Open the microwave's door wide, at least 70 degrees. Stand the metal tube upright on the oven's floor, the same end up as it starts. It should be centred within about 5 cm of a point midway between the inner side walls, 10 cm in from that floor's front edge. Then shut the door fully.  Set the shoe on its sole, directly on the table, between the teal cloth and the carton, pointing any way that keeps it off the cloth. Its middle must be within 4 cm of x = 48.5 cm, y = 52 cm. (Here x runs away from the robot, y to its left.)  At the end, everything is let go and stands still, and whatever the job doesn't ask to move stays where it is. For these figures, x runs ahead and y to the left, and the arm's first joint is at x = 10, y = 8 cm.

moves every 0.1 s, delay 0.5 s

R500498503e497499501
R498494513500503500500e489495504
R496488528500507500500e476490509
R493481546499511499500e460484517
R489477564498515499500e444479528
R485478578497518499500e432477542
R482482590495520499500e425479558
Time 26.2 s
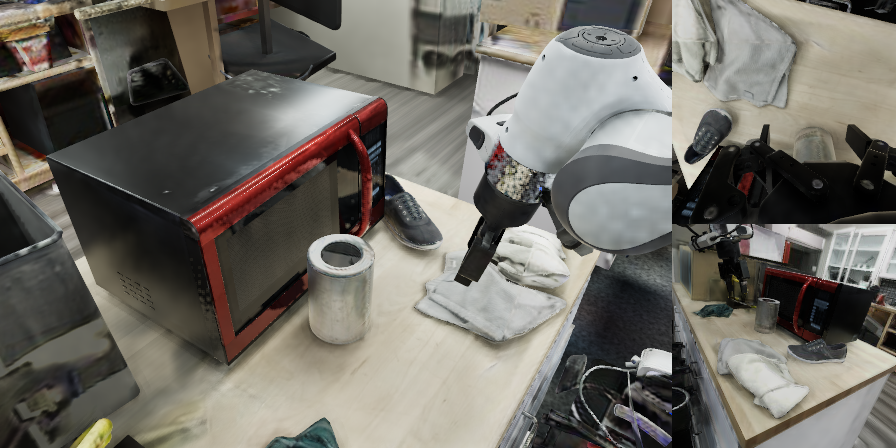C536 R554619387487596524455516412088e646524294

R481489599493521500500e424485573
R482497606491522501500e427493586
R484505611490522504500e435502596
R488512613489522506500e447512602
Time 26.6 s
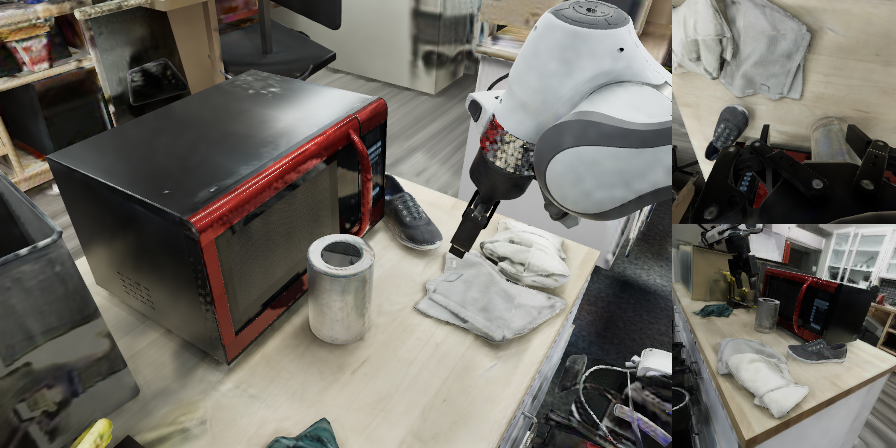C536 R553614399488596526446516417088e639522297

R493517611488521508500e460522604
R500521607489520510500e472529601
R506522600489519512500e485535594
R509521589490518513500e496537584
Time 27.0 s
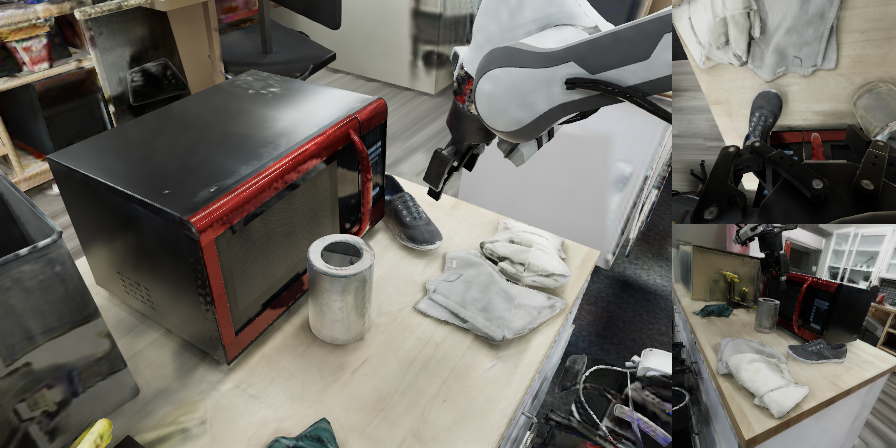C536 R551609426491596526430512430088e621518313

R510517575491516512500e503536571
R507512559493512511500e506532556
R501506540494509508500e505524539
R496500523496505506500e503515524
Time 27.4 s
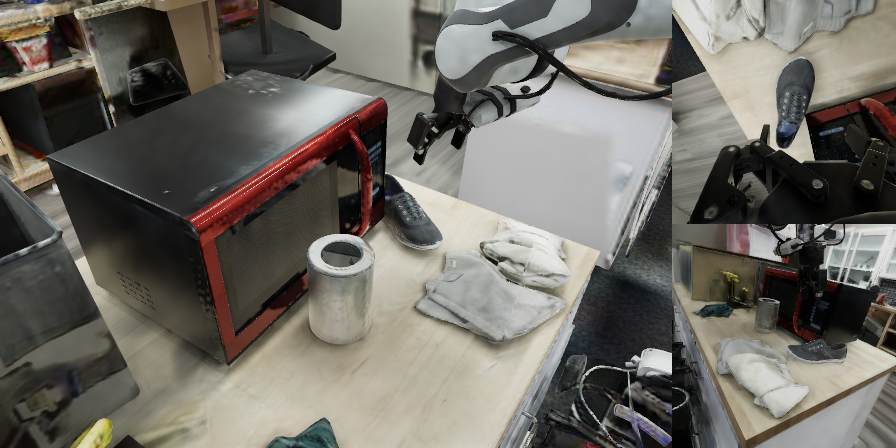C536 R552615457489597520416501445088e610522338

R492495511497503504500
R491493504497501503500
R493492501497501502500
R496493500
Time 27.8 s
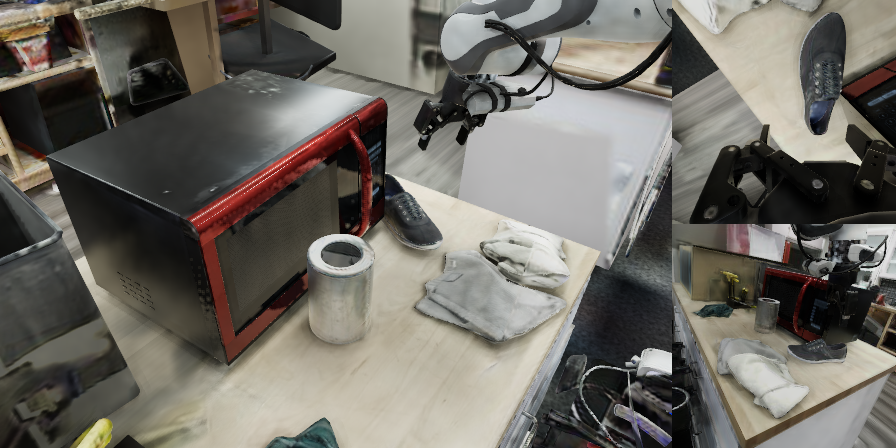C536 R559622478481597516410489459088e610530357

R497495501
R498497501
R499499501
hold
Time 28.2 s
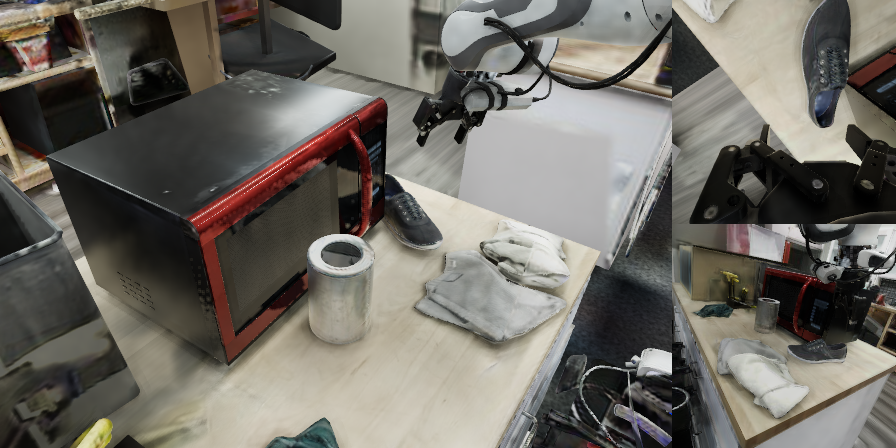C536 R558623482479597515409486461088e610533362

hold
hold
hold
hold
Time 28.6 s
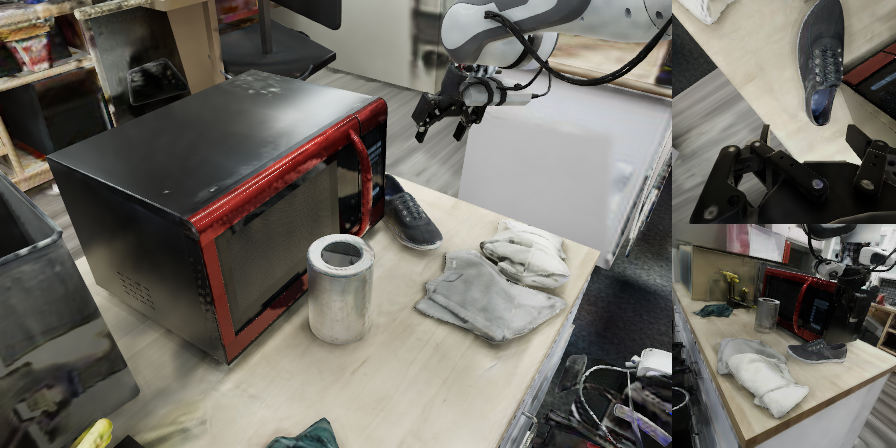C536 R557621482478597513409484462088e610533362

hold
R492511501501500500484
R484524503501499500484
R477534505501499499472
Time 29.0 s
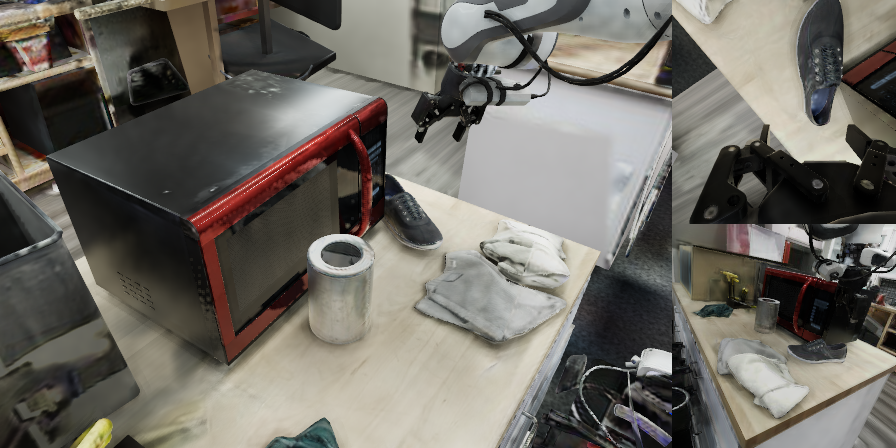C536 R557622482477597513409484462088e610534363

R475538507502499499482
R479532509502499499484
R484526511503499499477
R488520512504499498484
R490516511504499498487
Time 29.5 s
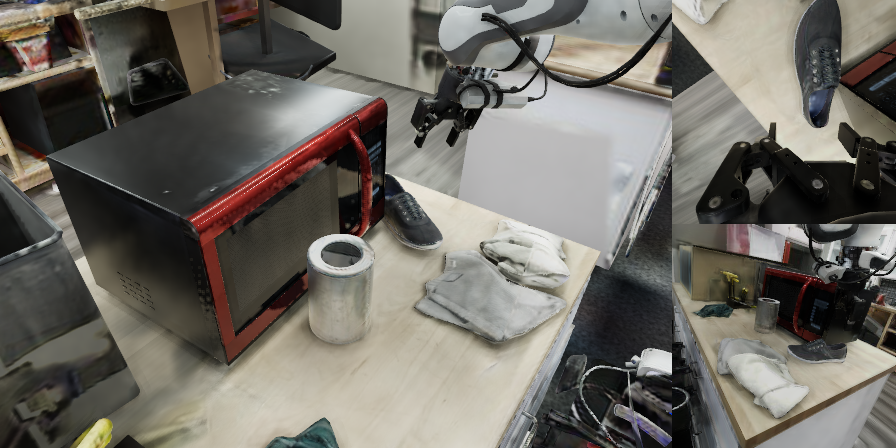C536 R555624482477597511409483462073e610535364

R491513510504499498500
R492511509504499498500
R493510509504499498500
R495509508504499498500
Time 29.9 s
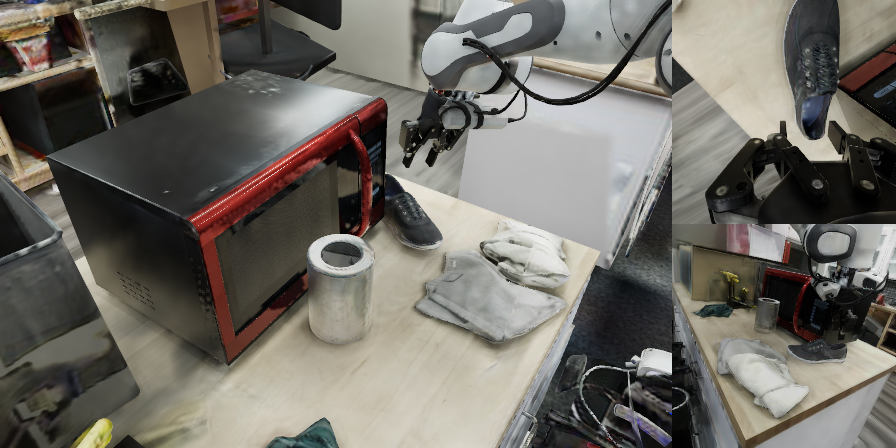C536 R548634482476597510410481461048e608539368

R495509508504500498500
R495509508504500498500
R495508508504500498500
R496506508504499498500
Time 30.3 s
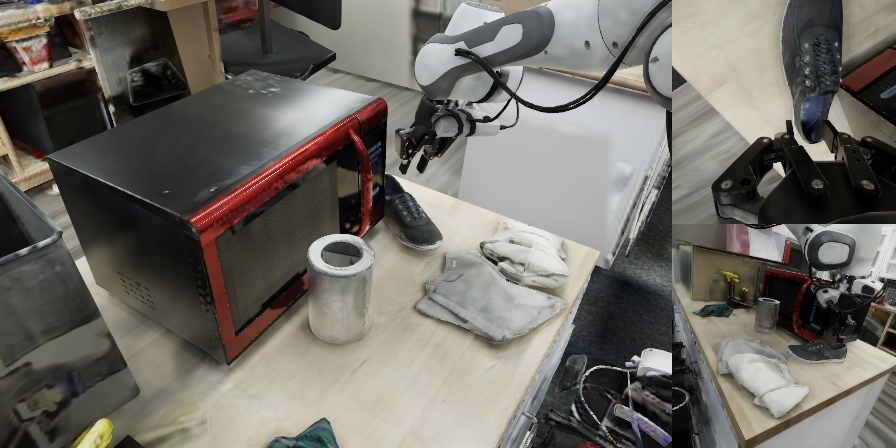C536 R546638482476597510410481461039e606541370

R498504507504499498500
R499502507504499498500
R500502507504500498500
R500502507504499498500
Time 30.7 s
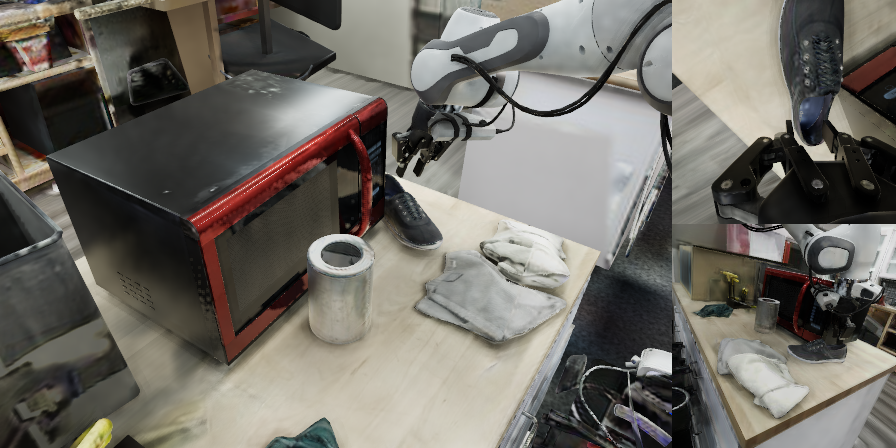C536 R544640483476597510410481461039e606542371

R500502505503500498500
R500502503
hold
R502500501
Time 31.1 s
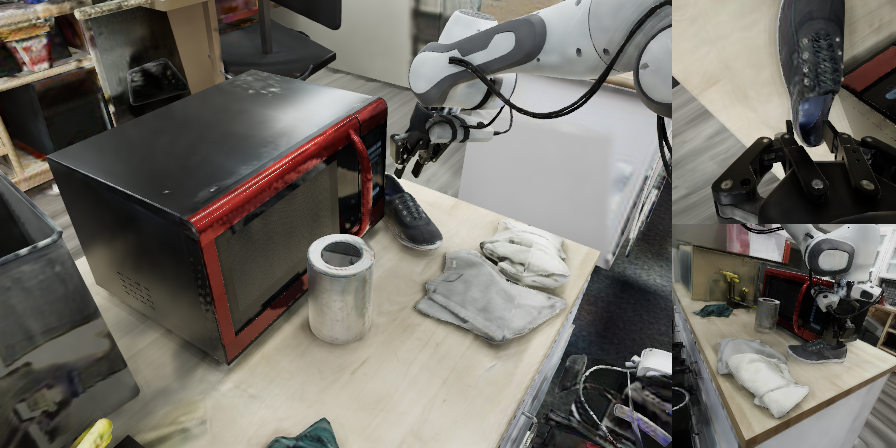C536 R544641483476597510410482460039e605543372

R503500500
R502500500
hold
hold
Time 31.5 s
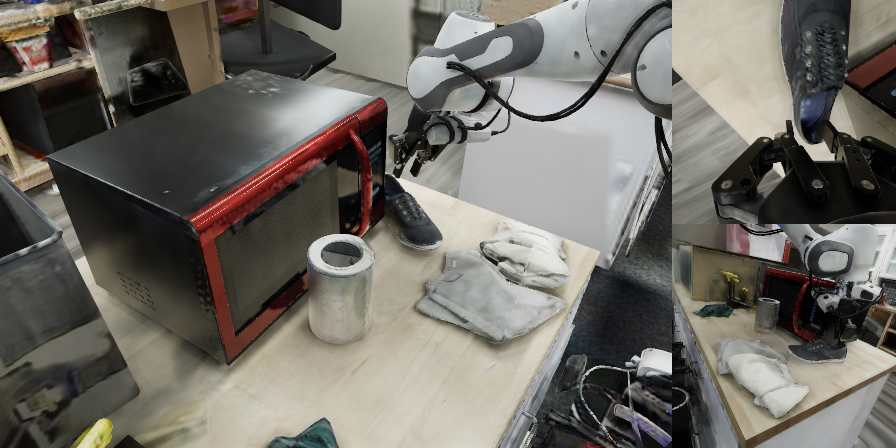C536 R543641485477596512410484459039e605543372

hold
hold
hold
hold
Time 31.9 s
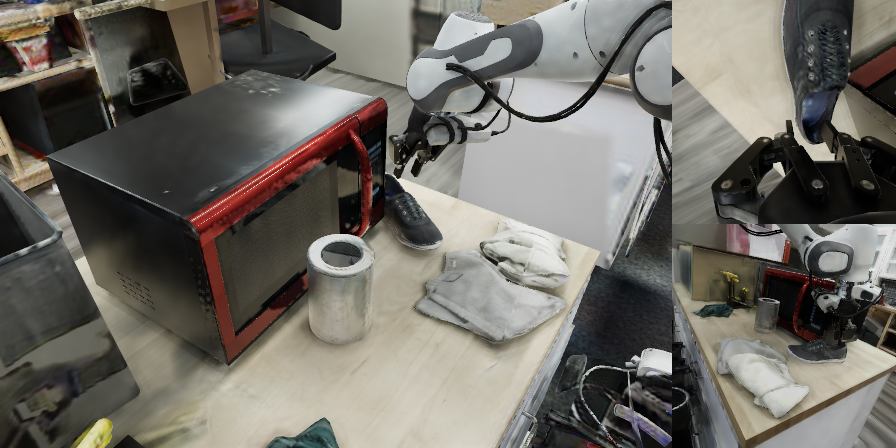C536 R544641485478597513410484460039e605543372

R498513501
R495528503
R493538505
R492544506
R493536506
R494525506
R495513506
R497506506
R498502505500500500460
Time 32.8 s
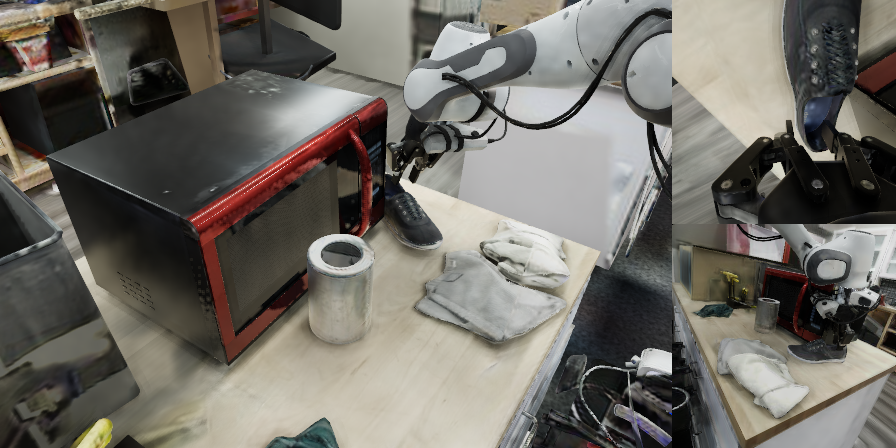C536 R543647485478597513410485460039e604545374

R499502504500500500460
R499502503500500500465
R499503502500500500475
R499503502500500500485
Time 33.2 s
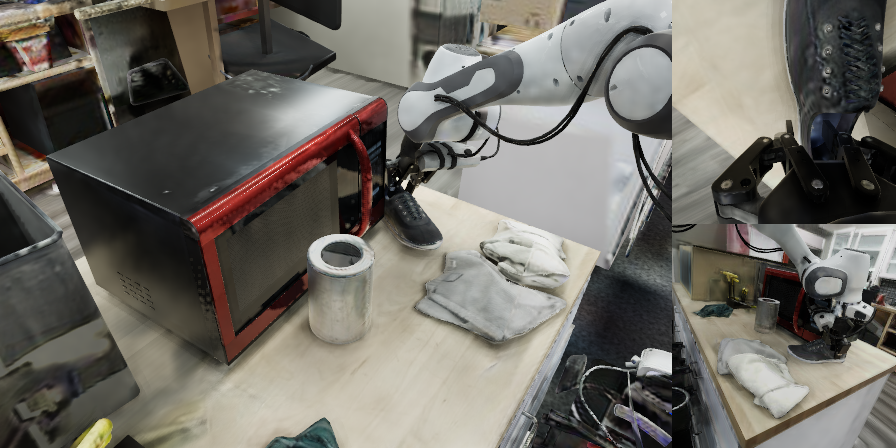C536 R541656486478597512410484460039e603549377

R499503502500500500495
R498502502
R498502502
R498502502
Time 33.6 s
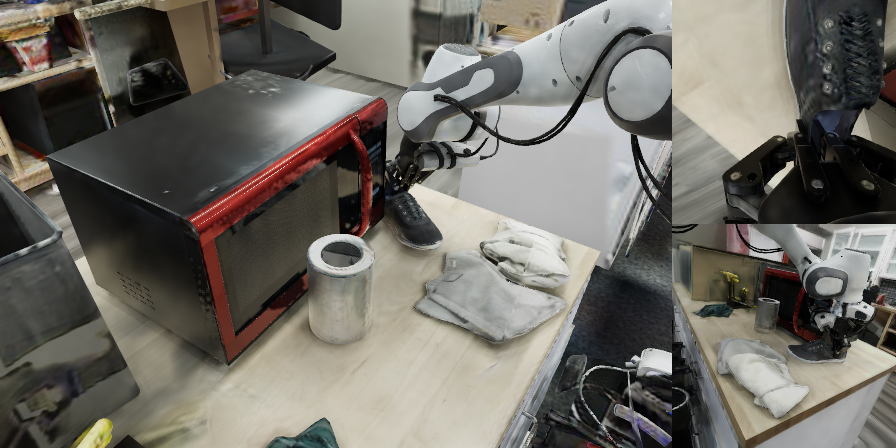C536 R541655486478597513410484460010e602550377

R499502501
R499502501
R499502500
R499502500
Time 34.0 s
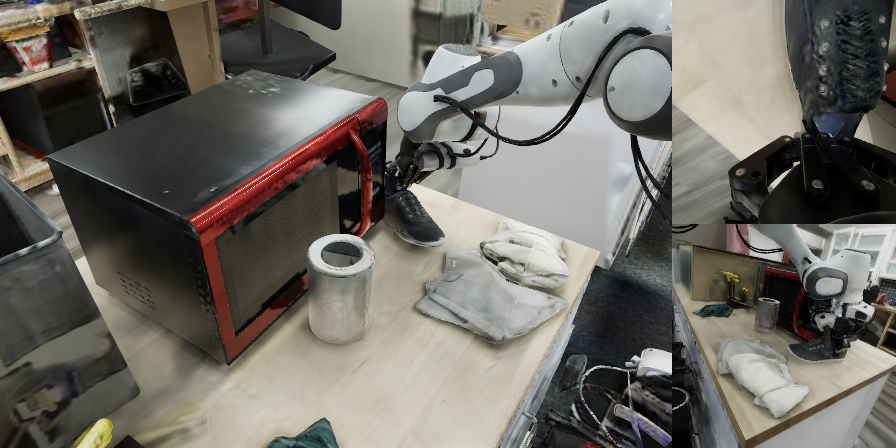C536 R541656486478597513410485460002e602550377

R504488502
R510474503500500499498
R522454499502500494498
R534436492503499489498
R539429484504500487498
R538429478503500488498
R529448475501500491498
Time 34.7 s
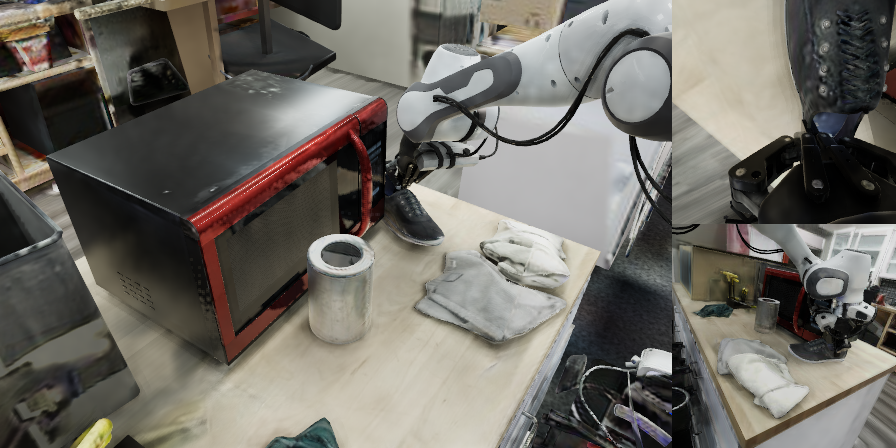C536 R541655487478597514410485460002e602550377

R522469475500500494498
R516485477499501496498
R513494480498501497498
R511494482
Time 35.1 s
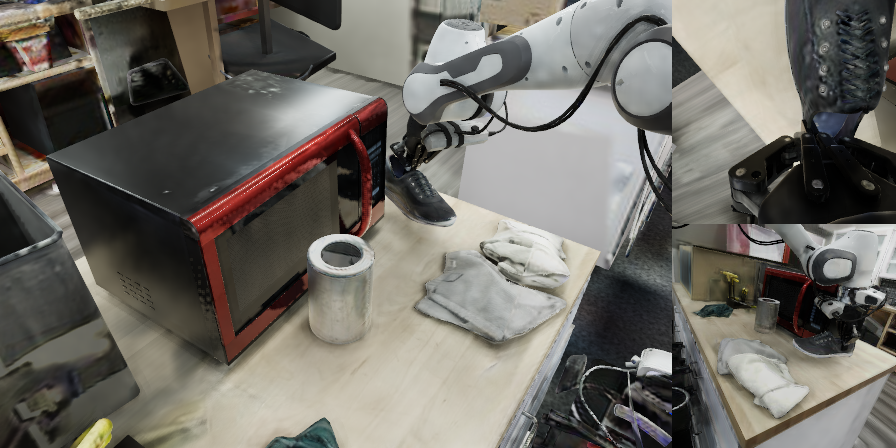C536 R547643491485597518409494459002e603546374

R511492484
R510490485
R507490487
R504492490
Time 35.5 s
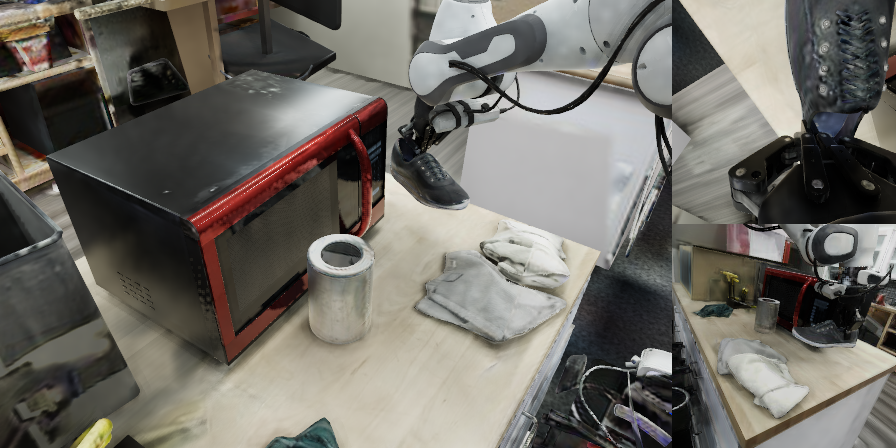C536 R551634489490597520409499459002e604540369

R502496494
R500500498
R499503501
R499504503
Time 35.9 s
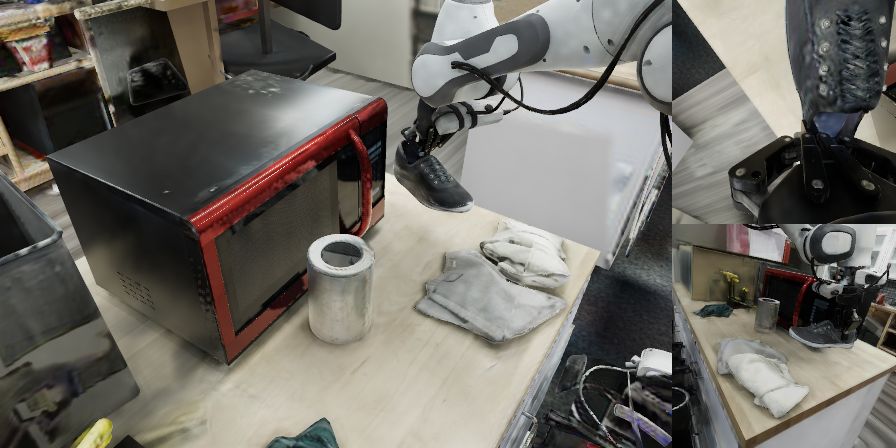C536 R553634487491598519409500459002e604539368

R498503504
R498502505
R498501505
R498501505
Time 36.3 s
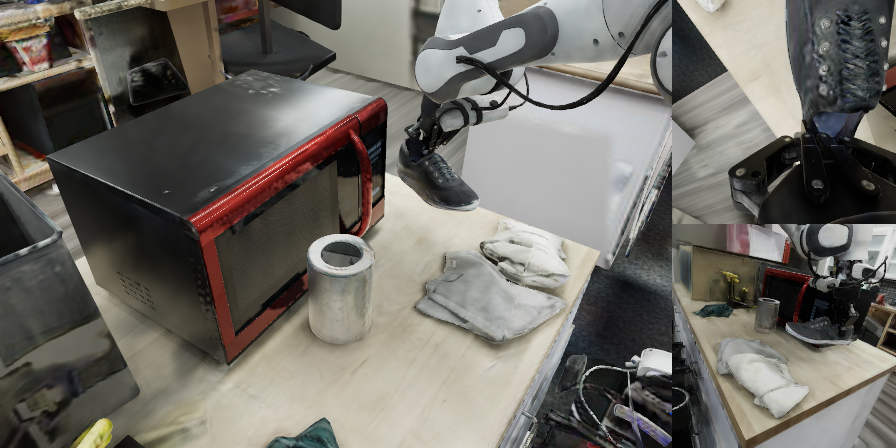C536 R554632484492598519409500459002e605537365

R498501505
R498501505
R498501505
R498501505
R498500504
R499500502
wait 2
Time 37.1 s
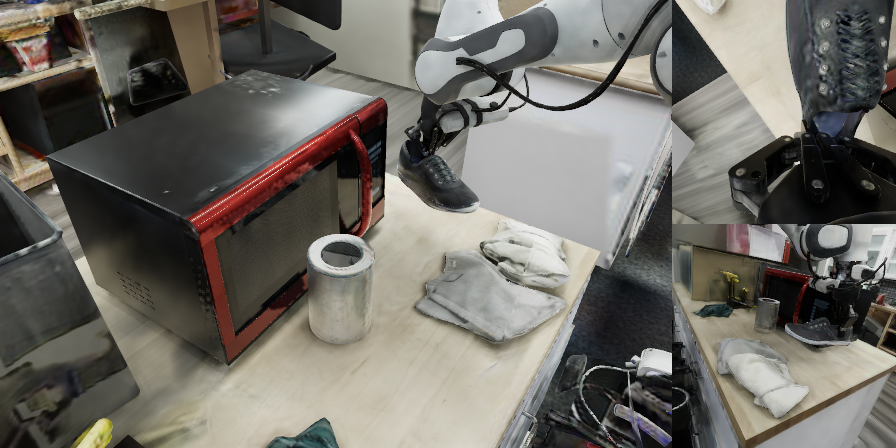C536 R554632484492598518409500459002e605537365

hold
hold
R509498488
R519498477
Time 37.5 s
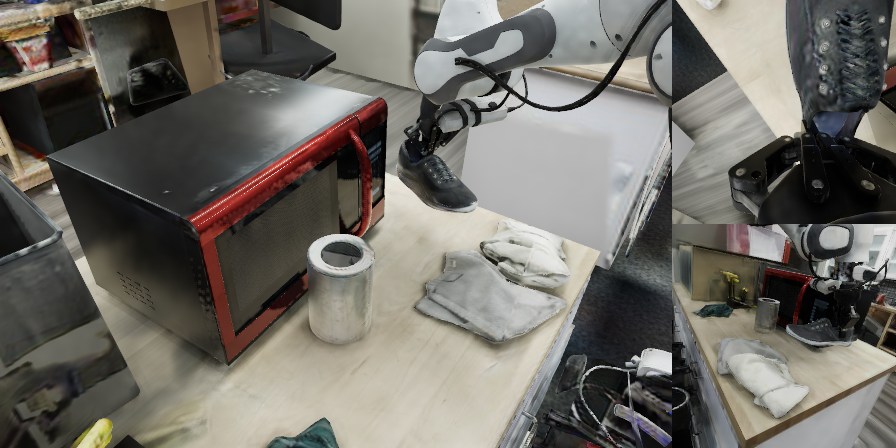C536 R554633485492598518409500459002e605537366

R529497466
R533495454
R534492446
R532490441
R528491436500497501498
R524492434500496501498
R522493433500496501498
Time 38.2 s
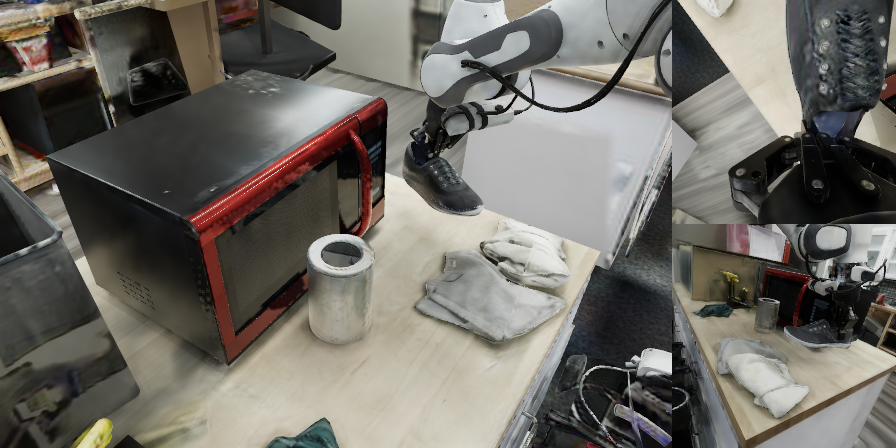C536 R558633483492598519408500460002e606535364

R517494432501497500498
R513494432501497500498
R510495432501497500498
R505495433501496500498
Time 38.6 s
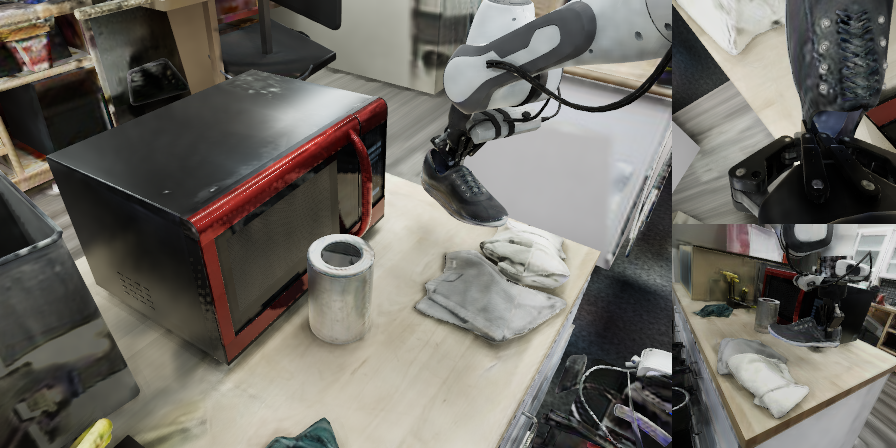C536 R566632472492598518408500460002e610528354

R502495434501496500498
R499496435501496500498
R494496437501496500498
R491497438501496500498
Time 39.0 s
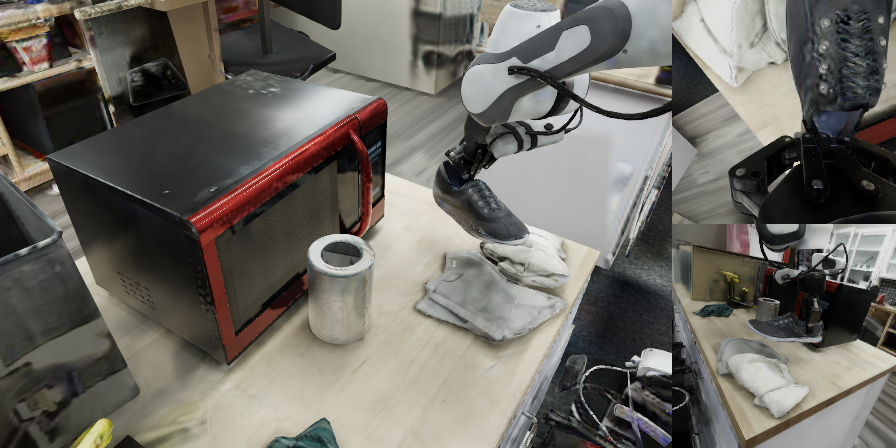C536 R569631457491598518409500458002e612522342

R489497440502496501498
R488497441502496501498
R488497441502496500498
R489498442502497500498
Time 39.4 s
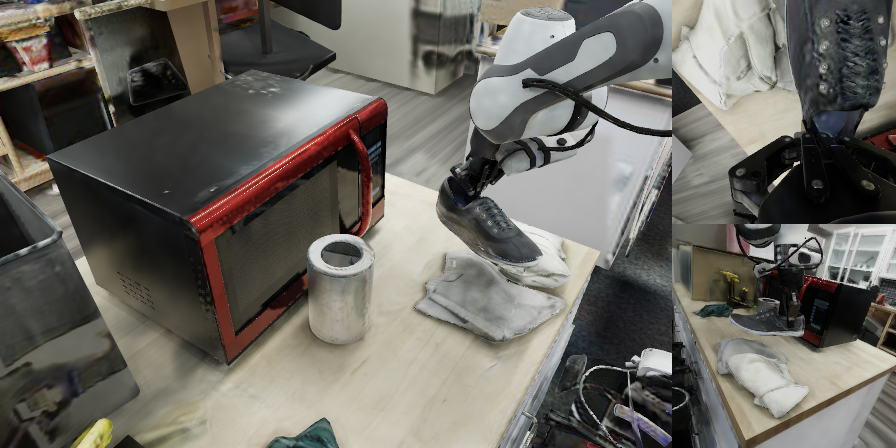C536 R568630442491598517411500455002e613519329

R488498443502497500498
R488498444
R488498445502498501498
R488498446
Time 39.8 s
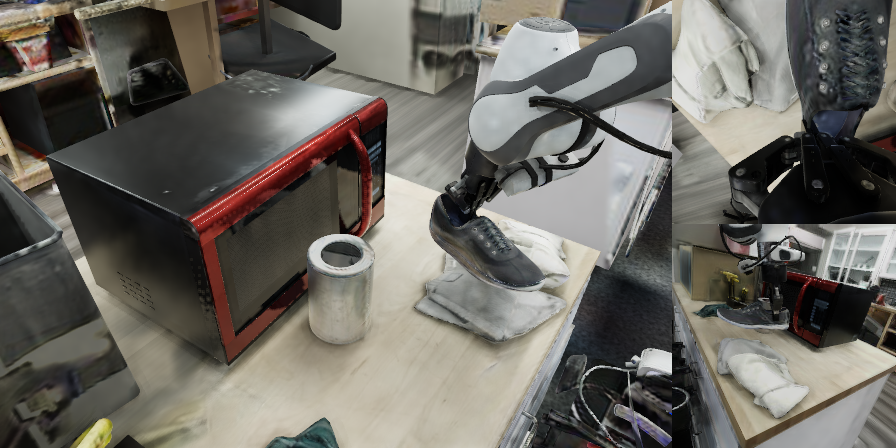C536 R562630427490598516413499451002e613517318

R488498446501499500498
R488499447501499500498
R488499448501499500498
R488499448501499500498
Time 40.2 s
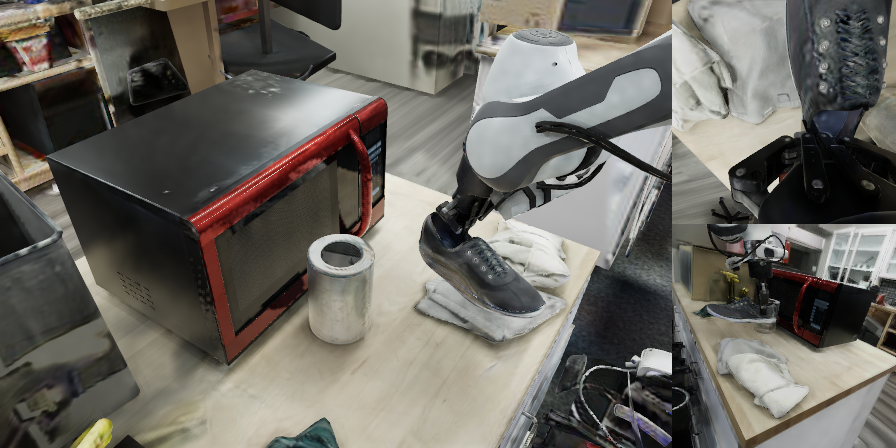C536 R555630413489598516416499446002e615517308

R488499448500499499498
R488500449500499499498
R487500449500499499498
R487500451500499499498
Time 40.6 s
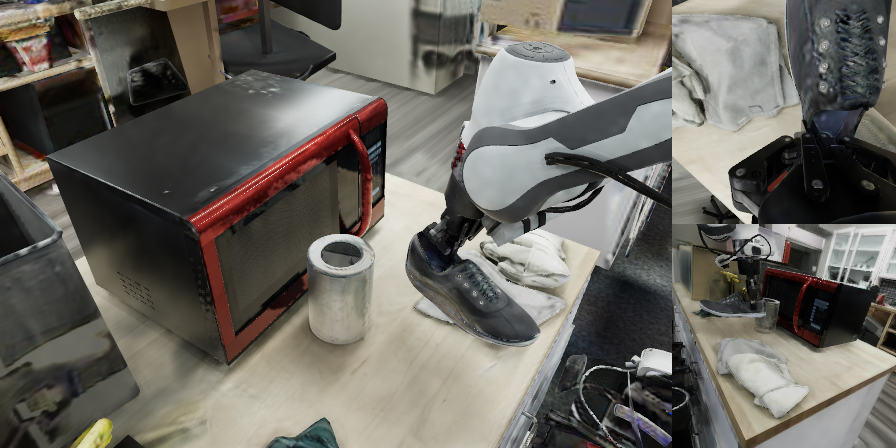C536 R548630400488598517418499443002e617518300

R487500452500499499498
R487500453500499499498
R487501454500499499498
R486501455
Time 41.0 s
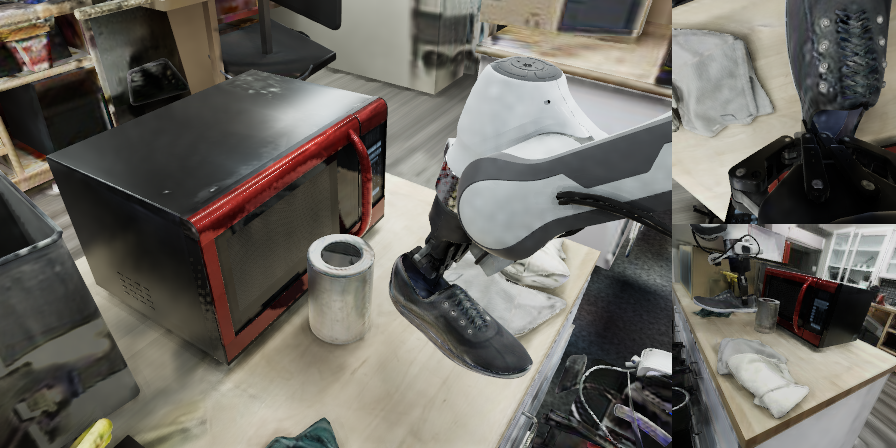C536 R540630386487598517420499440002e620520293

R485501456500499499498
R484501458
R481500459500499499498
R479499460
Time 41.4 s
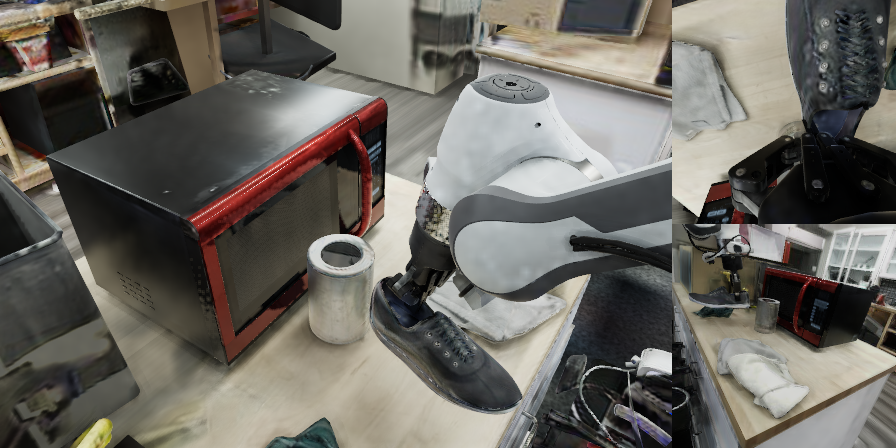C536 R532629373486598516422499437002e622521289

R477499461499499499498
R475500461
R474501462498499499498
R473502462497499499498
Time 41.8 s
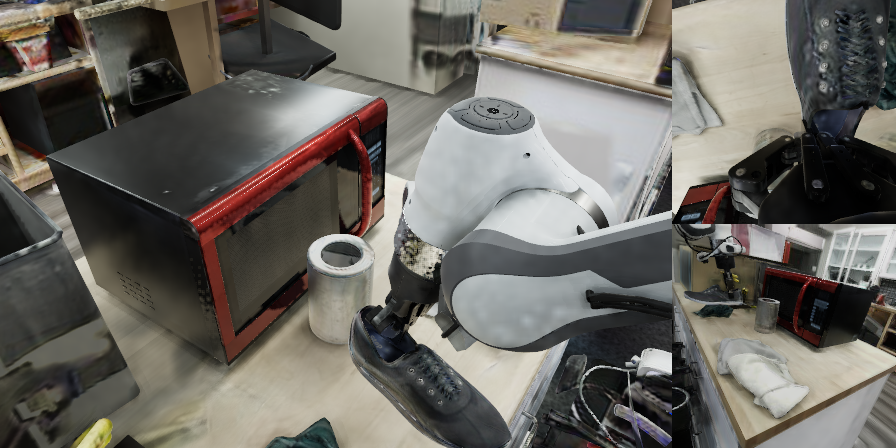C536 R524630361486598516424500435002e624522287

R472503462497499498498
R471503463497499498498
R471504464498499498498
R471503467499499498498
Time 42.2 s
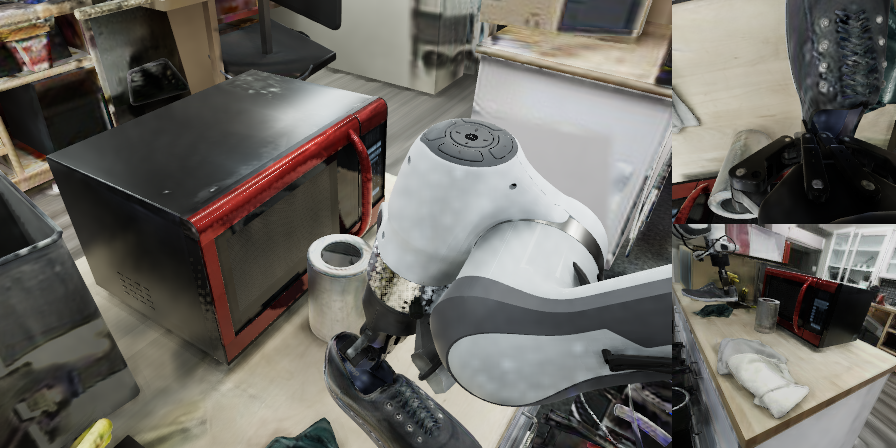C536 R516629349485597518426501433002e623522286

R471503469499499497498
R471503470499499497498
R470504470499499498498
R470504470499499498498
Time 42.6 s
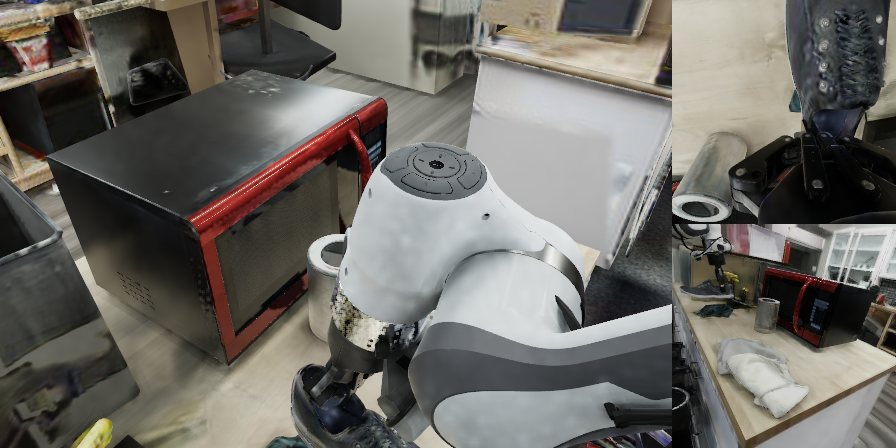C536 R506629337483597516428499430002e620522287

R469504470499499498498
R468506470
R467507470499500498498
R470508473
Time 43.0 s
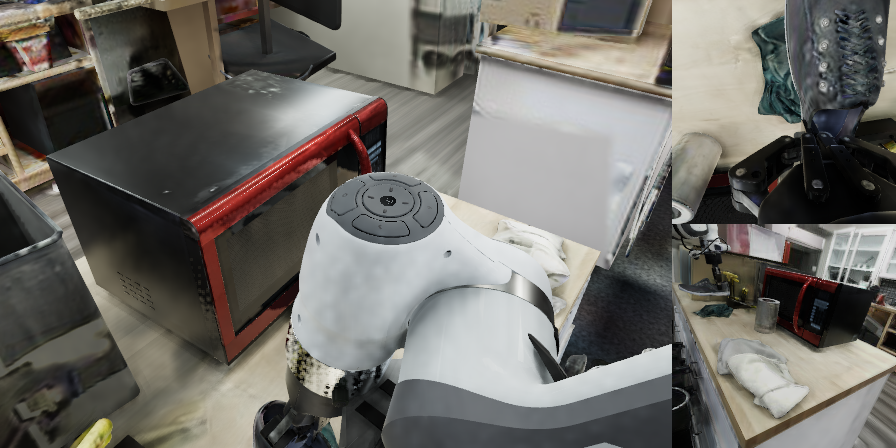C536 R497630325483597515430499428002e615521290

R479505481497500498498
R484503486495500498498e481502518
R488502489495501498498e487505488
R487507486498501497498e485510456
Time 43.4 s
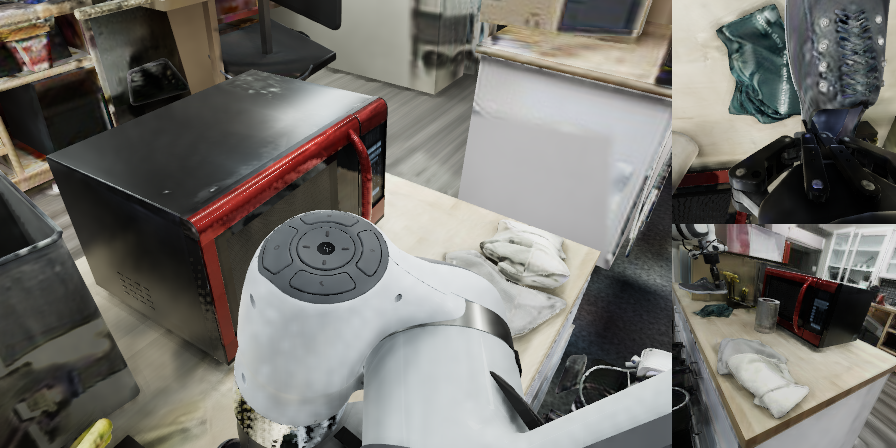C536 R487630315483597516432500426002e607520297

R487511481500501496498e483514434
R486513478502501496498e483516420
R485513479503500496498e483518411
R485513481503500496498e485518406
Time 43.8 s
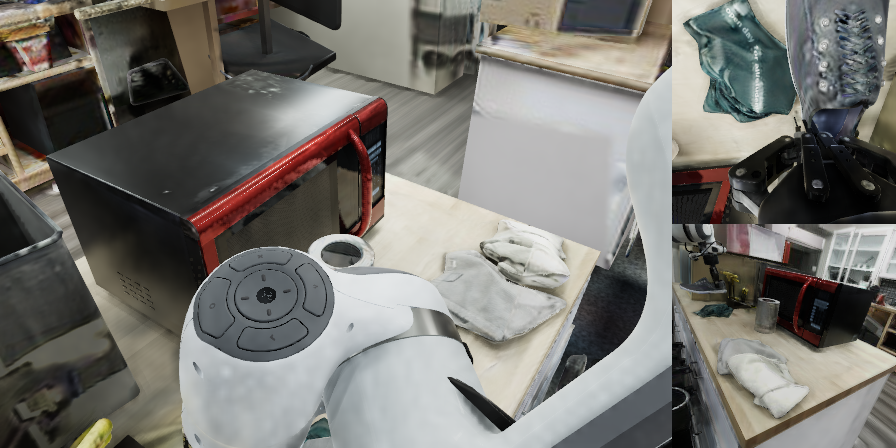C536 R479631309481597515433498426002e600520310

R485512485503501497498e487519403
R486511487503501497498e489519402
R489508489503501497498e493518404
R490506489502501498498e496518404
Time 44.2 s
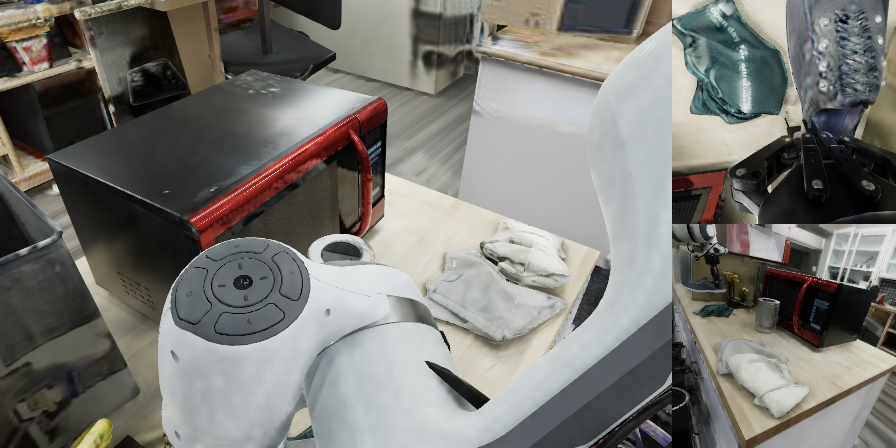C536 R476632306482598511433496426002e596520315

R490503488e499518406
R489500489e500518410
R490496491e503517417
R490492494e505515426
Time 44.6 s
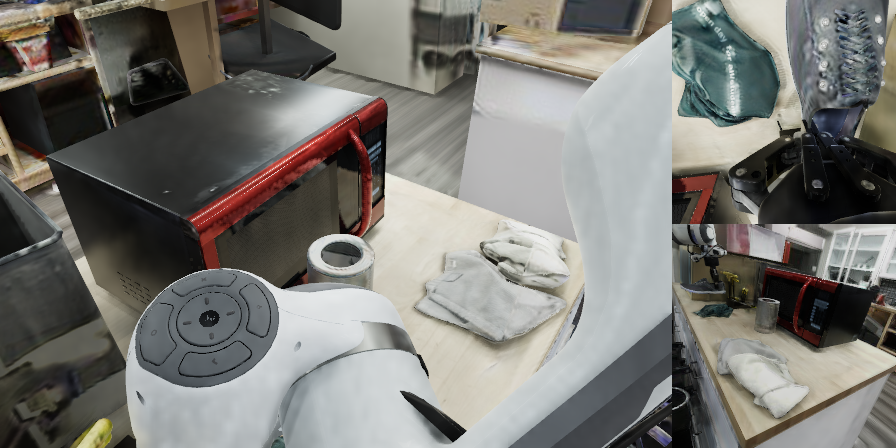C536 R473634303483598512433497426002e592522312

R489486496503498502498e508513437
R489482496503498503498e509510450
R492483497503498502498
R498491500
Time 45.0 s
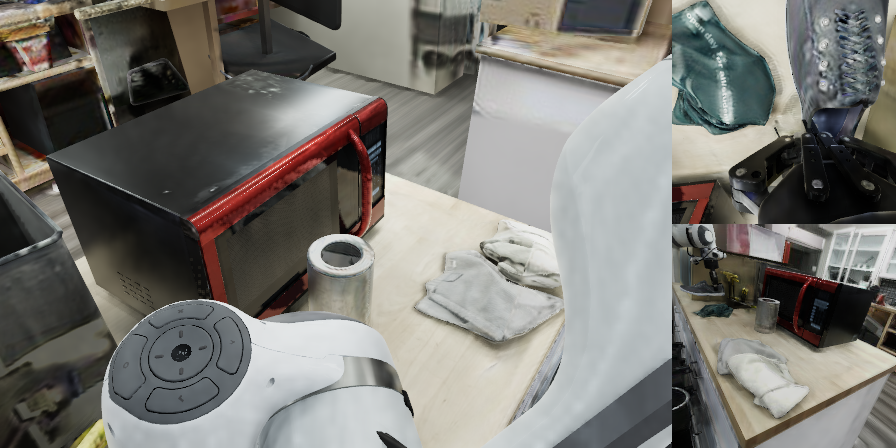C536 R473638301486598512431499427002e589523305

R503498505
R505501507
R506501506499500497498
R505500503
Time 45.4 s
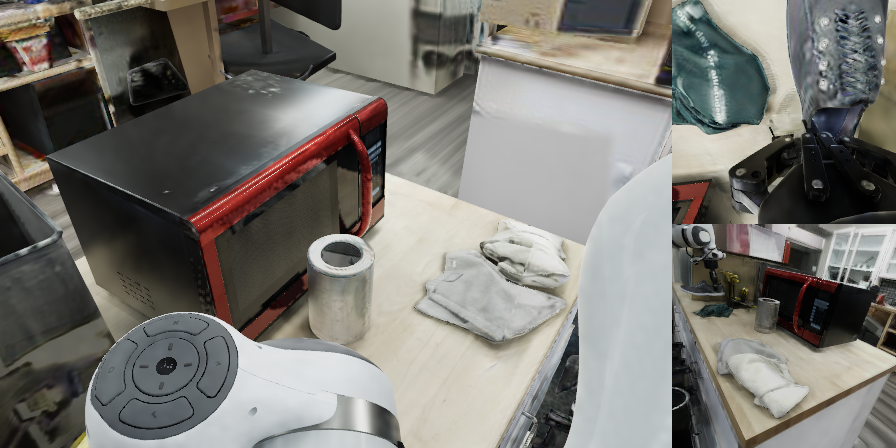C536 R470637299484598513432498427002e590526292

R504499500
R502500497
R501500497
R501500498
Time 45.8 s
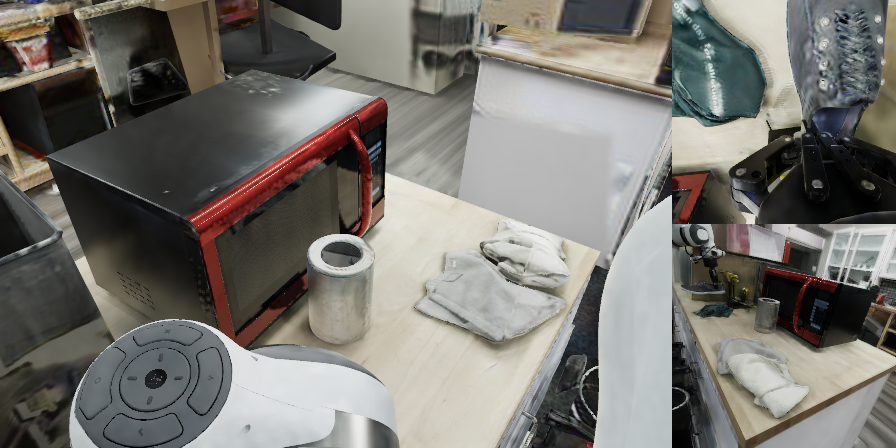C536 R469636299483597515432499426002e590527288

hold
hold
hold
R498515501
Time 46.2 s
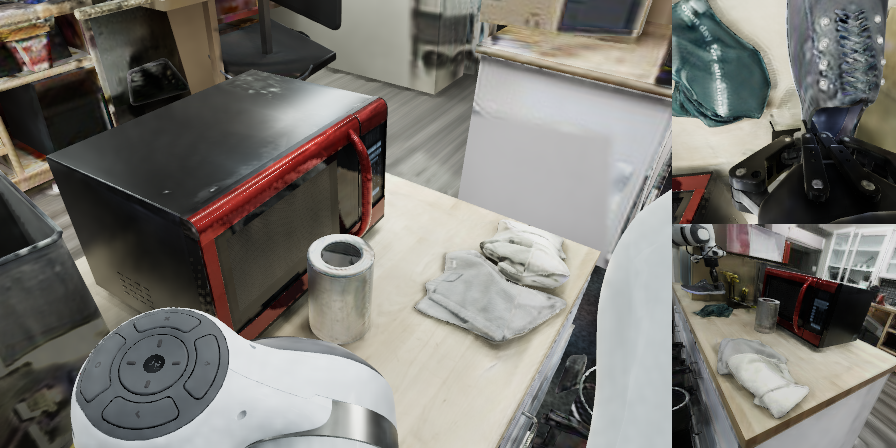C536 R470636300484598514433500426001e591527287

R496529501
R494543502
R491552505
R491549506503500502498
R492542507503500502498
R493530505
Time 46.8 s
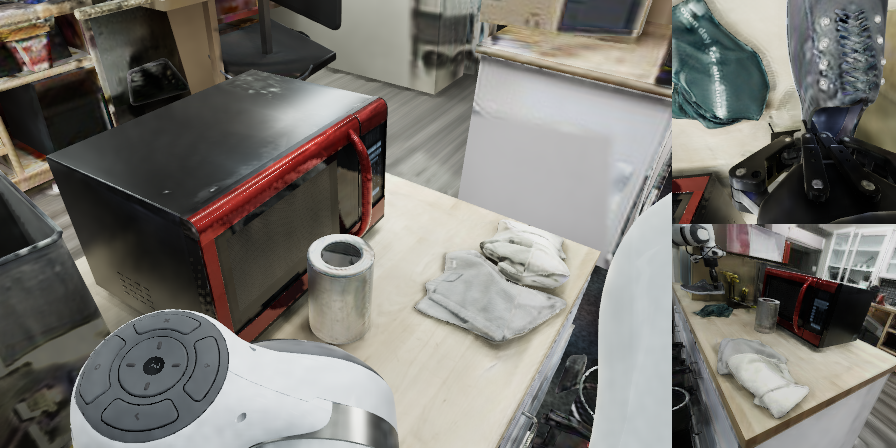C536 R470637299485598513433500426001e590528287

R494522504
R494513503
R495510502
R495509502
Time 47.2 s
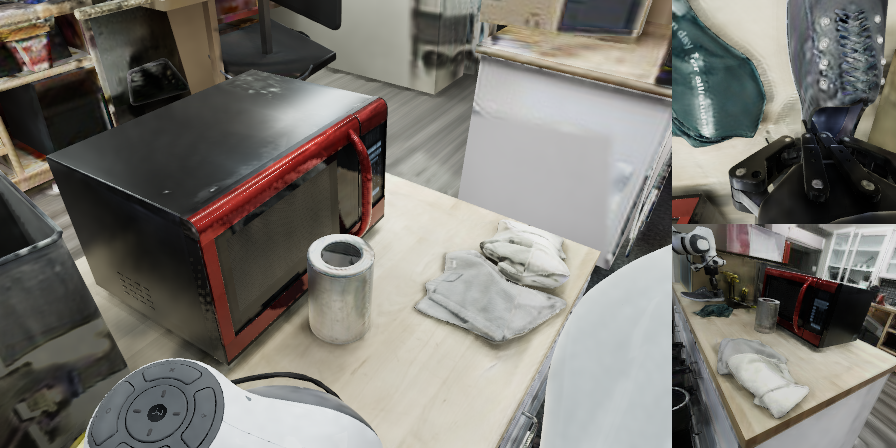C536 R469648299486598513432500426001e585532283

R496509502
R496509502
R496509502
R497508502501500502534
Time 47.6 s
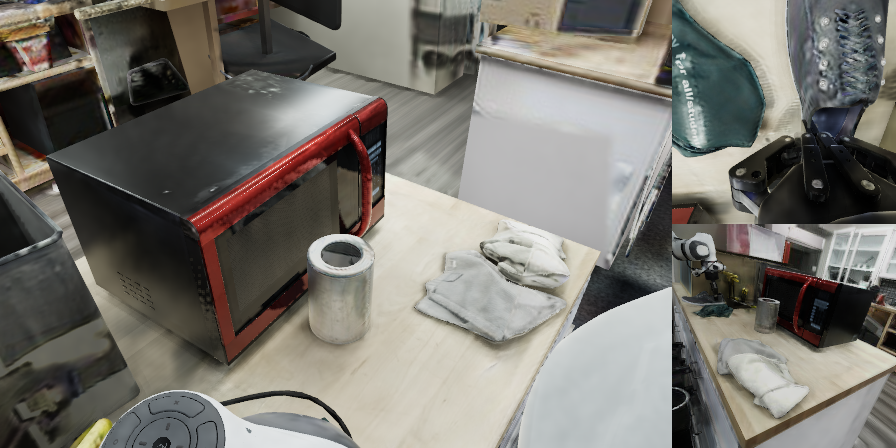C536 R469653300487598514432501426001e582534280

R498507502501500501534
R500505501501501501531
R502503501500501500521
R502499501500501500512
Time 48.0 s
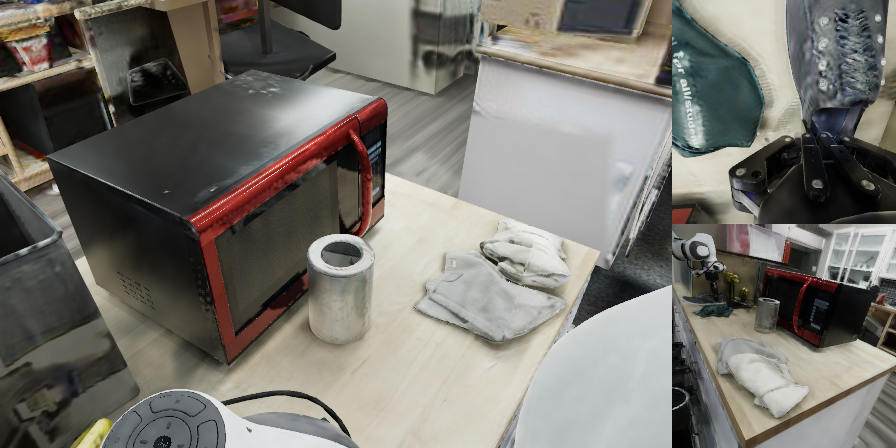C536 R469654300486598514433501426001e582535280

R502497500
R502497500
R502497500
R502497500
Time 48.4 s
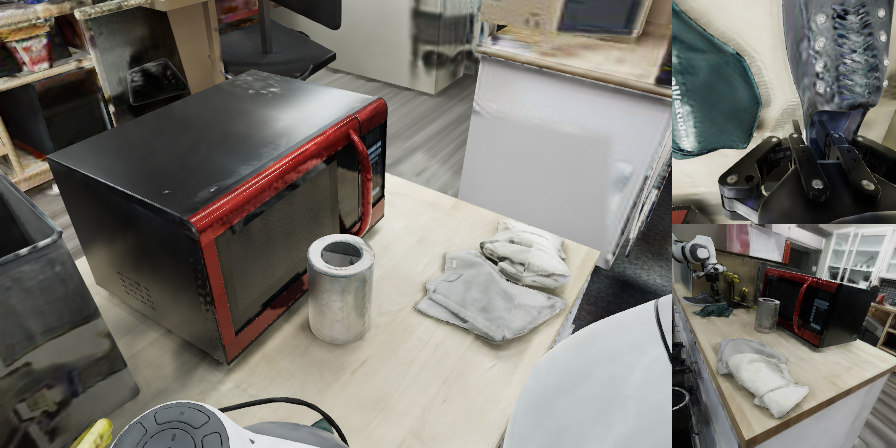C536 R467656300484598514433500426029e580536280

R502497500
R502497500
R502497500
R502497499
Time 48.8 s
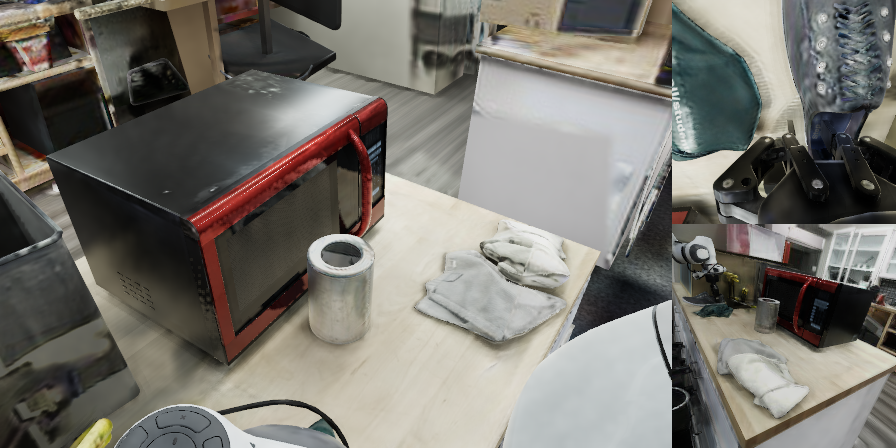C536 R467657300484598515433500426036e580536279

R506474495
R510452492
R515433488499500498540e537466535
R519423485498500498540e540462548
R517440488497500498540
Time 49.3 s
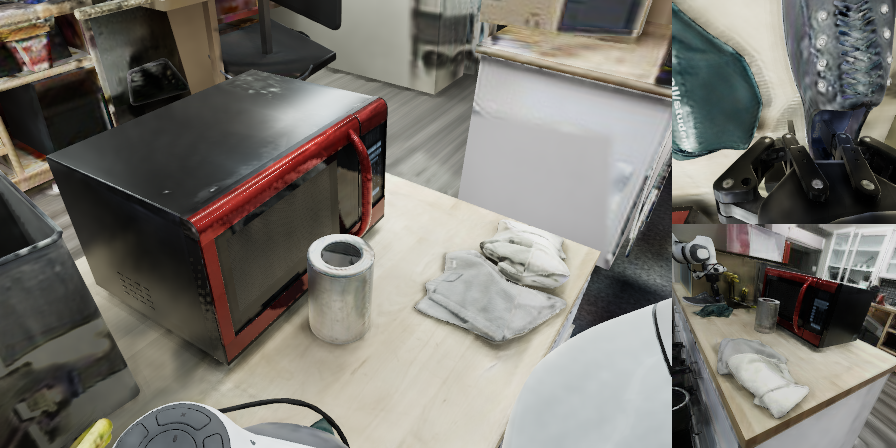C536 R467656301484598515432500426036e581535280

R514458492496500498538
R510479497497500498529
R507492500499500498519
R504498500501499498510
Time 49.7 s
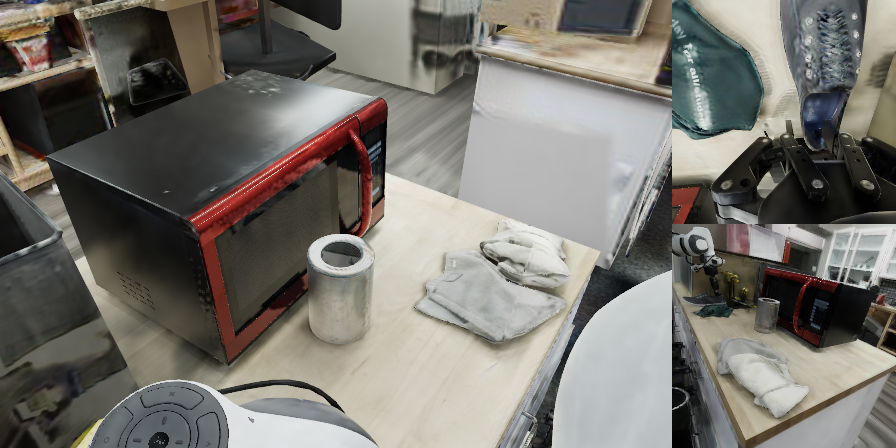C536 R468643299483597517432501426045e586531282

R503499500
R502499499
R501498500
R500498500
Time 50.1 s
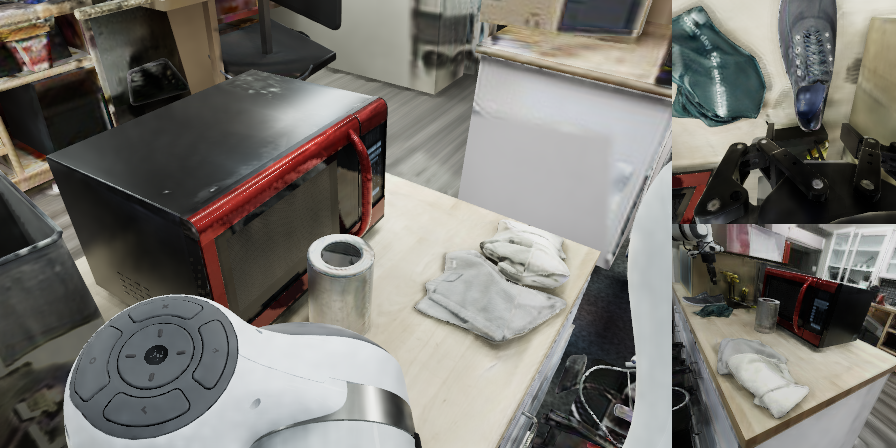C536 R471630297483598513432498427083e593524293

R499497500
R498497500
R498497500
R498497500
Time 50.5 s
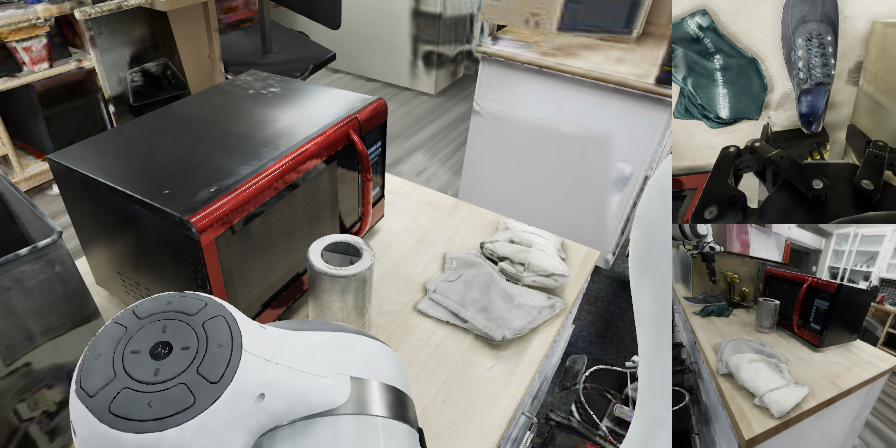C536 R472631297484598513433499426088e594524293

R498498500
hold
hold
hold
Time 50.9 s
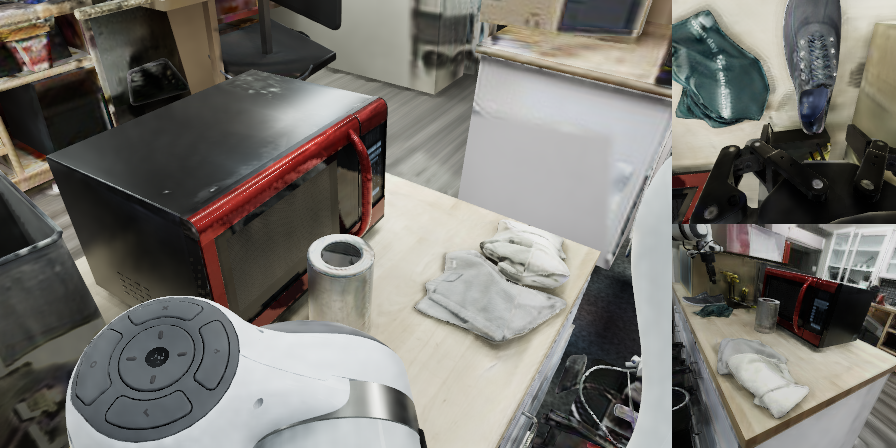C536 R472631297485598514433500426088e594524293

hold
R500501507e499500502
R501499523501502500500e499497511
R503497547501503500500e500494525
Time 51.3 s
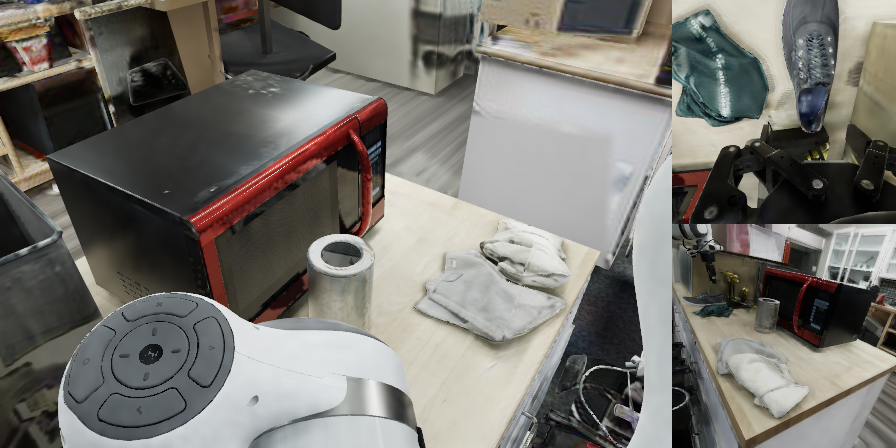C536 R472630296485598514433500426088e594524294

R507495573501505500500e503490543
R514492593500505500500e510487561
R524489605499505501500e521485577
R533486609497505503500e534485587
R540482607497504506500e548488589
R545479601497503508500e561492585
R548478591498502510500e570498577
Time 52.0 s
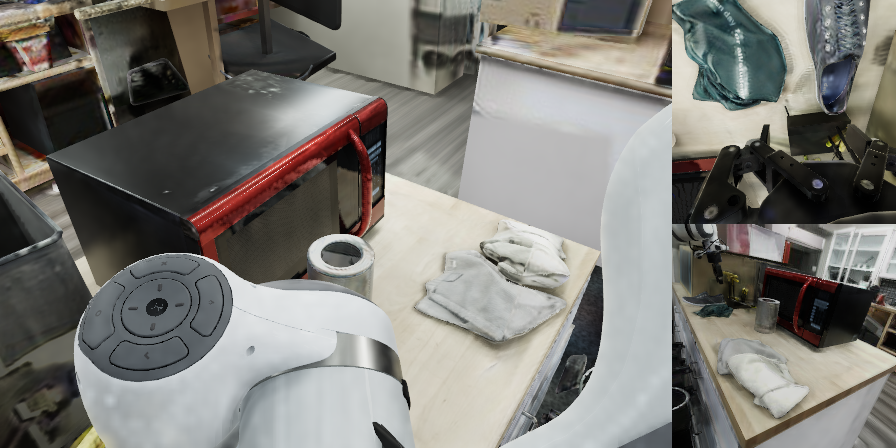C536 R471629312486597521430505429088e593523298

R549479578499502512500e574503565
R547480565500501513500e574507552
R541482549501500512500e569509538
R532485532501499511500e558509527
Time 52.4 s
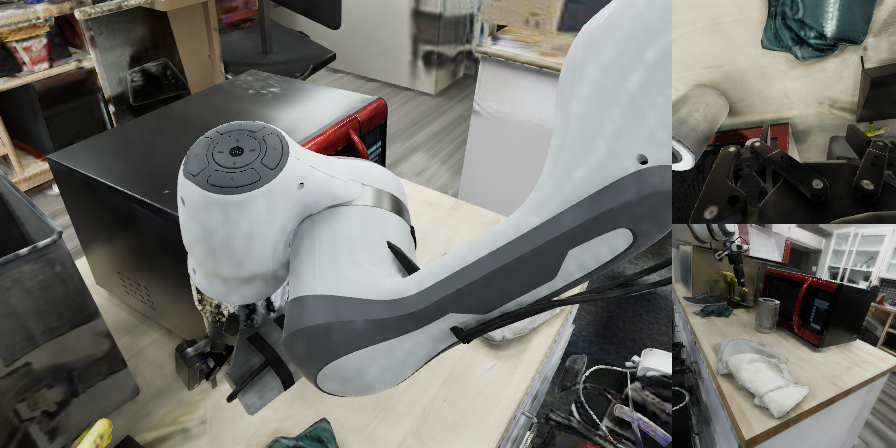C536 R480624353488595528424509436088e599520317

R520491513500498509500e542508517
R508497497499497507500e526505509
R499502487498496505500
R495505484498496503500
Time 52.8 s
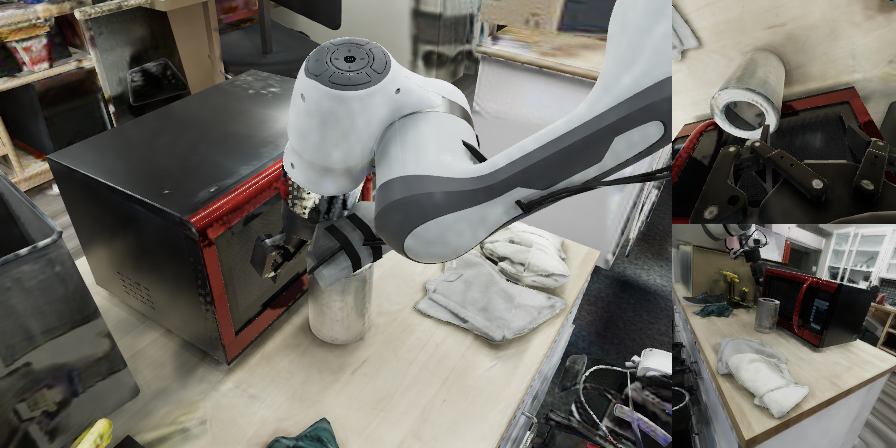C536 R496616385483593534420507441088e616520334

R494506485499496502500
R494506486499496502500
R495505487499497502500
R496505490499497502500
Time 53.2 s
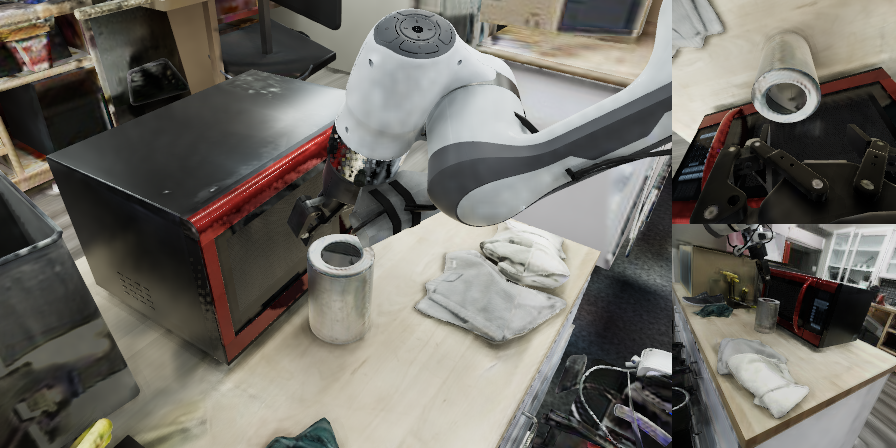C536 R504612395478591536418503442088e628522340

R498503494
R500501498
hold
hold
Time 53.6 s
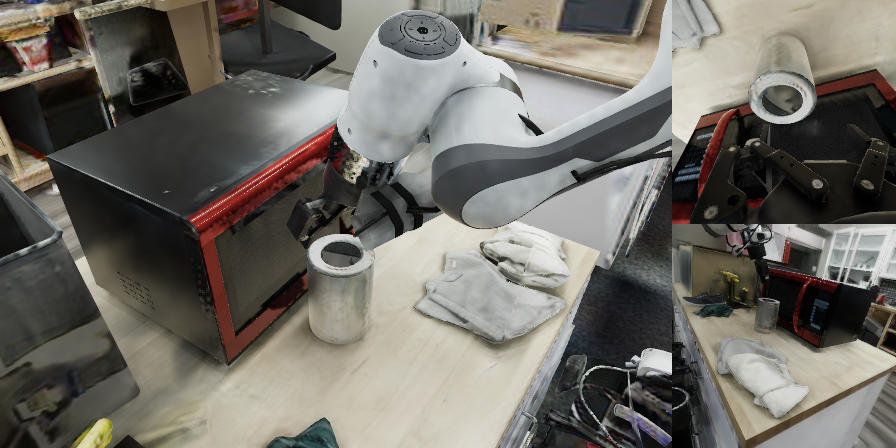C536 R503612393476591535419502441088e629522341

hold
hold
R498508503500500500483
R496516505500500500483
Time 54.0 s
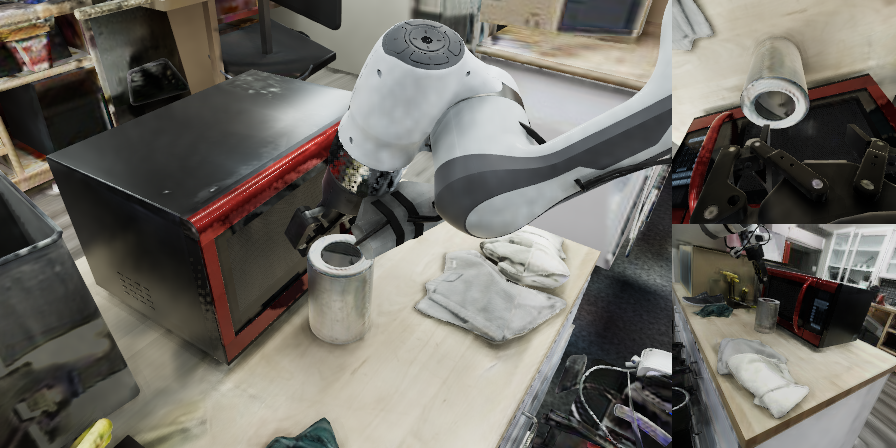C536 R502613391474591534420500440088e629522340

R495521508500500499487
R494523510
R493518509
R492515508501500498489
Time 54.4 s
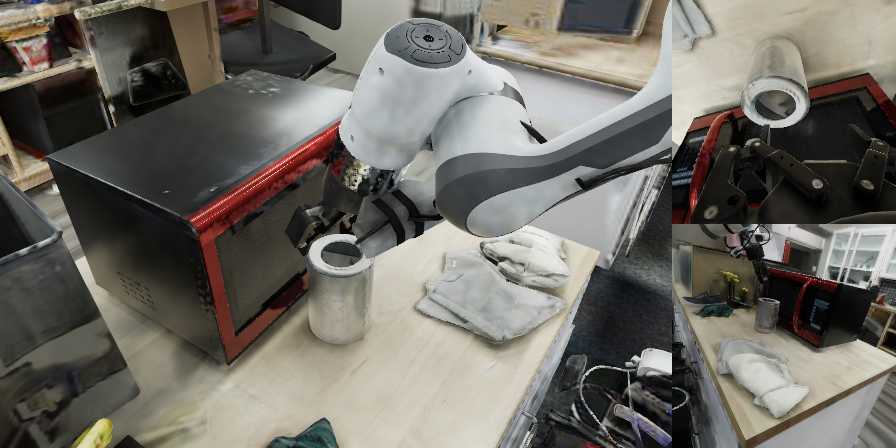C536 R502613391474590534420500440086e629522340

R492513507501500499489
R493513507500500499493
R494513507
R494513507
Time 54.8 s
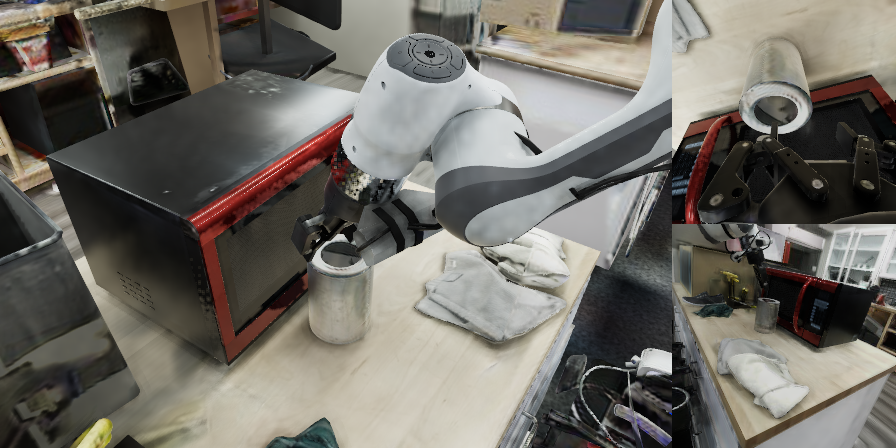C536 R502618392473590533420498440071e627522340

R494512507
R494508506
R495506505
R495503504
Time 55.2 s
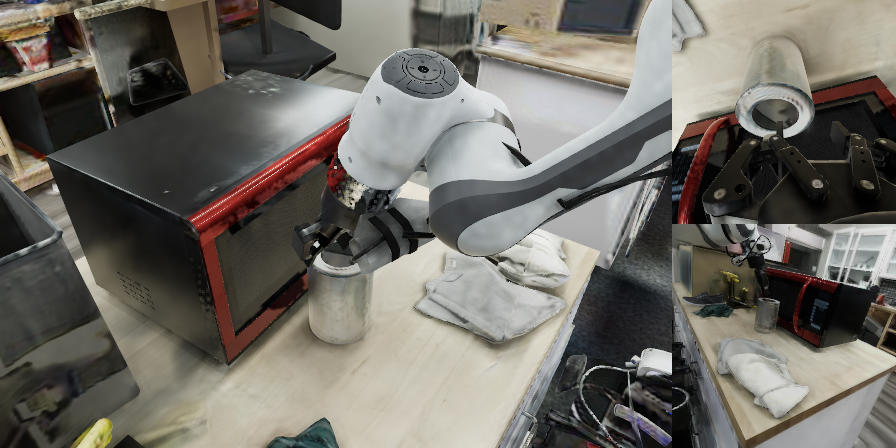C536 R501621393473590534420499440060e624521339

R496502504
R496501505
R496501505
R496501505
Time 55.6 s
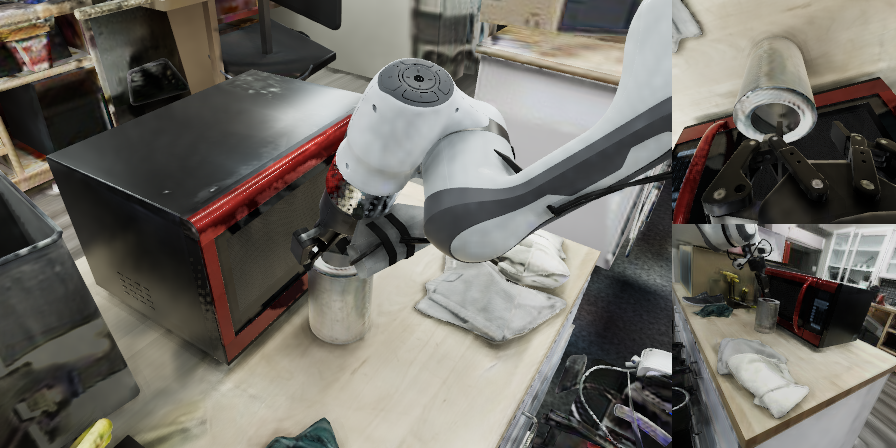C536 R501623394473590533420498440060e621521339

R496499504
R497498503
R498498502
hold
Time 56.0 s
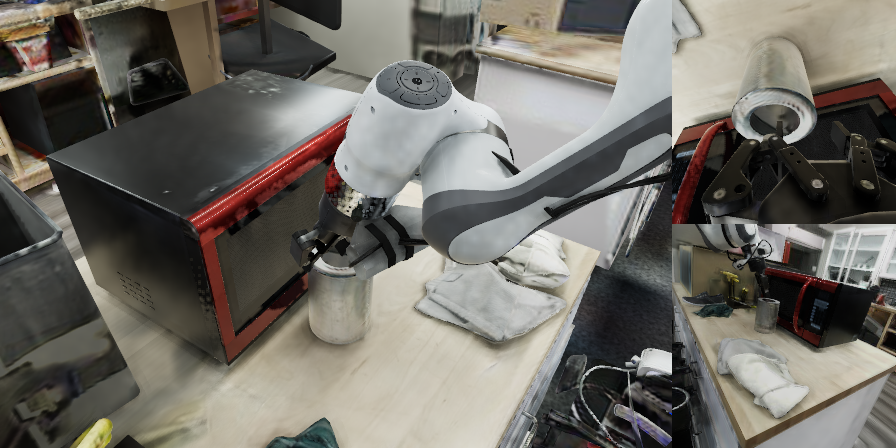C536 R501624394473591533420498439060e620521338

hold
hold
hold
hold
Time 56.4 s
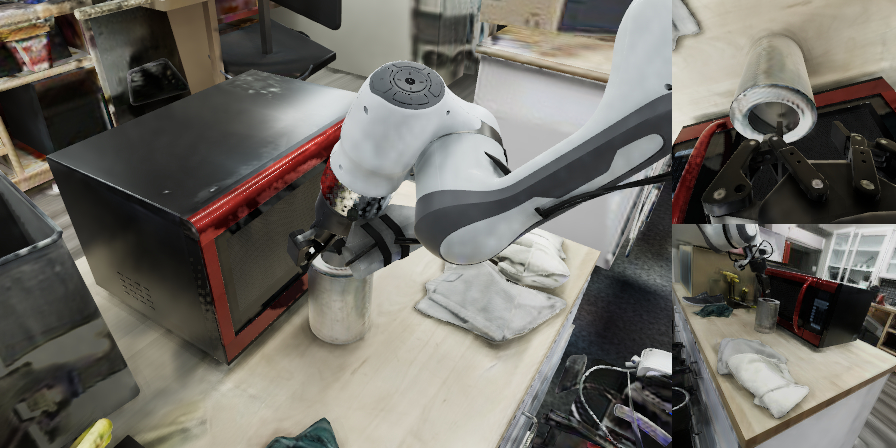C536 R499624395474591533420500439060e618520337

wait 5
R500510500
R500519501
R499527502
R498532503
R498527504
R498520505504501499500
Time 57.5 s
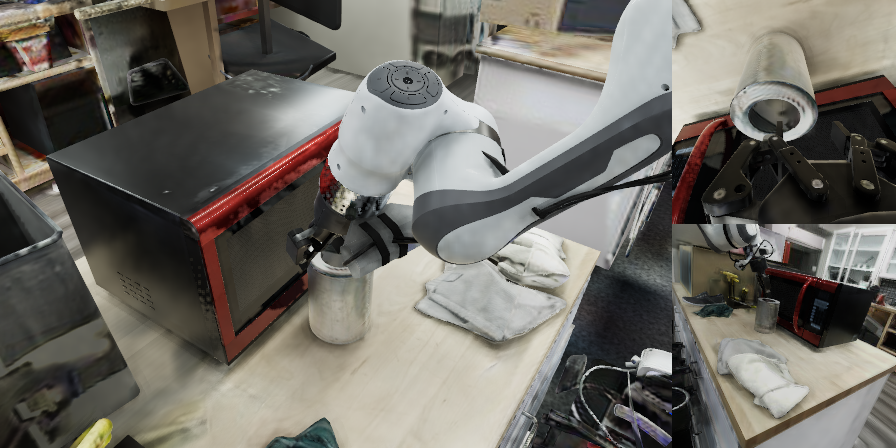C536 R499624396474591534420500440060e617520337

R498511505504501499460
R499506504504500499460
R500504504503500499460
R500502504502500500460
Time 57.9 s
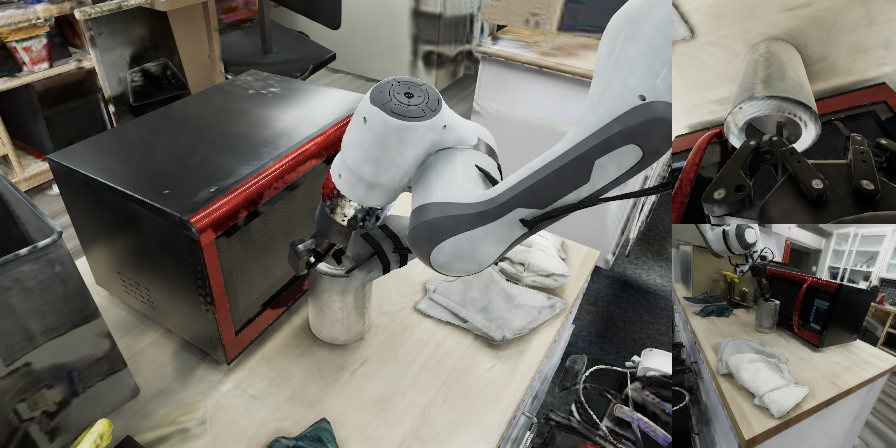C536 R499631395473591530421497439060e613520335

R501502503502500500464
R500502501501500500474
R500502501501500501474
R500502501501500501473
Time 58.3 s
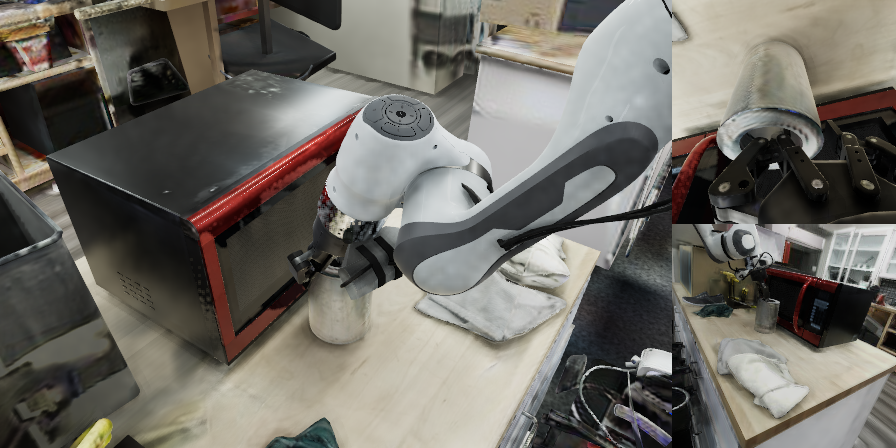C536 R499634395474591532420499439041e606520330

R500502501
R500502501
R500502501
R500502501
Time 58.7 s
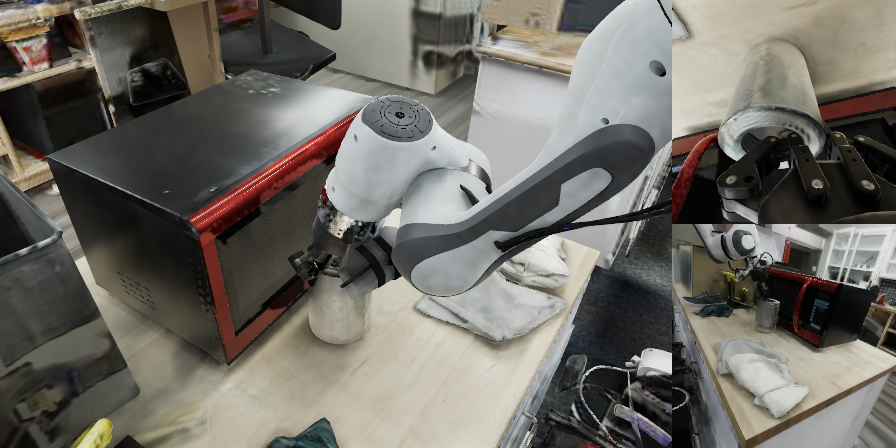C536 R499634396475591533421500439027e605520329

R501499501
R502496500
R503493499
R504490499
R505487498
R505484498
R504481498
R502477499
R502474498
R503470498
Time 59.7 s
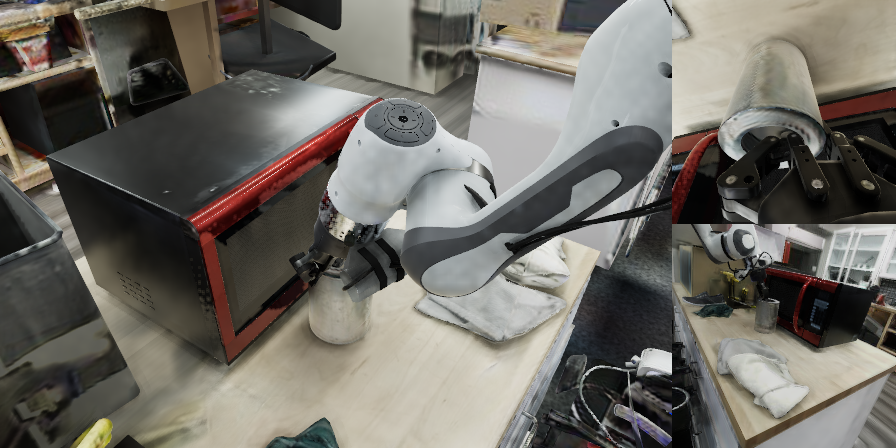C536 R499634396474591534421500439027e607520331

R503465498501501503490
R503460498501501504490
R501453500501501505490
R498447502502501506490
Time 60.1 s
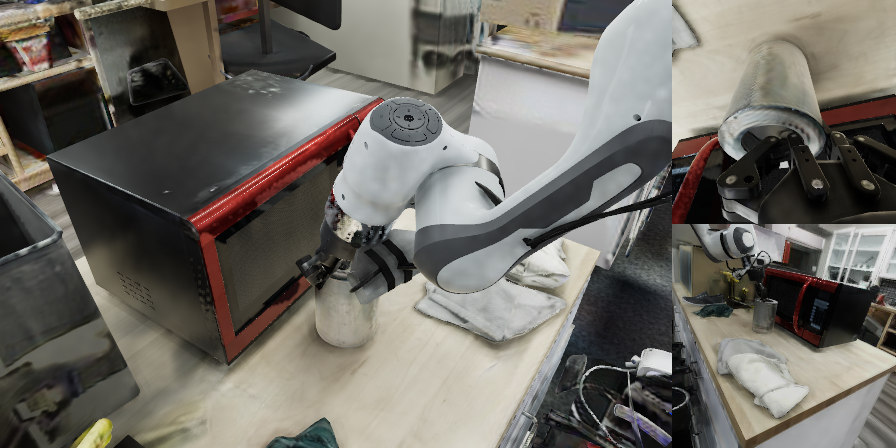C536 R502634394476591533421501439027e612520334

R494447506503500506490
R492448509503500506490
R490453511504500506490
R490457512504500506490
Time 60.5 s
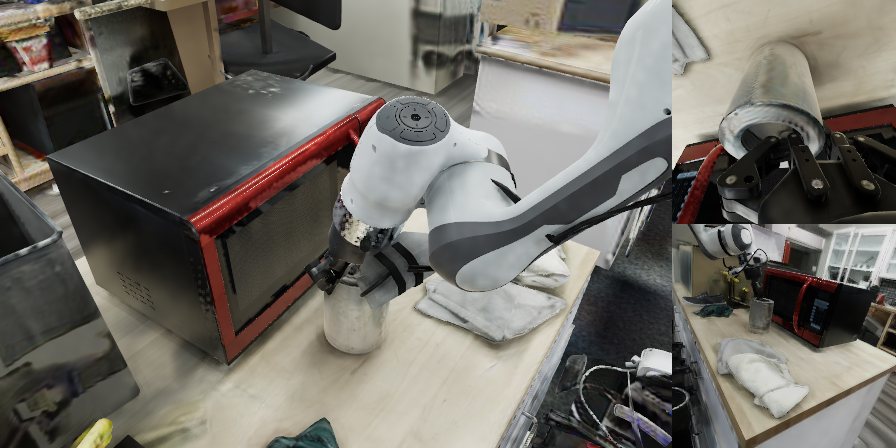C536 R506634391479592532421503439027e618520336

R489459513505500506490
R489461513505500505490
R489461512505500505490
R489462512505500505490
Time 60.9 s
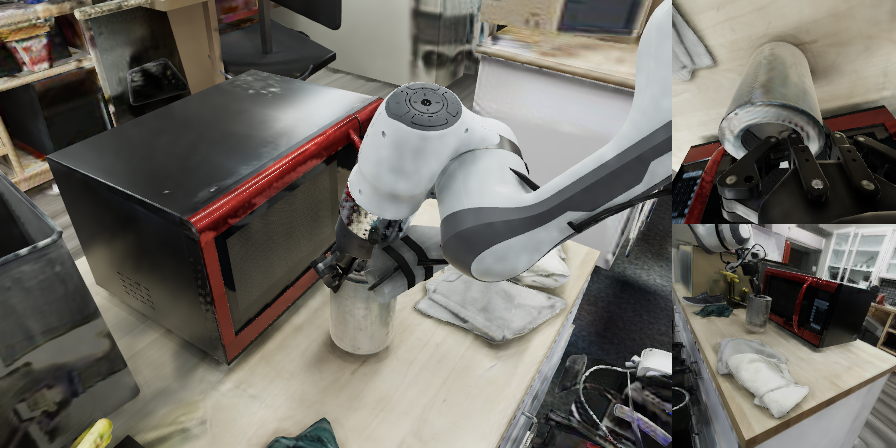C536 R508630388479593530420502439027e624521339

R489464512504501505490
R491472510503501504490
R495483506502500502490
R498495501
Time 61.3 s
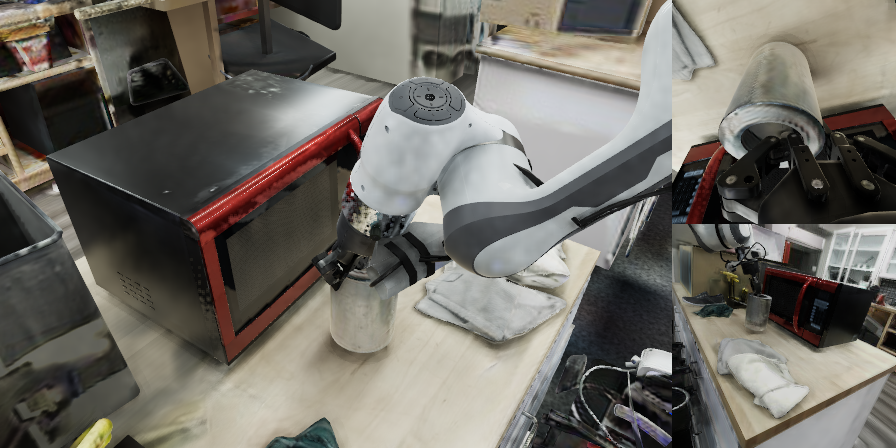C536 R508629388479593530420501439027e626521340

R500504498
R500507496
R499507496
R498506497
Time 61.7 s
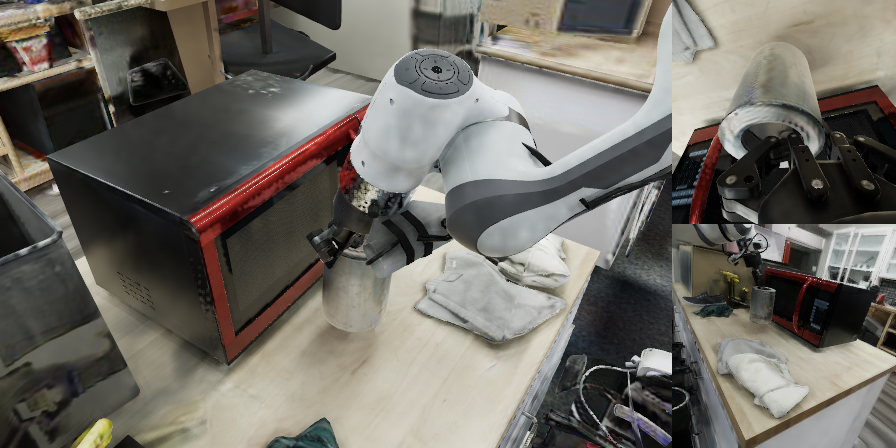C536 R506620392475591533420500440027e629522340

R498504498
R497502500
R497501501
R497500501
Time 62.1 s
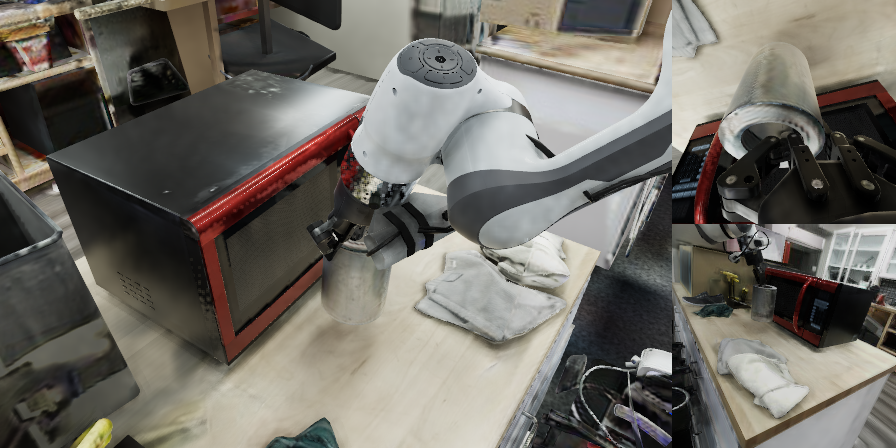C536 R506618392474591534420500440027e631522341

R497499501
R497499502
R498498502
R499499502
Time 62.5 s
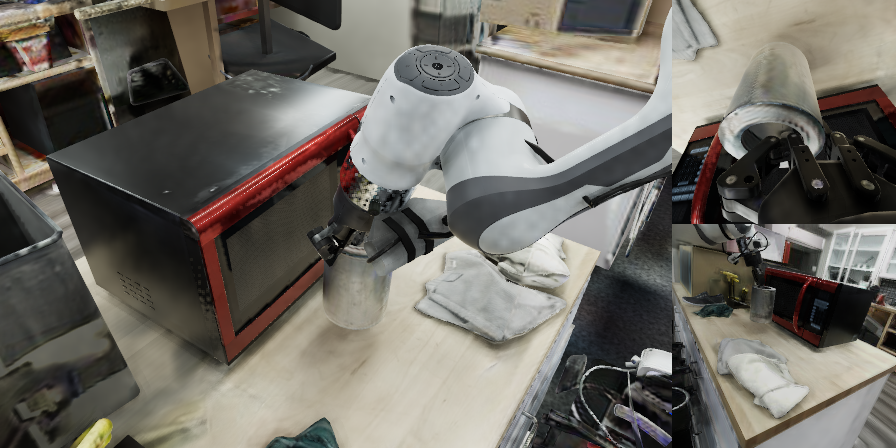C536 R506620391475591534421501439027e630522341

R500499502
R500499502
hold
hold
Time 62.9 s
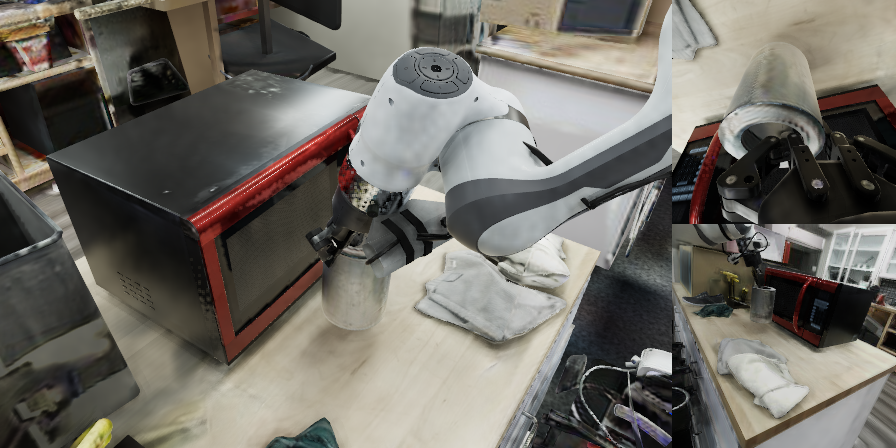C536 R506620391475591534421501439027e629522340

hold
hold
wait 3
R510491509
R520482519500498500490
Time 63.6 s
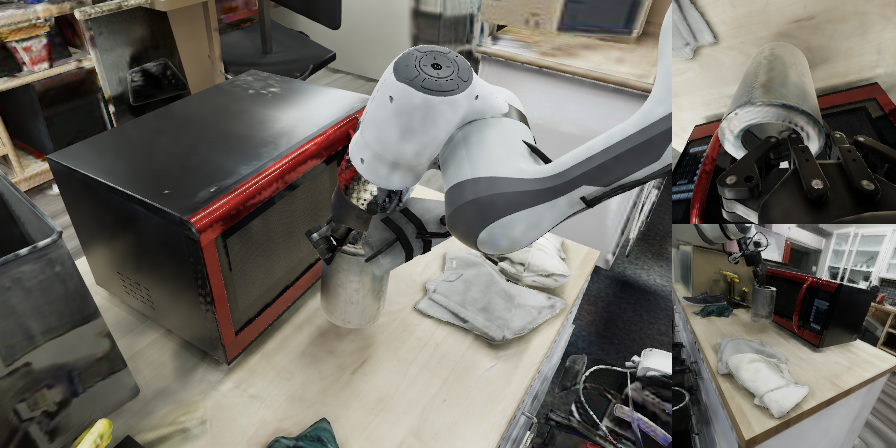C536 R505619392475591534420501439027e630522341

R531480528500495500490
R539480532500492500490
R544483532499490500490
R545486529499489500490
R543490525499488500490
R540493522499487500490
R537497521500485500490
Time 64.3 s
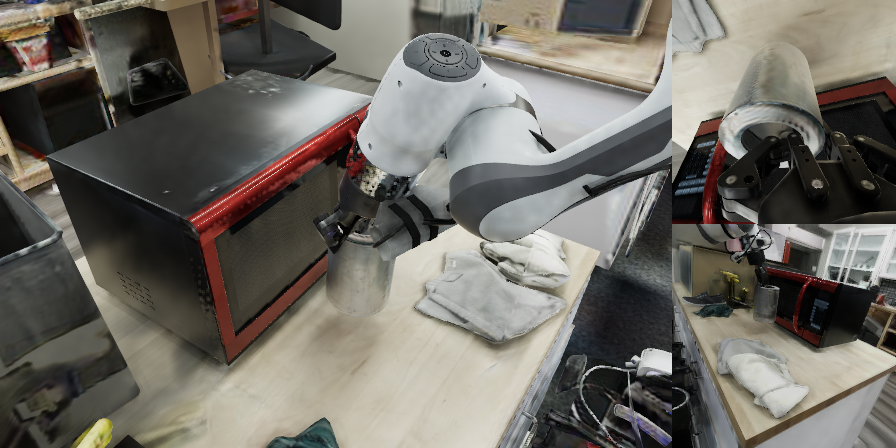C536 R509617397474590534421500439027e633523341

R534499520500484499490
R531503522500483498490
R528505523501483497490
R522508527501484497490
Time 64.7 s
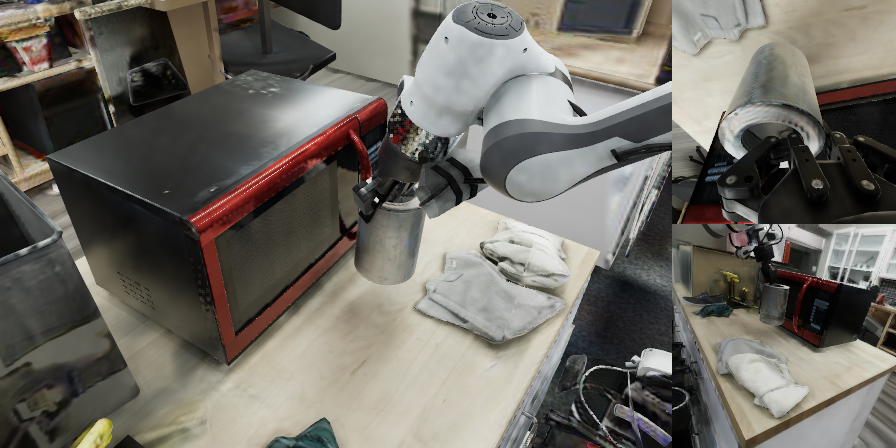C536 R521613410473591532425501434027e645527344

R516510529502485498490
R508513529502487499490
R500516528502490499490
R493510517502492500490
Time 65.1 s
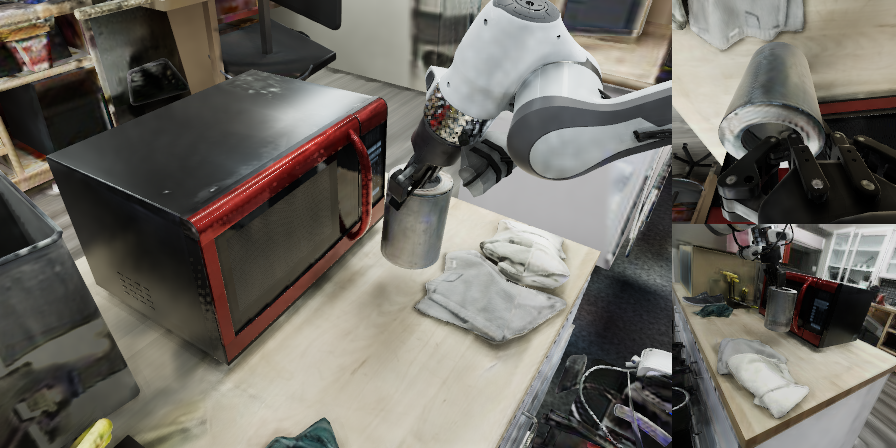C536 R533615420471592528433502426027e655533347

R487509514502493501490
R485506513502494502490
R484506513502495502490
R485503511503496503490
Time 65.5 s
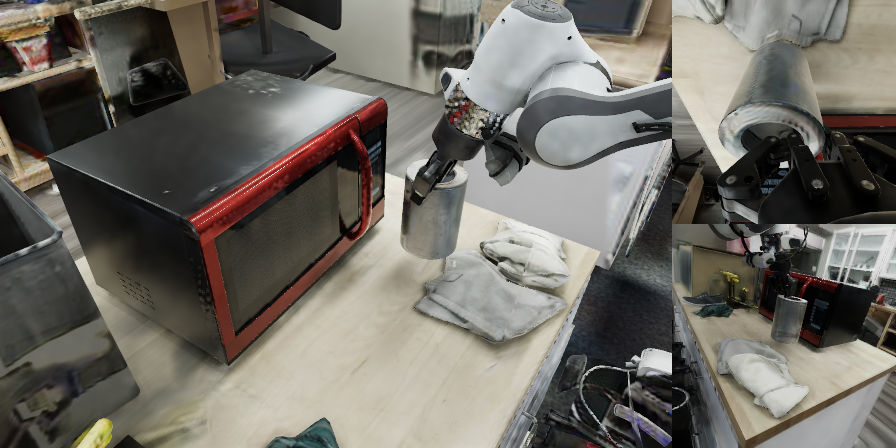C536 R543620431472593525441504419027e659537351

R485502509503496503490
R485500507503496503490
R485500505503495502490
R485499504503495502490
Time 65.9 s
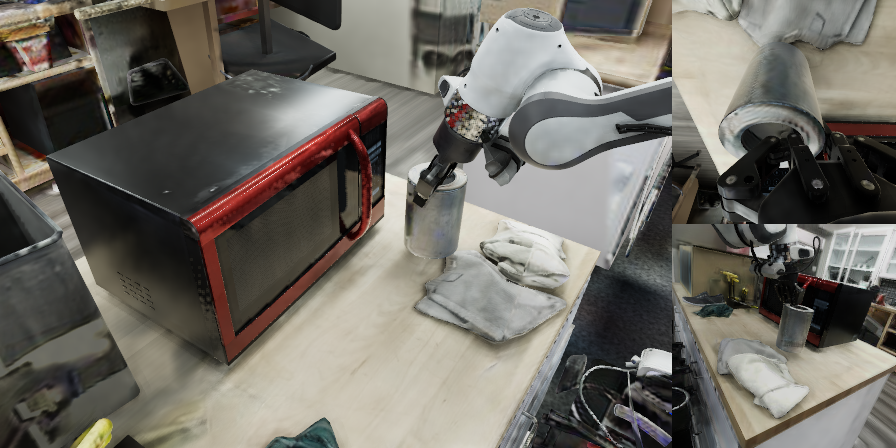C536 R545626438473593523443504418027e657540356

R484499504503495502490
R484498503503496503490
R484498504503496503490
R484497502503496503490
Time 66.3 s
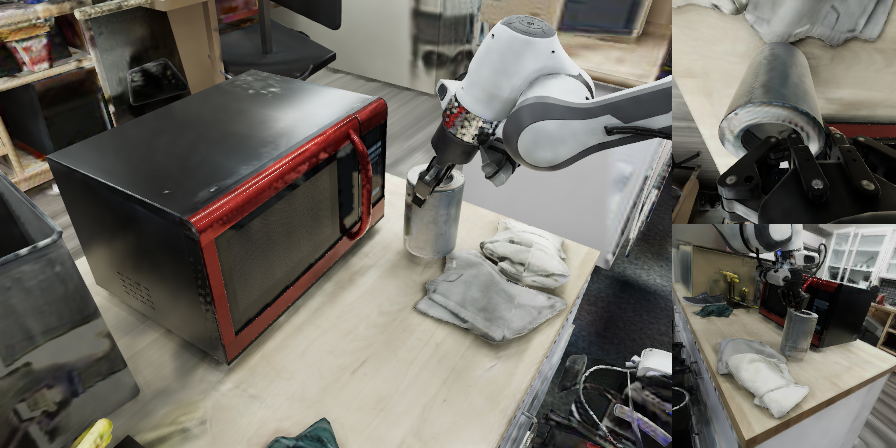C536 R545629442473593523443504418027e656541359

R484495499503496502490
R484494497503496502490
R484493496503496502490
R484492495504496502490
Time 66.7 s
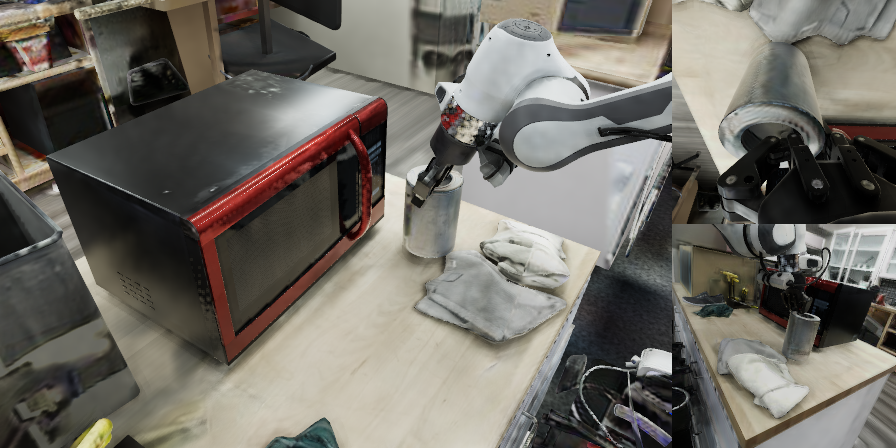C536 R545631445473593523443504418027e655542361

R485493495504496502490
R486493495503496502490
R491495495501497501490
R496497495
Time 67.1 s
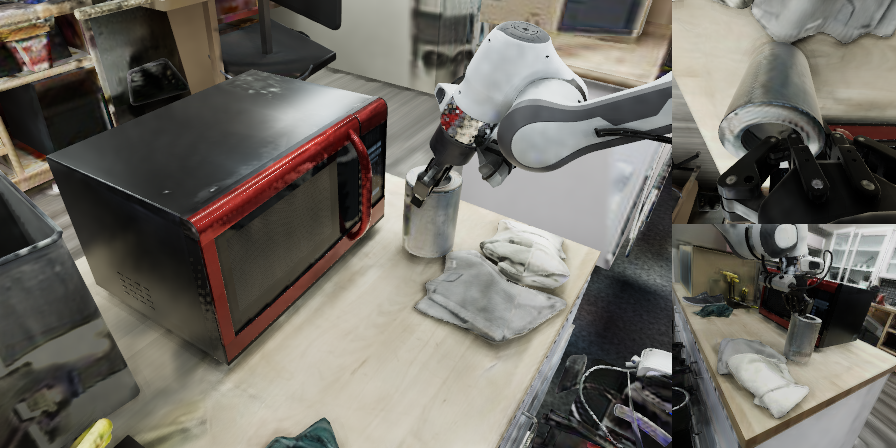C536 R545631446472593523443503418027e655543362

R500498497
R502499498
R503500499
R503500499
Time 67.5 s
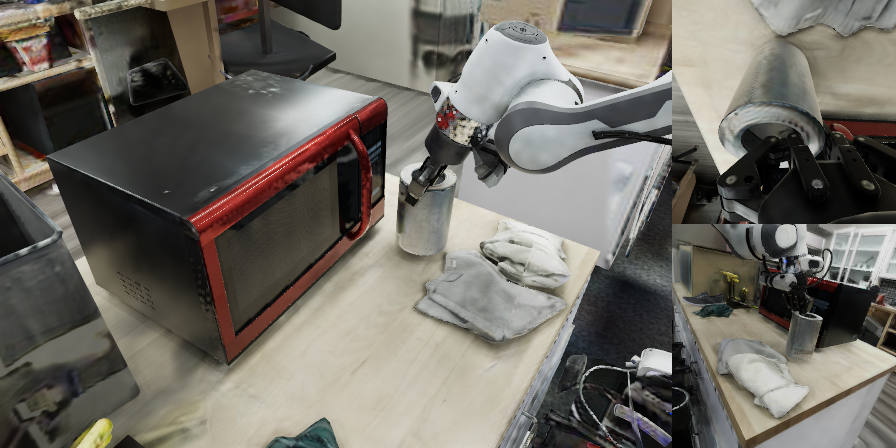C536 R542630446471592524446505416027e655543362

R503500499
R503500498
R502501498
R501501498
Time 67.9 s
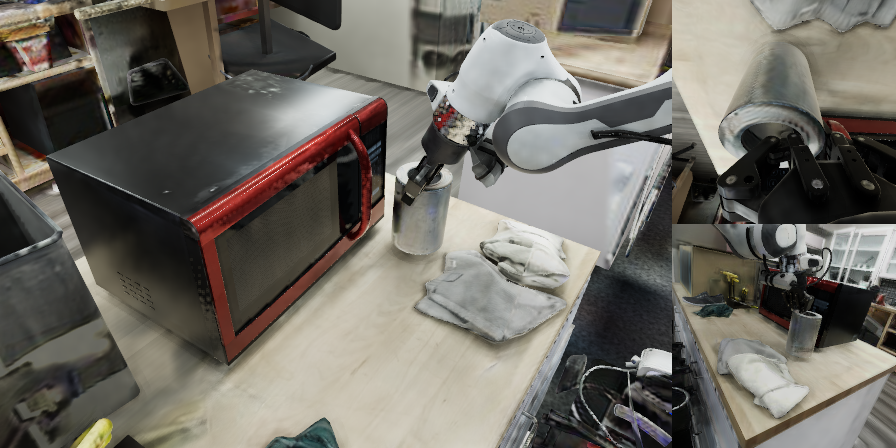C536 R541629445470592524447505416027e654543363

R500501498
hold
hold
R500505500
R500510500
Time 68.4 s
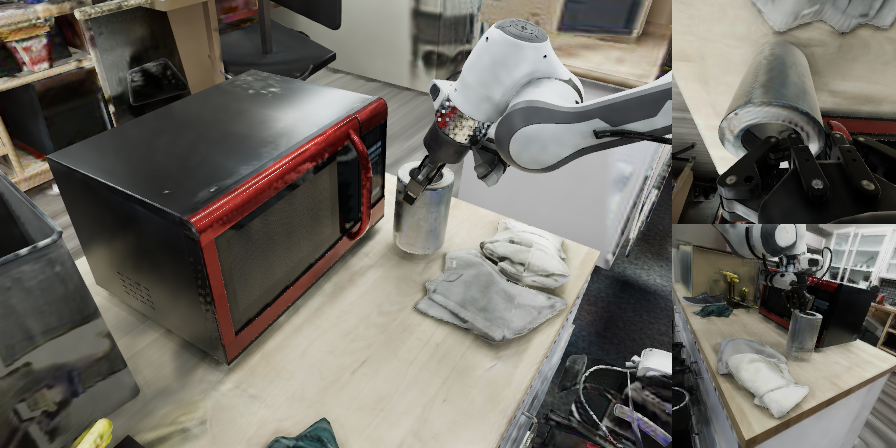C536 R541629445470592524447505416027e655543362

R500513501
R500515502
R499513503
R497511503
R495507504
R495505504501501502490
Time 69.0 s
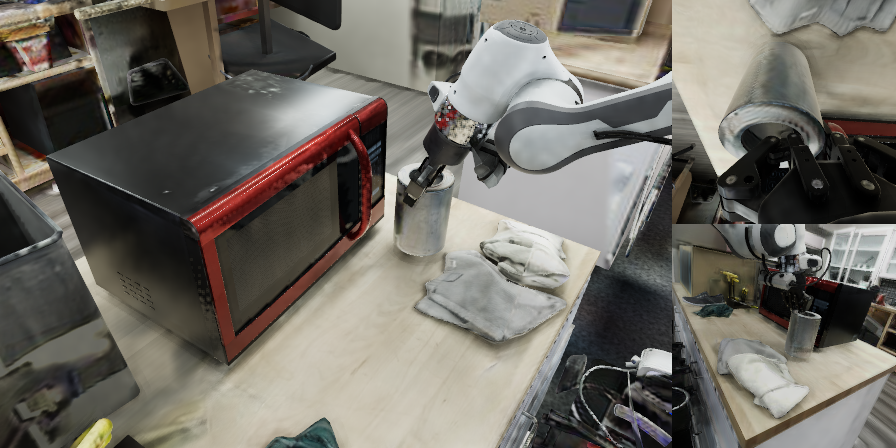C536 R541630444470593524447505415027e655543362

R494504504502501502490
R495503504502502502490
R495503504501502502534
R495504504501502502534
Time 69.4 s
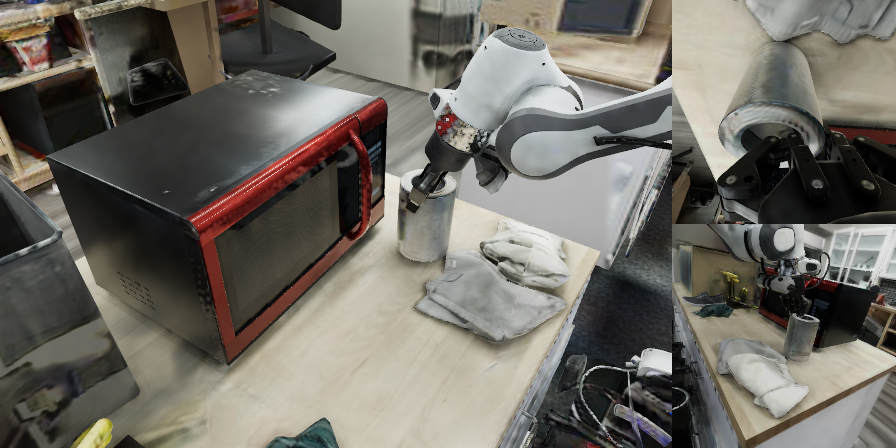C536 R543633444471593523447505415027e655544363

R496504503501502502533
R501513495498502499524
R505520490496501497514
R507521491496501497505
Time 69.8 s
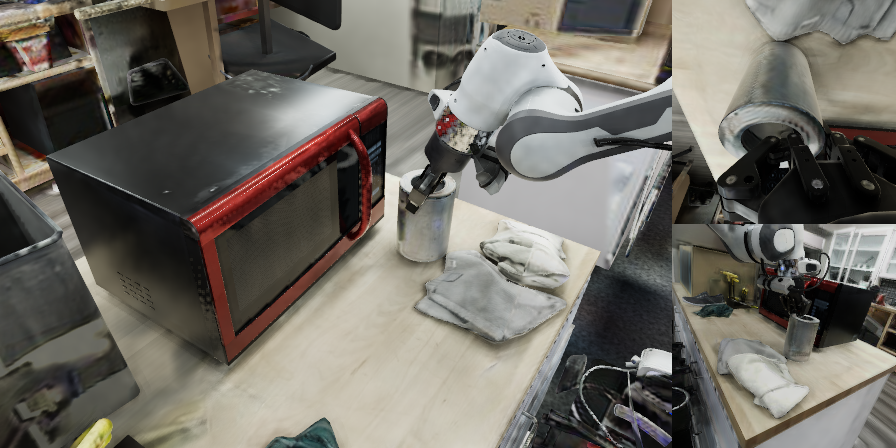C536 R542633444471593523448505415027e655544363

R509520492496501497500
R507516493497500497500
R505508495
R503501498
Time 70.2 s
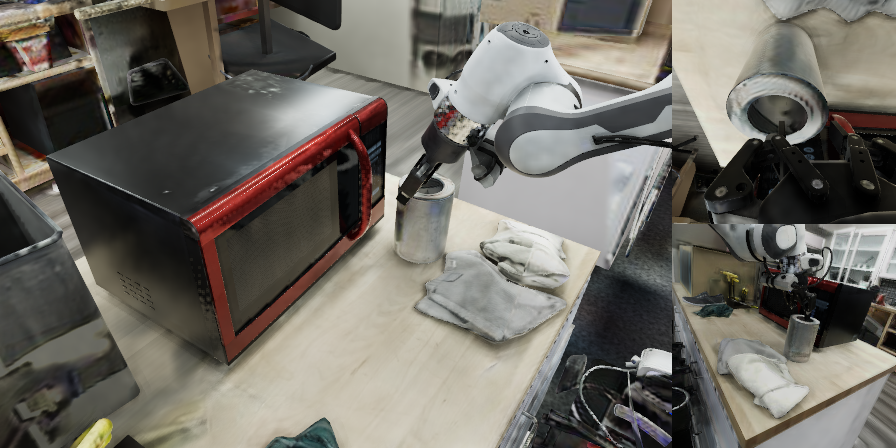C536 R539629447467590527447506416058e655544363

R502499500
R502498500
R502498500
R503486499
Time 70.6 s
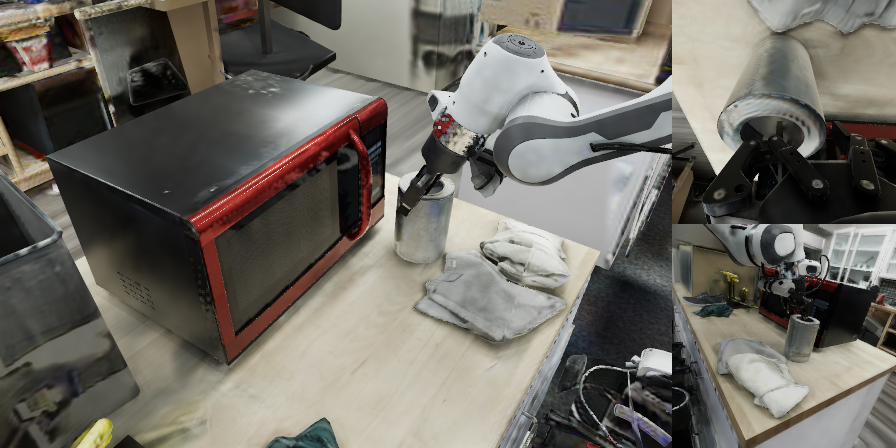C536 R541634445469592525446504416060e654544364

R504474498
R506459497500500501505
R508449497500500502505
R513437495499499504526
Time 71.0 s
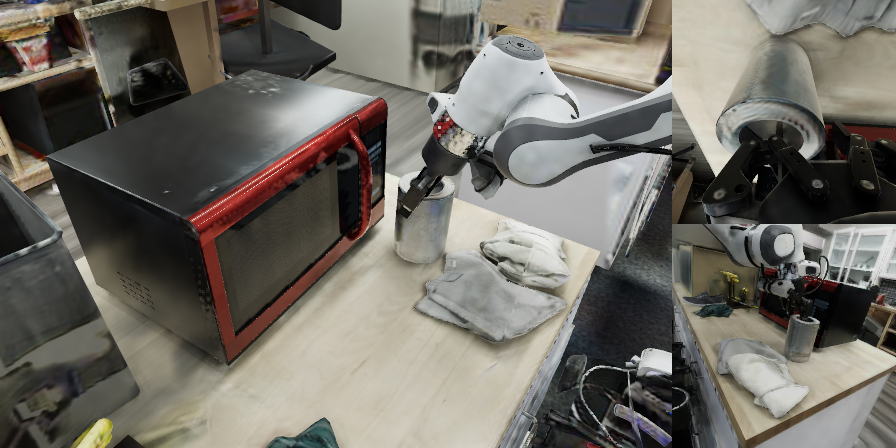C536 R541634445470592525446505416060e654544364

R516428494498498507523
R512445495498498506519
R508466497498497506509
R503485497498497505500
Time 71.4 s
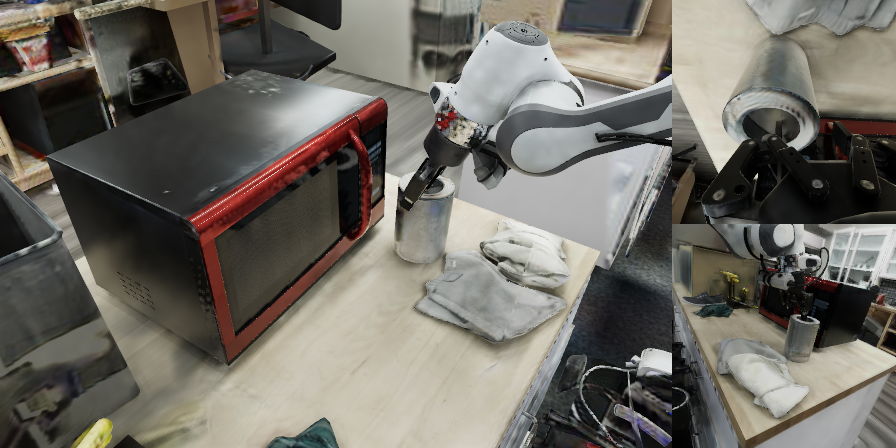C536 R542628444470592525445505416064e656543361

R500494497497496504500
R499495497498497504500
R498495497498497503500
R498495498498497503500
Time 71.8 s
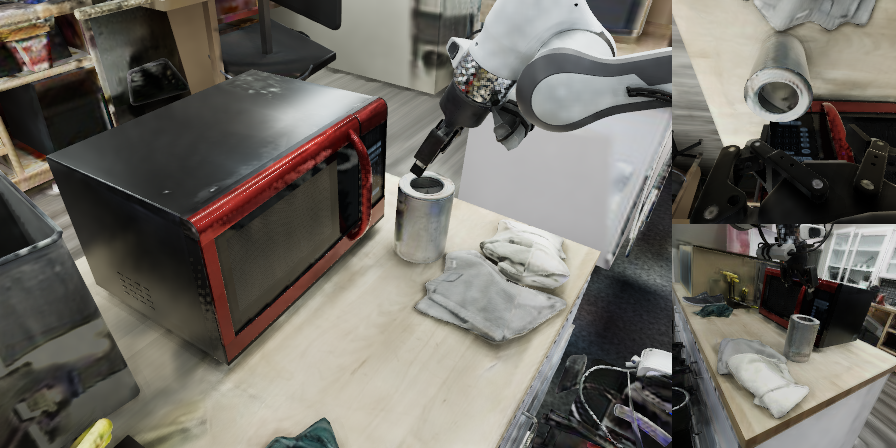C536 R545610443468591526444504417088e660540354

R499496499499498502500
R499497500
R499498501
hold
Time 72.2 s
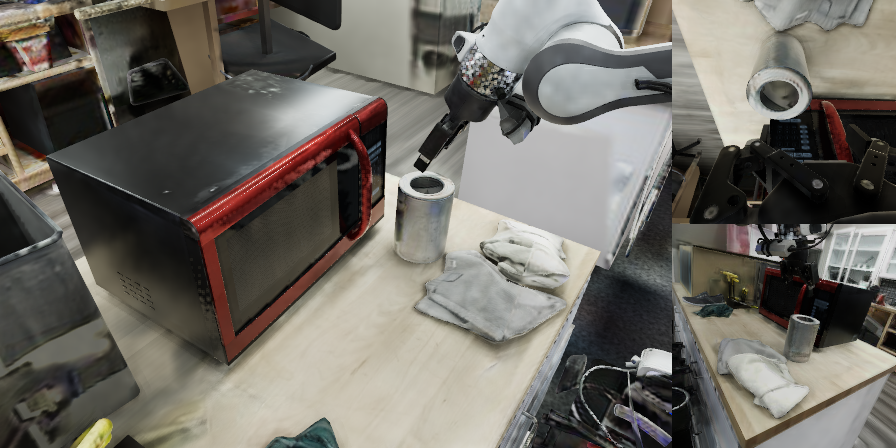C536 R546609442467591524445502417088e662541354

hold
hold
hold
hold
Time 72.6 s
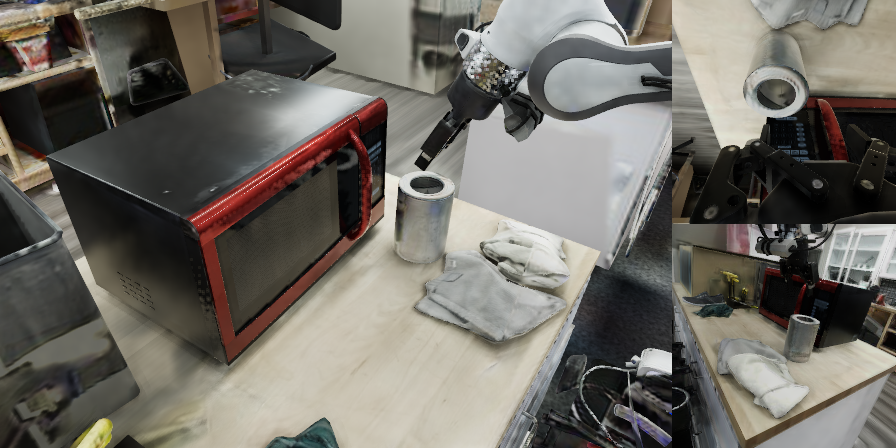C536 R546608442464591522446499416088e664543354

hold
hold
R498499496501501501500e503503500
R489493484504501504500e515515502
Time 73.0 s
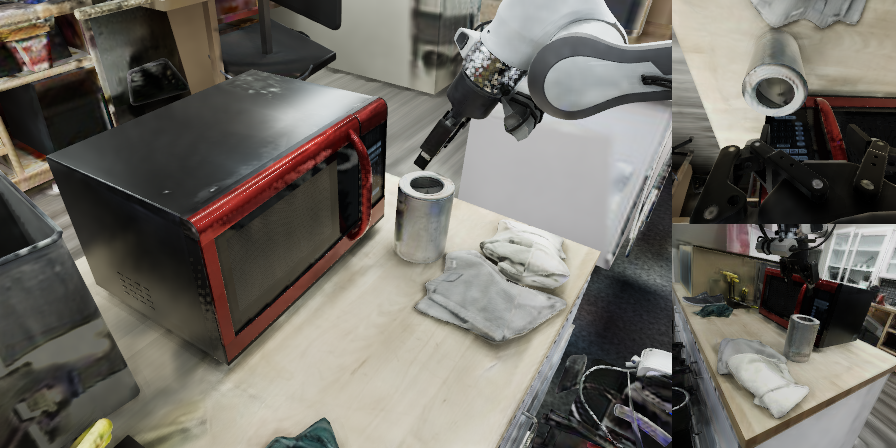C536 R545608442464590522447499415088e664544355

R479482470507502510500e530532504
R472469456510503517500e544549505
R473461450511503522500e551560504
R482464456509502521500e547558502
R492475469505501517500e537547500
R499487480502500512500
R501494487500500508500
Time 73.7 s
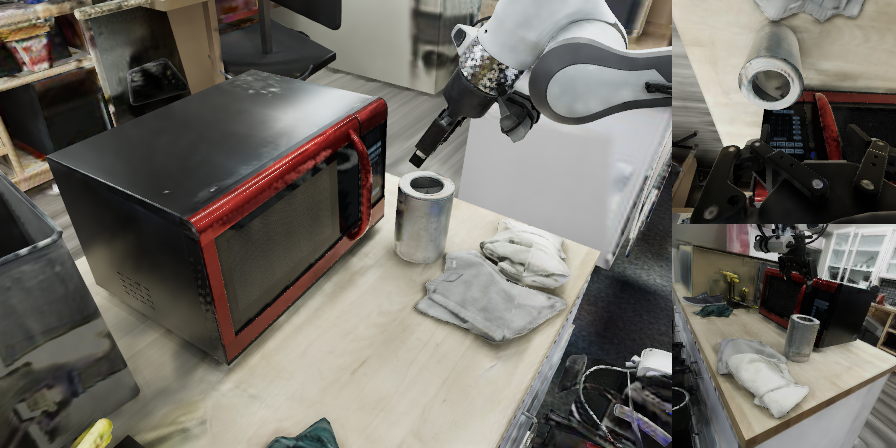C536 R542604439463589528446503416088e666546355

R500497490500500505500
R499498491500500504500
R499499491
R499500493
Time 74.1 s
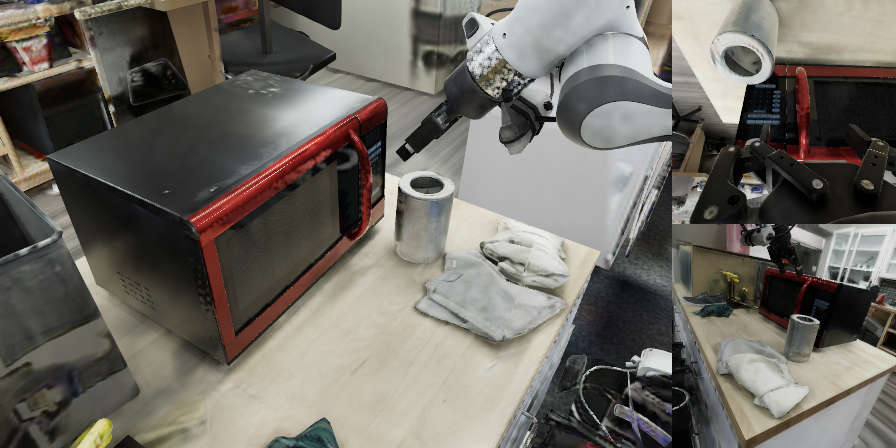C536 R536595430451580536443503418088e675556356

R500500495
R501499498
hold
hold
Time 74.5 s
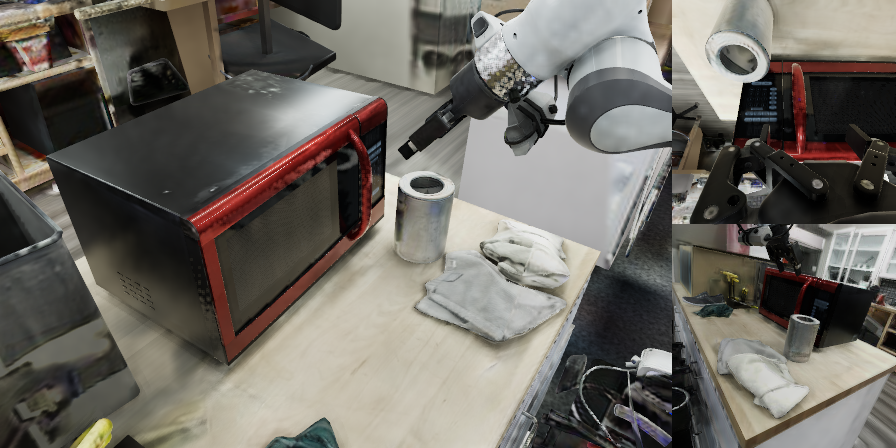C536 R536594428448578536443500418088e677560357

R498499501
R498500501
hold
hold
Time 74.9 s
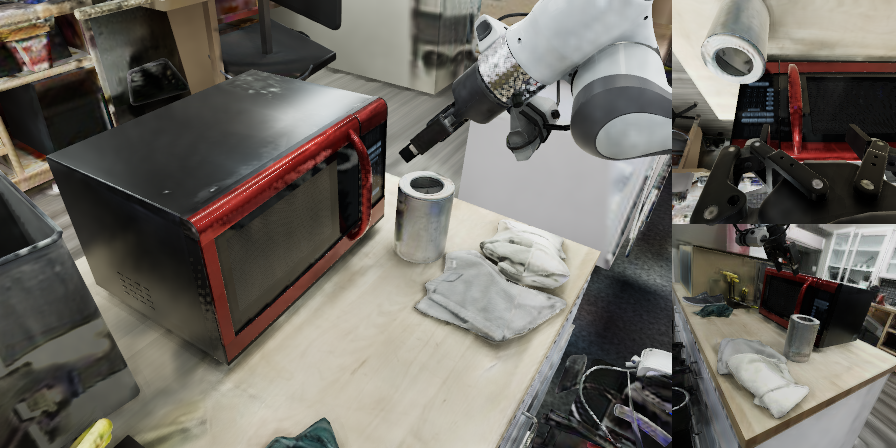C536 R536595427447577536443500418088e679562356

hold
hold
hold
R490511507501500499489
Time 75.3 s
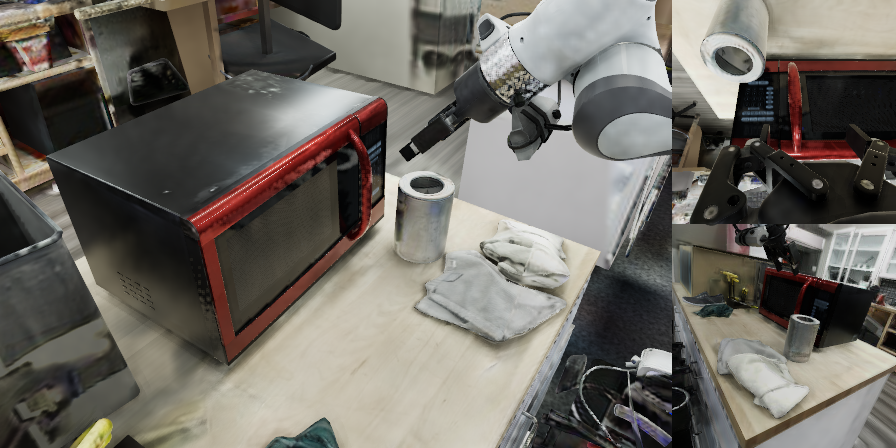C536 R536594427446576536443499418088e679562356

R481520514501500499489
R472529519500500499482
R467533524499500499489
R466531526499501499486
R469527527500502499494
R476520524
R482517521
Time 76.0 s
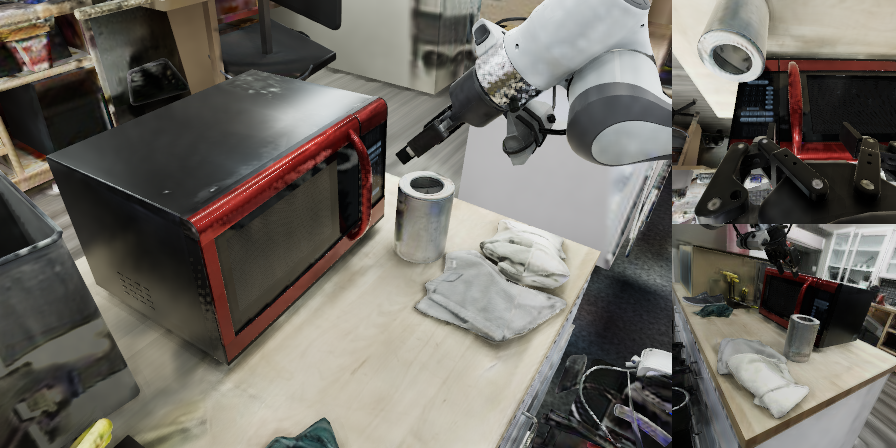C536 R534597428446576536444500417075e677562358

R486514519
R489513517
R490511516
R491509514
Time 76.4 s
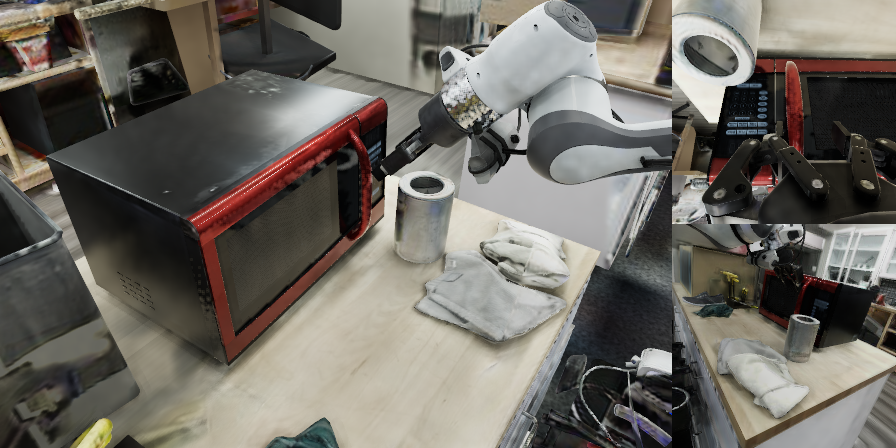C536 R525607432446576535445499416060e670562366

R493507513
R493506512
R493506512
R493507512
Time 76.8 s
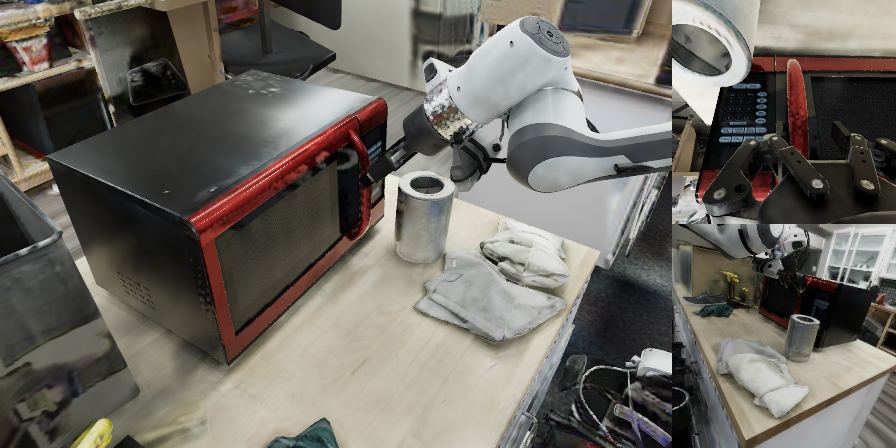C536 R521612435446577535445499417060e666562370

R493507511
R495504510
R496502509
R497500509500501499460
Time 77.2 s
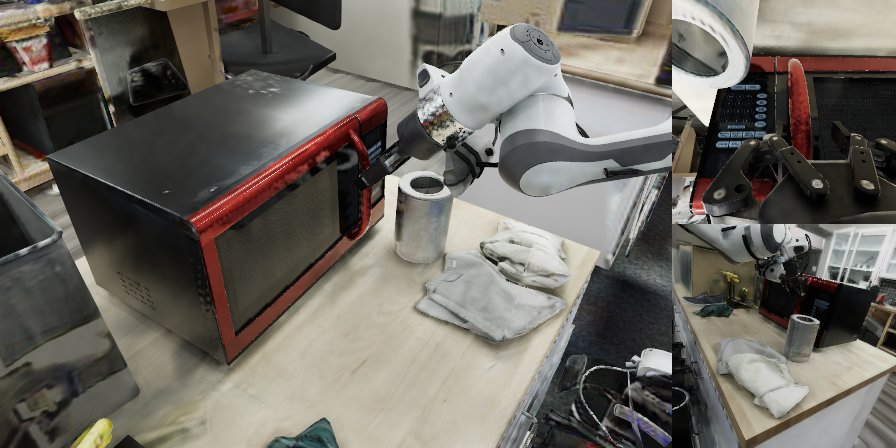C536 R519614437446577535445499417060e664562372

R498500509501501499460
R498501508500501499460
R498501508500501499460
R498501506500501499464
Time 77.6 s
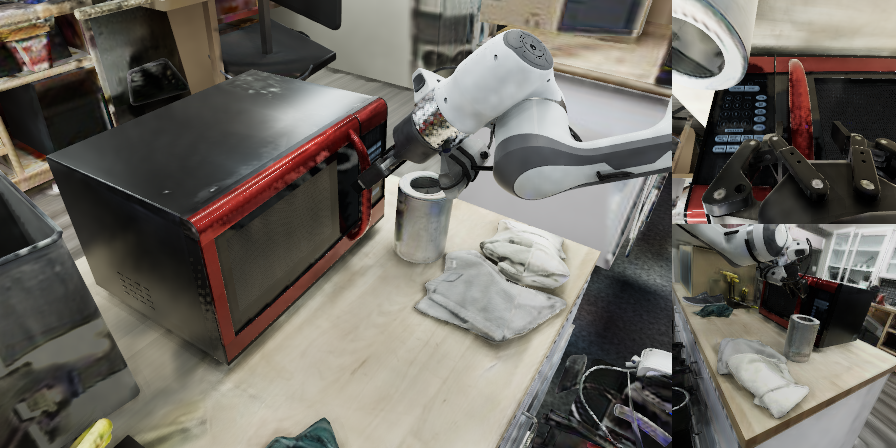C536 R518616437446577535445499417060e662562373

R497500503500501500474
R498500500500501500474e497496500
R498500500500501500474
R498500500
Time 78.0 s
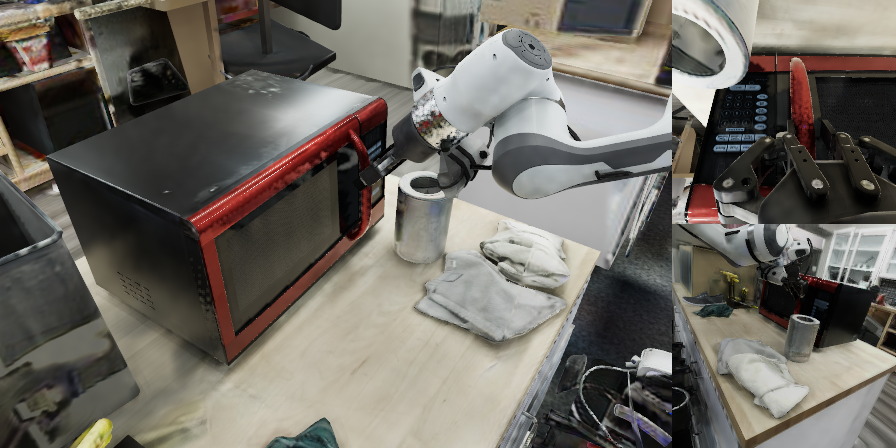C536 R518616438446577536444499417031e662562373

R498500500
R498500500
R498500500
R498500500
R498500500
R498500500
R498500500
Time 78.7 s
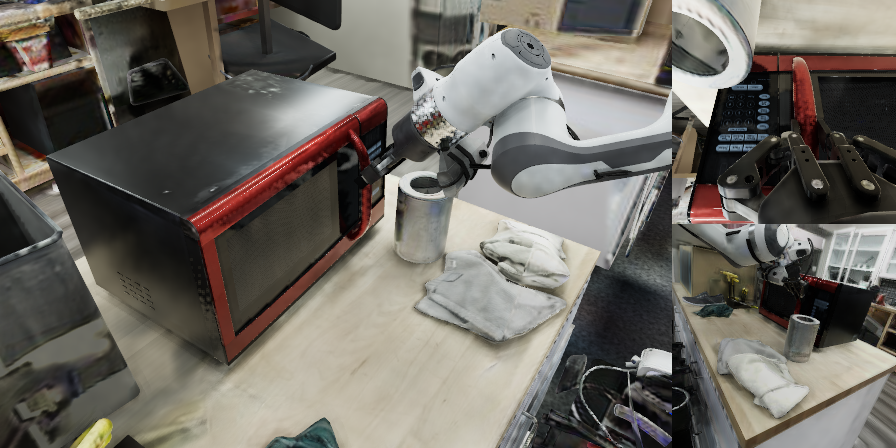C536 R518616439447577536444500417026e662562373

R498500500
R498500500
R498500500
R498500500
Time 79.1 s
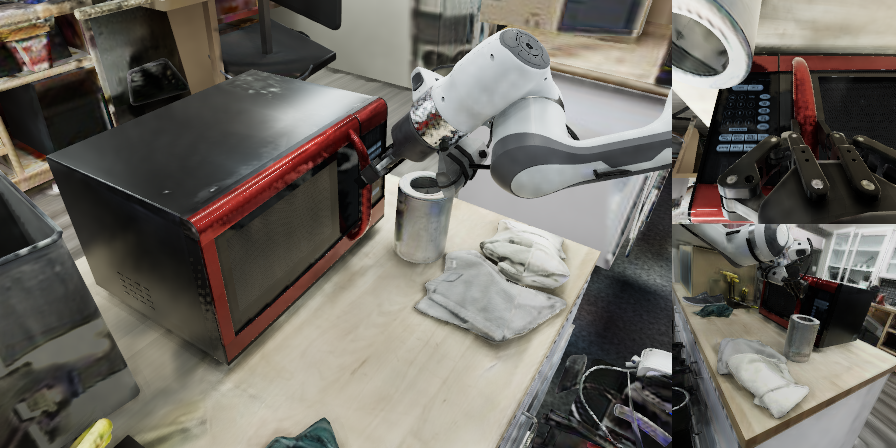C536 R518616439447577536443500418026e661561373

R498500500
R498500500
R498500500
R498500500
R498500500
R503500495500502500490
R508500491500504500490
R518500480500508500490
R528500470500512500490
R536500460499515500490
R539500454499516500490
R539500451499517500490
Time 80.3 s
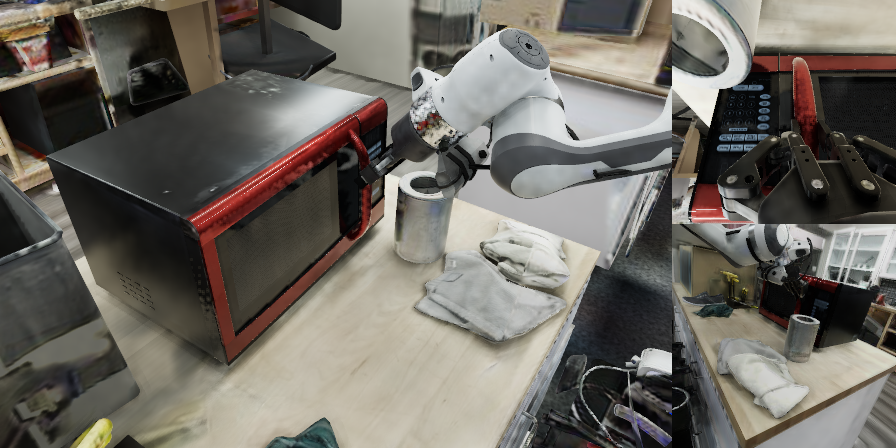C536 R518616439448577537442500418026e661560372

R538500449499517499490
R535500448499517499490
R533500447499517499490
R530500446499517500490
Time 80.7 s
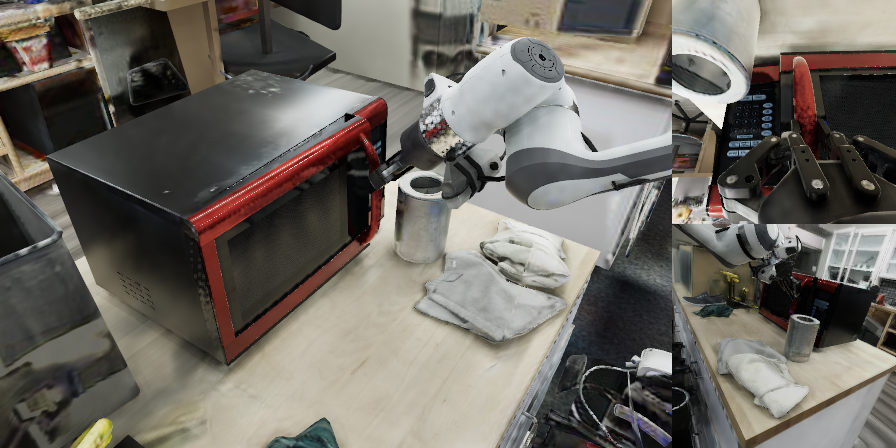C536 R523616434451576543434500425026e664556367

R528500445500517500490
R526500444500517500490
R524500443499517500490
R522500441499516500490
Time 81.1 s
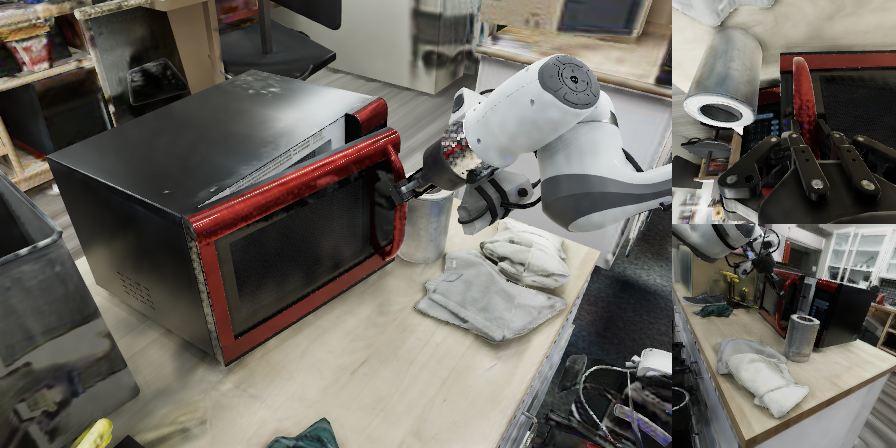C536 R533616422460576551422500438026e670549355

R520500440498516500490
R517500438498516500490
R515500438498515501490
R512500438499515501490
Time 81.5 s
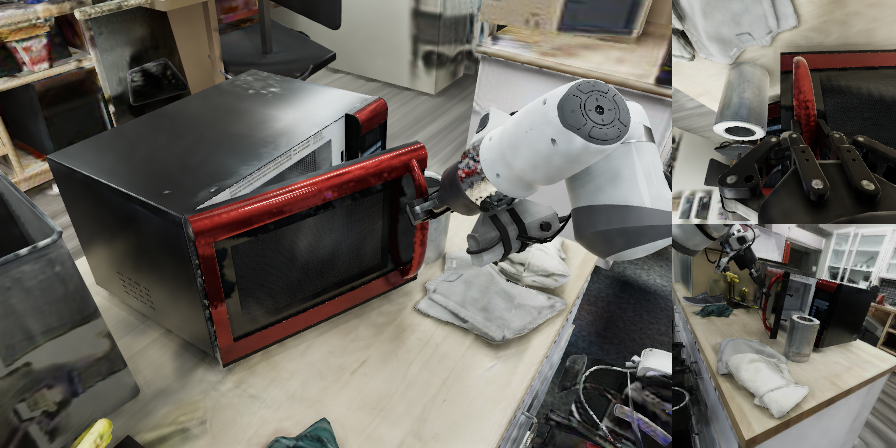C536 R540616409470576558412500453026e673546346

R510500438499515501490
R507500439499514501490
R505500441499514500490
R502500442499514500490
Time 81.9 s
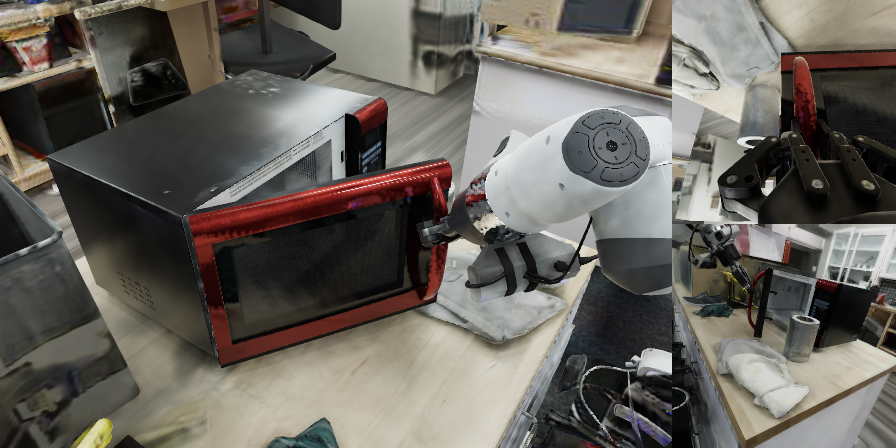C536 R544616395481576562405501470026e673543340

R500500444499515499490
R498500446499516498490
R496500448499517498490
R494500449500517497490
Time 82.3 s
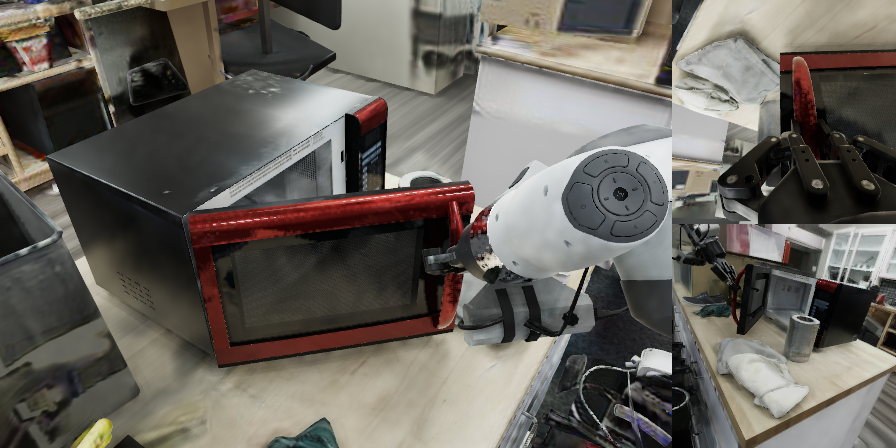C536 R547616379491576564401499487026e669539339

R493500450500517497490
R491500452500517497490
R489500452501518497490
R488500455501517496490
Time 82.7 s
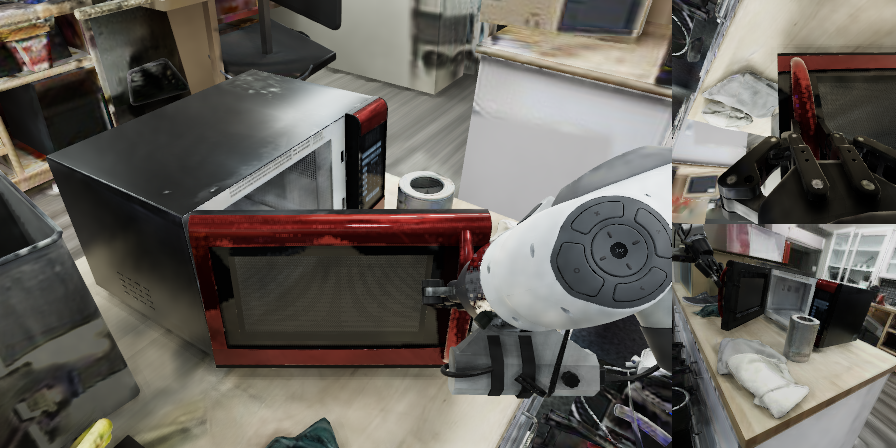C536 R546616363499577564400498502026e660533339

R488500457501517496490
R490500465501514496490
R493500473500512496490
R499500484500508496490
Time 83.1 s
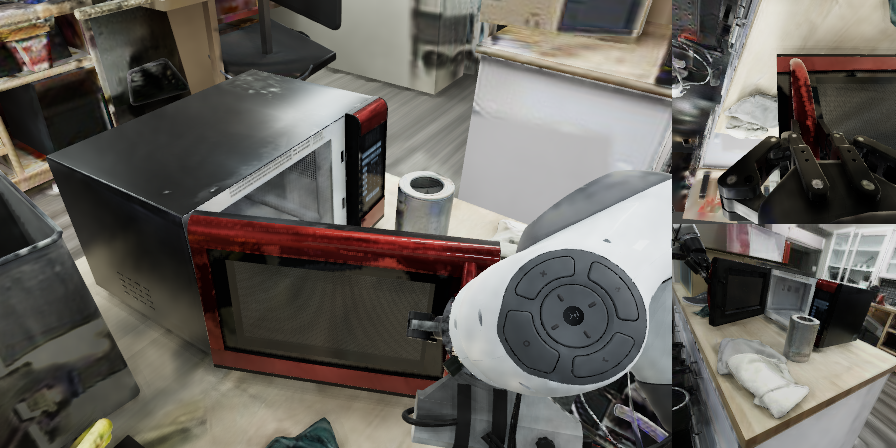C536 R542616348509577563402497518026e645524335

R503500493500504496490
R507500499500502496534
R508500501500501496534
R508500502499501497534
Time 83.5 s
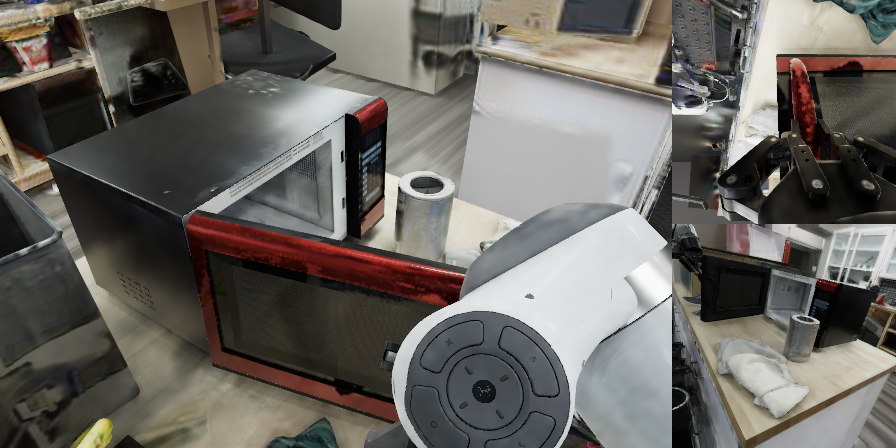C536 R537616336519577561406497533026e631519329

R509498502499501497525
R509496502499501497515
R508495501499501498506
R508495501
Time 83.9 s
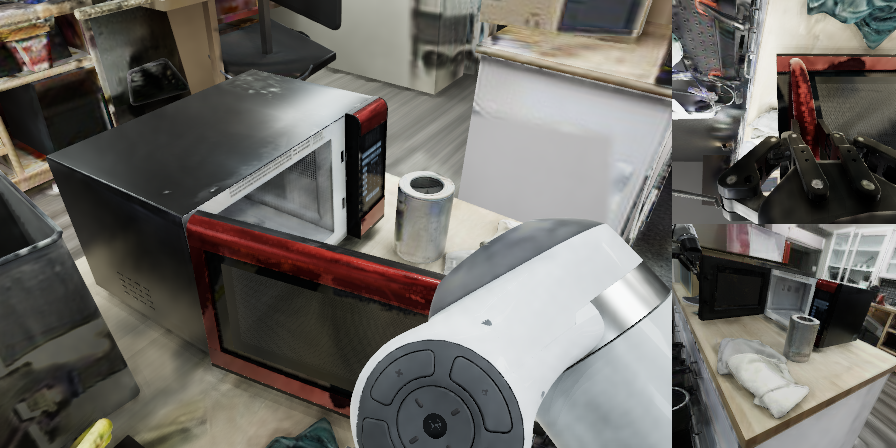C536 R535616333522577560407497537031e625518325

R507495501
R505495500
R503496500
R502497500
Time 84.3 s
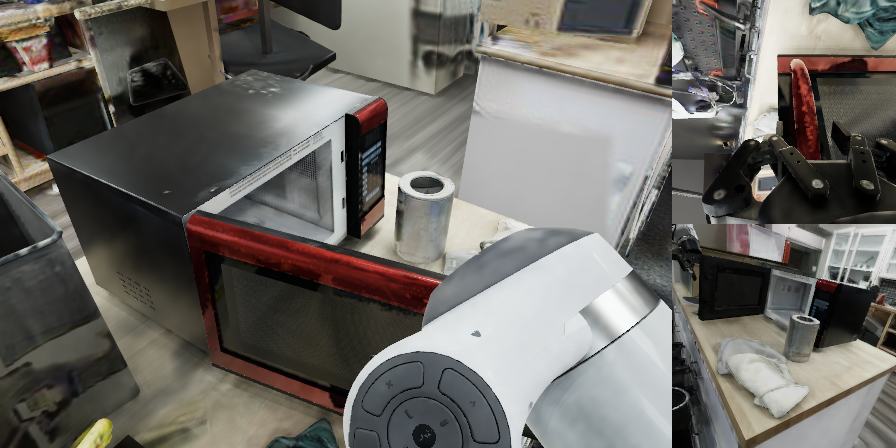C536 R535617333523576560408498538060e624518325

hold
hold
R497484491
R493466482
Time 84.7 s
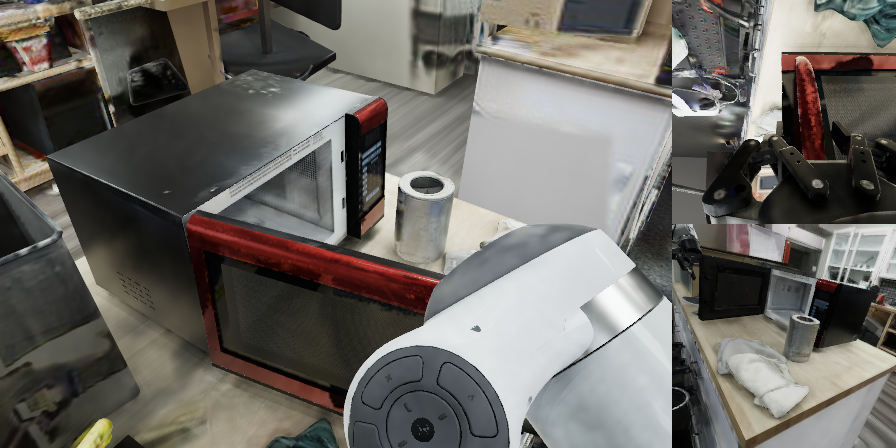C536 R537617333525576560408500539060e625518325

R491446481
R491433484
R495426494
R499424503
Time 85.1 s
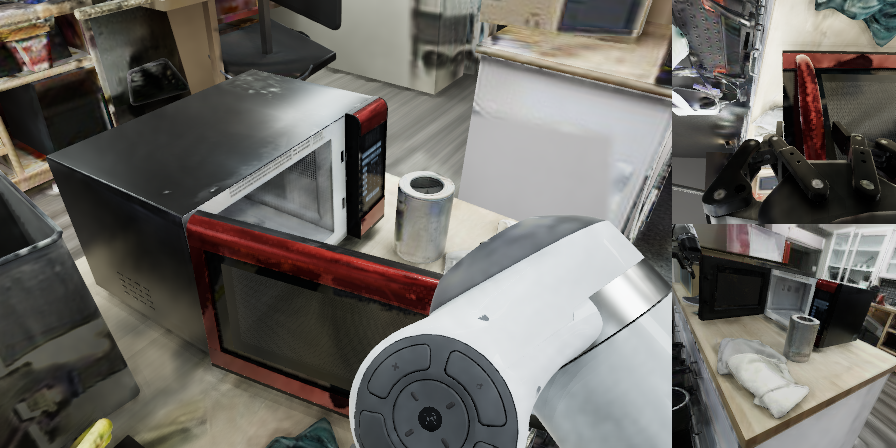C536 R537615333525576560408500538060e626518325

R501428507
R501433509
R498456506
R495476503
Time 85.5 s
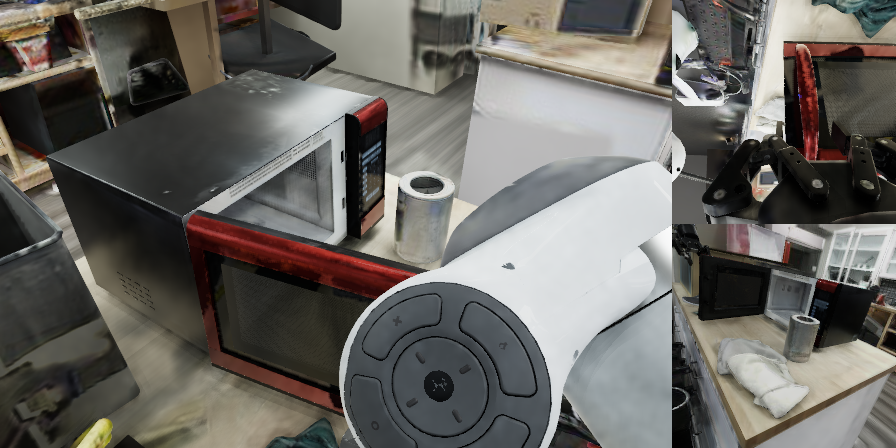C536 R536600329525576560408500538060e628518325

R493492502
R493499501503499499500
R493501501503499499500
R493501501503500500500
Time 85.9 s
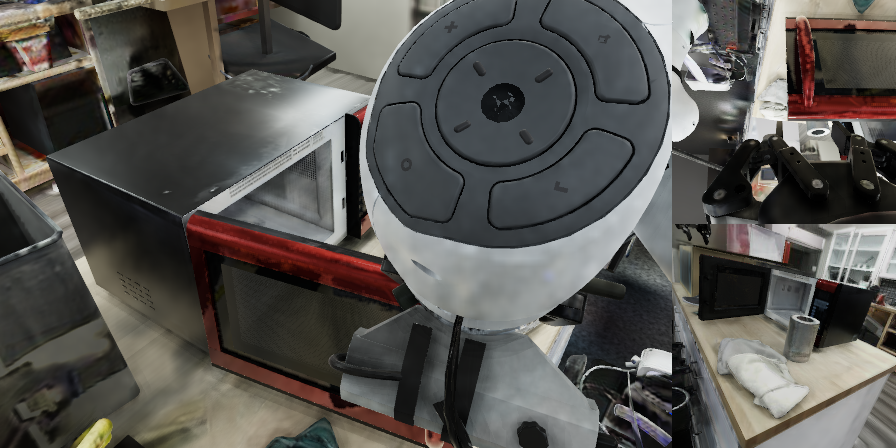C536 R538579331525577558408501539060e632519327

R493500501
R494500501
R495500501
R497499501
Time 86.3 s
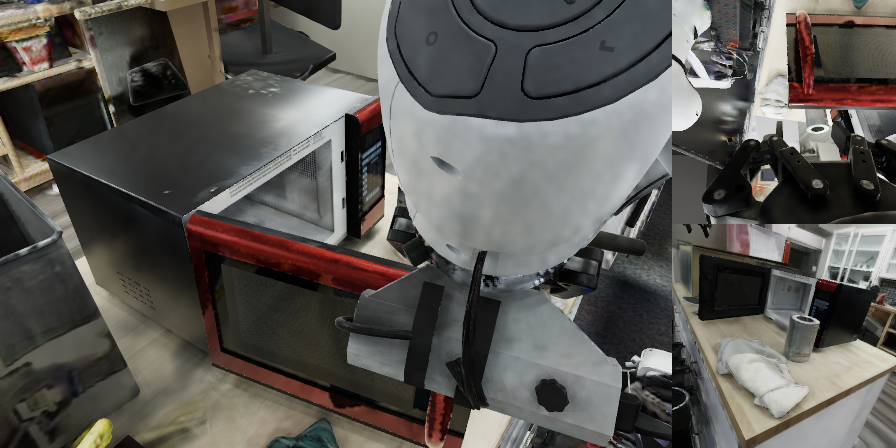C536 R538575331525578557408501538060e633519328

R498499501
hold
hold
hold
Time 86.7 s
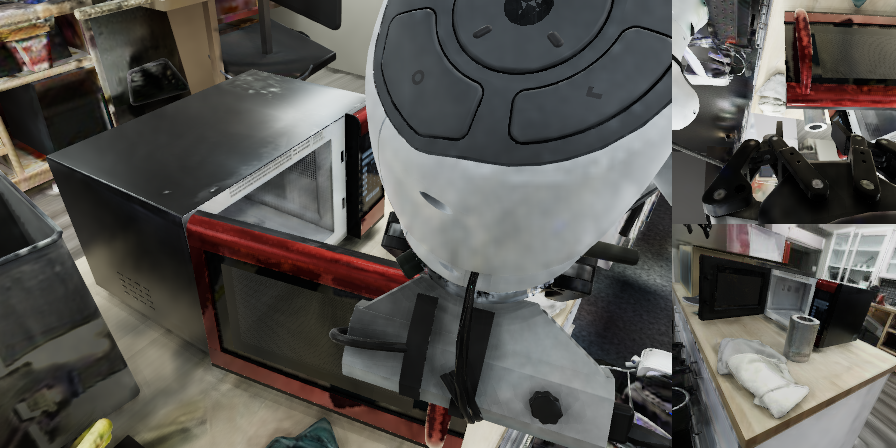C536 R537575331524576560407501537060e632519327

hold
hold
hold
hold
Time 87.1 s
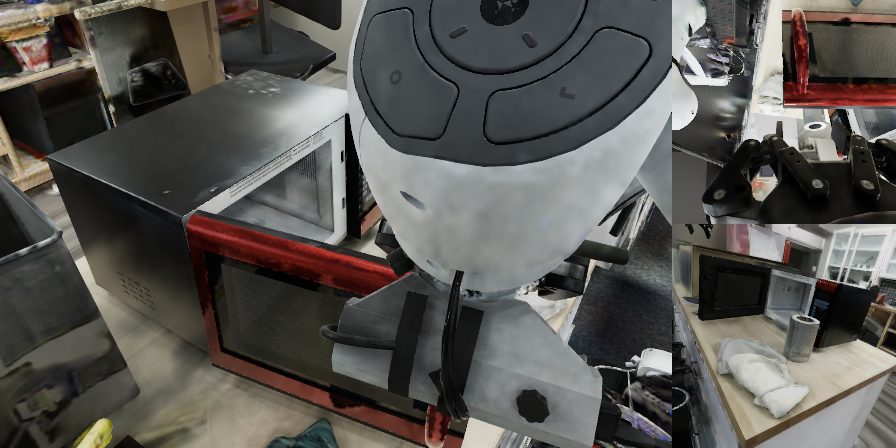C536 R536575332525576560408500538060e631519327

hold
R500501503e502501502
R496500512498498500500e504501505
R491498526496496501500e507503510
R484497543493492502500e512505517
R479496560490488503500e518508524
R477497575487485504500e523511530
R479499588486483505500e528515535
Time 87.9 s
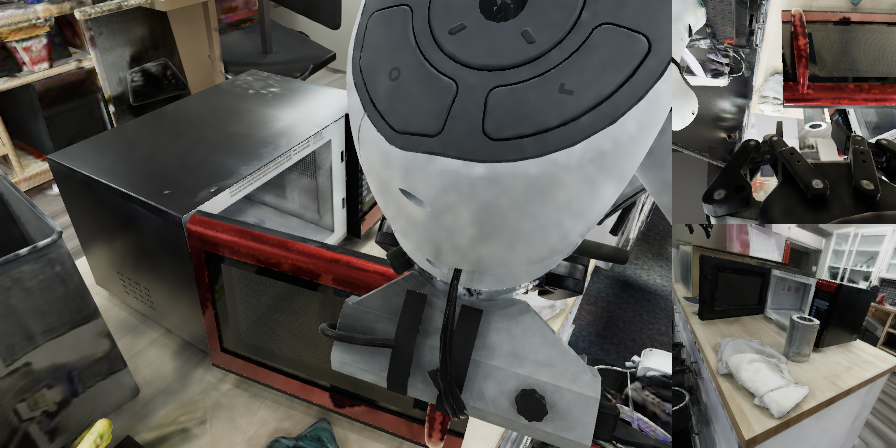C536 R536575332525576560408500539060e631519328

R483502597487480505500e532519539
R488508604488477505500e535522541
R494515607489475505500e537526542
R500524608490473505500e538530543
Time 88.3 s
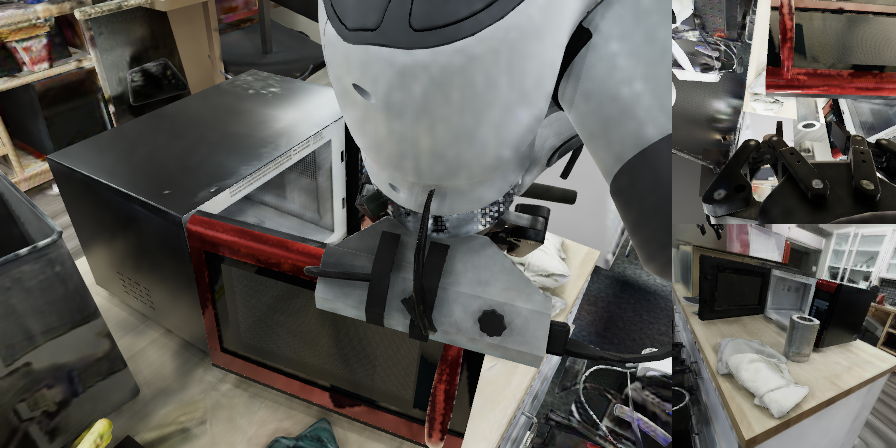C536 R532574345522579557406501535060e632520331

R506534605492472504500e539534543
R511543598493471504500e539538542
R514551588494470503500e538541540
R515557576496470503500e537543537
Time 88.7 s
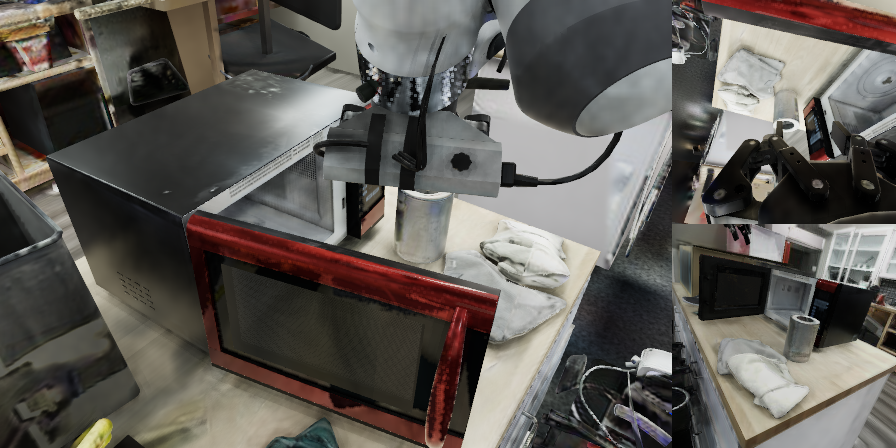C536 R527574377512586550402502520060e639524341

R514559564497470503500e535543534
R511559551498472503500e532542530
R508554539498474503500e528540526
R503547528499477504500e523536522
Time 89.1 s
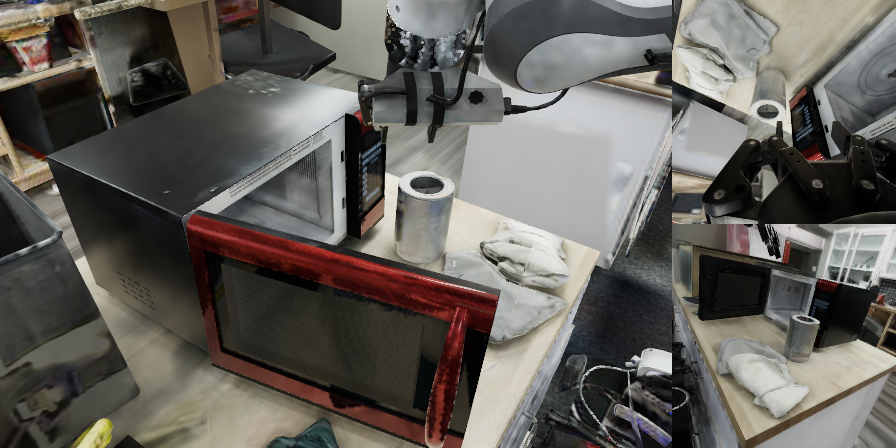C536 R532584414501589545400502499060e647532352

R499536518499480504500e519531517
R494523508500484504500e515523512
R490509501501489504500e511516508
R488501497501492504500
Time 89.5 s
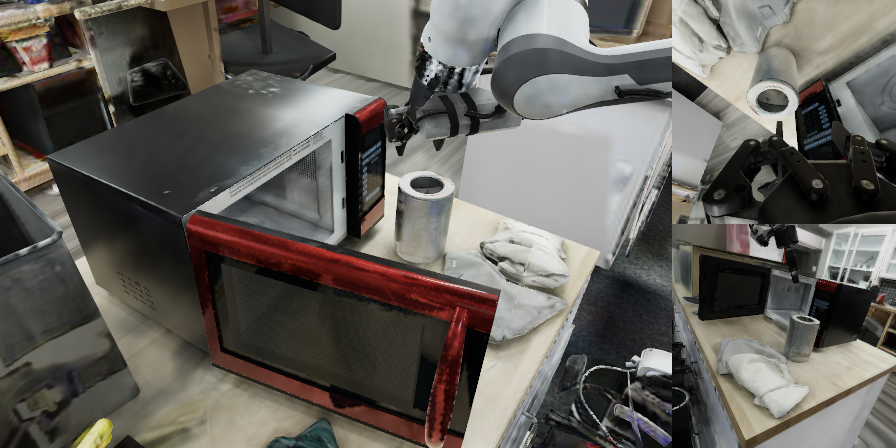C536 R541602437493591541403503476060e655541360

R488497495501493504500
R489496495501494504500
R490496496501495504500
R491496497501495504500
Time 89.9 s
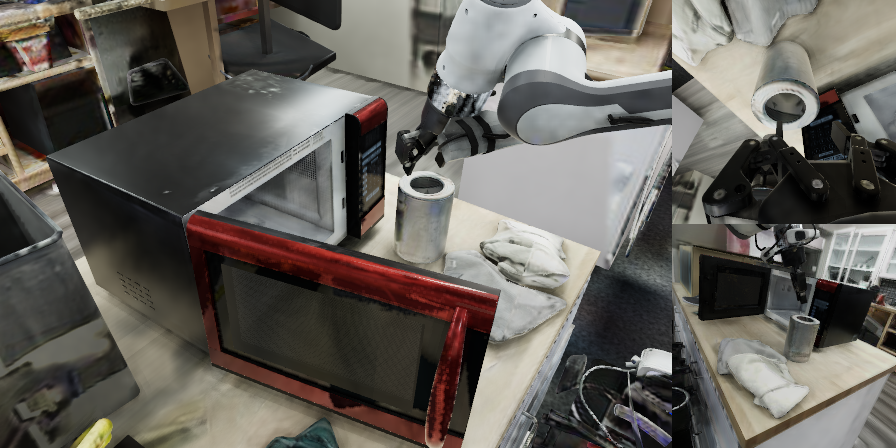C536 R545614445487592538408503462060e659548365

R492497497501496504500
R495498497501497503500
R498499497
R500499498
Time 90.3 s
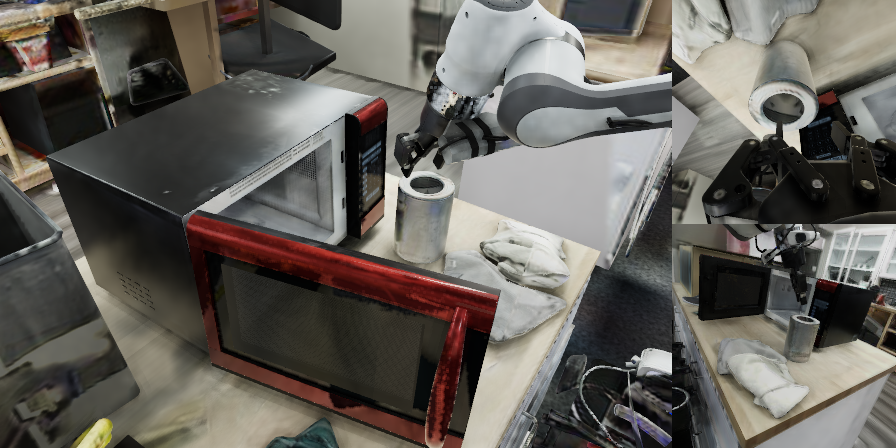C536 R544615445486592538408503460060e660549365

R501498499
R502498500
R503499500
R502500500
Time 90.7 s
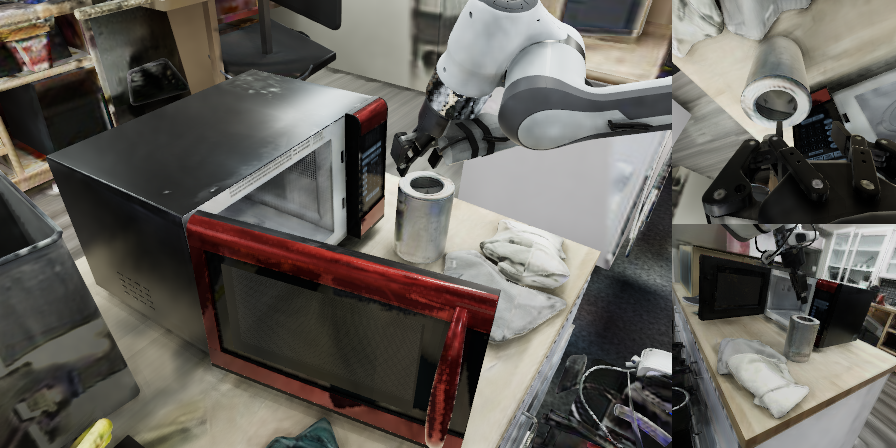C536 R541615445482591538410501457060e660551366

hold
hold
hold
hold
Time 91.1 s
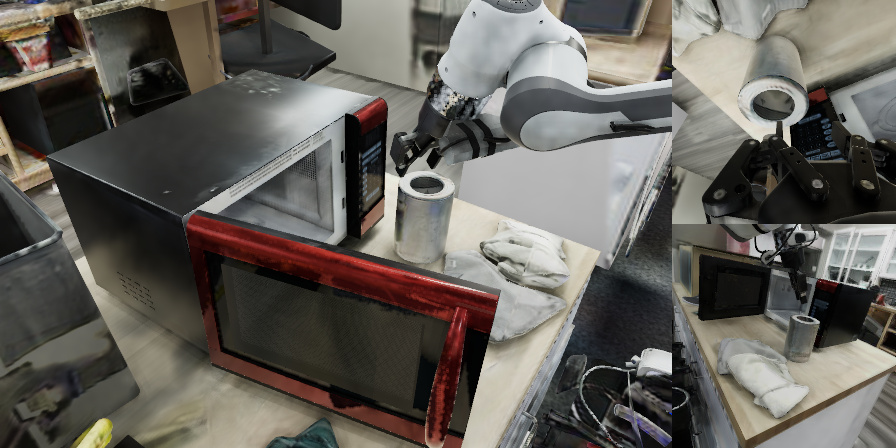C536 R541614444481591538410499456060e661552366

R499508504
R498514506
R497519508
R496521508
R494519508
R494513506
R494511506
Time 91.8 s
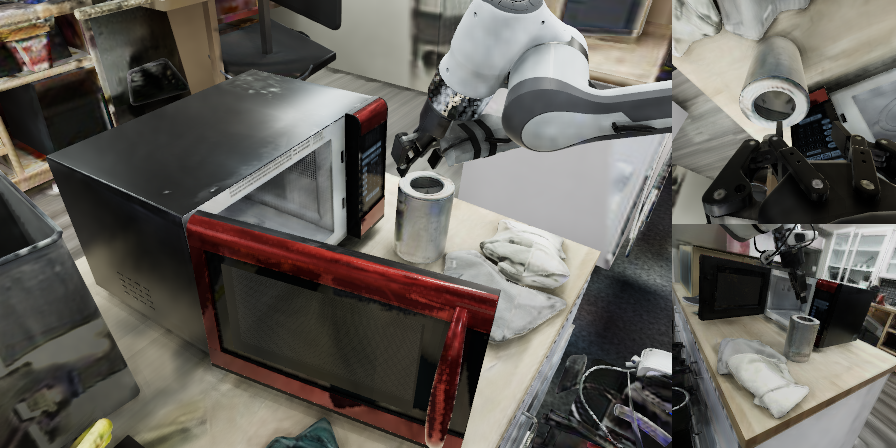C536 R542615444481590538410500456060e661552366

R494510506
R494511507
R494512508
R494511508
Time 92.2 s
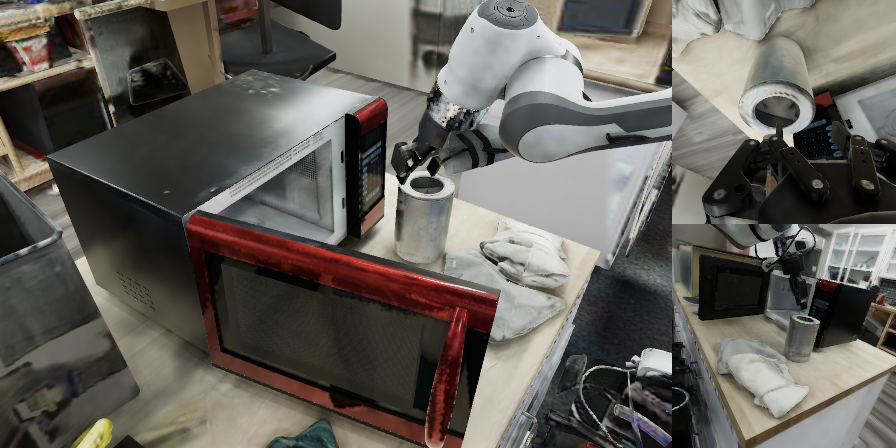C536 R542619446481590538411501455060e661552367

R495508507
R495505507
R495503506
R495502506
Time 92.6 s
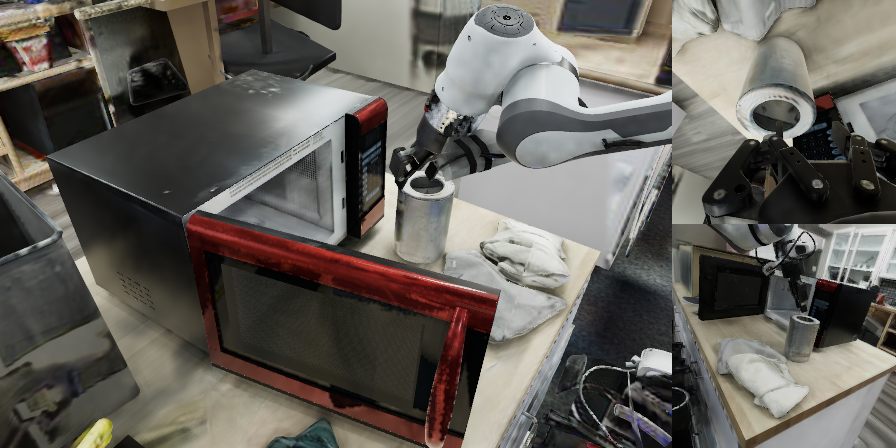C536 R541622446481590538411501454060e660553368

R495502506
R495502506
R496502506
R497501505
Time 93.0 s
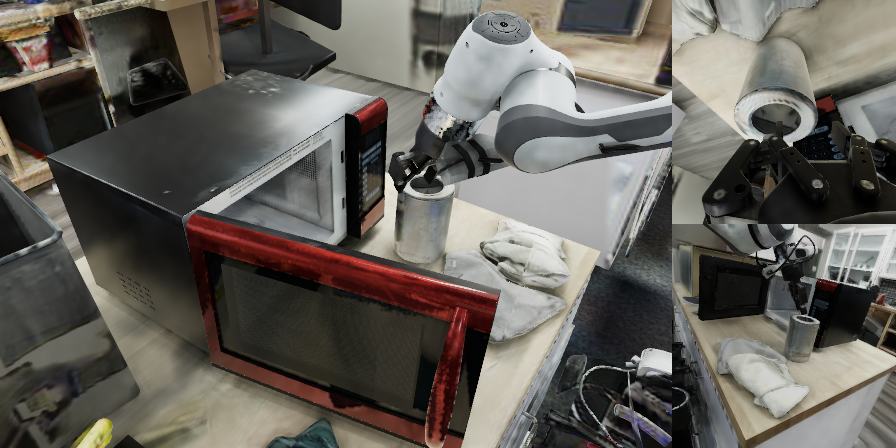C536 R541624446481591538411501454060e660553369

R499500503
hold
hold
hold
hold
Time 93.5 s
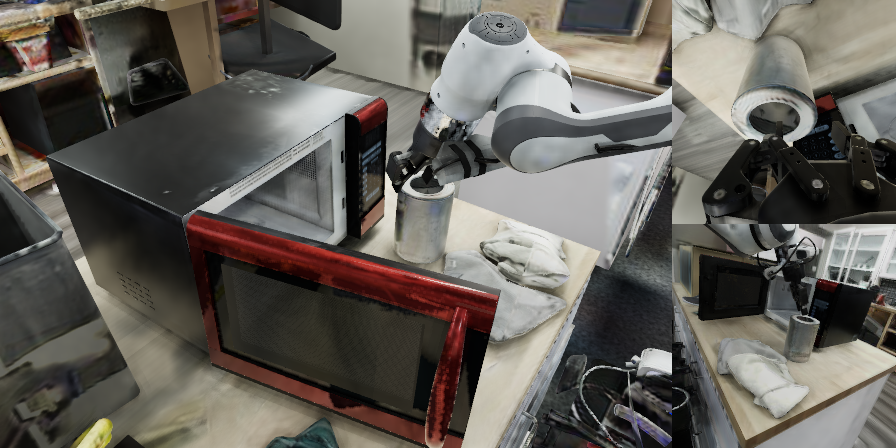C536 R540624447481591538410500456060e659554369

R500510501
R500519502
R499527502
R497530502
R497524500
R497518498
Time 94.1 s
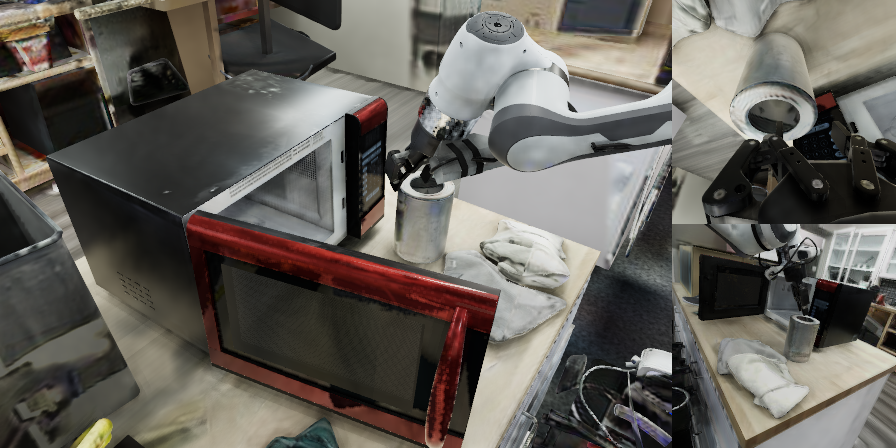C536 R540624448481590538410500456060e658554370

R497509497499499501460
R497504497499499501460
R498502497499499501460
R498501497499499501460
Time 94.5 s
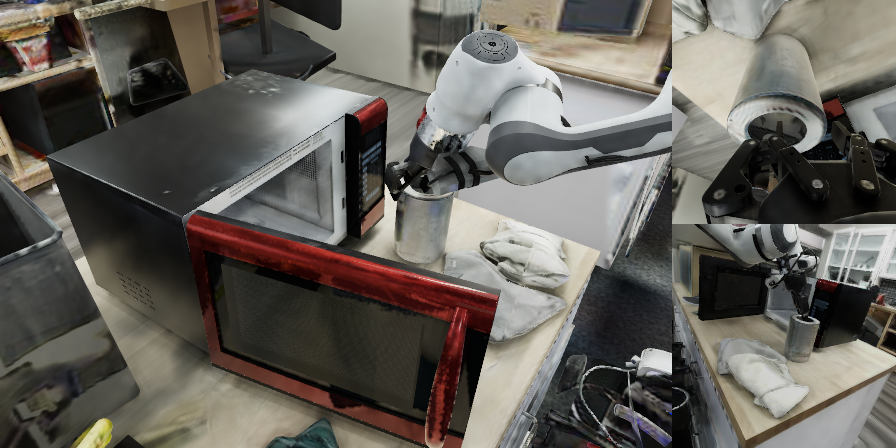C536 R540631450482590539410501457060e657555372

R498501497499499501464
R500502498499500501472
R501502498499500500472
R501502498499500500472
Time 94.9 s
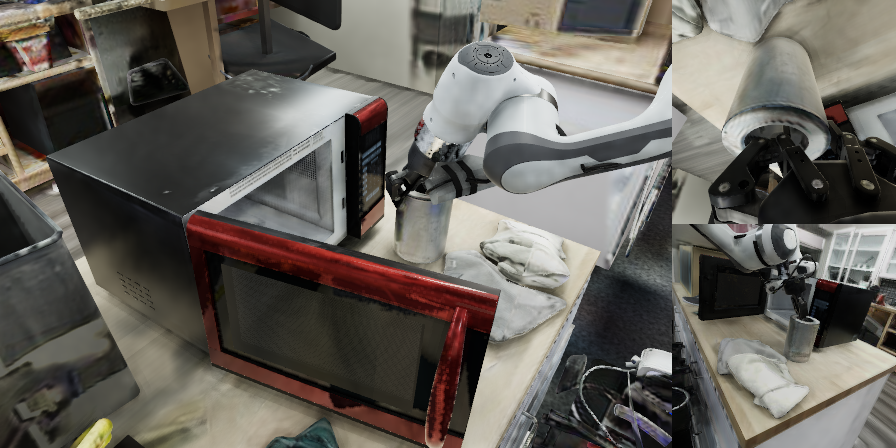C536 R540634450483591539410501457041e657555373

R501502498
R501502498
R501502498
R501502498
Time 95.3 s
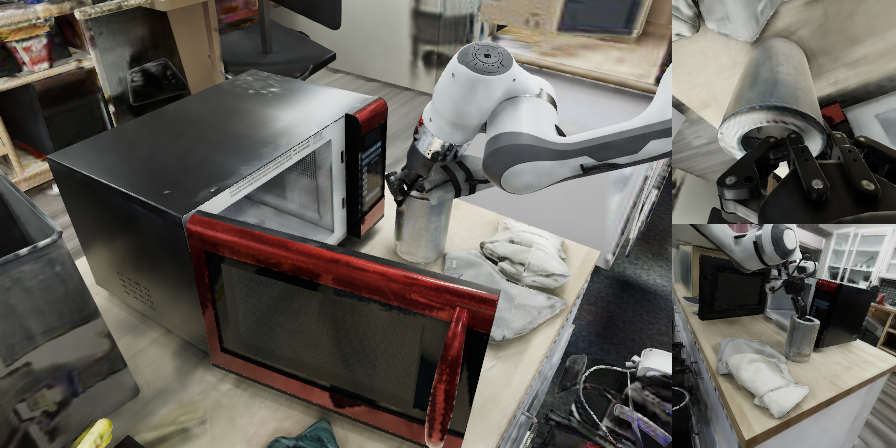C536 R539634450482590539410501456028e657555373

R501499498
R501496498
R501492498
R501489498
R501486498
R501483498
R500479499
R500475499
R500469499
R500463500
R499455502
R498448504503498501490
R496447506504498501490
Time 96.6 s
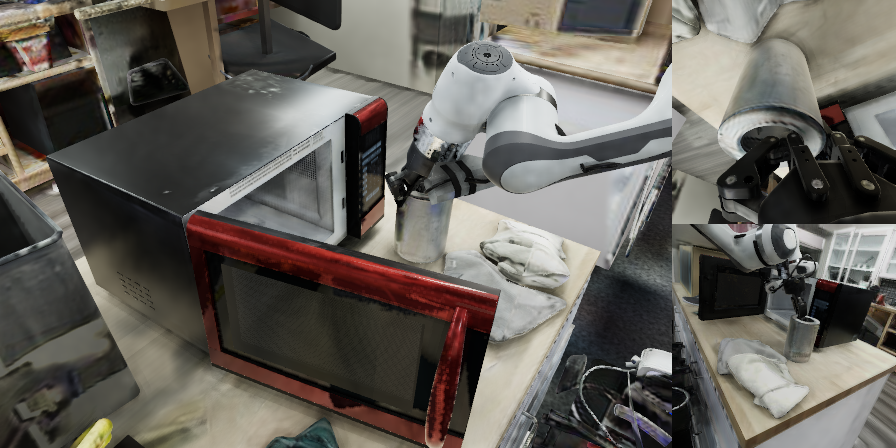C536 R539634449482591538410500457027e657556373

R495446509505497501490
R494449510506497501490
R494453510506497501490
R494455511506497501490
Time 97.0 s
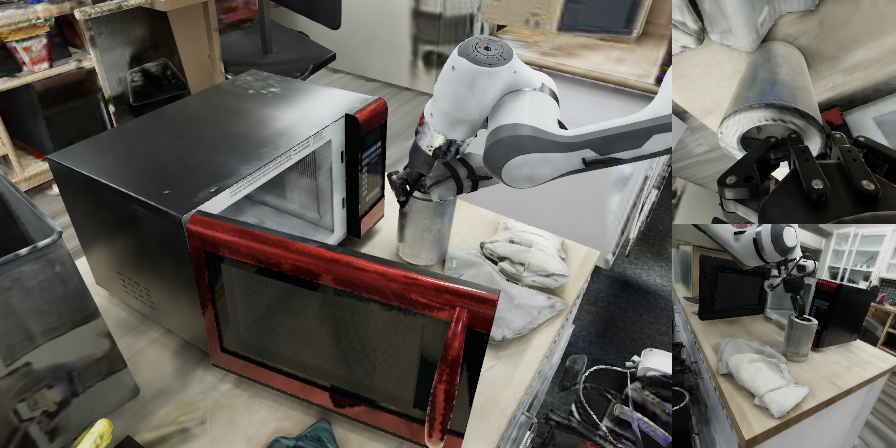C536 R540634447483592534409499458027e657556372

R494457511506498501490
R494457511506498501490
R494457511506498501490
R494460510506498501490
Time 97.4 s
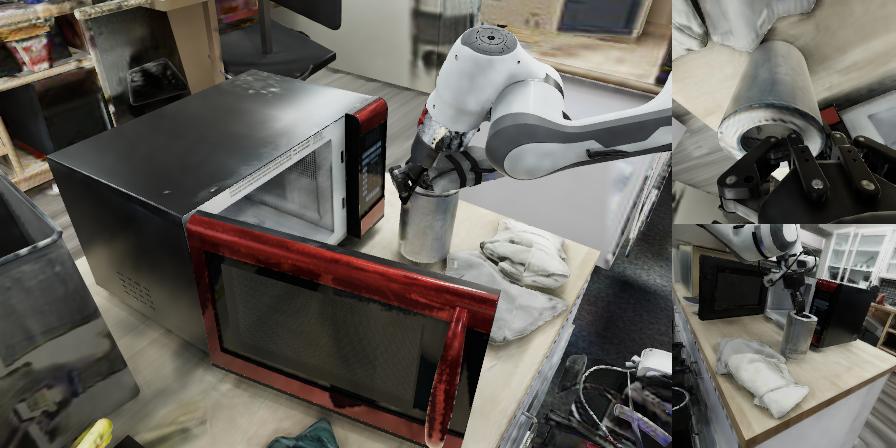C536 R541631446483593533409498458027e658555372

R495469508505498500490
R496482504503499500490
R498494501
R500502499
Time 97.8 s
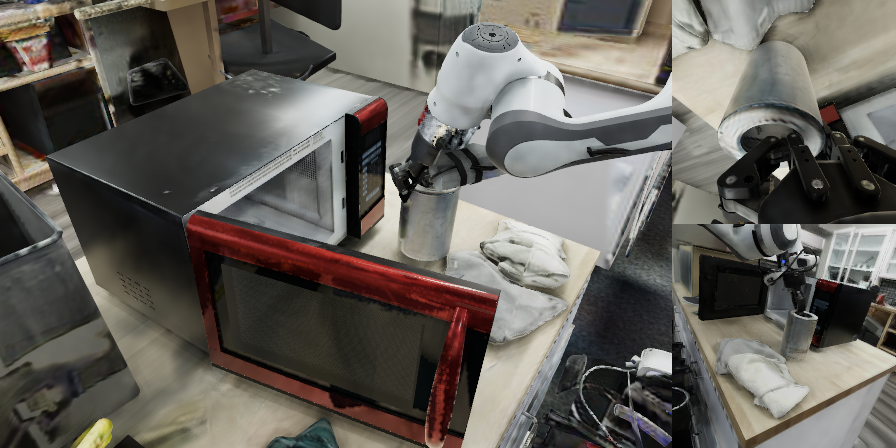C536 R541629447483593534409498458027e658555371

R501505500
R500504500
R500504500
R499503500
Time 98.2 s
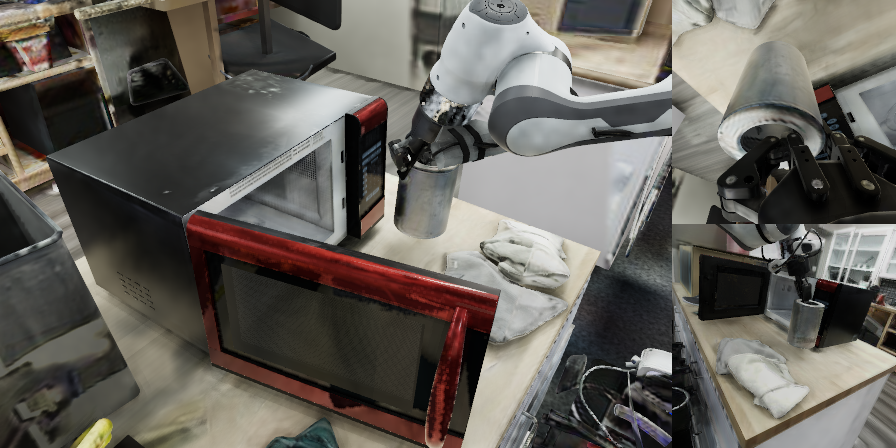C536 R539619449480591537410499456027e659554370

R499502500
R498501500
R498500500
R498500500
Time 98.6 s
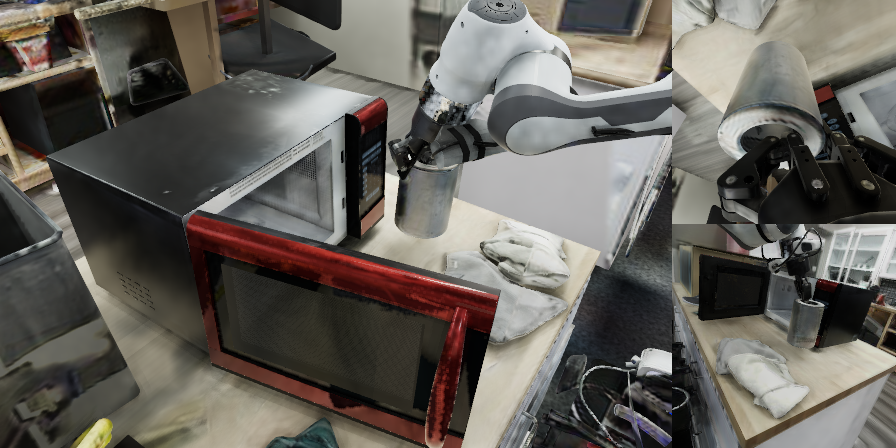C536 R540619449481591537410499456027e658553370

hold
hold
hold
hold
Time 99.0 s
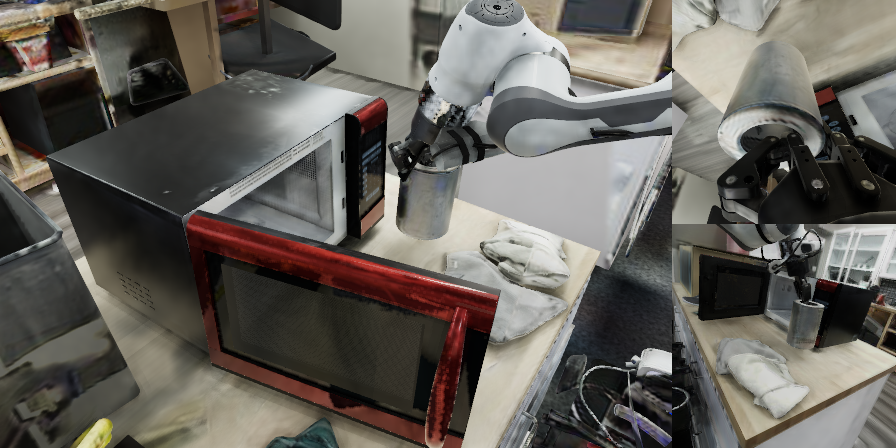C536 R540620449482591537410500456027e658553370

hold
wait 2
R495485486501499500490
R489469473501498500490
R485464461501495500490
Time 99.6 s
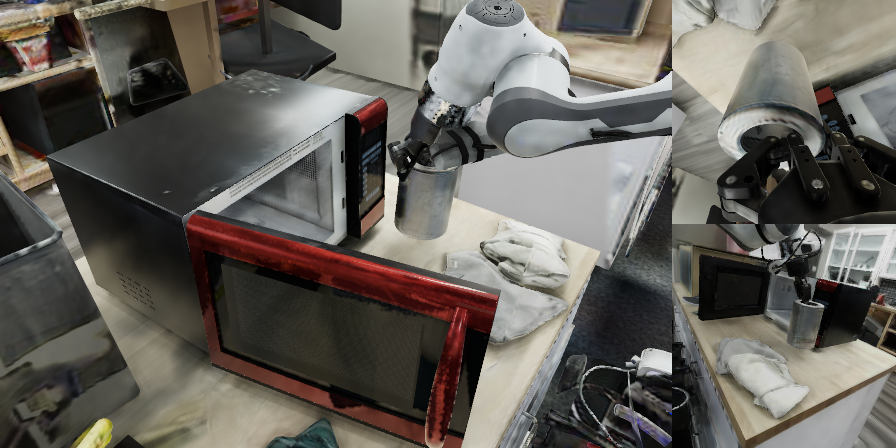C536 R539620449481591537410500456027e658553370

R485464455501492500490
R494475464501494498490
R497486465501491498490
R498492465501488499490
R496494461501485500490
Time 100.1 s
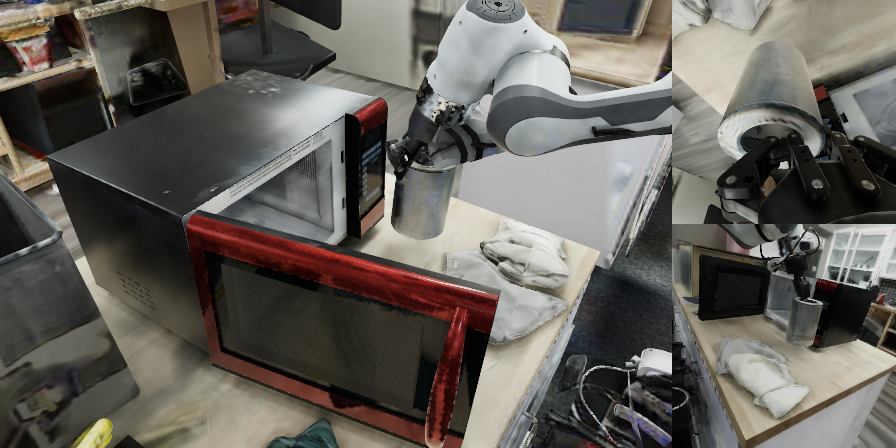C536 R536617446479590537411498454027e658552369

R493494457501482501490
R489492454501480503490
R486490453500478504490
R485488453500477506490
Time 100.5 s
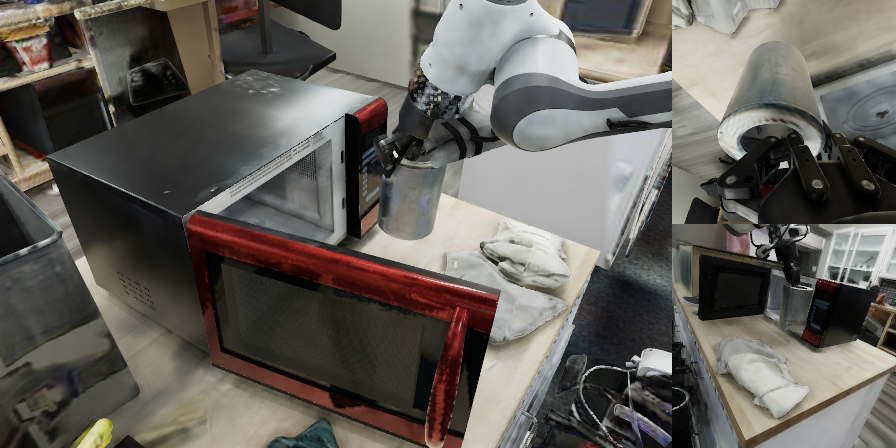C536 R530609434476590537415499447027e658549366

R485487454500477506490
R484486454500477507490
R483486454500478507490
R477487458501478509490
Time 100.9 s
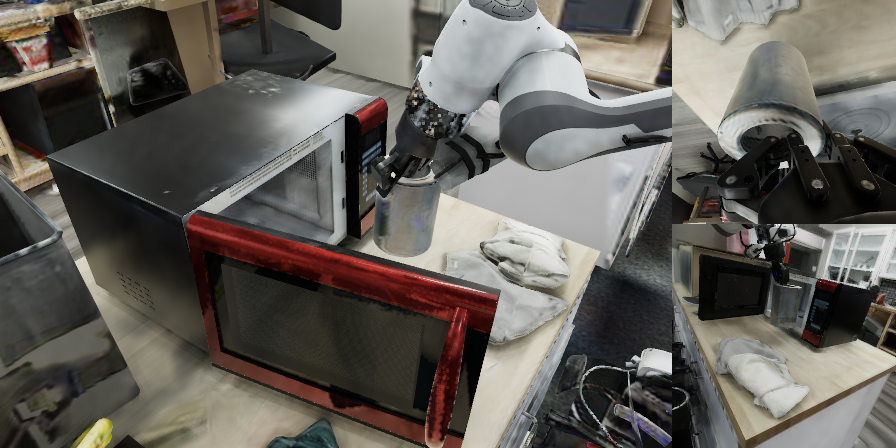C536 R527611421474590535424503436027e659548365

R472487462501479510490
R475486473501484509490
R473487486502487510490
R472489496502490511490
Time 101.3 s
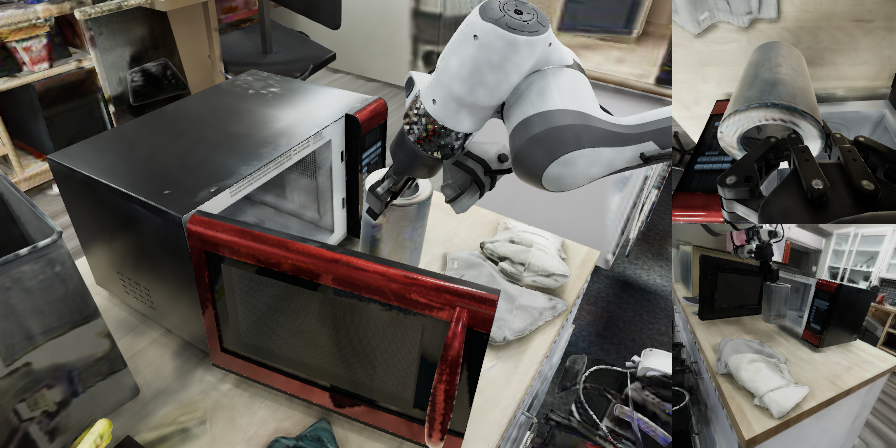C536 R522612408467589530438503422027e661551366

R473491502502491511490
R475491504502493510490
R478488504501494509490
R479485505501495509490
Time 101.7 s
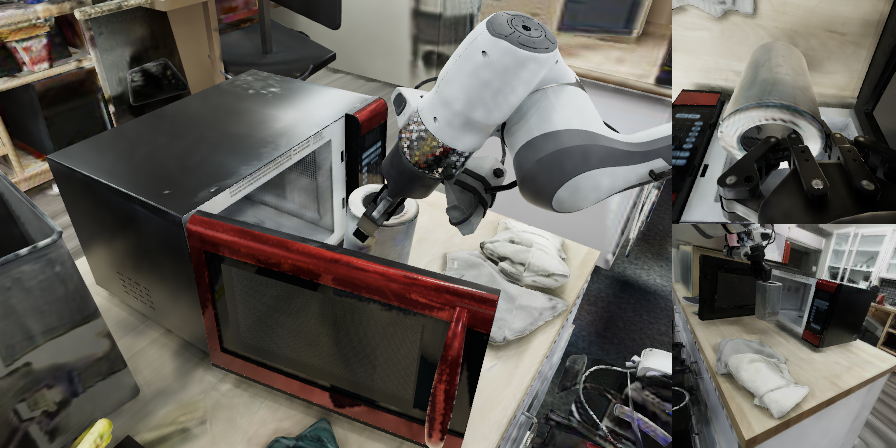C536 R516613396460588525450502413027e660552367

R480483506501496509490
R480483507501497509490
R480484508501497509490
R480485508500498509490
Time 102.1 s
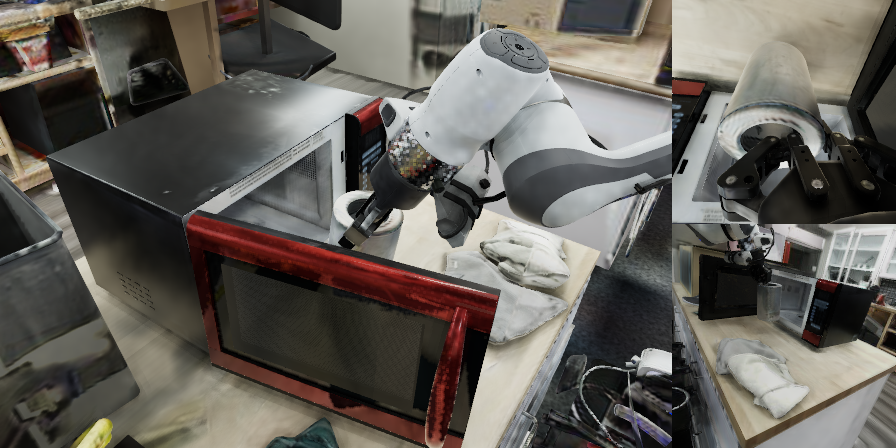C536 R510615395456586525455503411027e658553370

R481485507500498509490
R484484505500498509490
R486483504500498508490
R488483503500498508490
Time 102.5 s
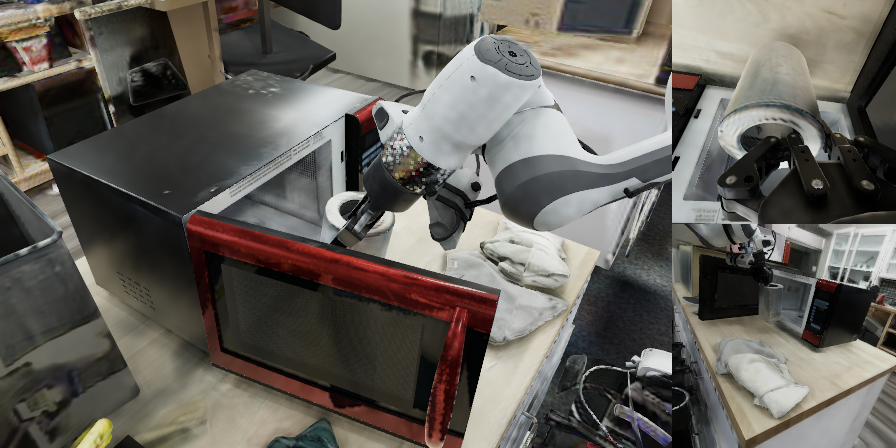C536 R508616396454585525457503410027e656554372

R488483503500499508490
R488483503500499508490
R490484502499499507490
R493488500498498505490
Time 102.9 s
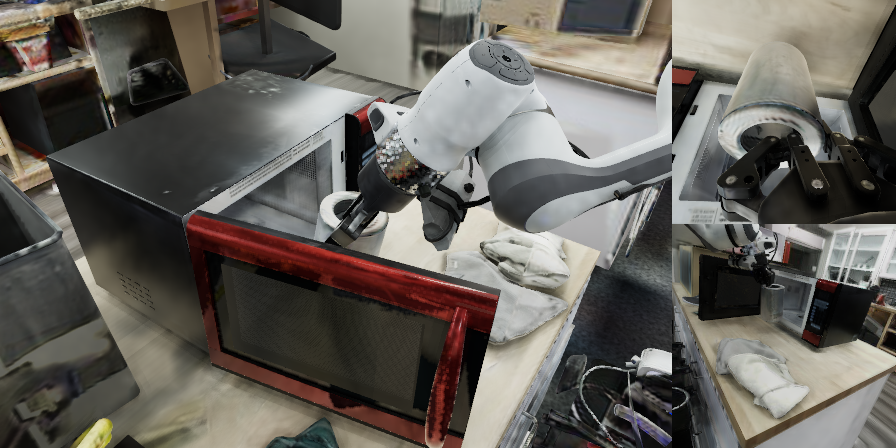C536 R506617397452584525458503409027e655554373

R496492498498499504490
R499496498
R501499498
R502501498
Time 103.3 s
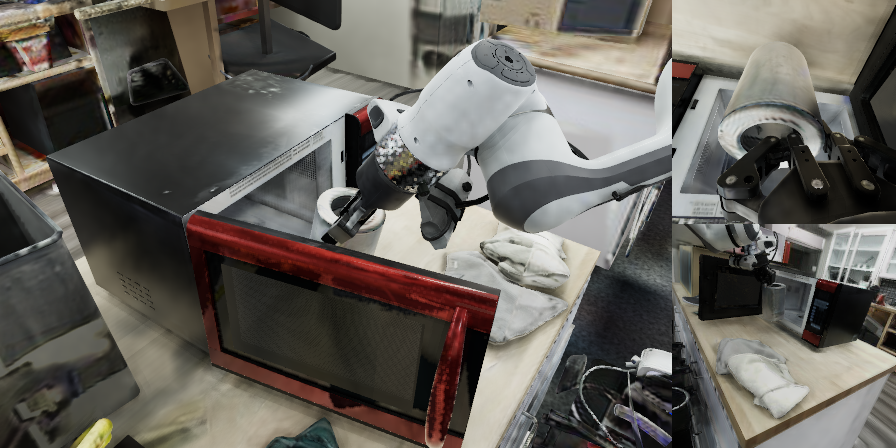C536 R504615398450583526458503409027e655555373

R502502498
R502503498
R502503498
R502503498
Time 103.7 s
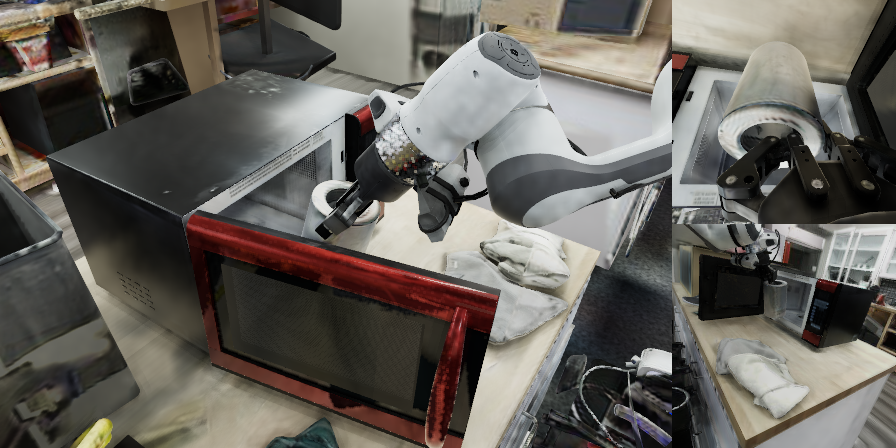C536 R502612398446580525458500409027e655558375

R501502499
hold
hold
hold
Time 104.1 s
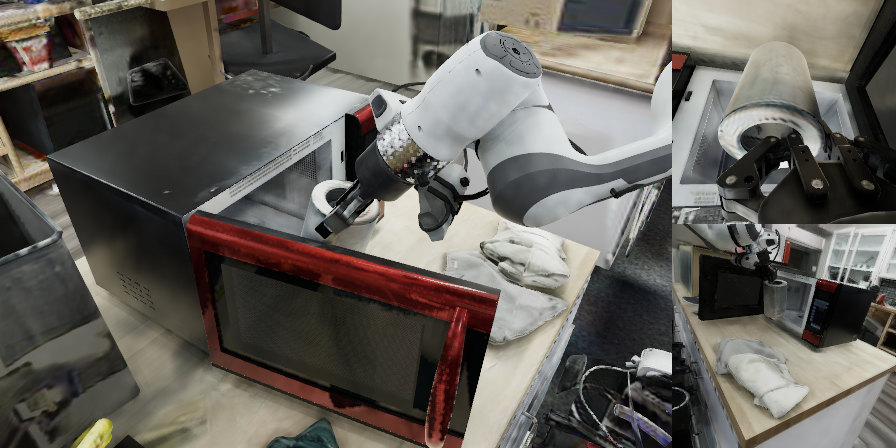C536 R502612398445580524458499409027e656559376

hold
R490500506501500502490
R479500512502500504490
R468500516503500506490
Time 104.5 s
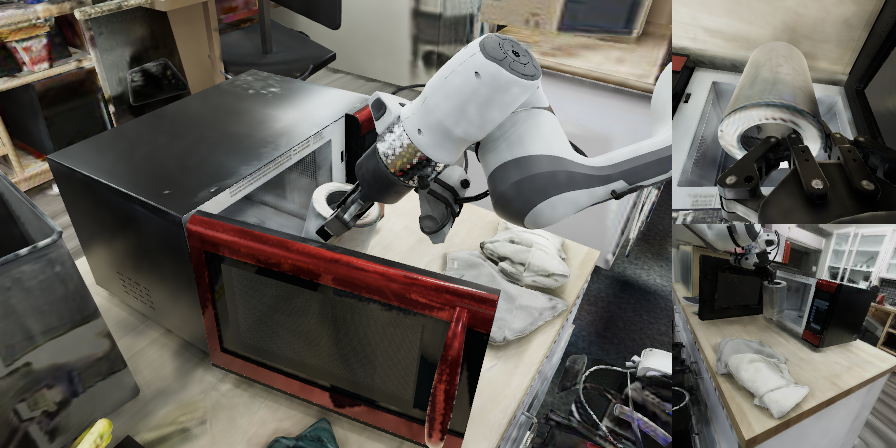C536 R502612398446581524459499409027e656559376

R459499520503501508490
R455497520502501510490
R454496521502501510490
R457496520502502510490
R461496520502502509490
R465497518502502508490
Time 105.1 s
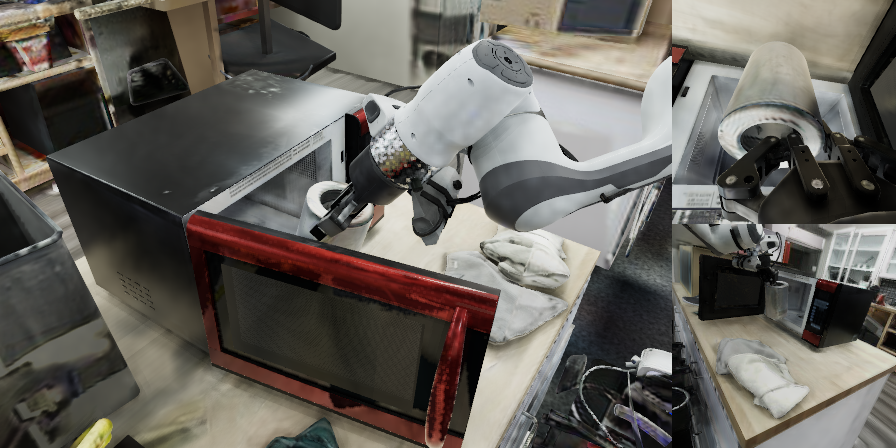C536 R499613400444579526460501408027e653560378

R469497516502501507490
R477496512501501506490
R480497510500501506490
R482497509500501505490
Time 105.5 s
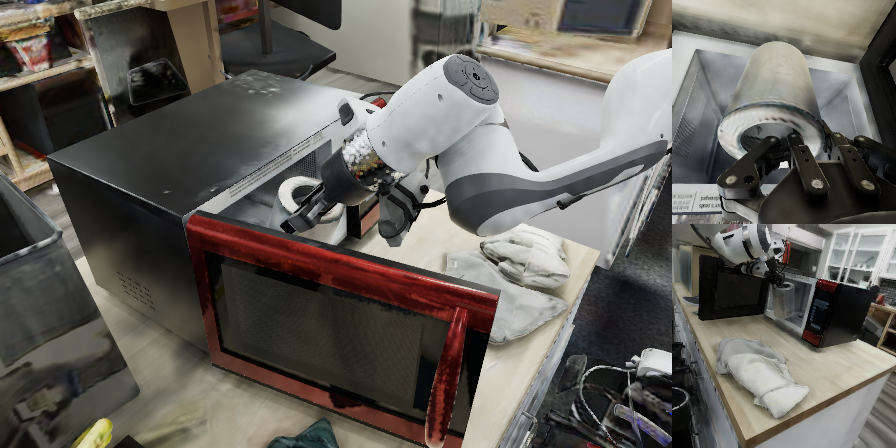C536 R487614405439574528460501408027e644562383

R485497508500501505490
R485498508500501504490
R486498507499501504490
R487499506499501504490
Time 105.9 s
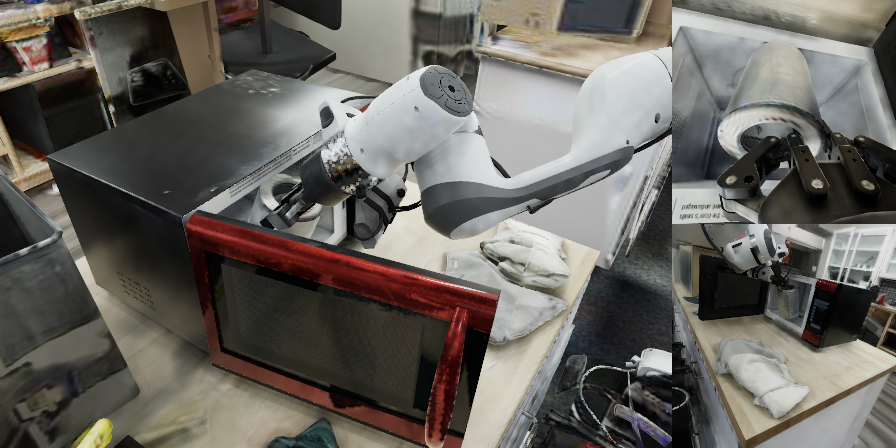C536 R480616408436571529460502408027e638563385

R488500506499501504490
R489501505499500504490
R489500505499500504490
R489499505499500504490
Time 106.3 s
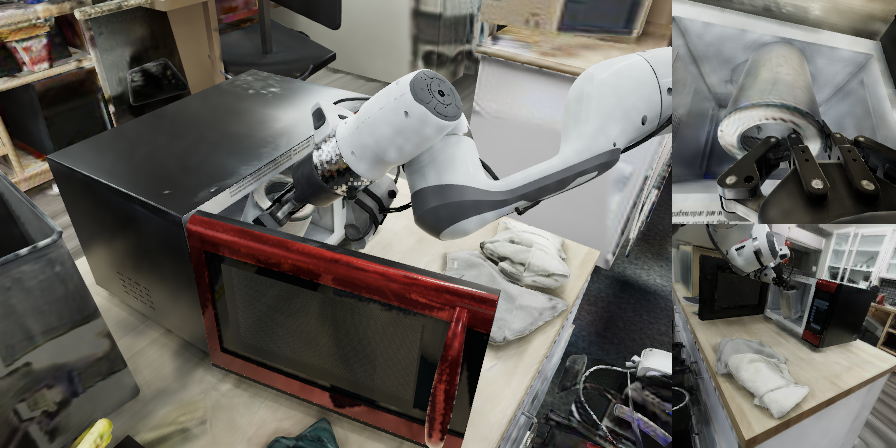C536 R477616410436570530459502409027e635564386

R491499504499500504490
R492500504499500504490
R494500503499500503490
R495500502499500503490
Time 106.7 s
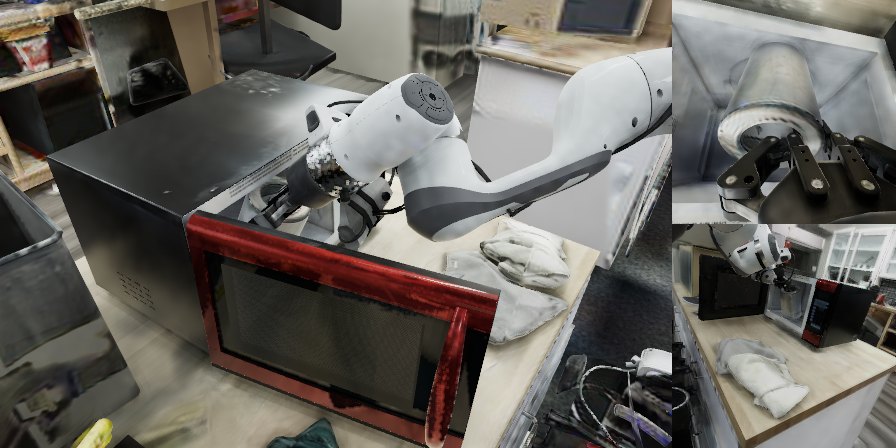C536 R475618411436570530459502409027e633565387

R495500502499500503490
R495500502499500503490
R496500502
R497500501
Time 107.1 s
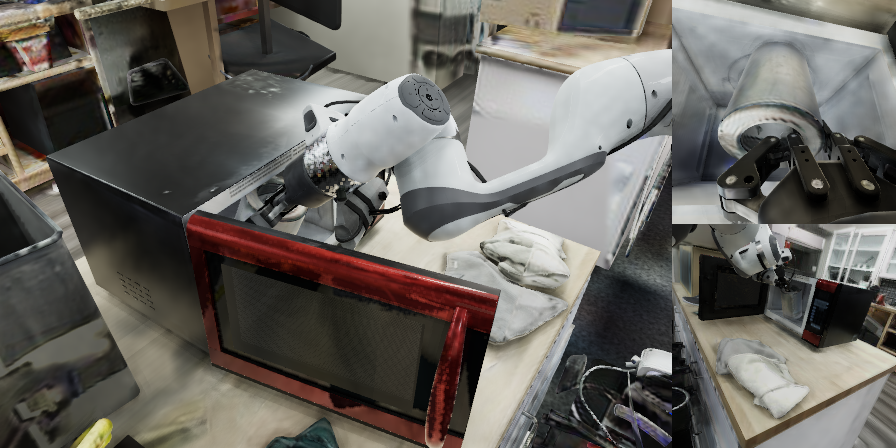C536 R474618411435570530459502409027e632565388

hold
hold
hold
hold
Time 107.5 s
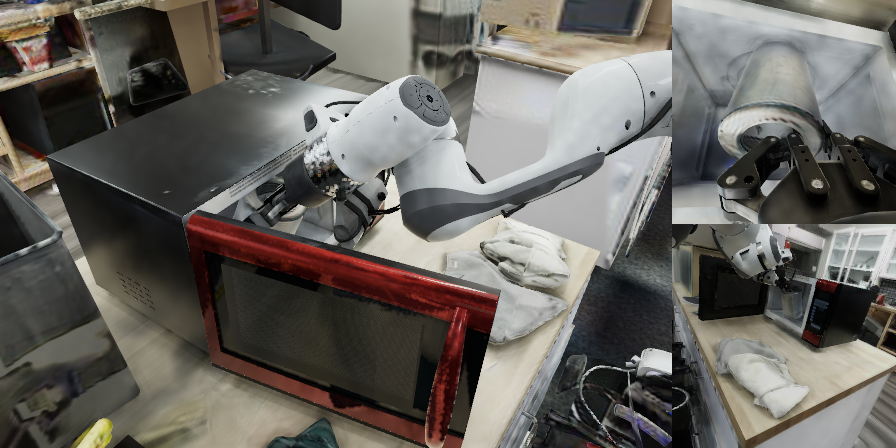C536 R473618412434569530459501409027e632566388

hold
R500500499500500500529
R500500499500500500529
R500500499500500500529
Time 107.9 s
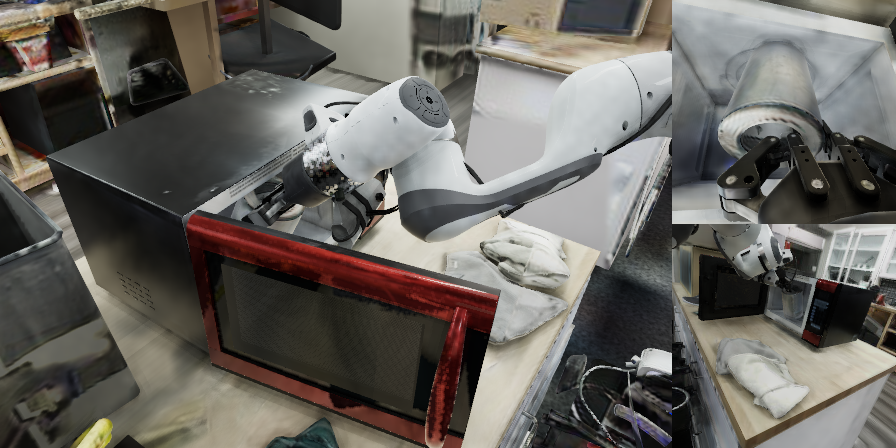C536 R473617412433568530459500409027e631566388

R506516498498502496520
R508517501500501494510
R509517503500501494500
R509517503500501494500
R509517503500501494500
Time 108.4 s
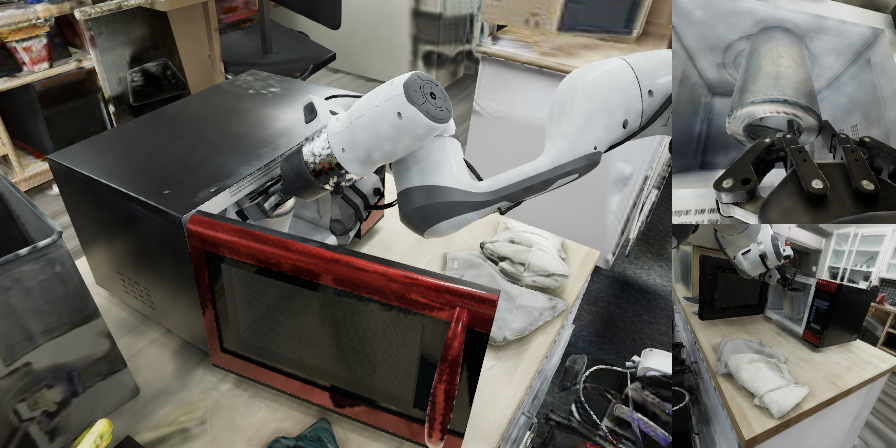C536 R471613412430565530460499408041e631566388

R509517503500501495500
R509516503500501495500
R509516502499501495500
R508515501498501496500
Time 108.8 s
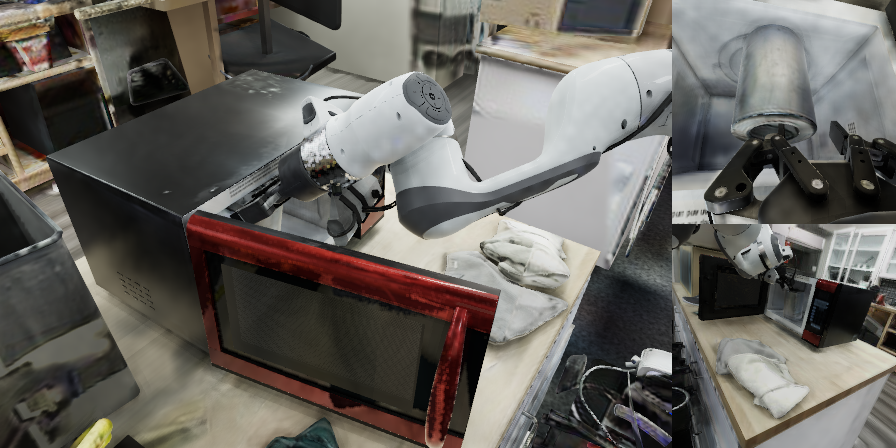C536 R470613411430565529460498408056e631565388

R507514500498502497500
R512509497498502498500
R516504493497501498500
R522496489497501499500
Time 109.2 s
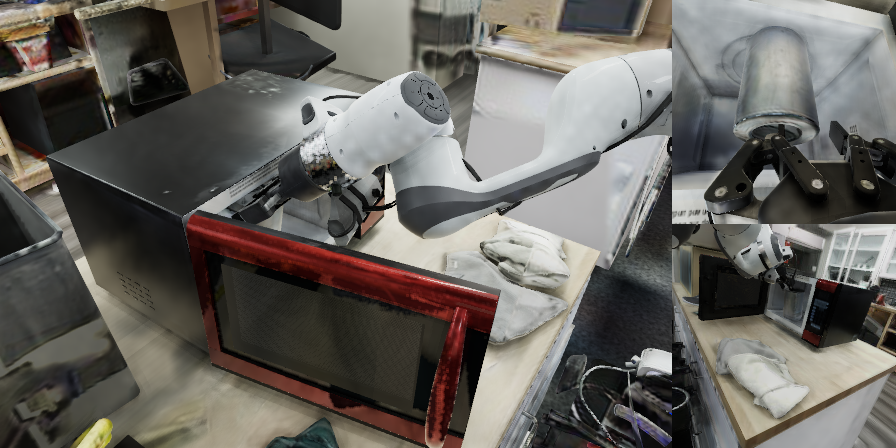C536 R471614412431566530460500408056e631565388

R528489484
R535479478
R539472475
R544467472
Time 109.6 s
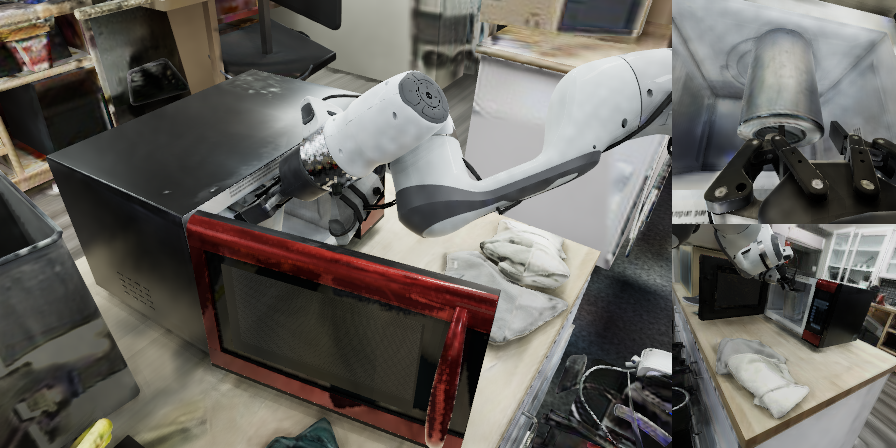C536 R472614413432567531459501409056e631565388

R544462470500499500500
R539465471
R531470473
R522476476
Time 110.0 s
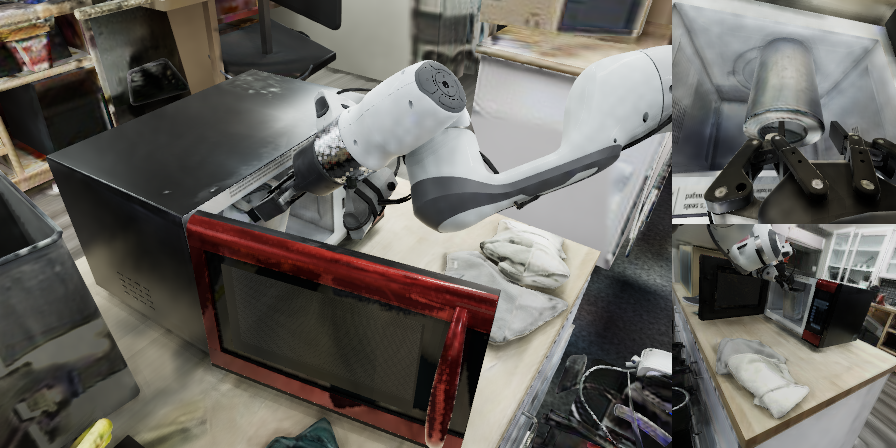C536 R478612412434568531458500409056e637563385

R516480479500498502500
R511481482500497503500
R508481484500497503500
R506481486500498504500
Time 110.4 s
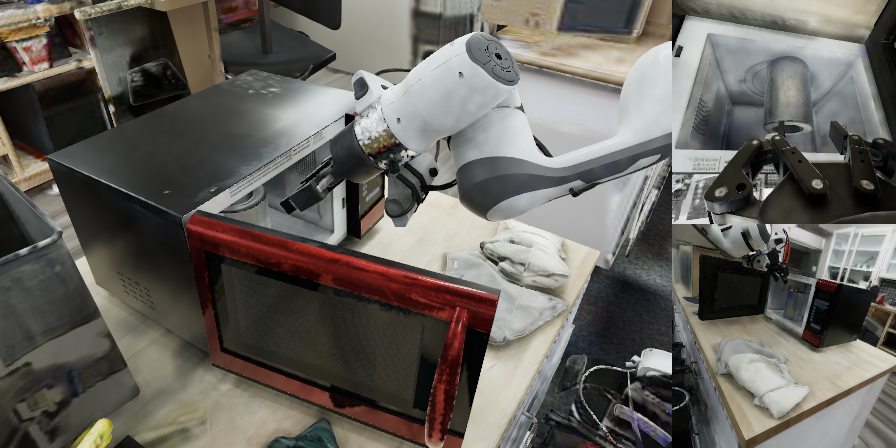C536 R492604407436570531457500410056e650559379

R505481486499498504500
R505480486499498504500
R505480486499498504500
R503480487500498504500
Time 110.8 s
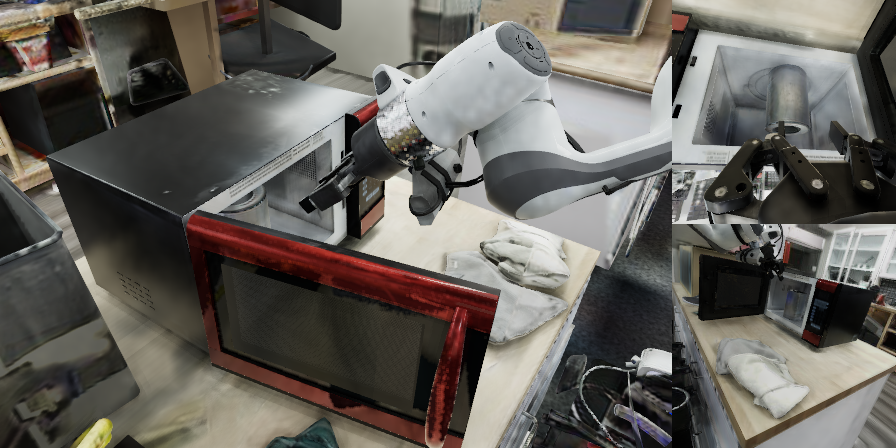C536 R498602403437571531457501410056e656558375

R501482489500497505500
R499483489500497505500
R498484490499497505500
R497484490499497505500
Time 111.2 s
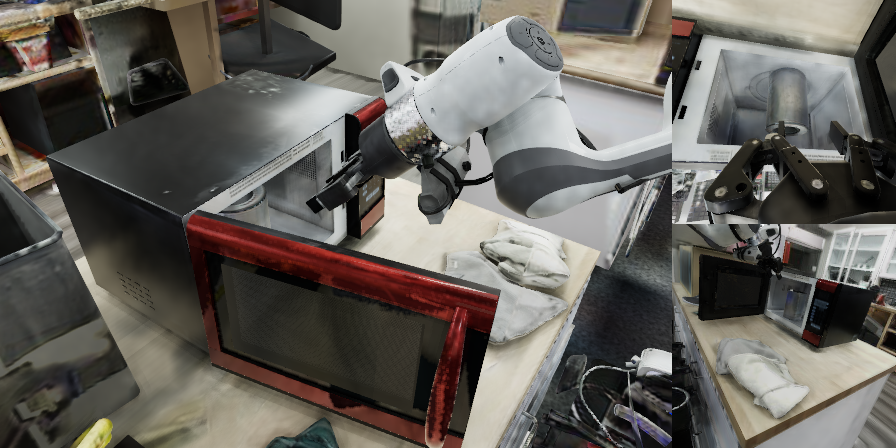C536 R500601402438572531457502410056e658557373

R497484490499497505500
R498486491499498505500
R499490494499498504500
R500495496499499503500
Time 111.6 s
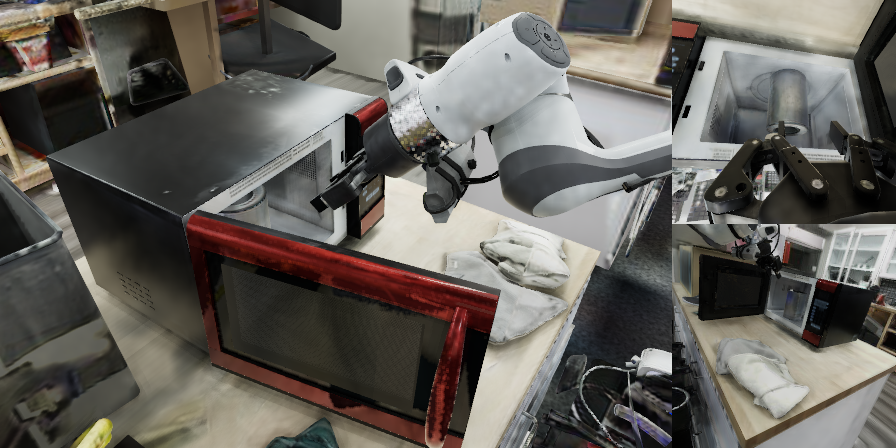C536 R502600402438572531457503410056e659557372

R499498498
hold
hold
R498500501
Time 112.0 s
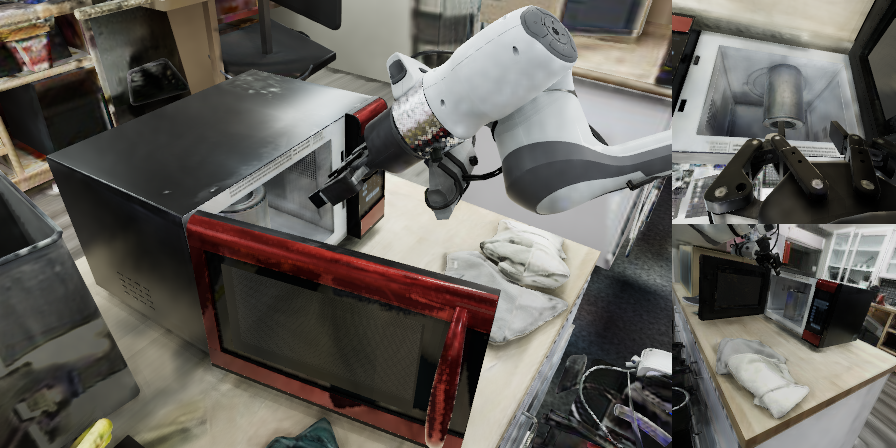C536 R501597400436571530458501409056e660558372

R498500501
R499501502
R499501502
R499501502
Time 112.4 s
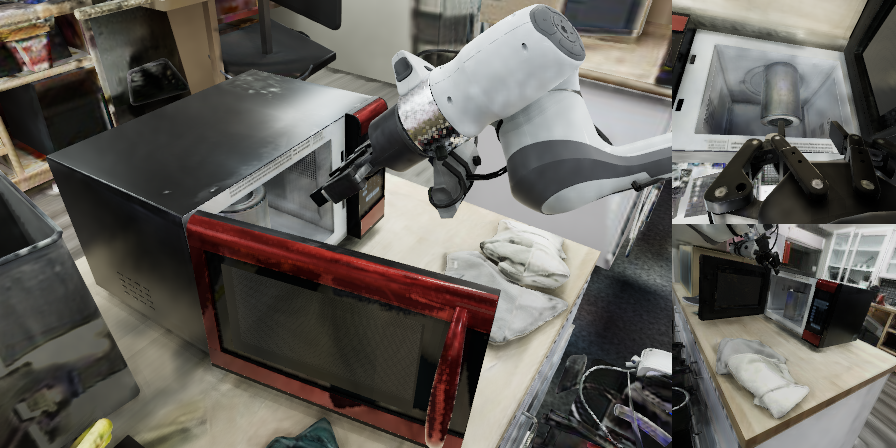C536 R501596399434570529459499409056e661560373

R499501502
R499502502
R507497491500502497491
R516492479498504494491
R524487468496506491494
R524488473497507492500
R526489471497508491491
R529491470496509490491
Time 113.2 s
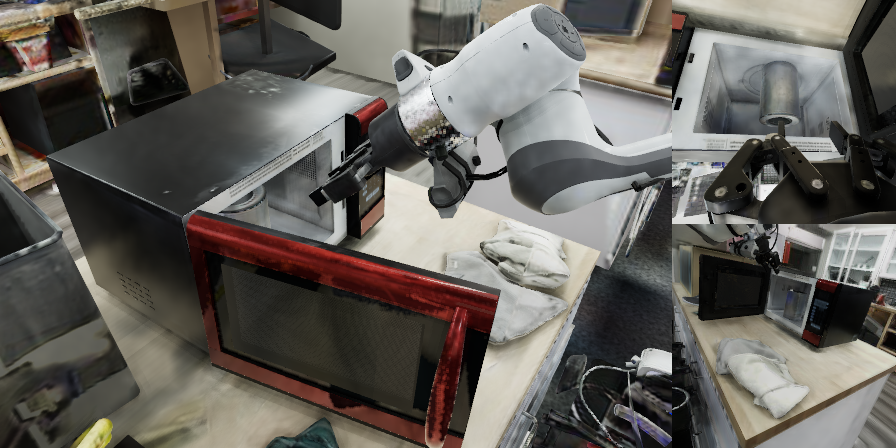C536 R501596398434569529459499409054e661560372

R532490465494509489495
R526491472496508491500
R524491470496509491491
R524492466495510491491
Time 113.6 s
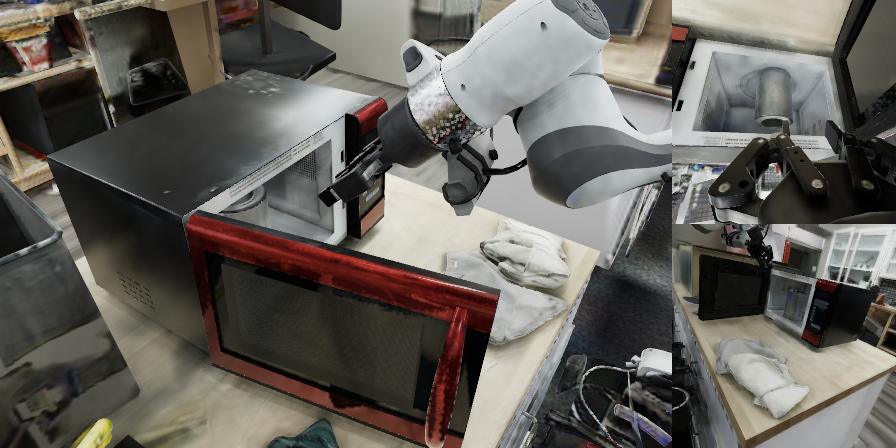C536 R505591391438573528458499409045e663558369

R525491460494511490491
R520493470496509492500
R514494468497510492490
R510496465497512492490
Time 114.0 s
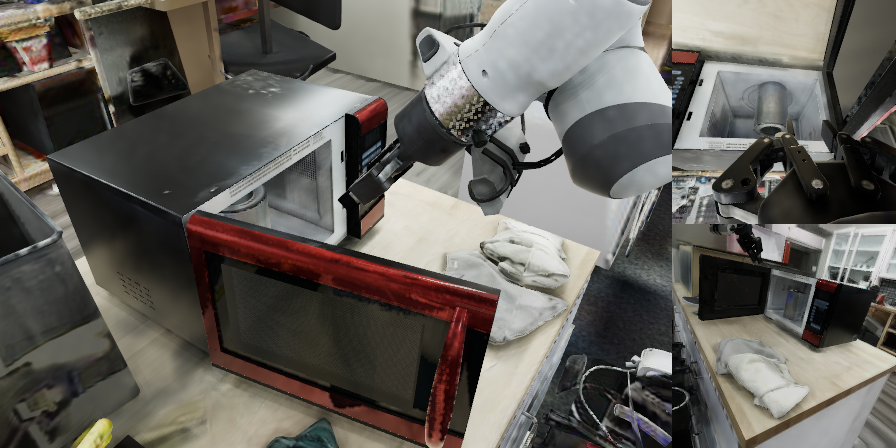C536 R512588382445578529453499412038e666554365

R508495458496513492494
R500496453497514492492
R494496453497515493492
R489496455497515493492
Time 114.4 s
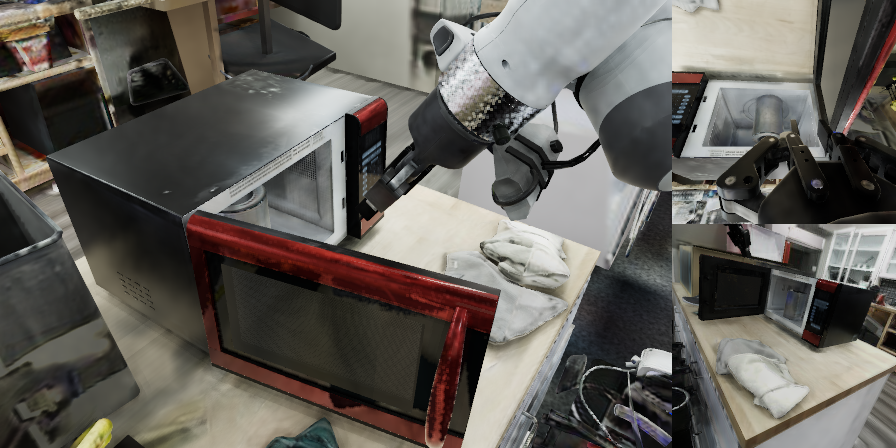C536 R516584371452583528448498415027e665551362

R486499457498516494492
R484502458498516494492
R484504460499516494492
R490517471499515494500
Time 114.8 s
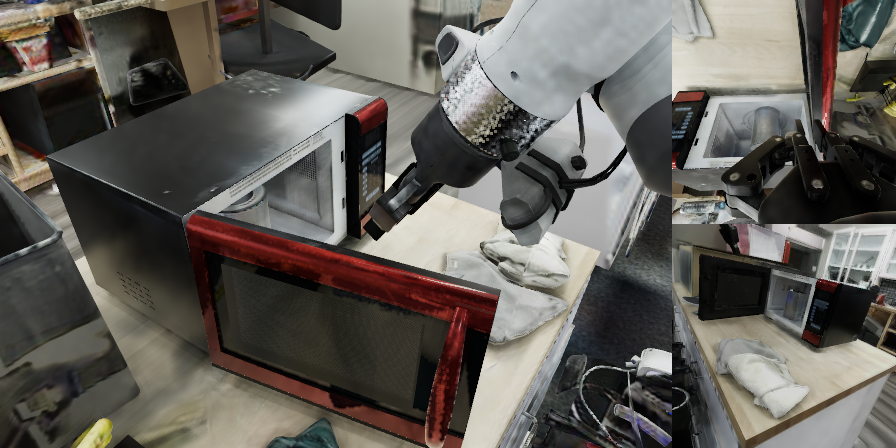C536 R517584359458586529440498420014e662545359

R496528481499515495500
R500535489499514496500
R507536502498511498498
R512537513498509499498
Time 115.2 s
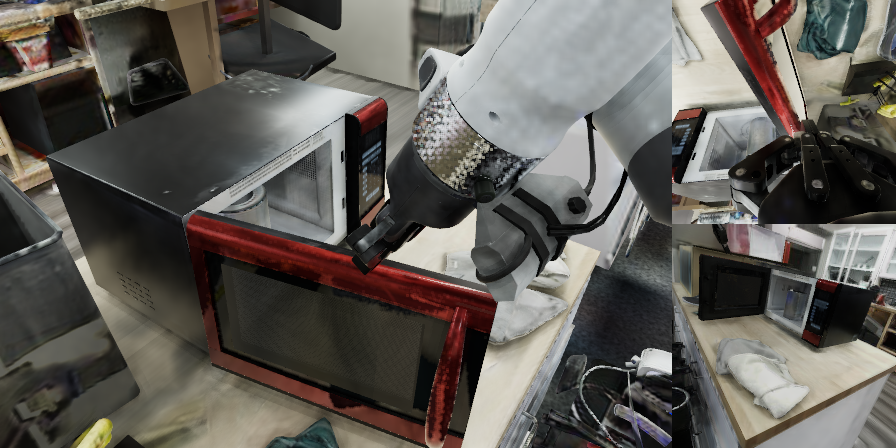C536 R512585345464588530432497427002e652536355

R515534522499507500498
R519523532500505502498
R521513538501503503498
R523505540501502504498
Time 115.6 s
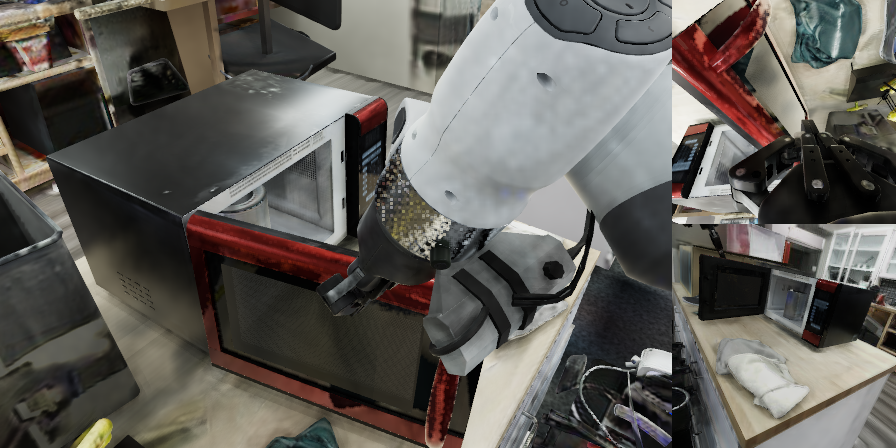C536 R509593339472589535424501436002e644530350

R524502543500499503498
R524502545499497503498
R522502545499496502498
R518501545499494502498
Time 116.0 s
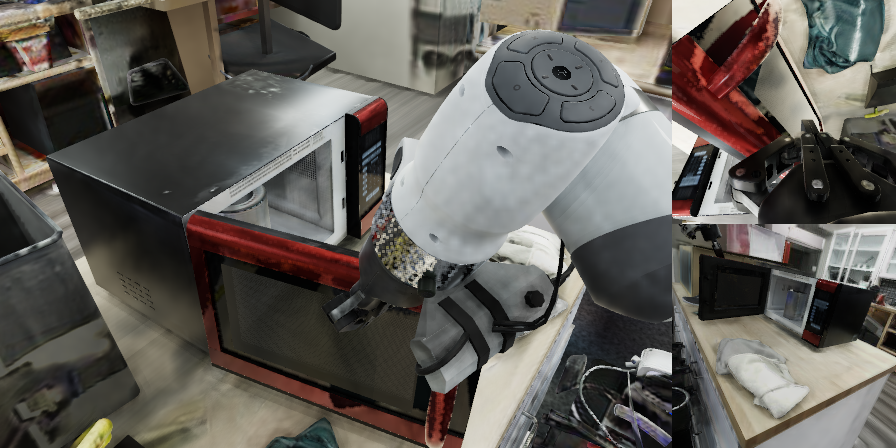C536 R512603346475590537420503440002e645530349

R514500545499493502498
R511499545499492501498
R507499545499492501498
R503497547499492501498
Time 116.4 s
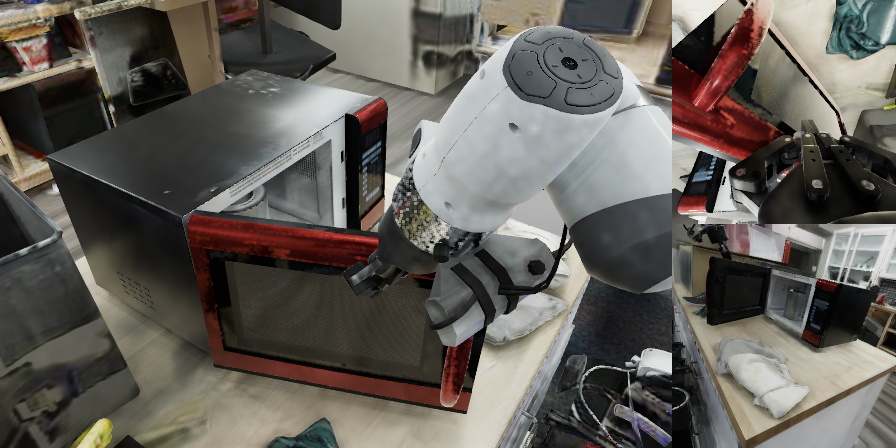C536 R517604359474588539420502440002e652534351

R499496548499493501498
R494495549499493501498
R490495550500493501498
R486495549500492501498
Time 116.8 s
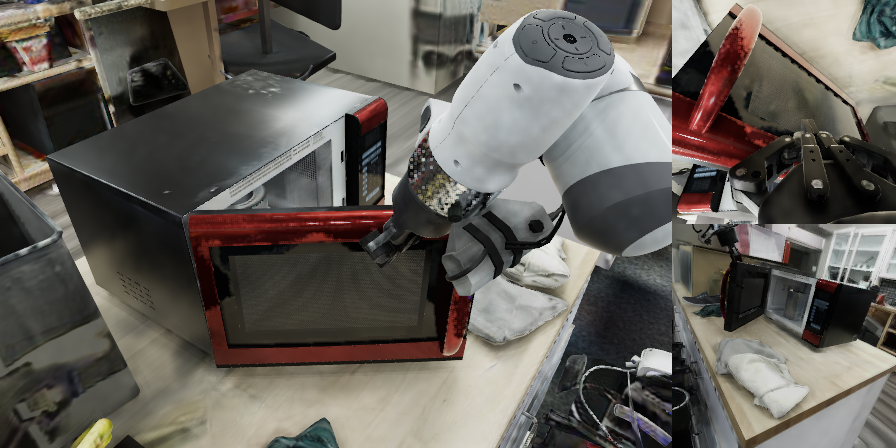C536 R520605373471588536424501435002e659539354

R481496547500492500498
R477496546500493500498
R475496545500493500498
R471496545501493500498
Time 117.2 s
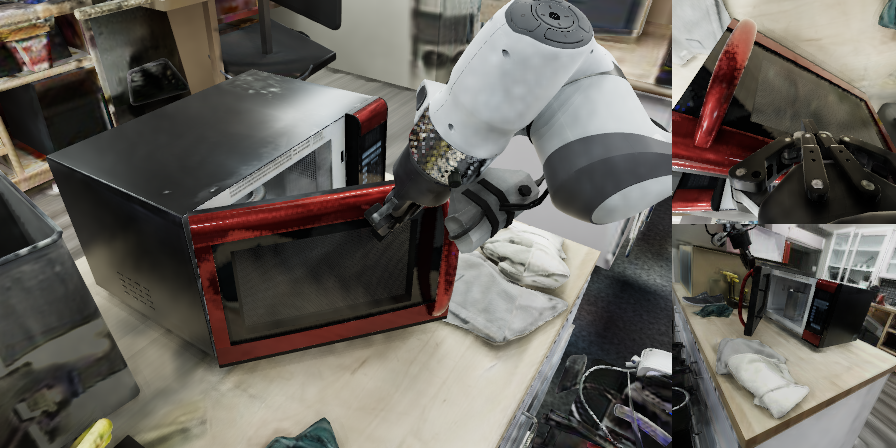C536 R520605387467588533429500430002e661543356

R469496543502493500498
R470496540502494500498
R474496533502495500498
R477496527502496500498
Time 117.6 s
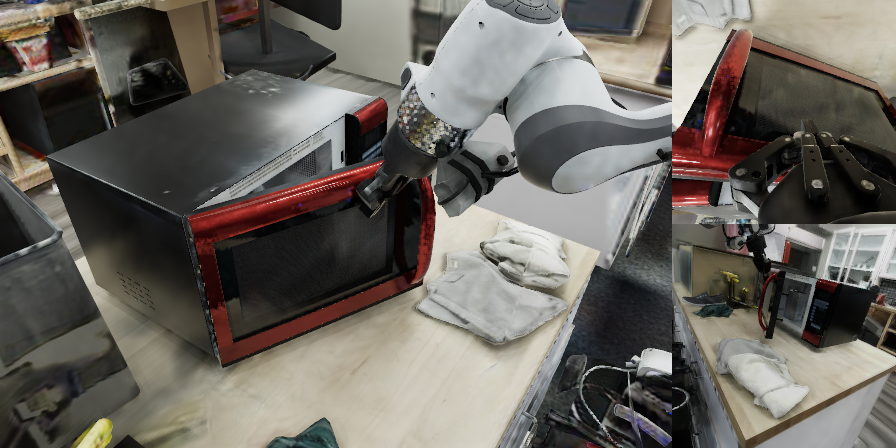C536 R516605401464588530435499424002e658545362

R480496522502497500498
R482496519
R484497516502499500498
R486497514
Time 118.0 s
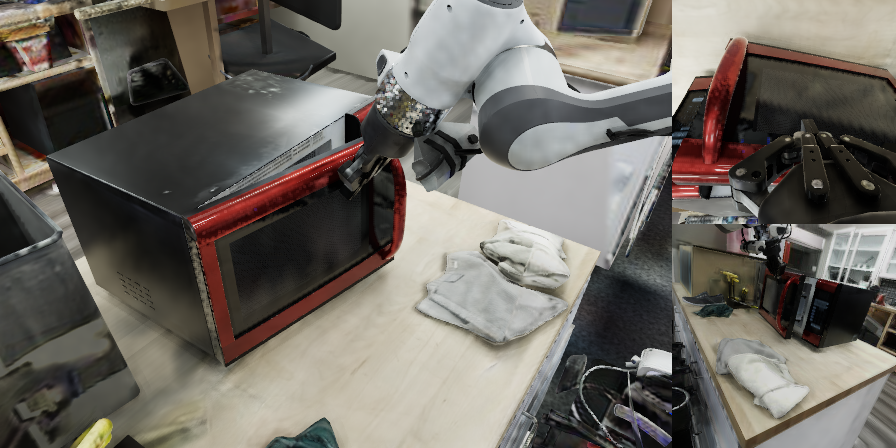C536 R509605412461588527440499420002e652547368

R489497511
R490497510
R489498510
R488498510
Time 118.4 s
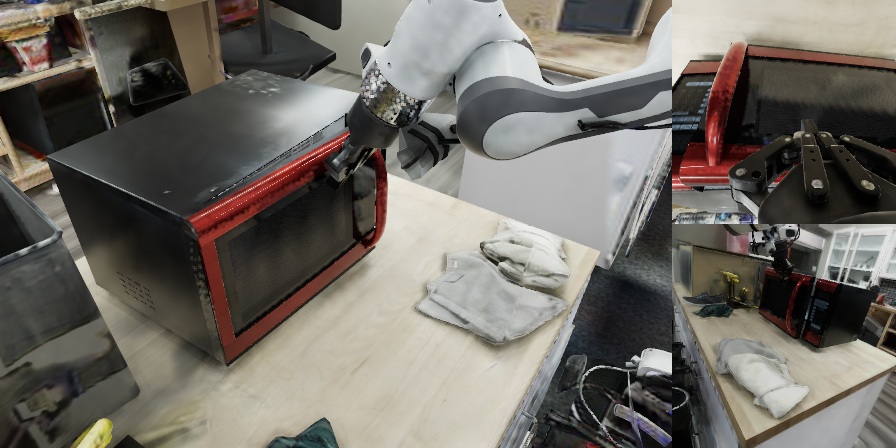C536 R504605417459587527443499418002e647548371

R488498510
R490498508
R492498506
R494498505
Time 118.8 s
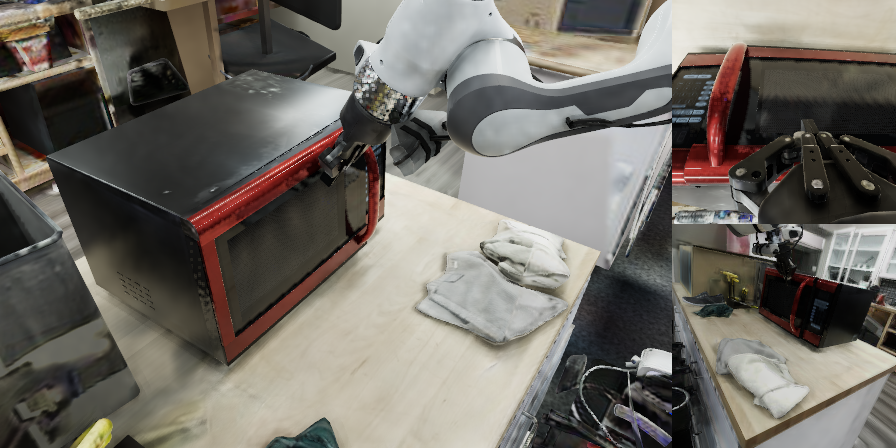C536 R502605419459587527443499418002e645548373

R495499504
R495499504
R495499504
R495499504
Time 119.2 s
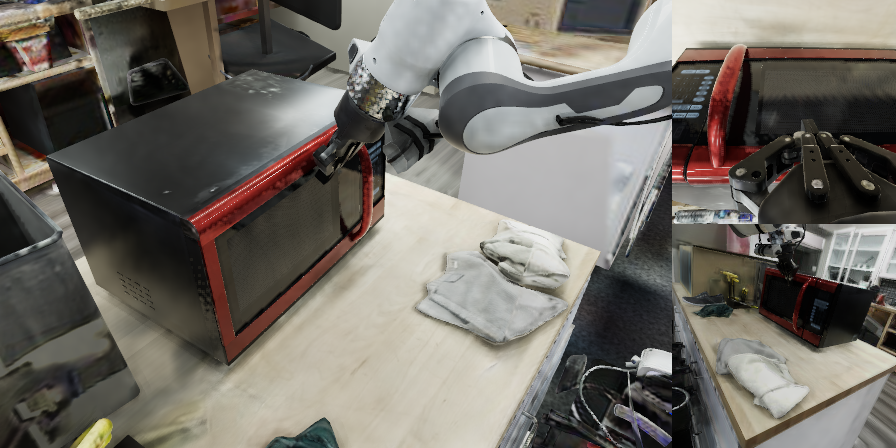C536 R500604421459587527443499418002e643548374

R495499504
R495499504
R495499504
R495499504
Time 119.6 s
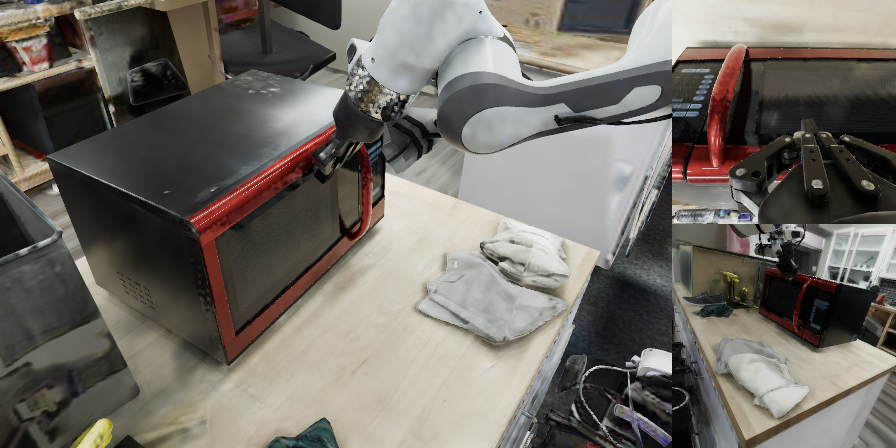C536 R500604421459587527443499418002e643548374

R495499504
R495499504
R508495496501500500519
R520492488501500500519
R520492488501500500515
R528491481500500500529
R531492478499500500524
R530492476499500500520
R535486471498500500540
R539480466497500500540
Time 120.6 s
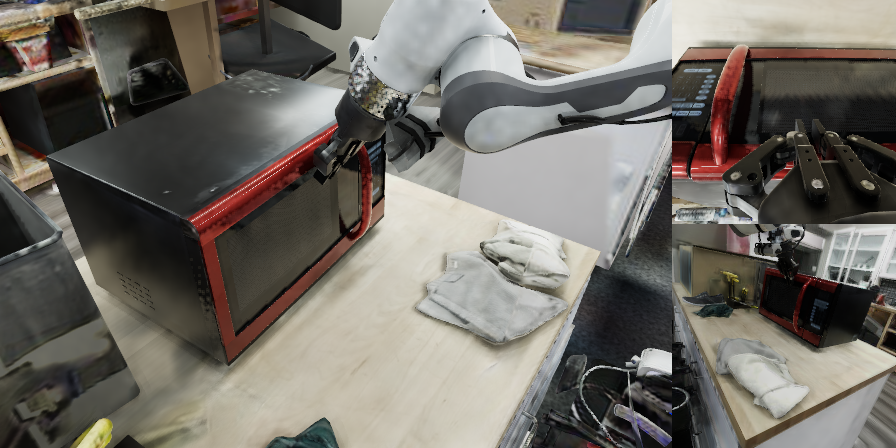C536 R502603421459587528443500418018e644547372

R533483470496500500540
R525489477496500500535
R516497484496499500525
R510501487496499499516
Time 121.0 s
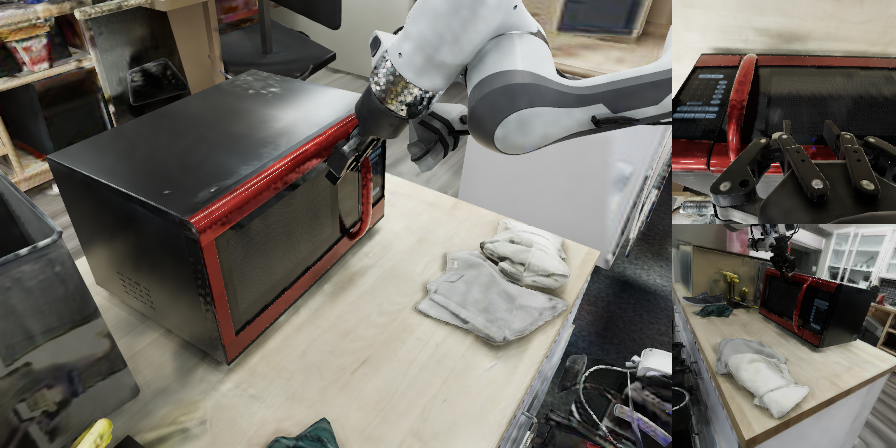C536 R508600418459586531443502418044e651546368

R508501488496499499506
R508500489496499499500
R507500489496499499500
R506499491
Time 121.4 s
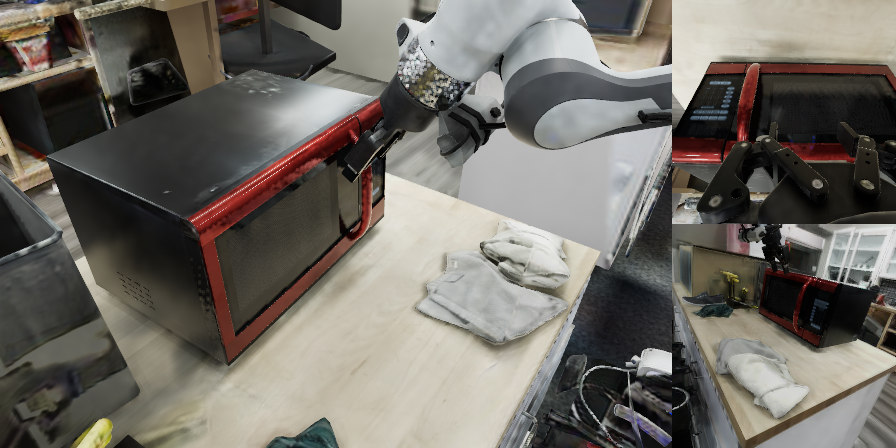C536 R515595413459585532443503418077e658546363

R504499494
R503500497
hold
hold
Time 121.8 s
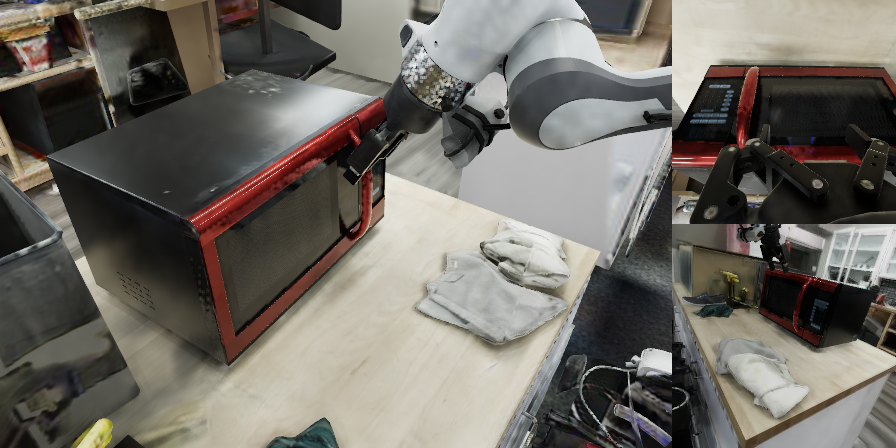C536 R516595411459586530443502418088e659547364

hold
hold
hold
hold
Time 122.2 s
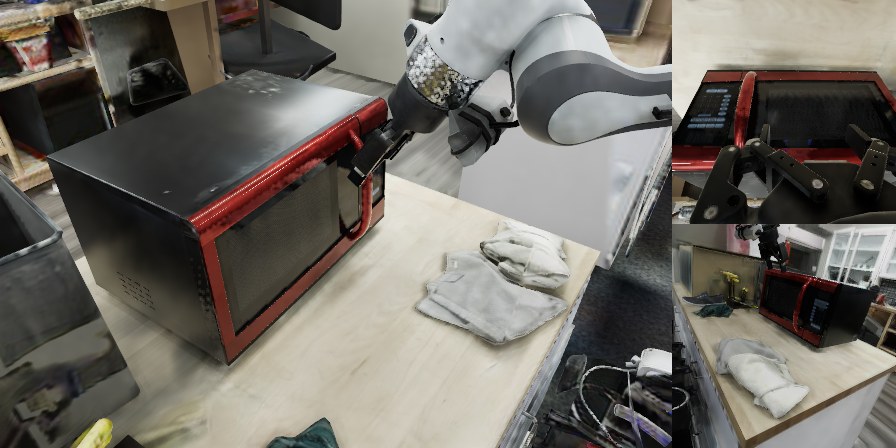C536 R517595409459587527444499417088e661549364

hold
hold
hold
hold
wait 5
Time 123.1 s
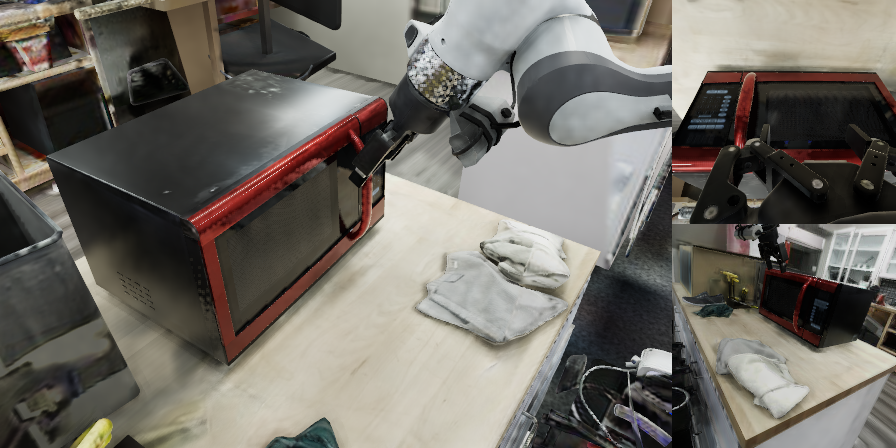C536 R518595409459587527444500417088e661550364

done
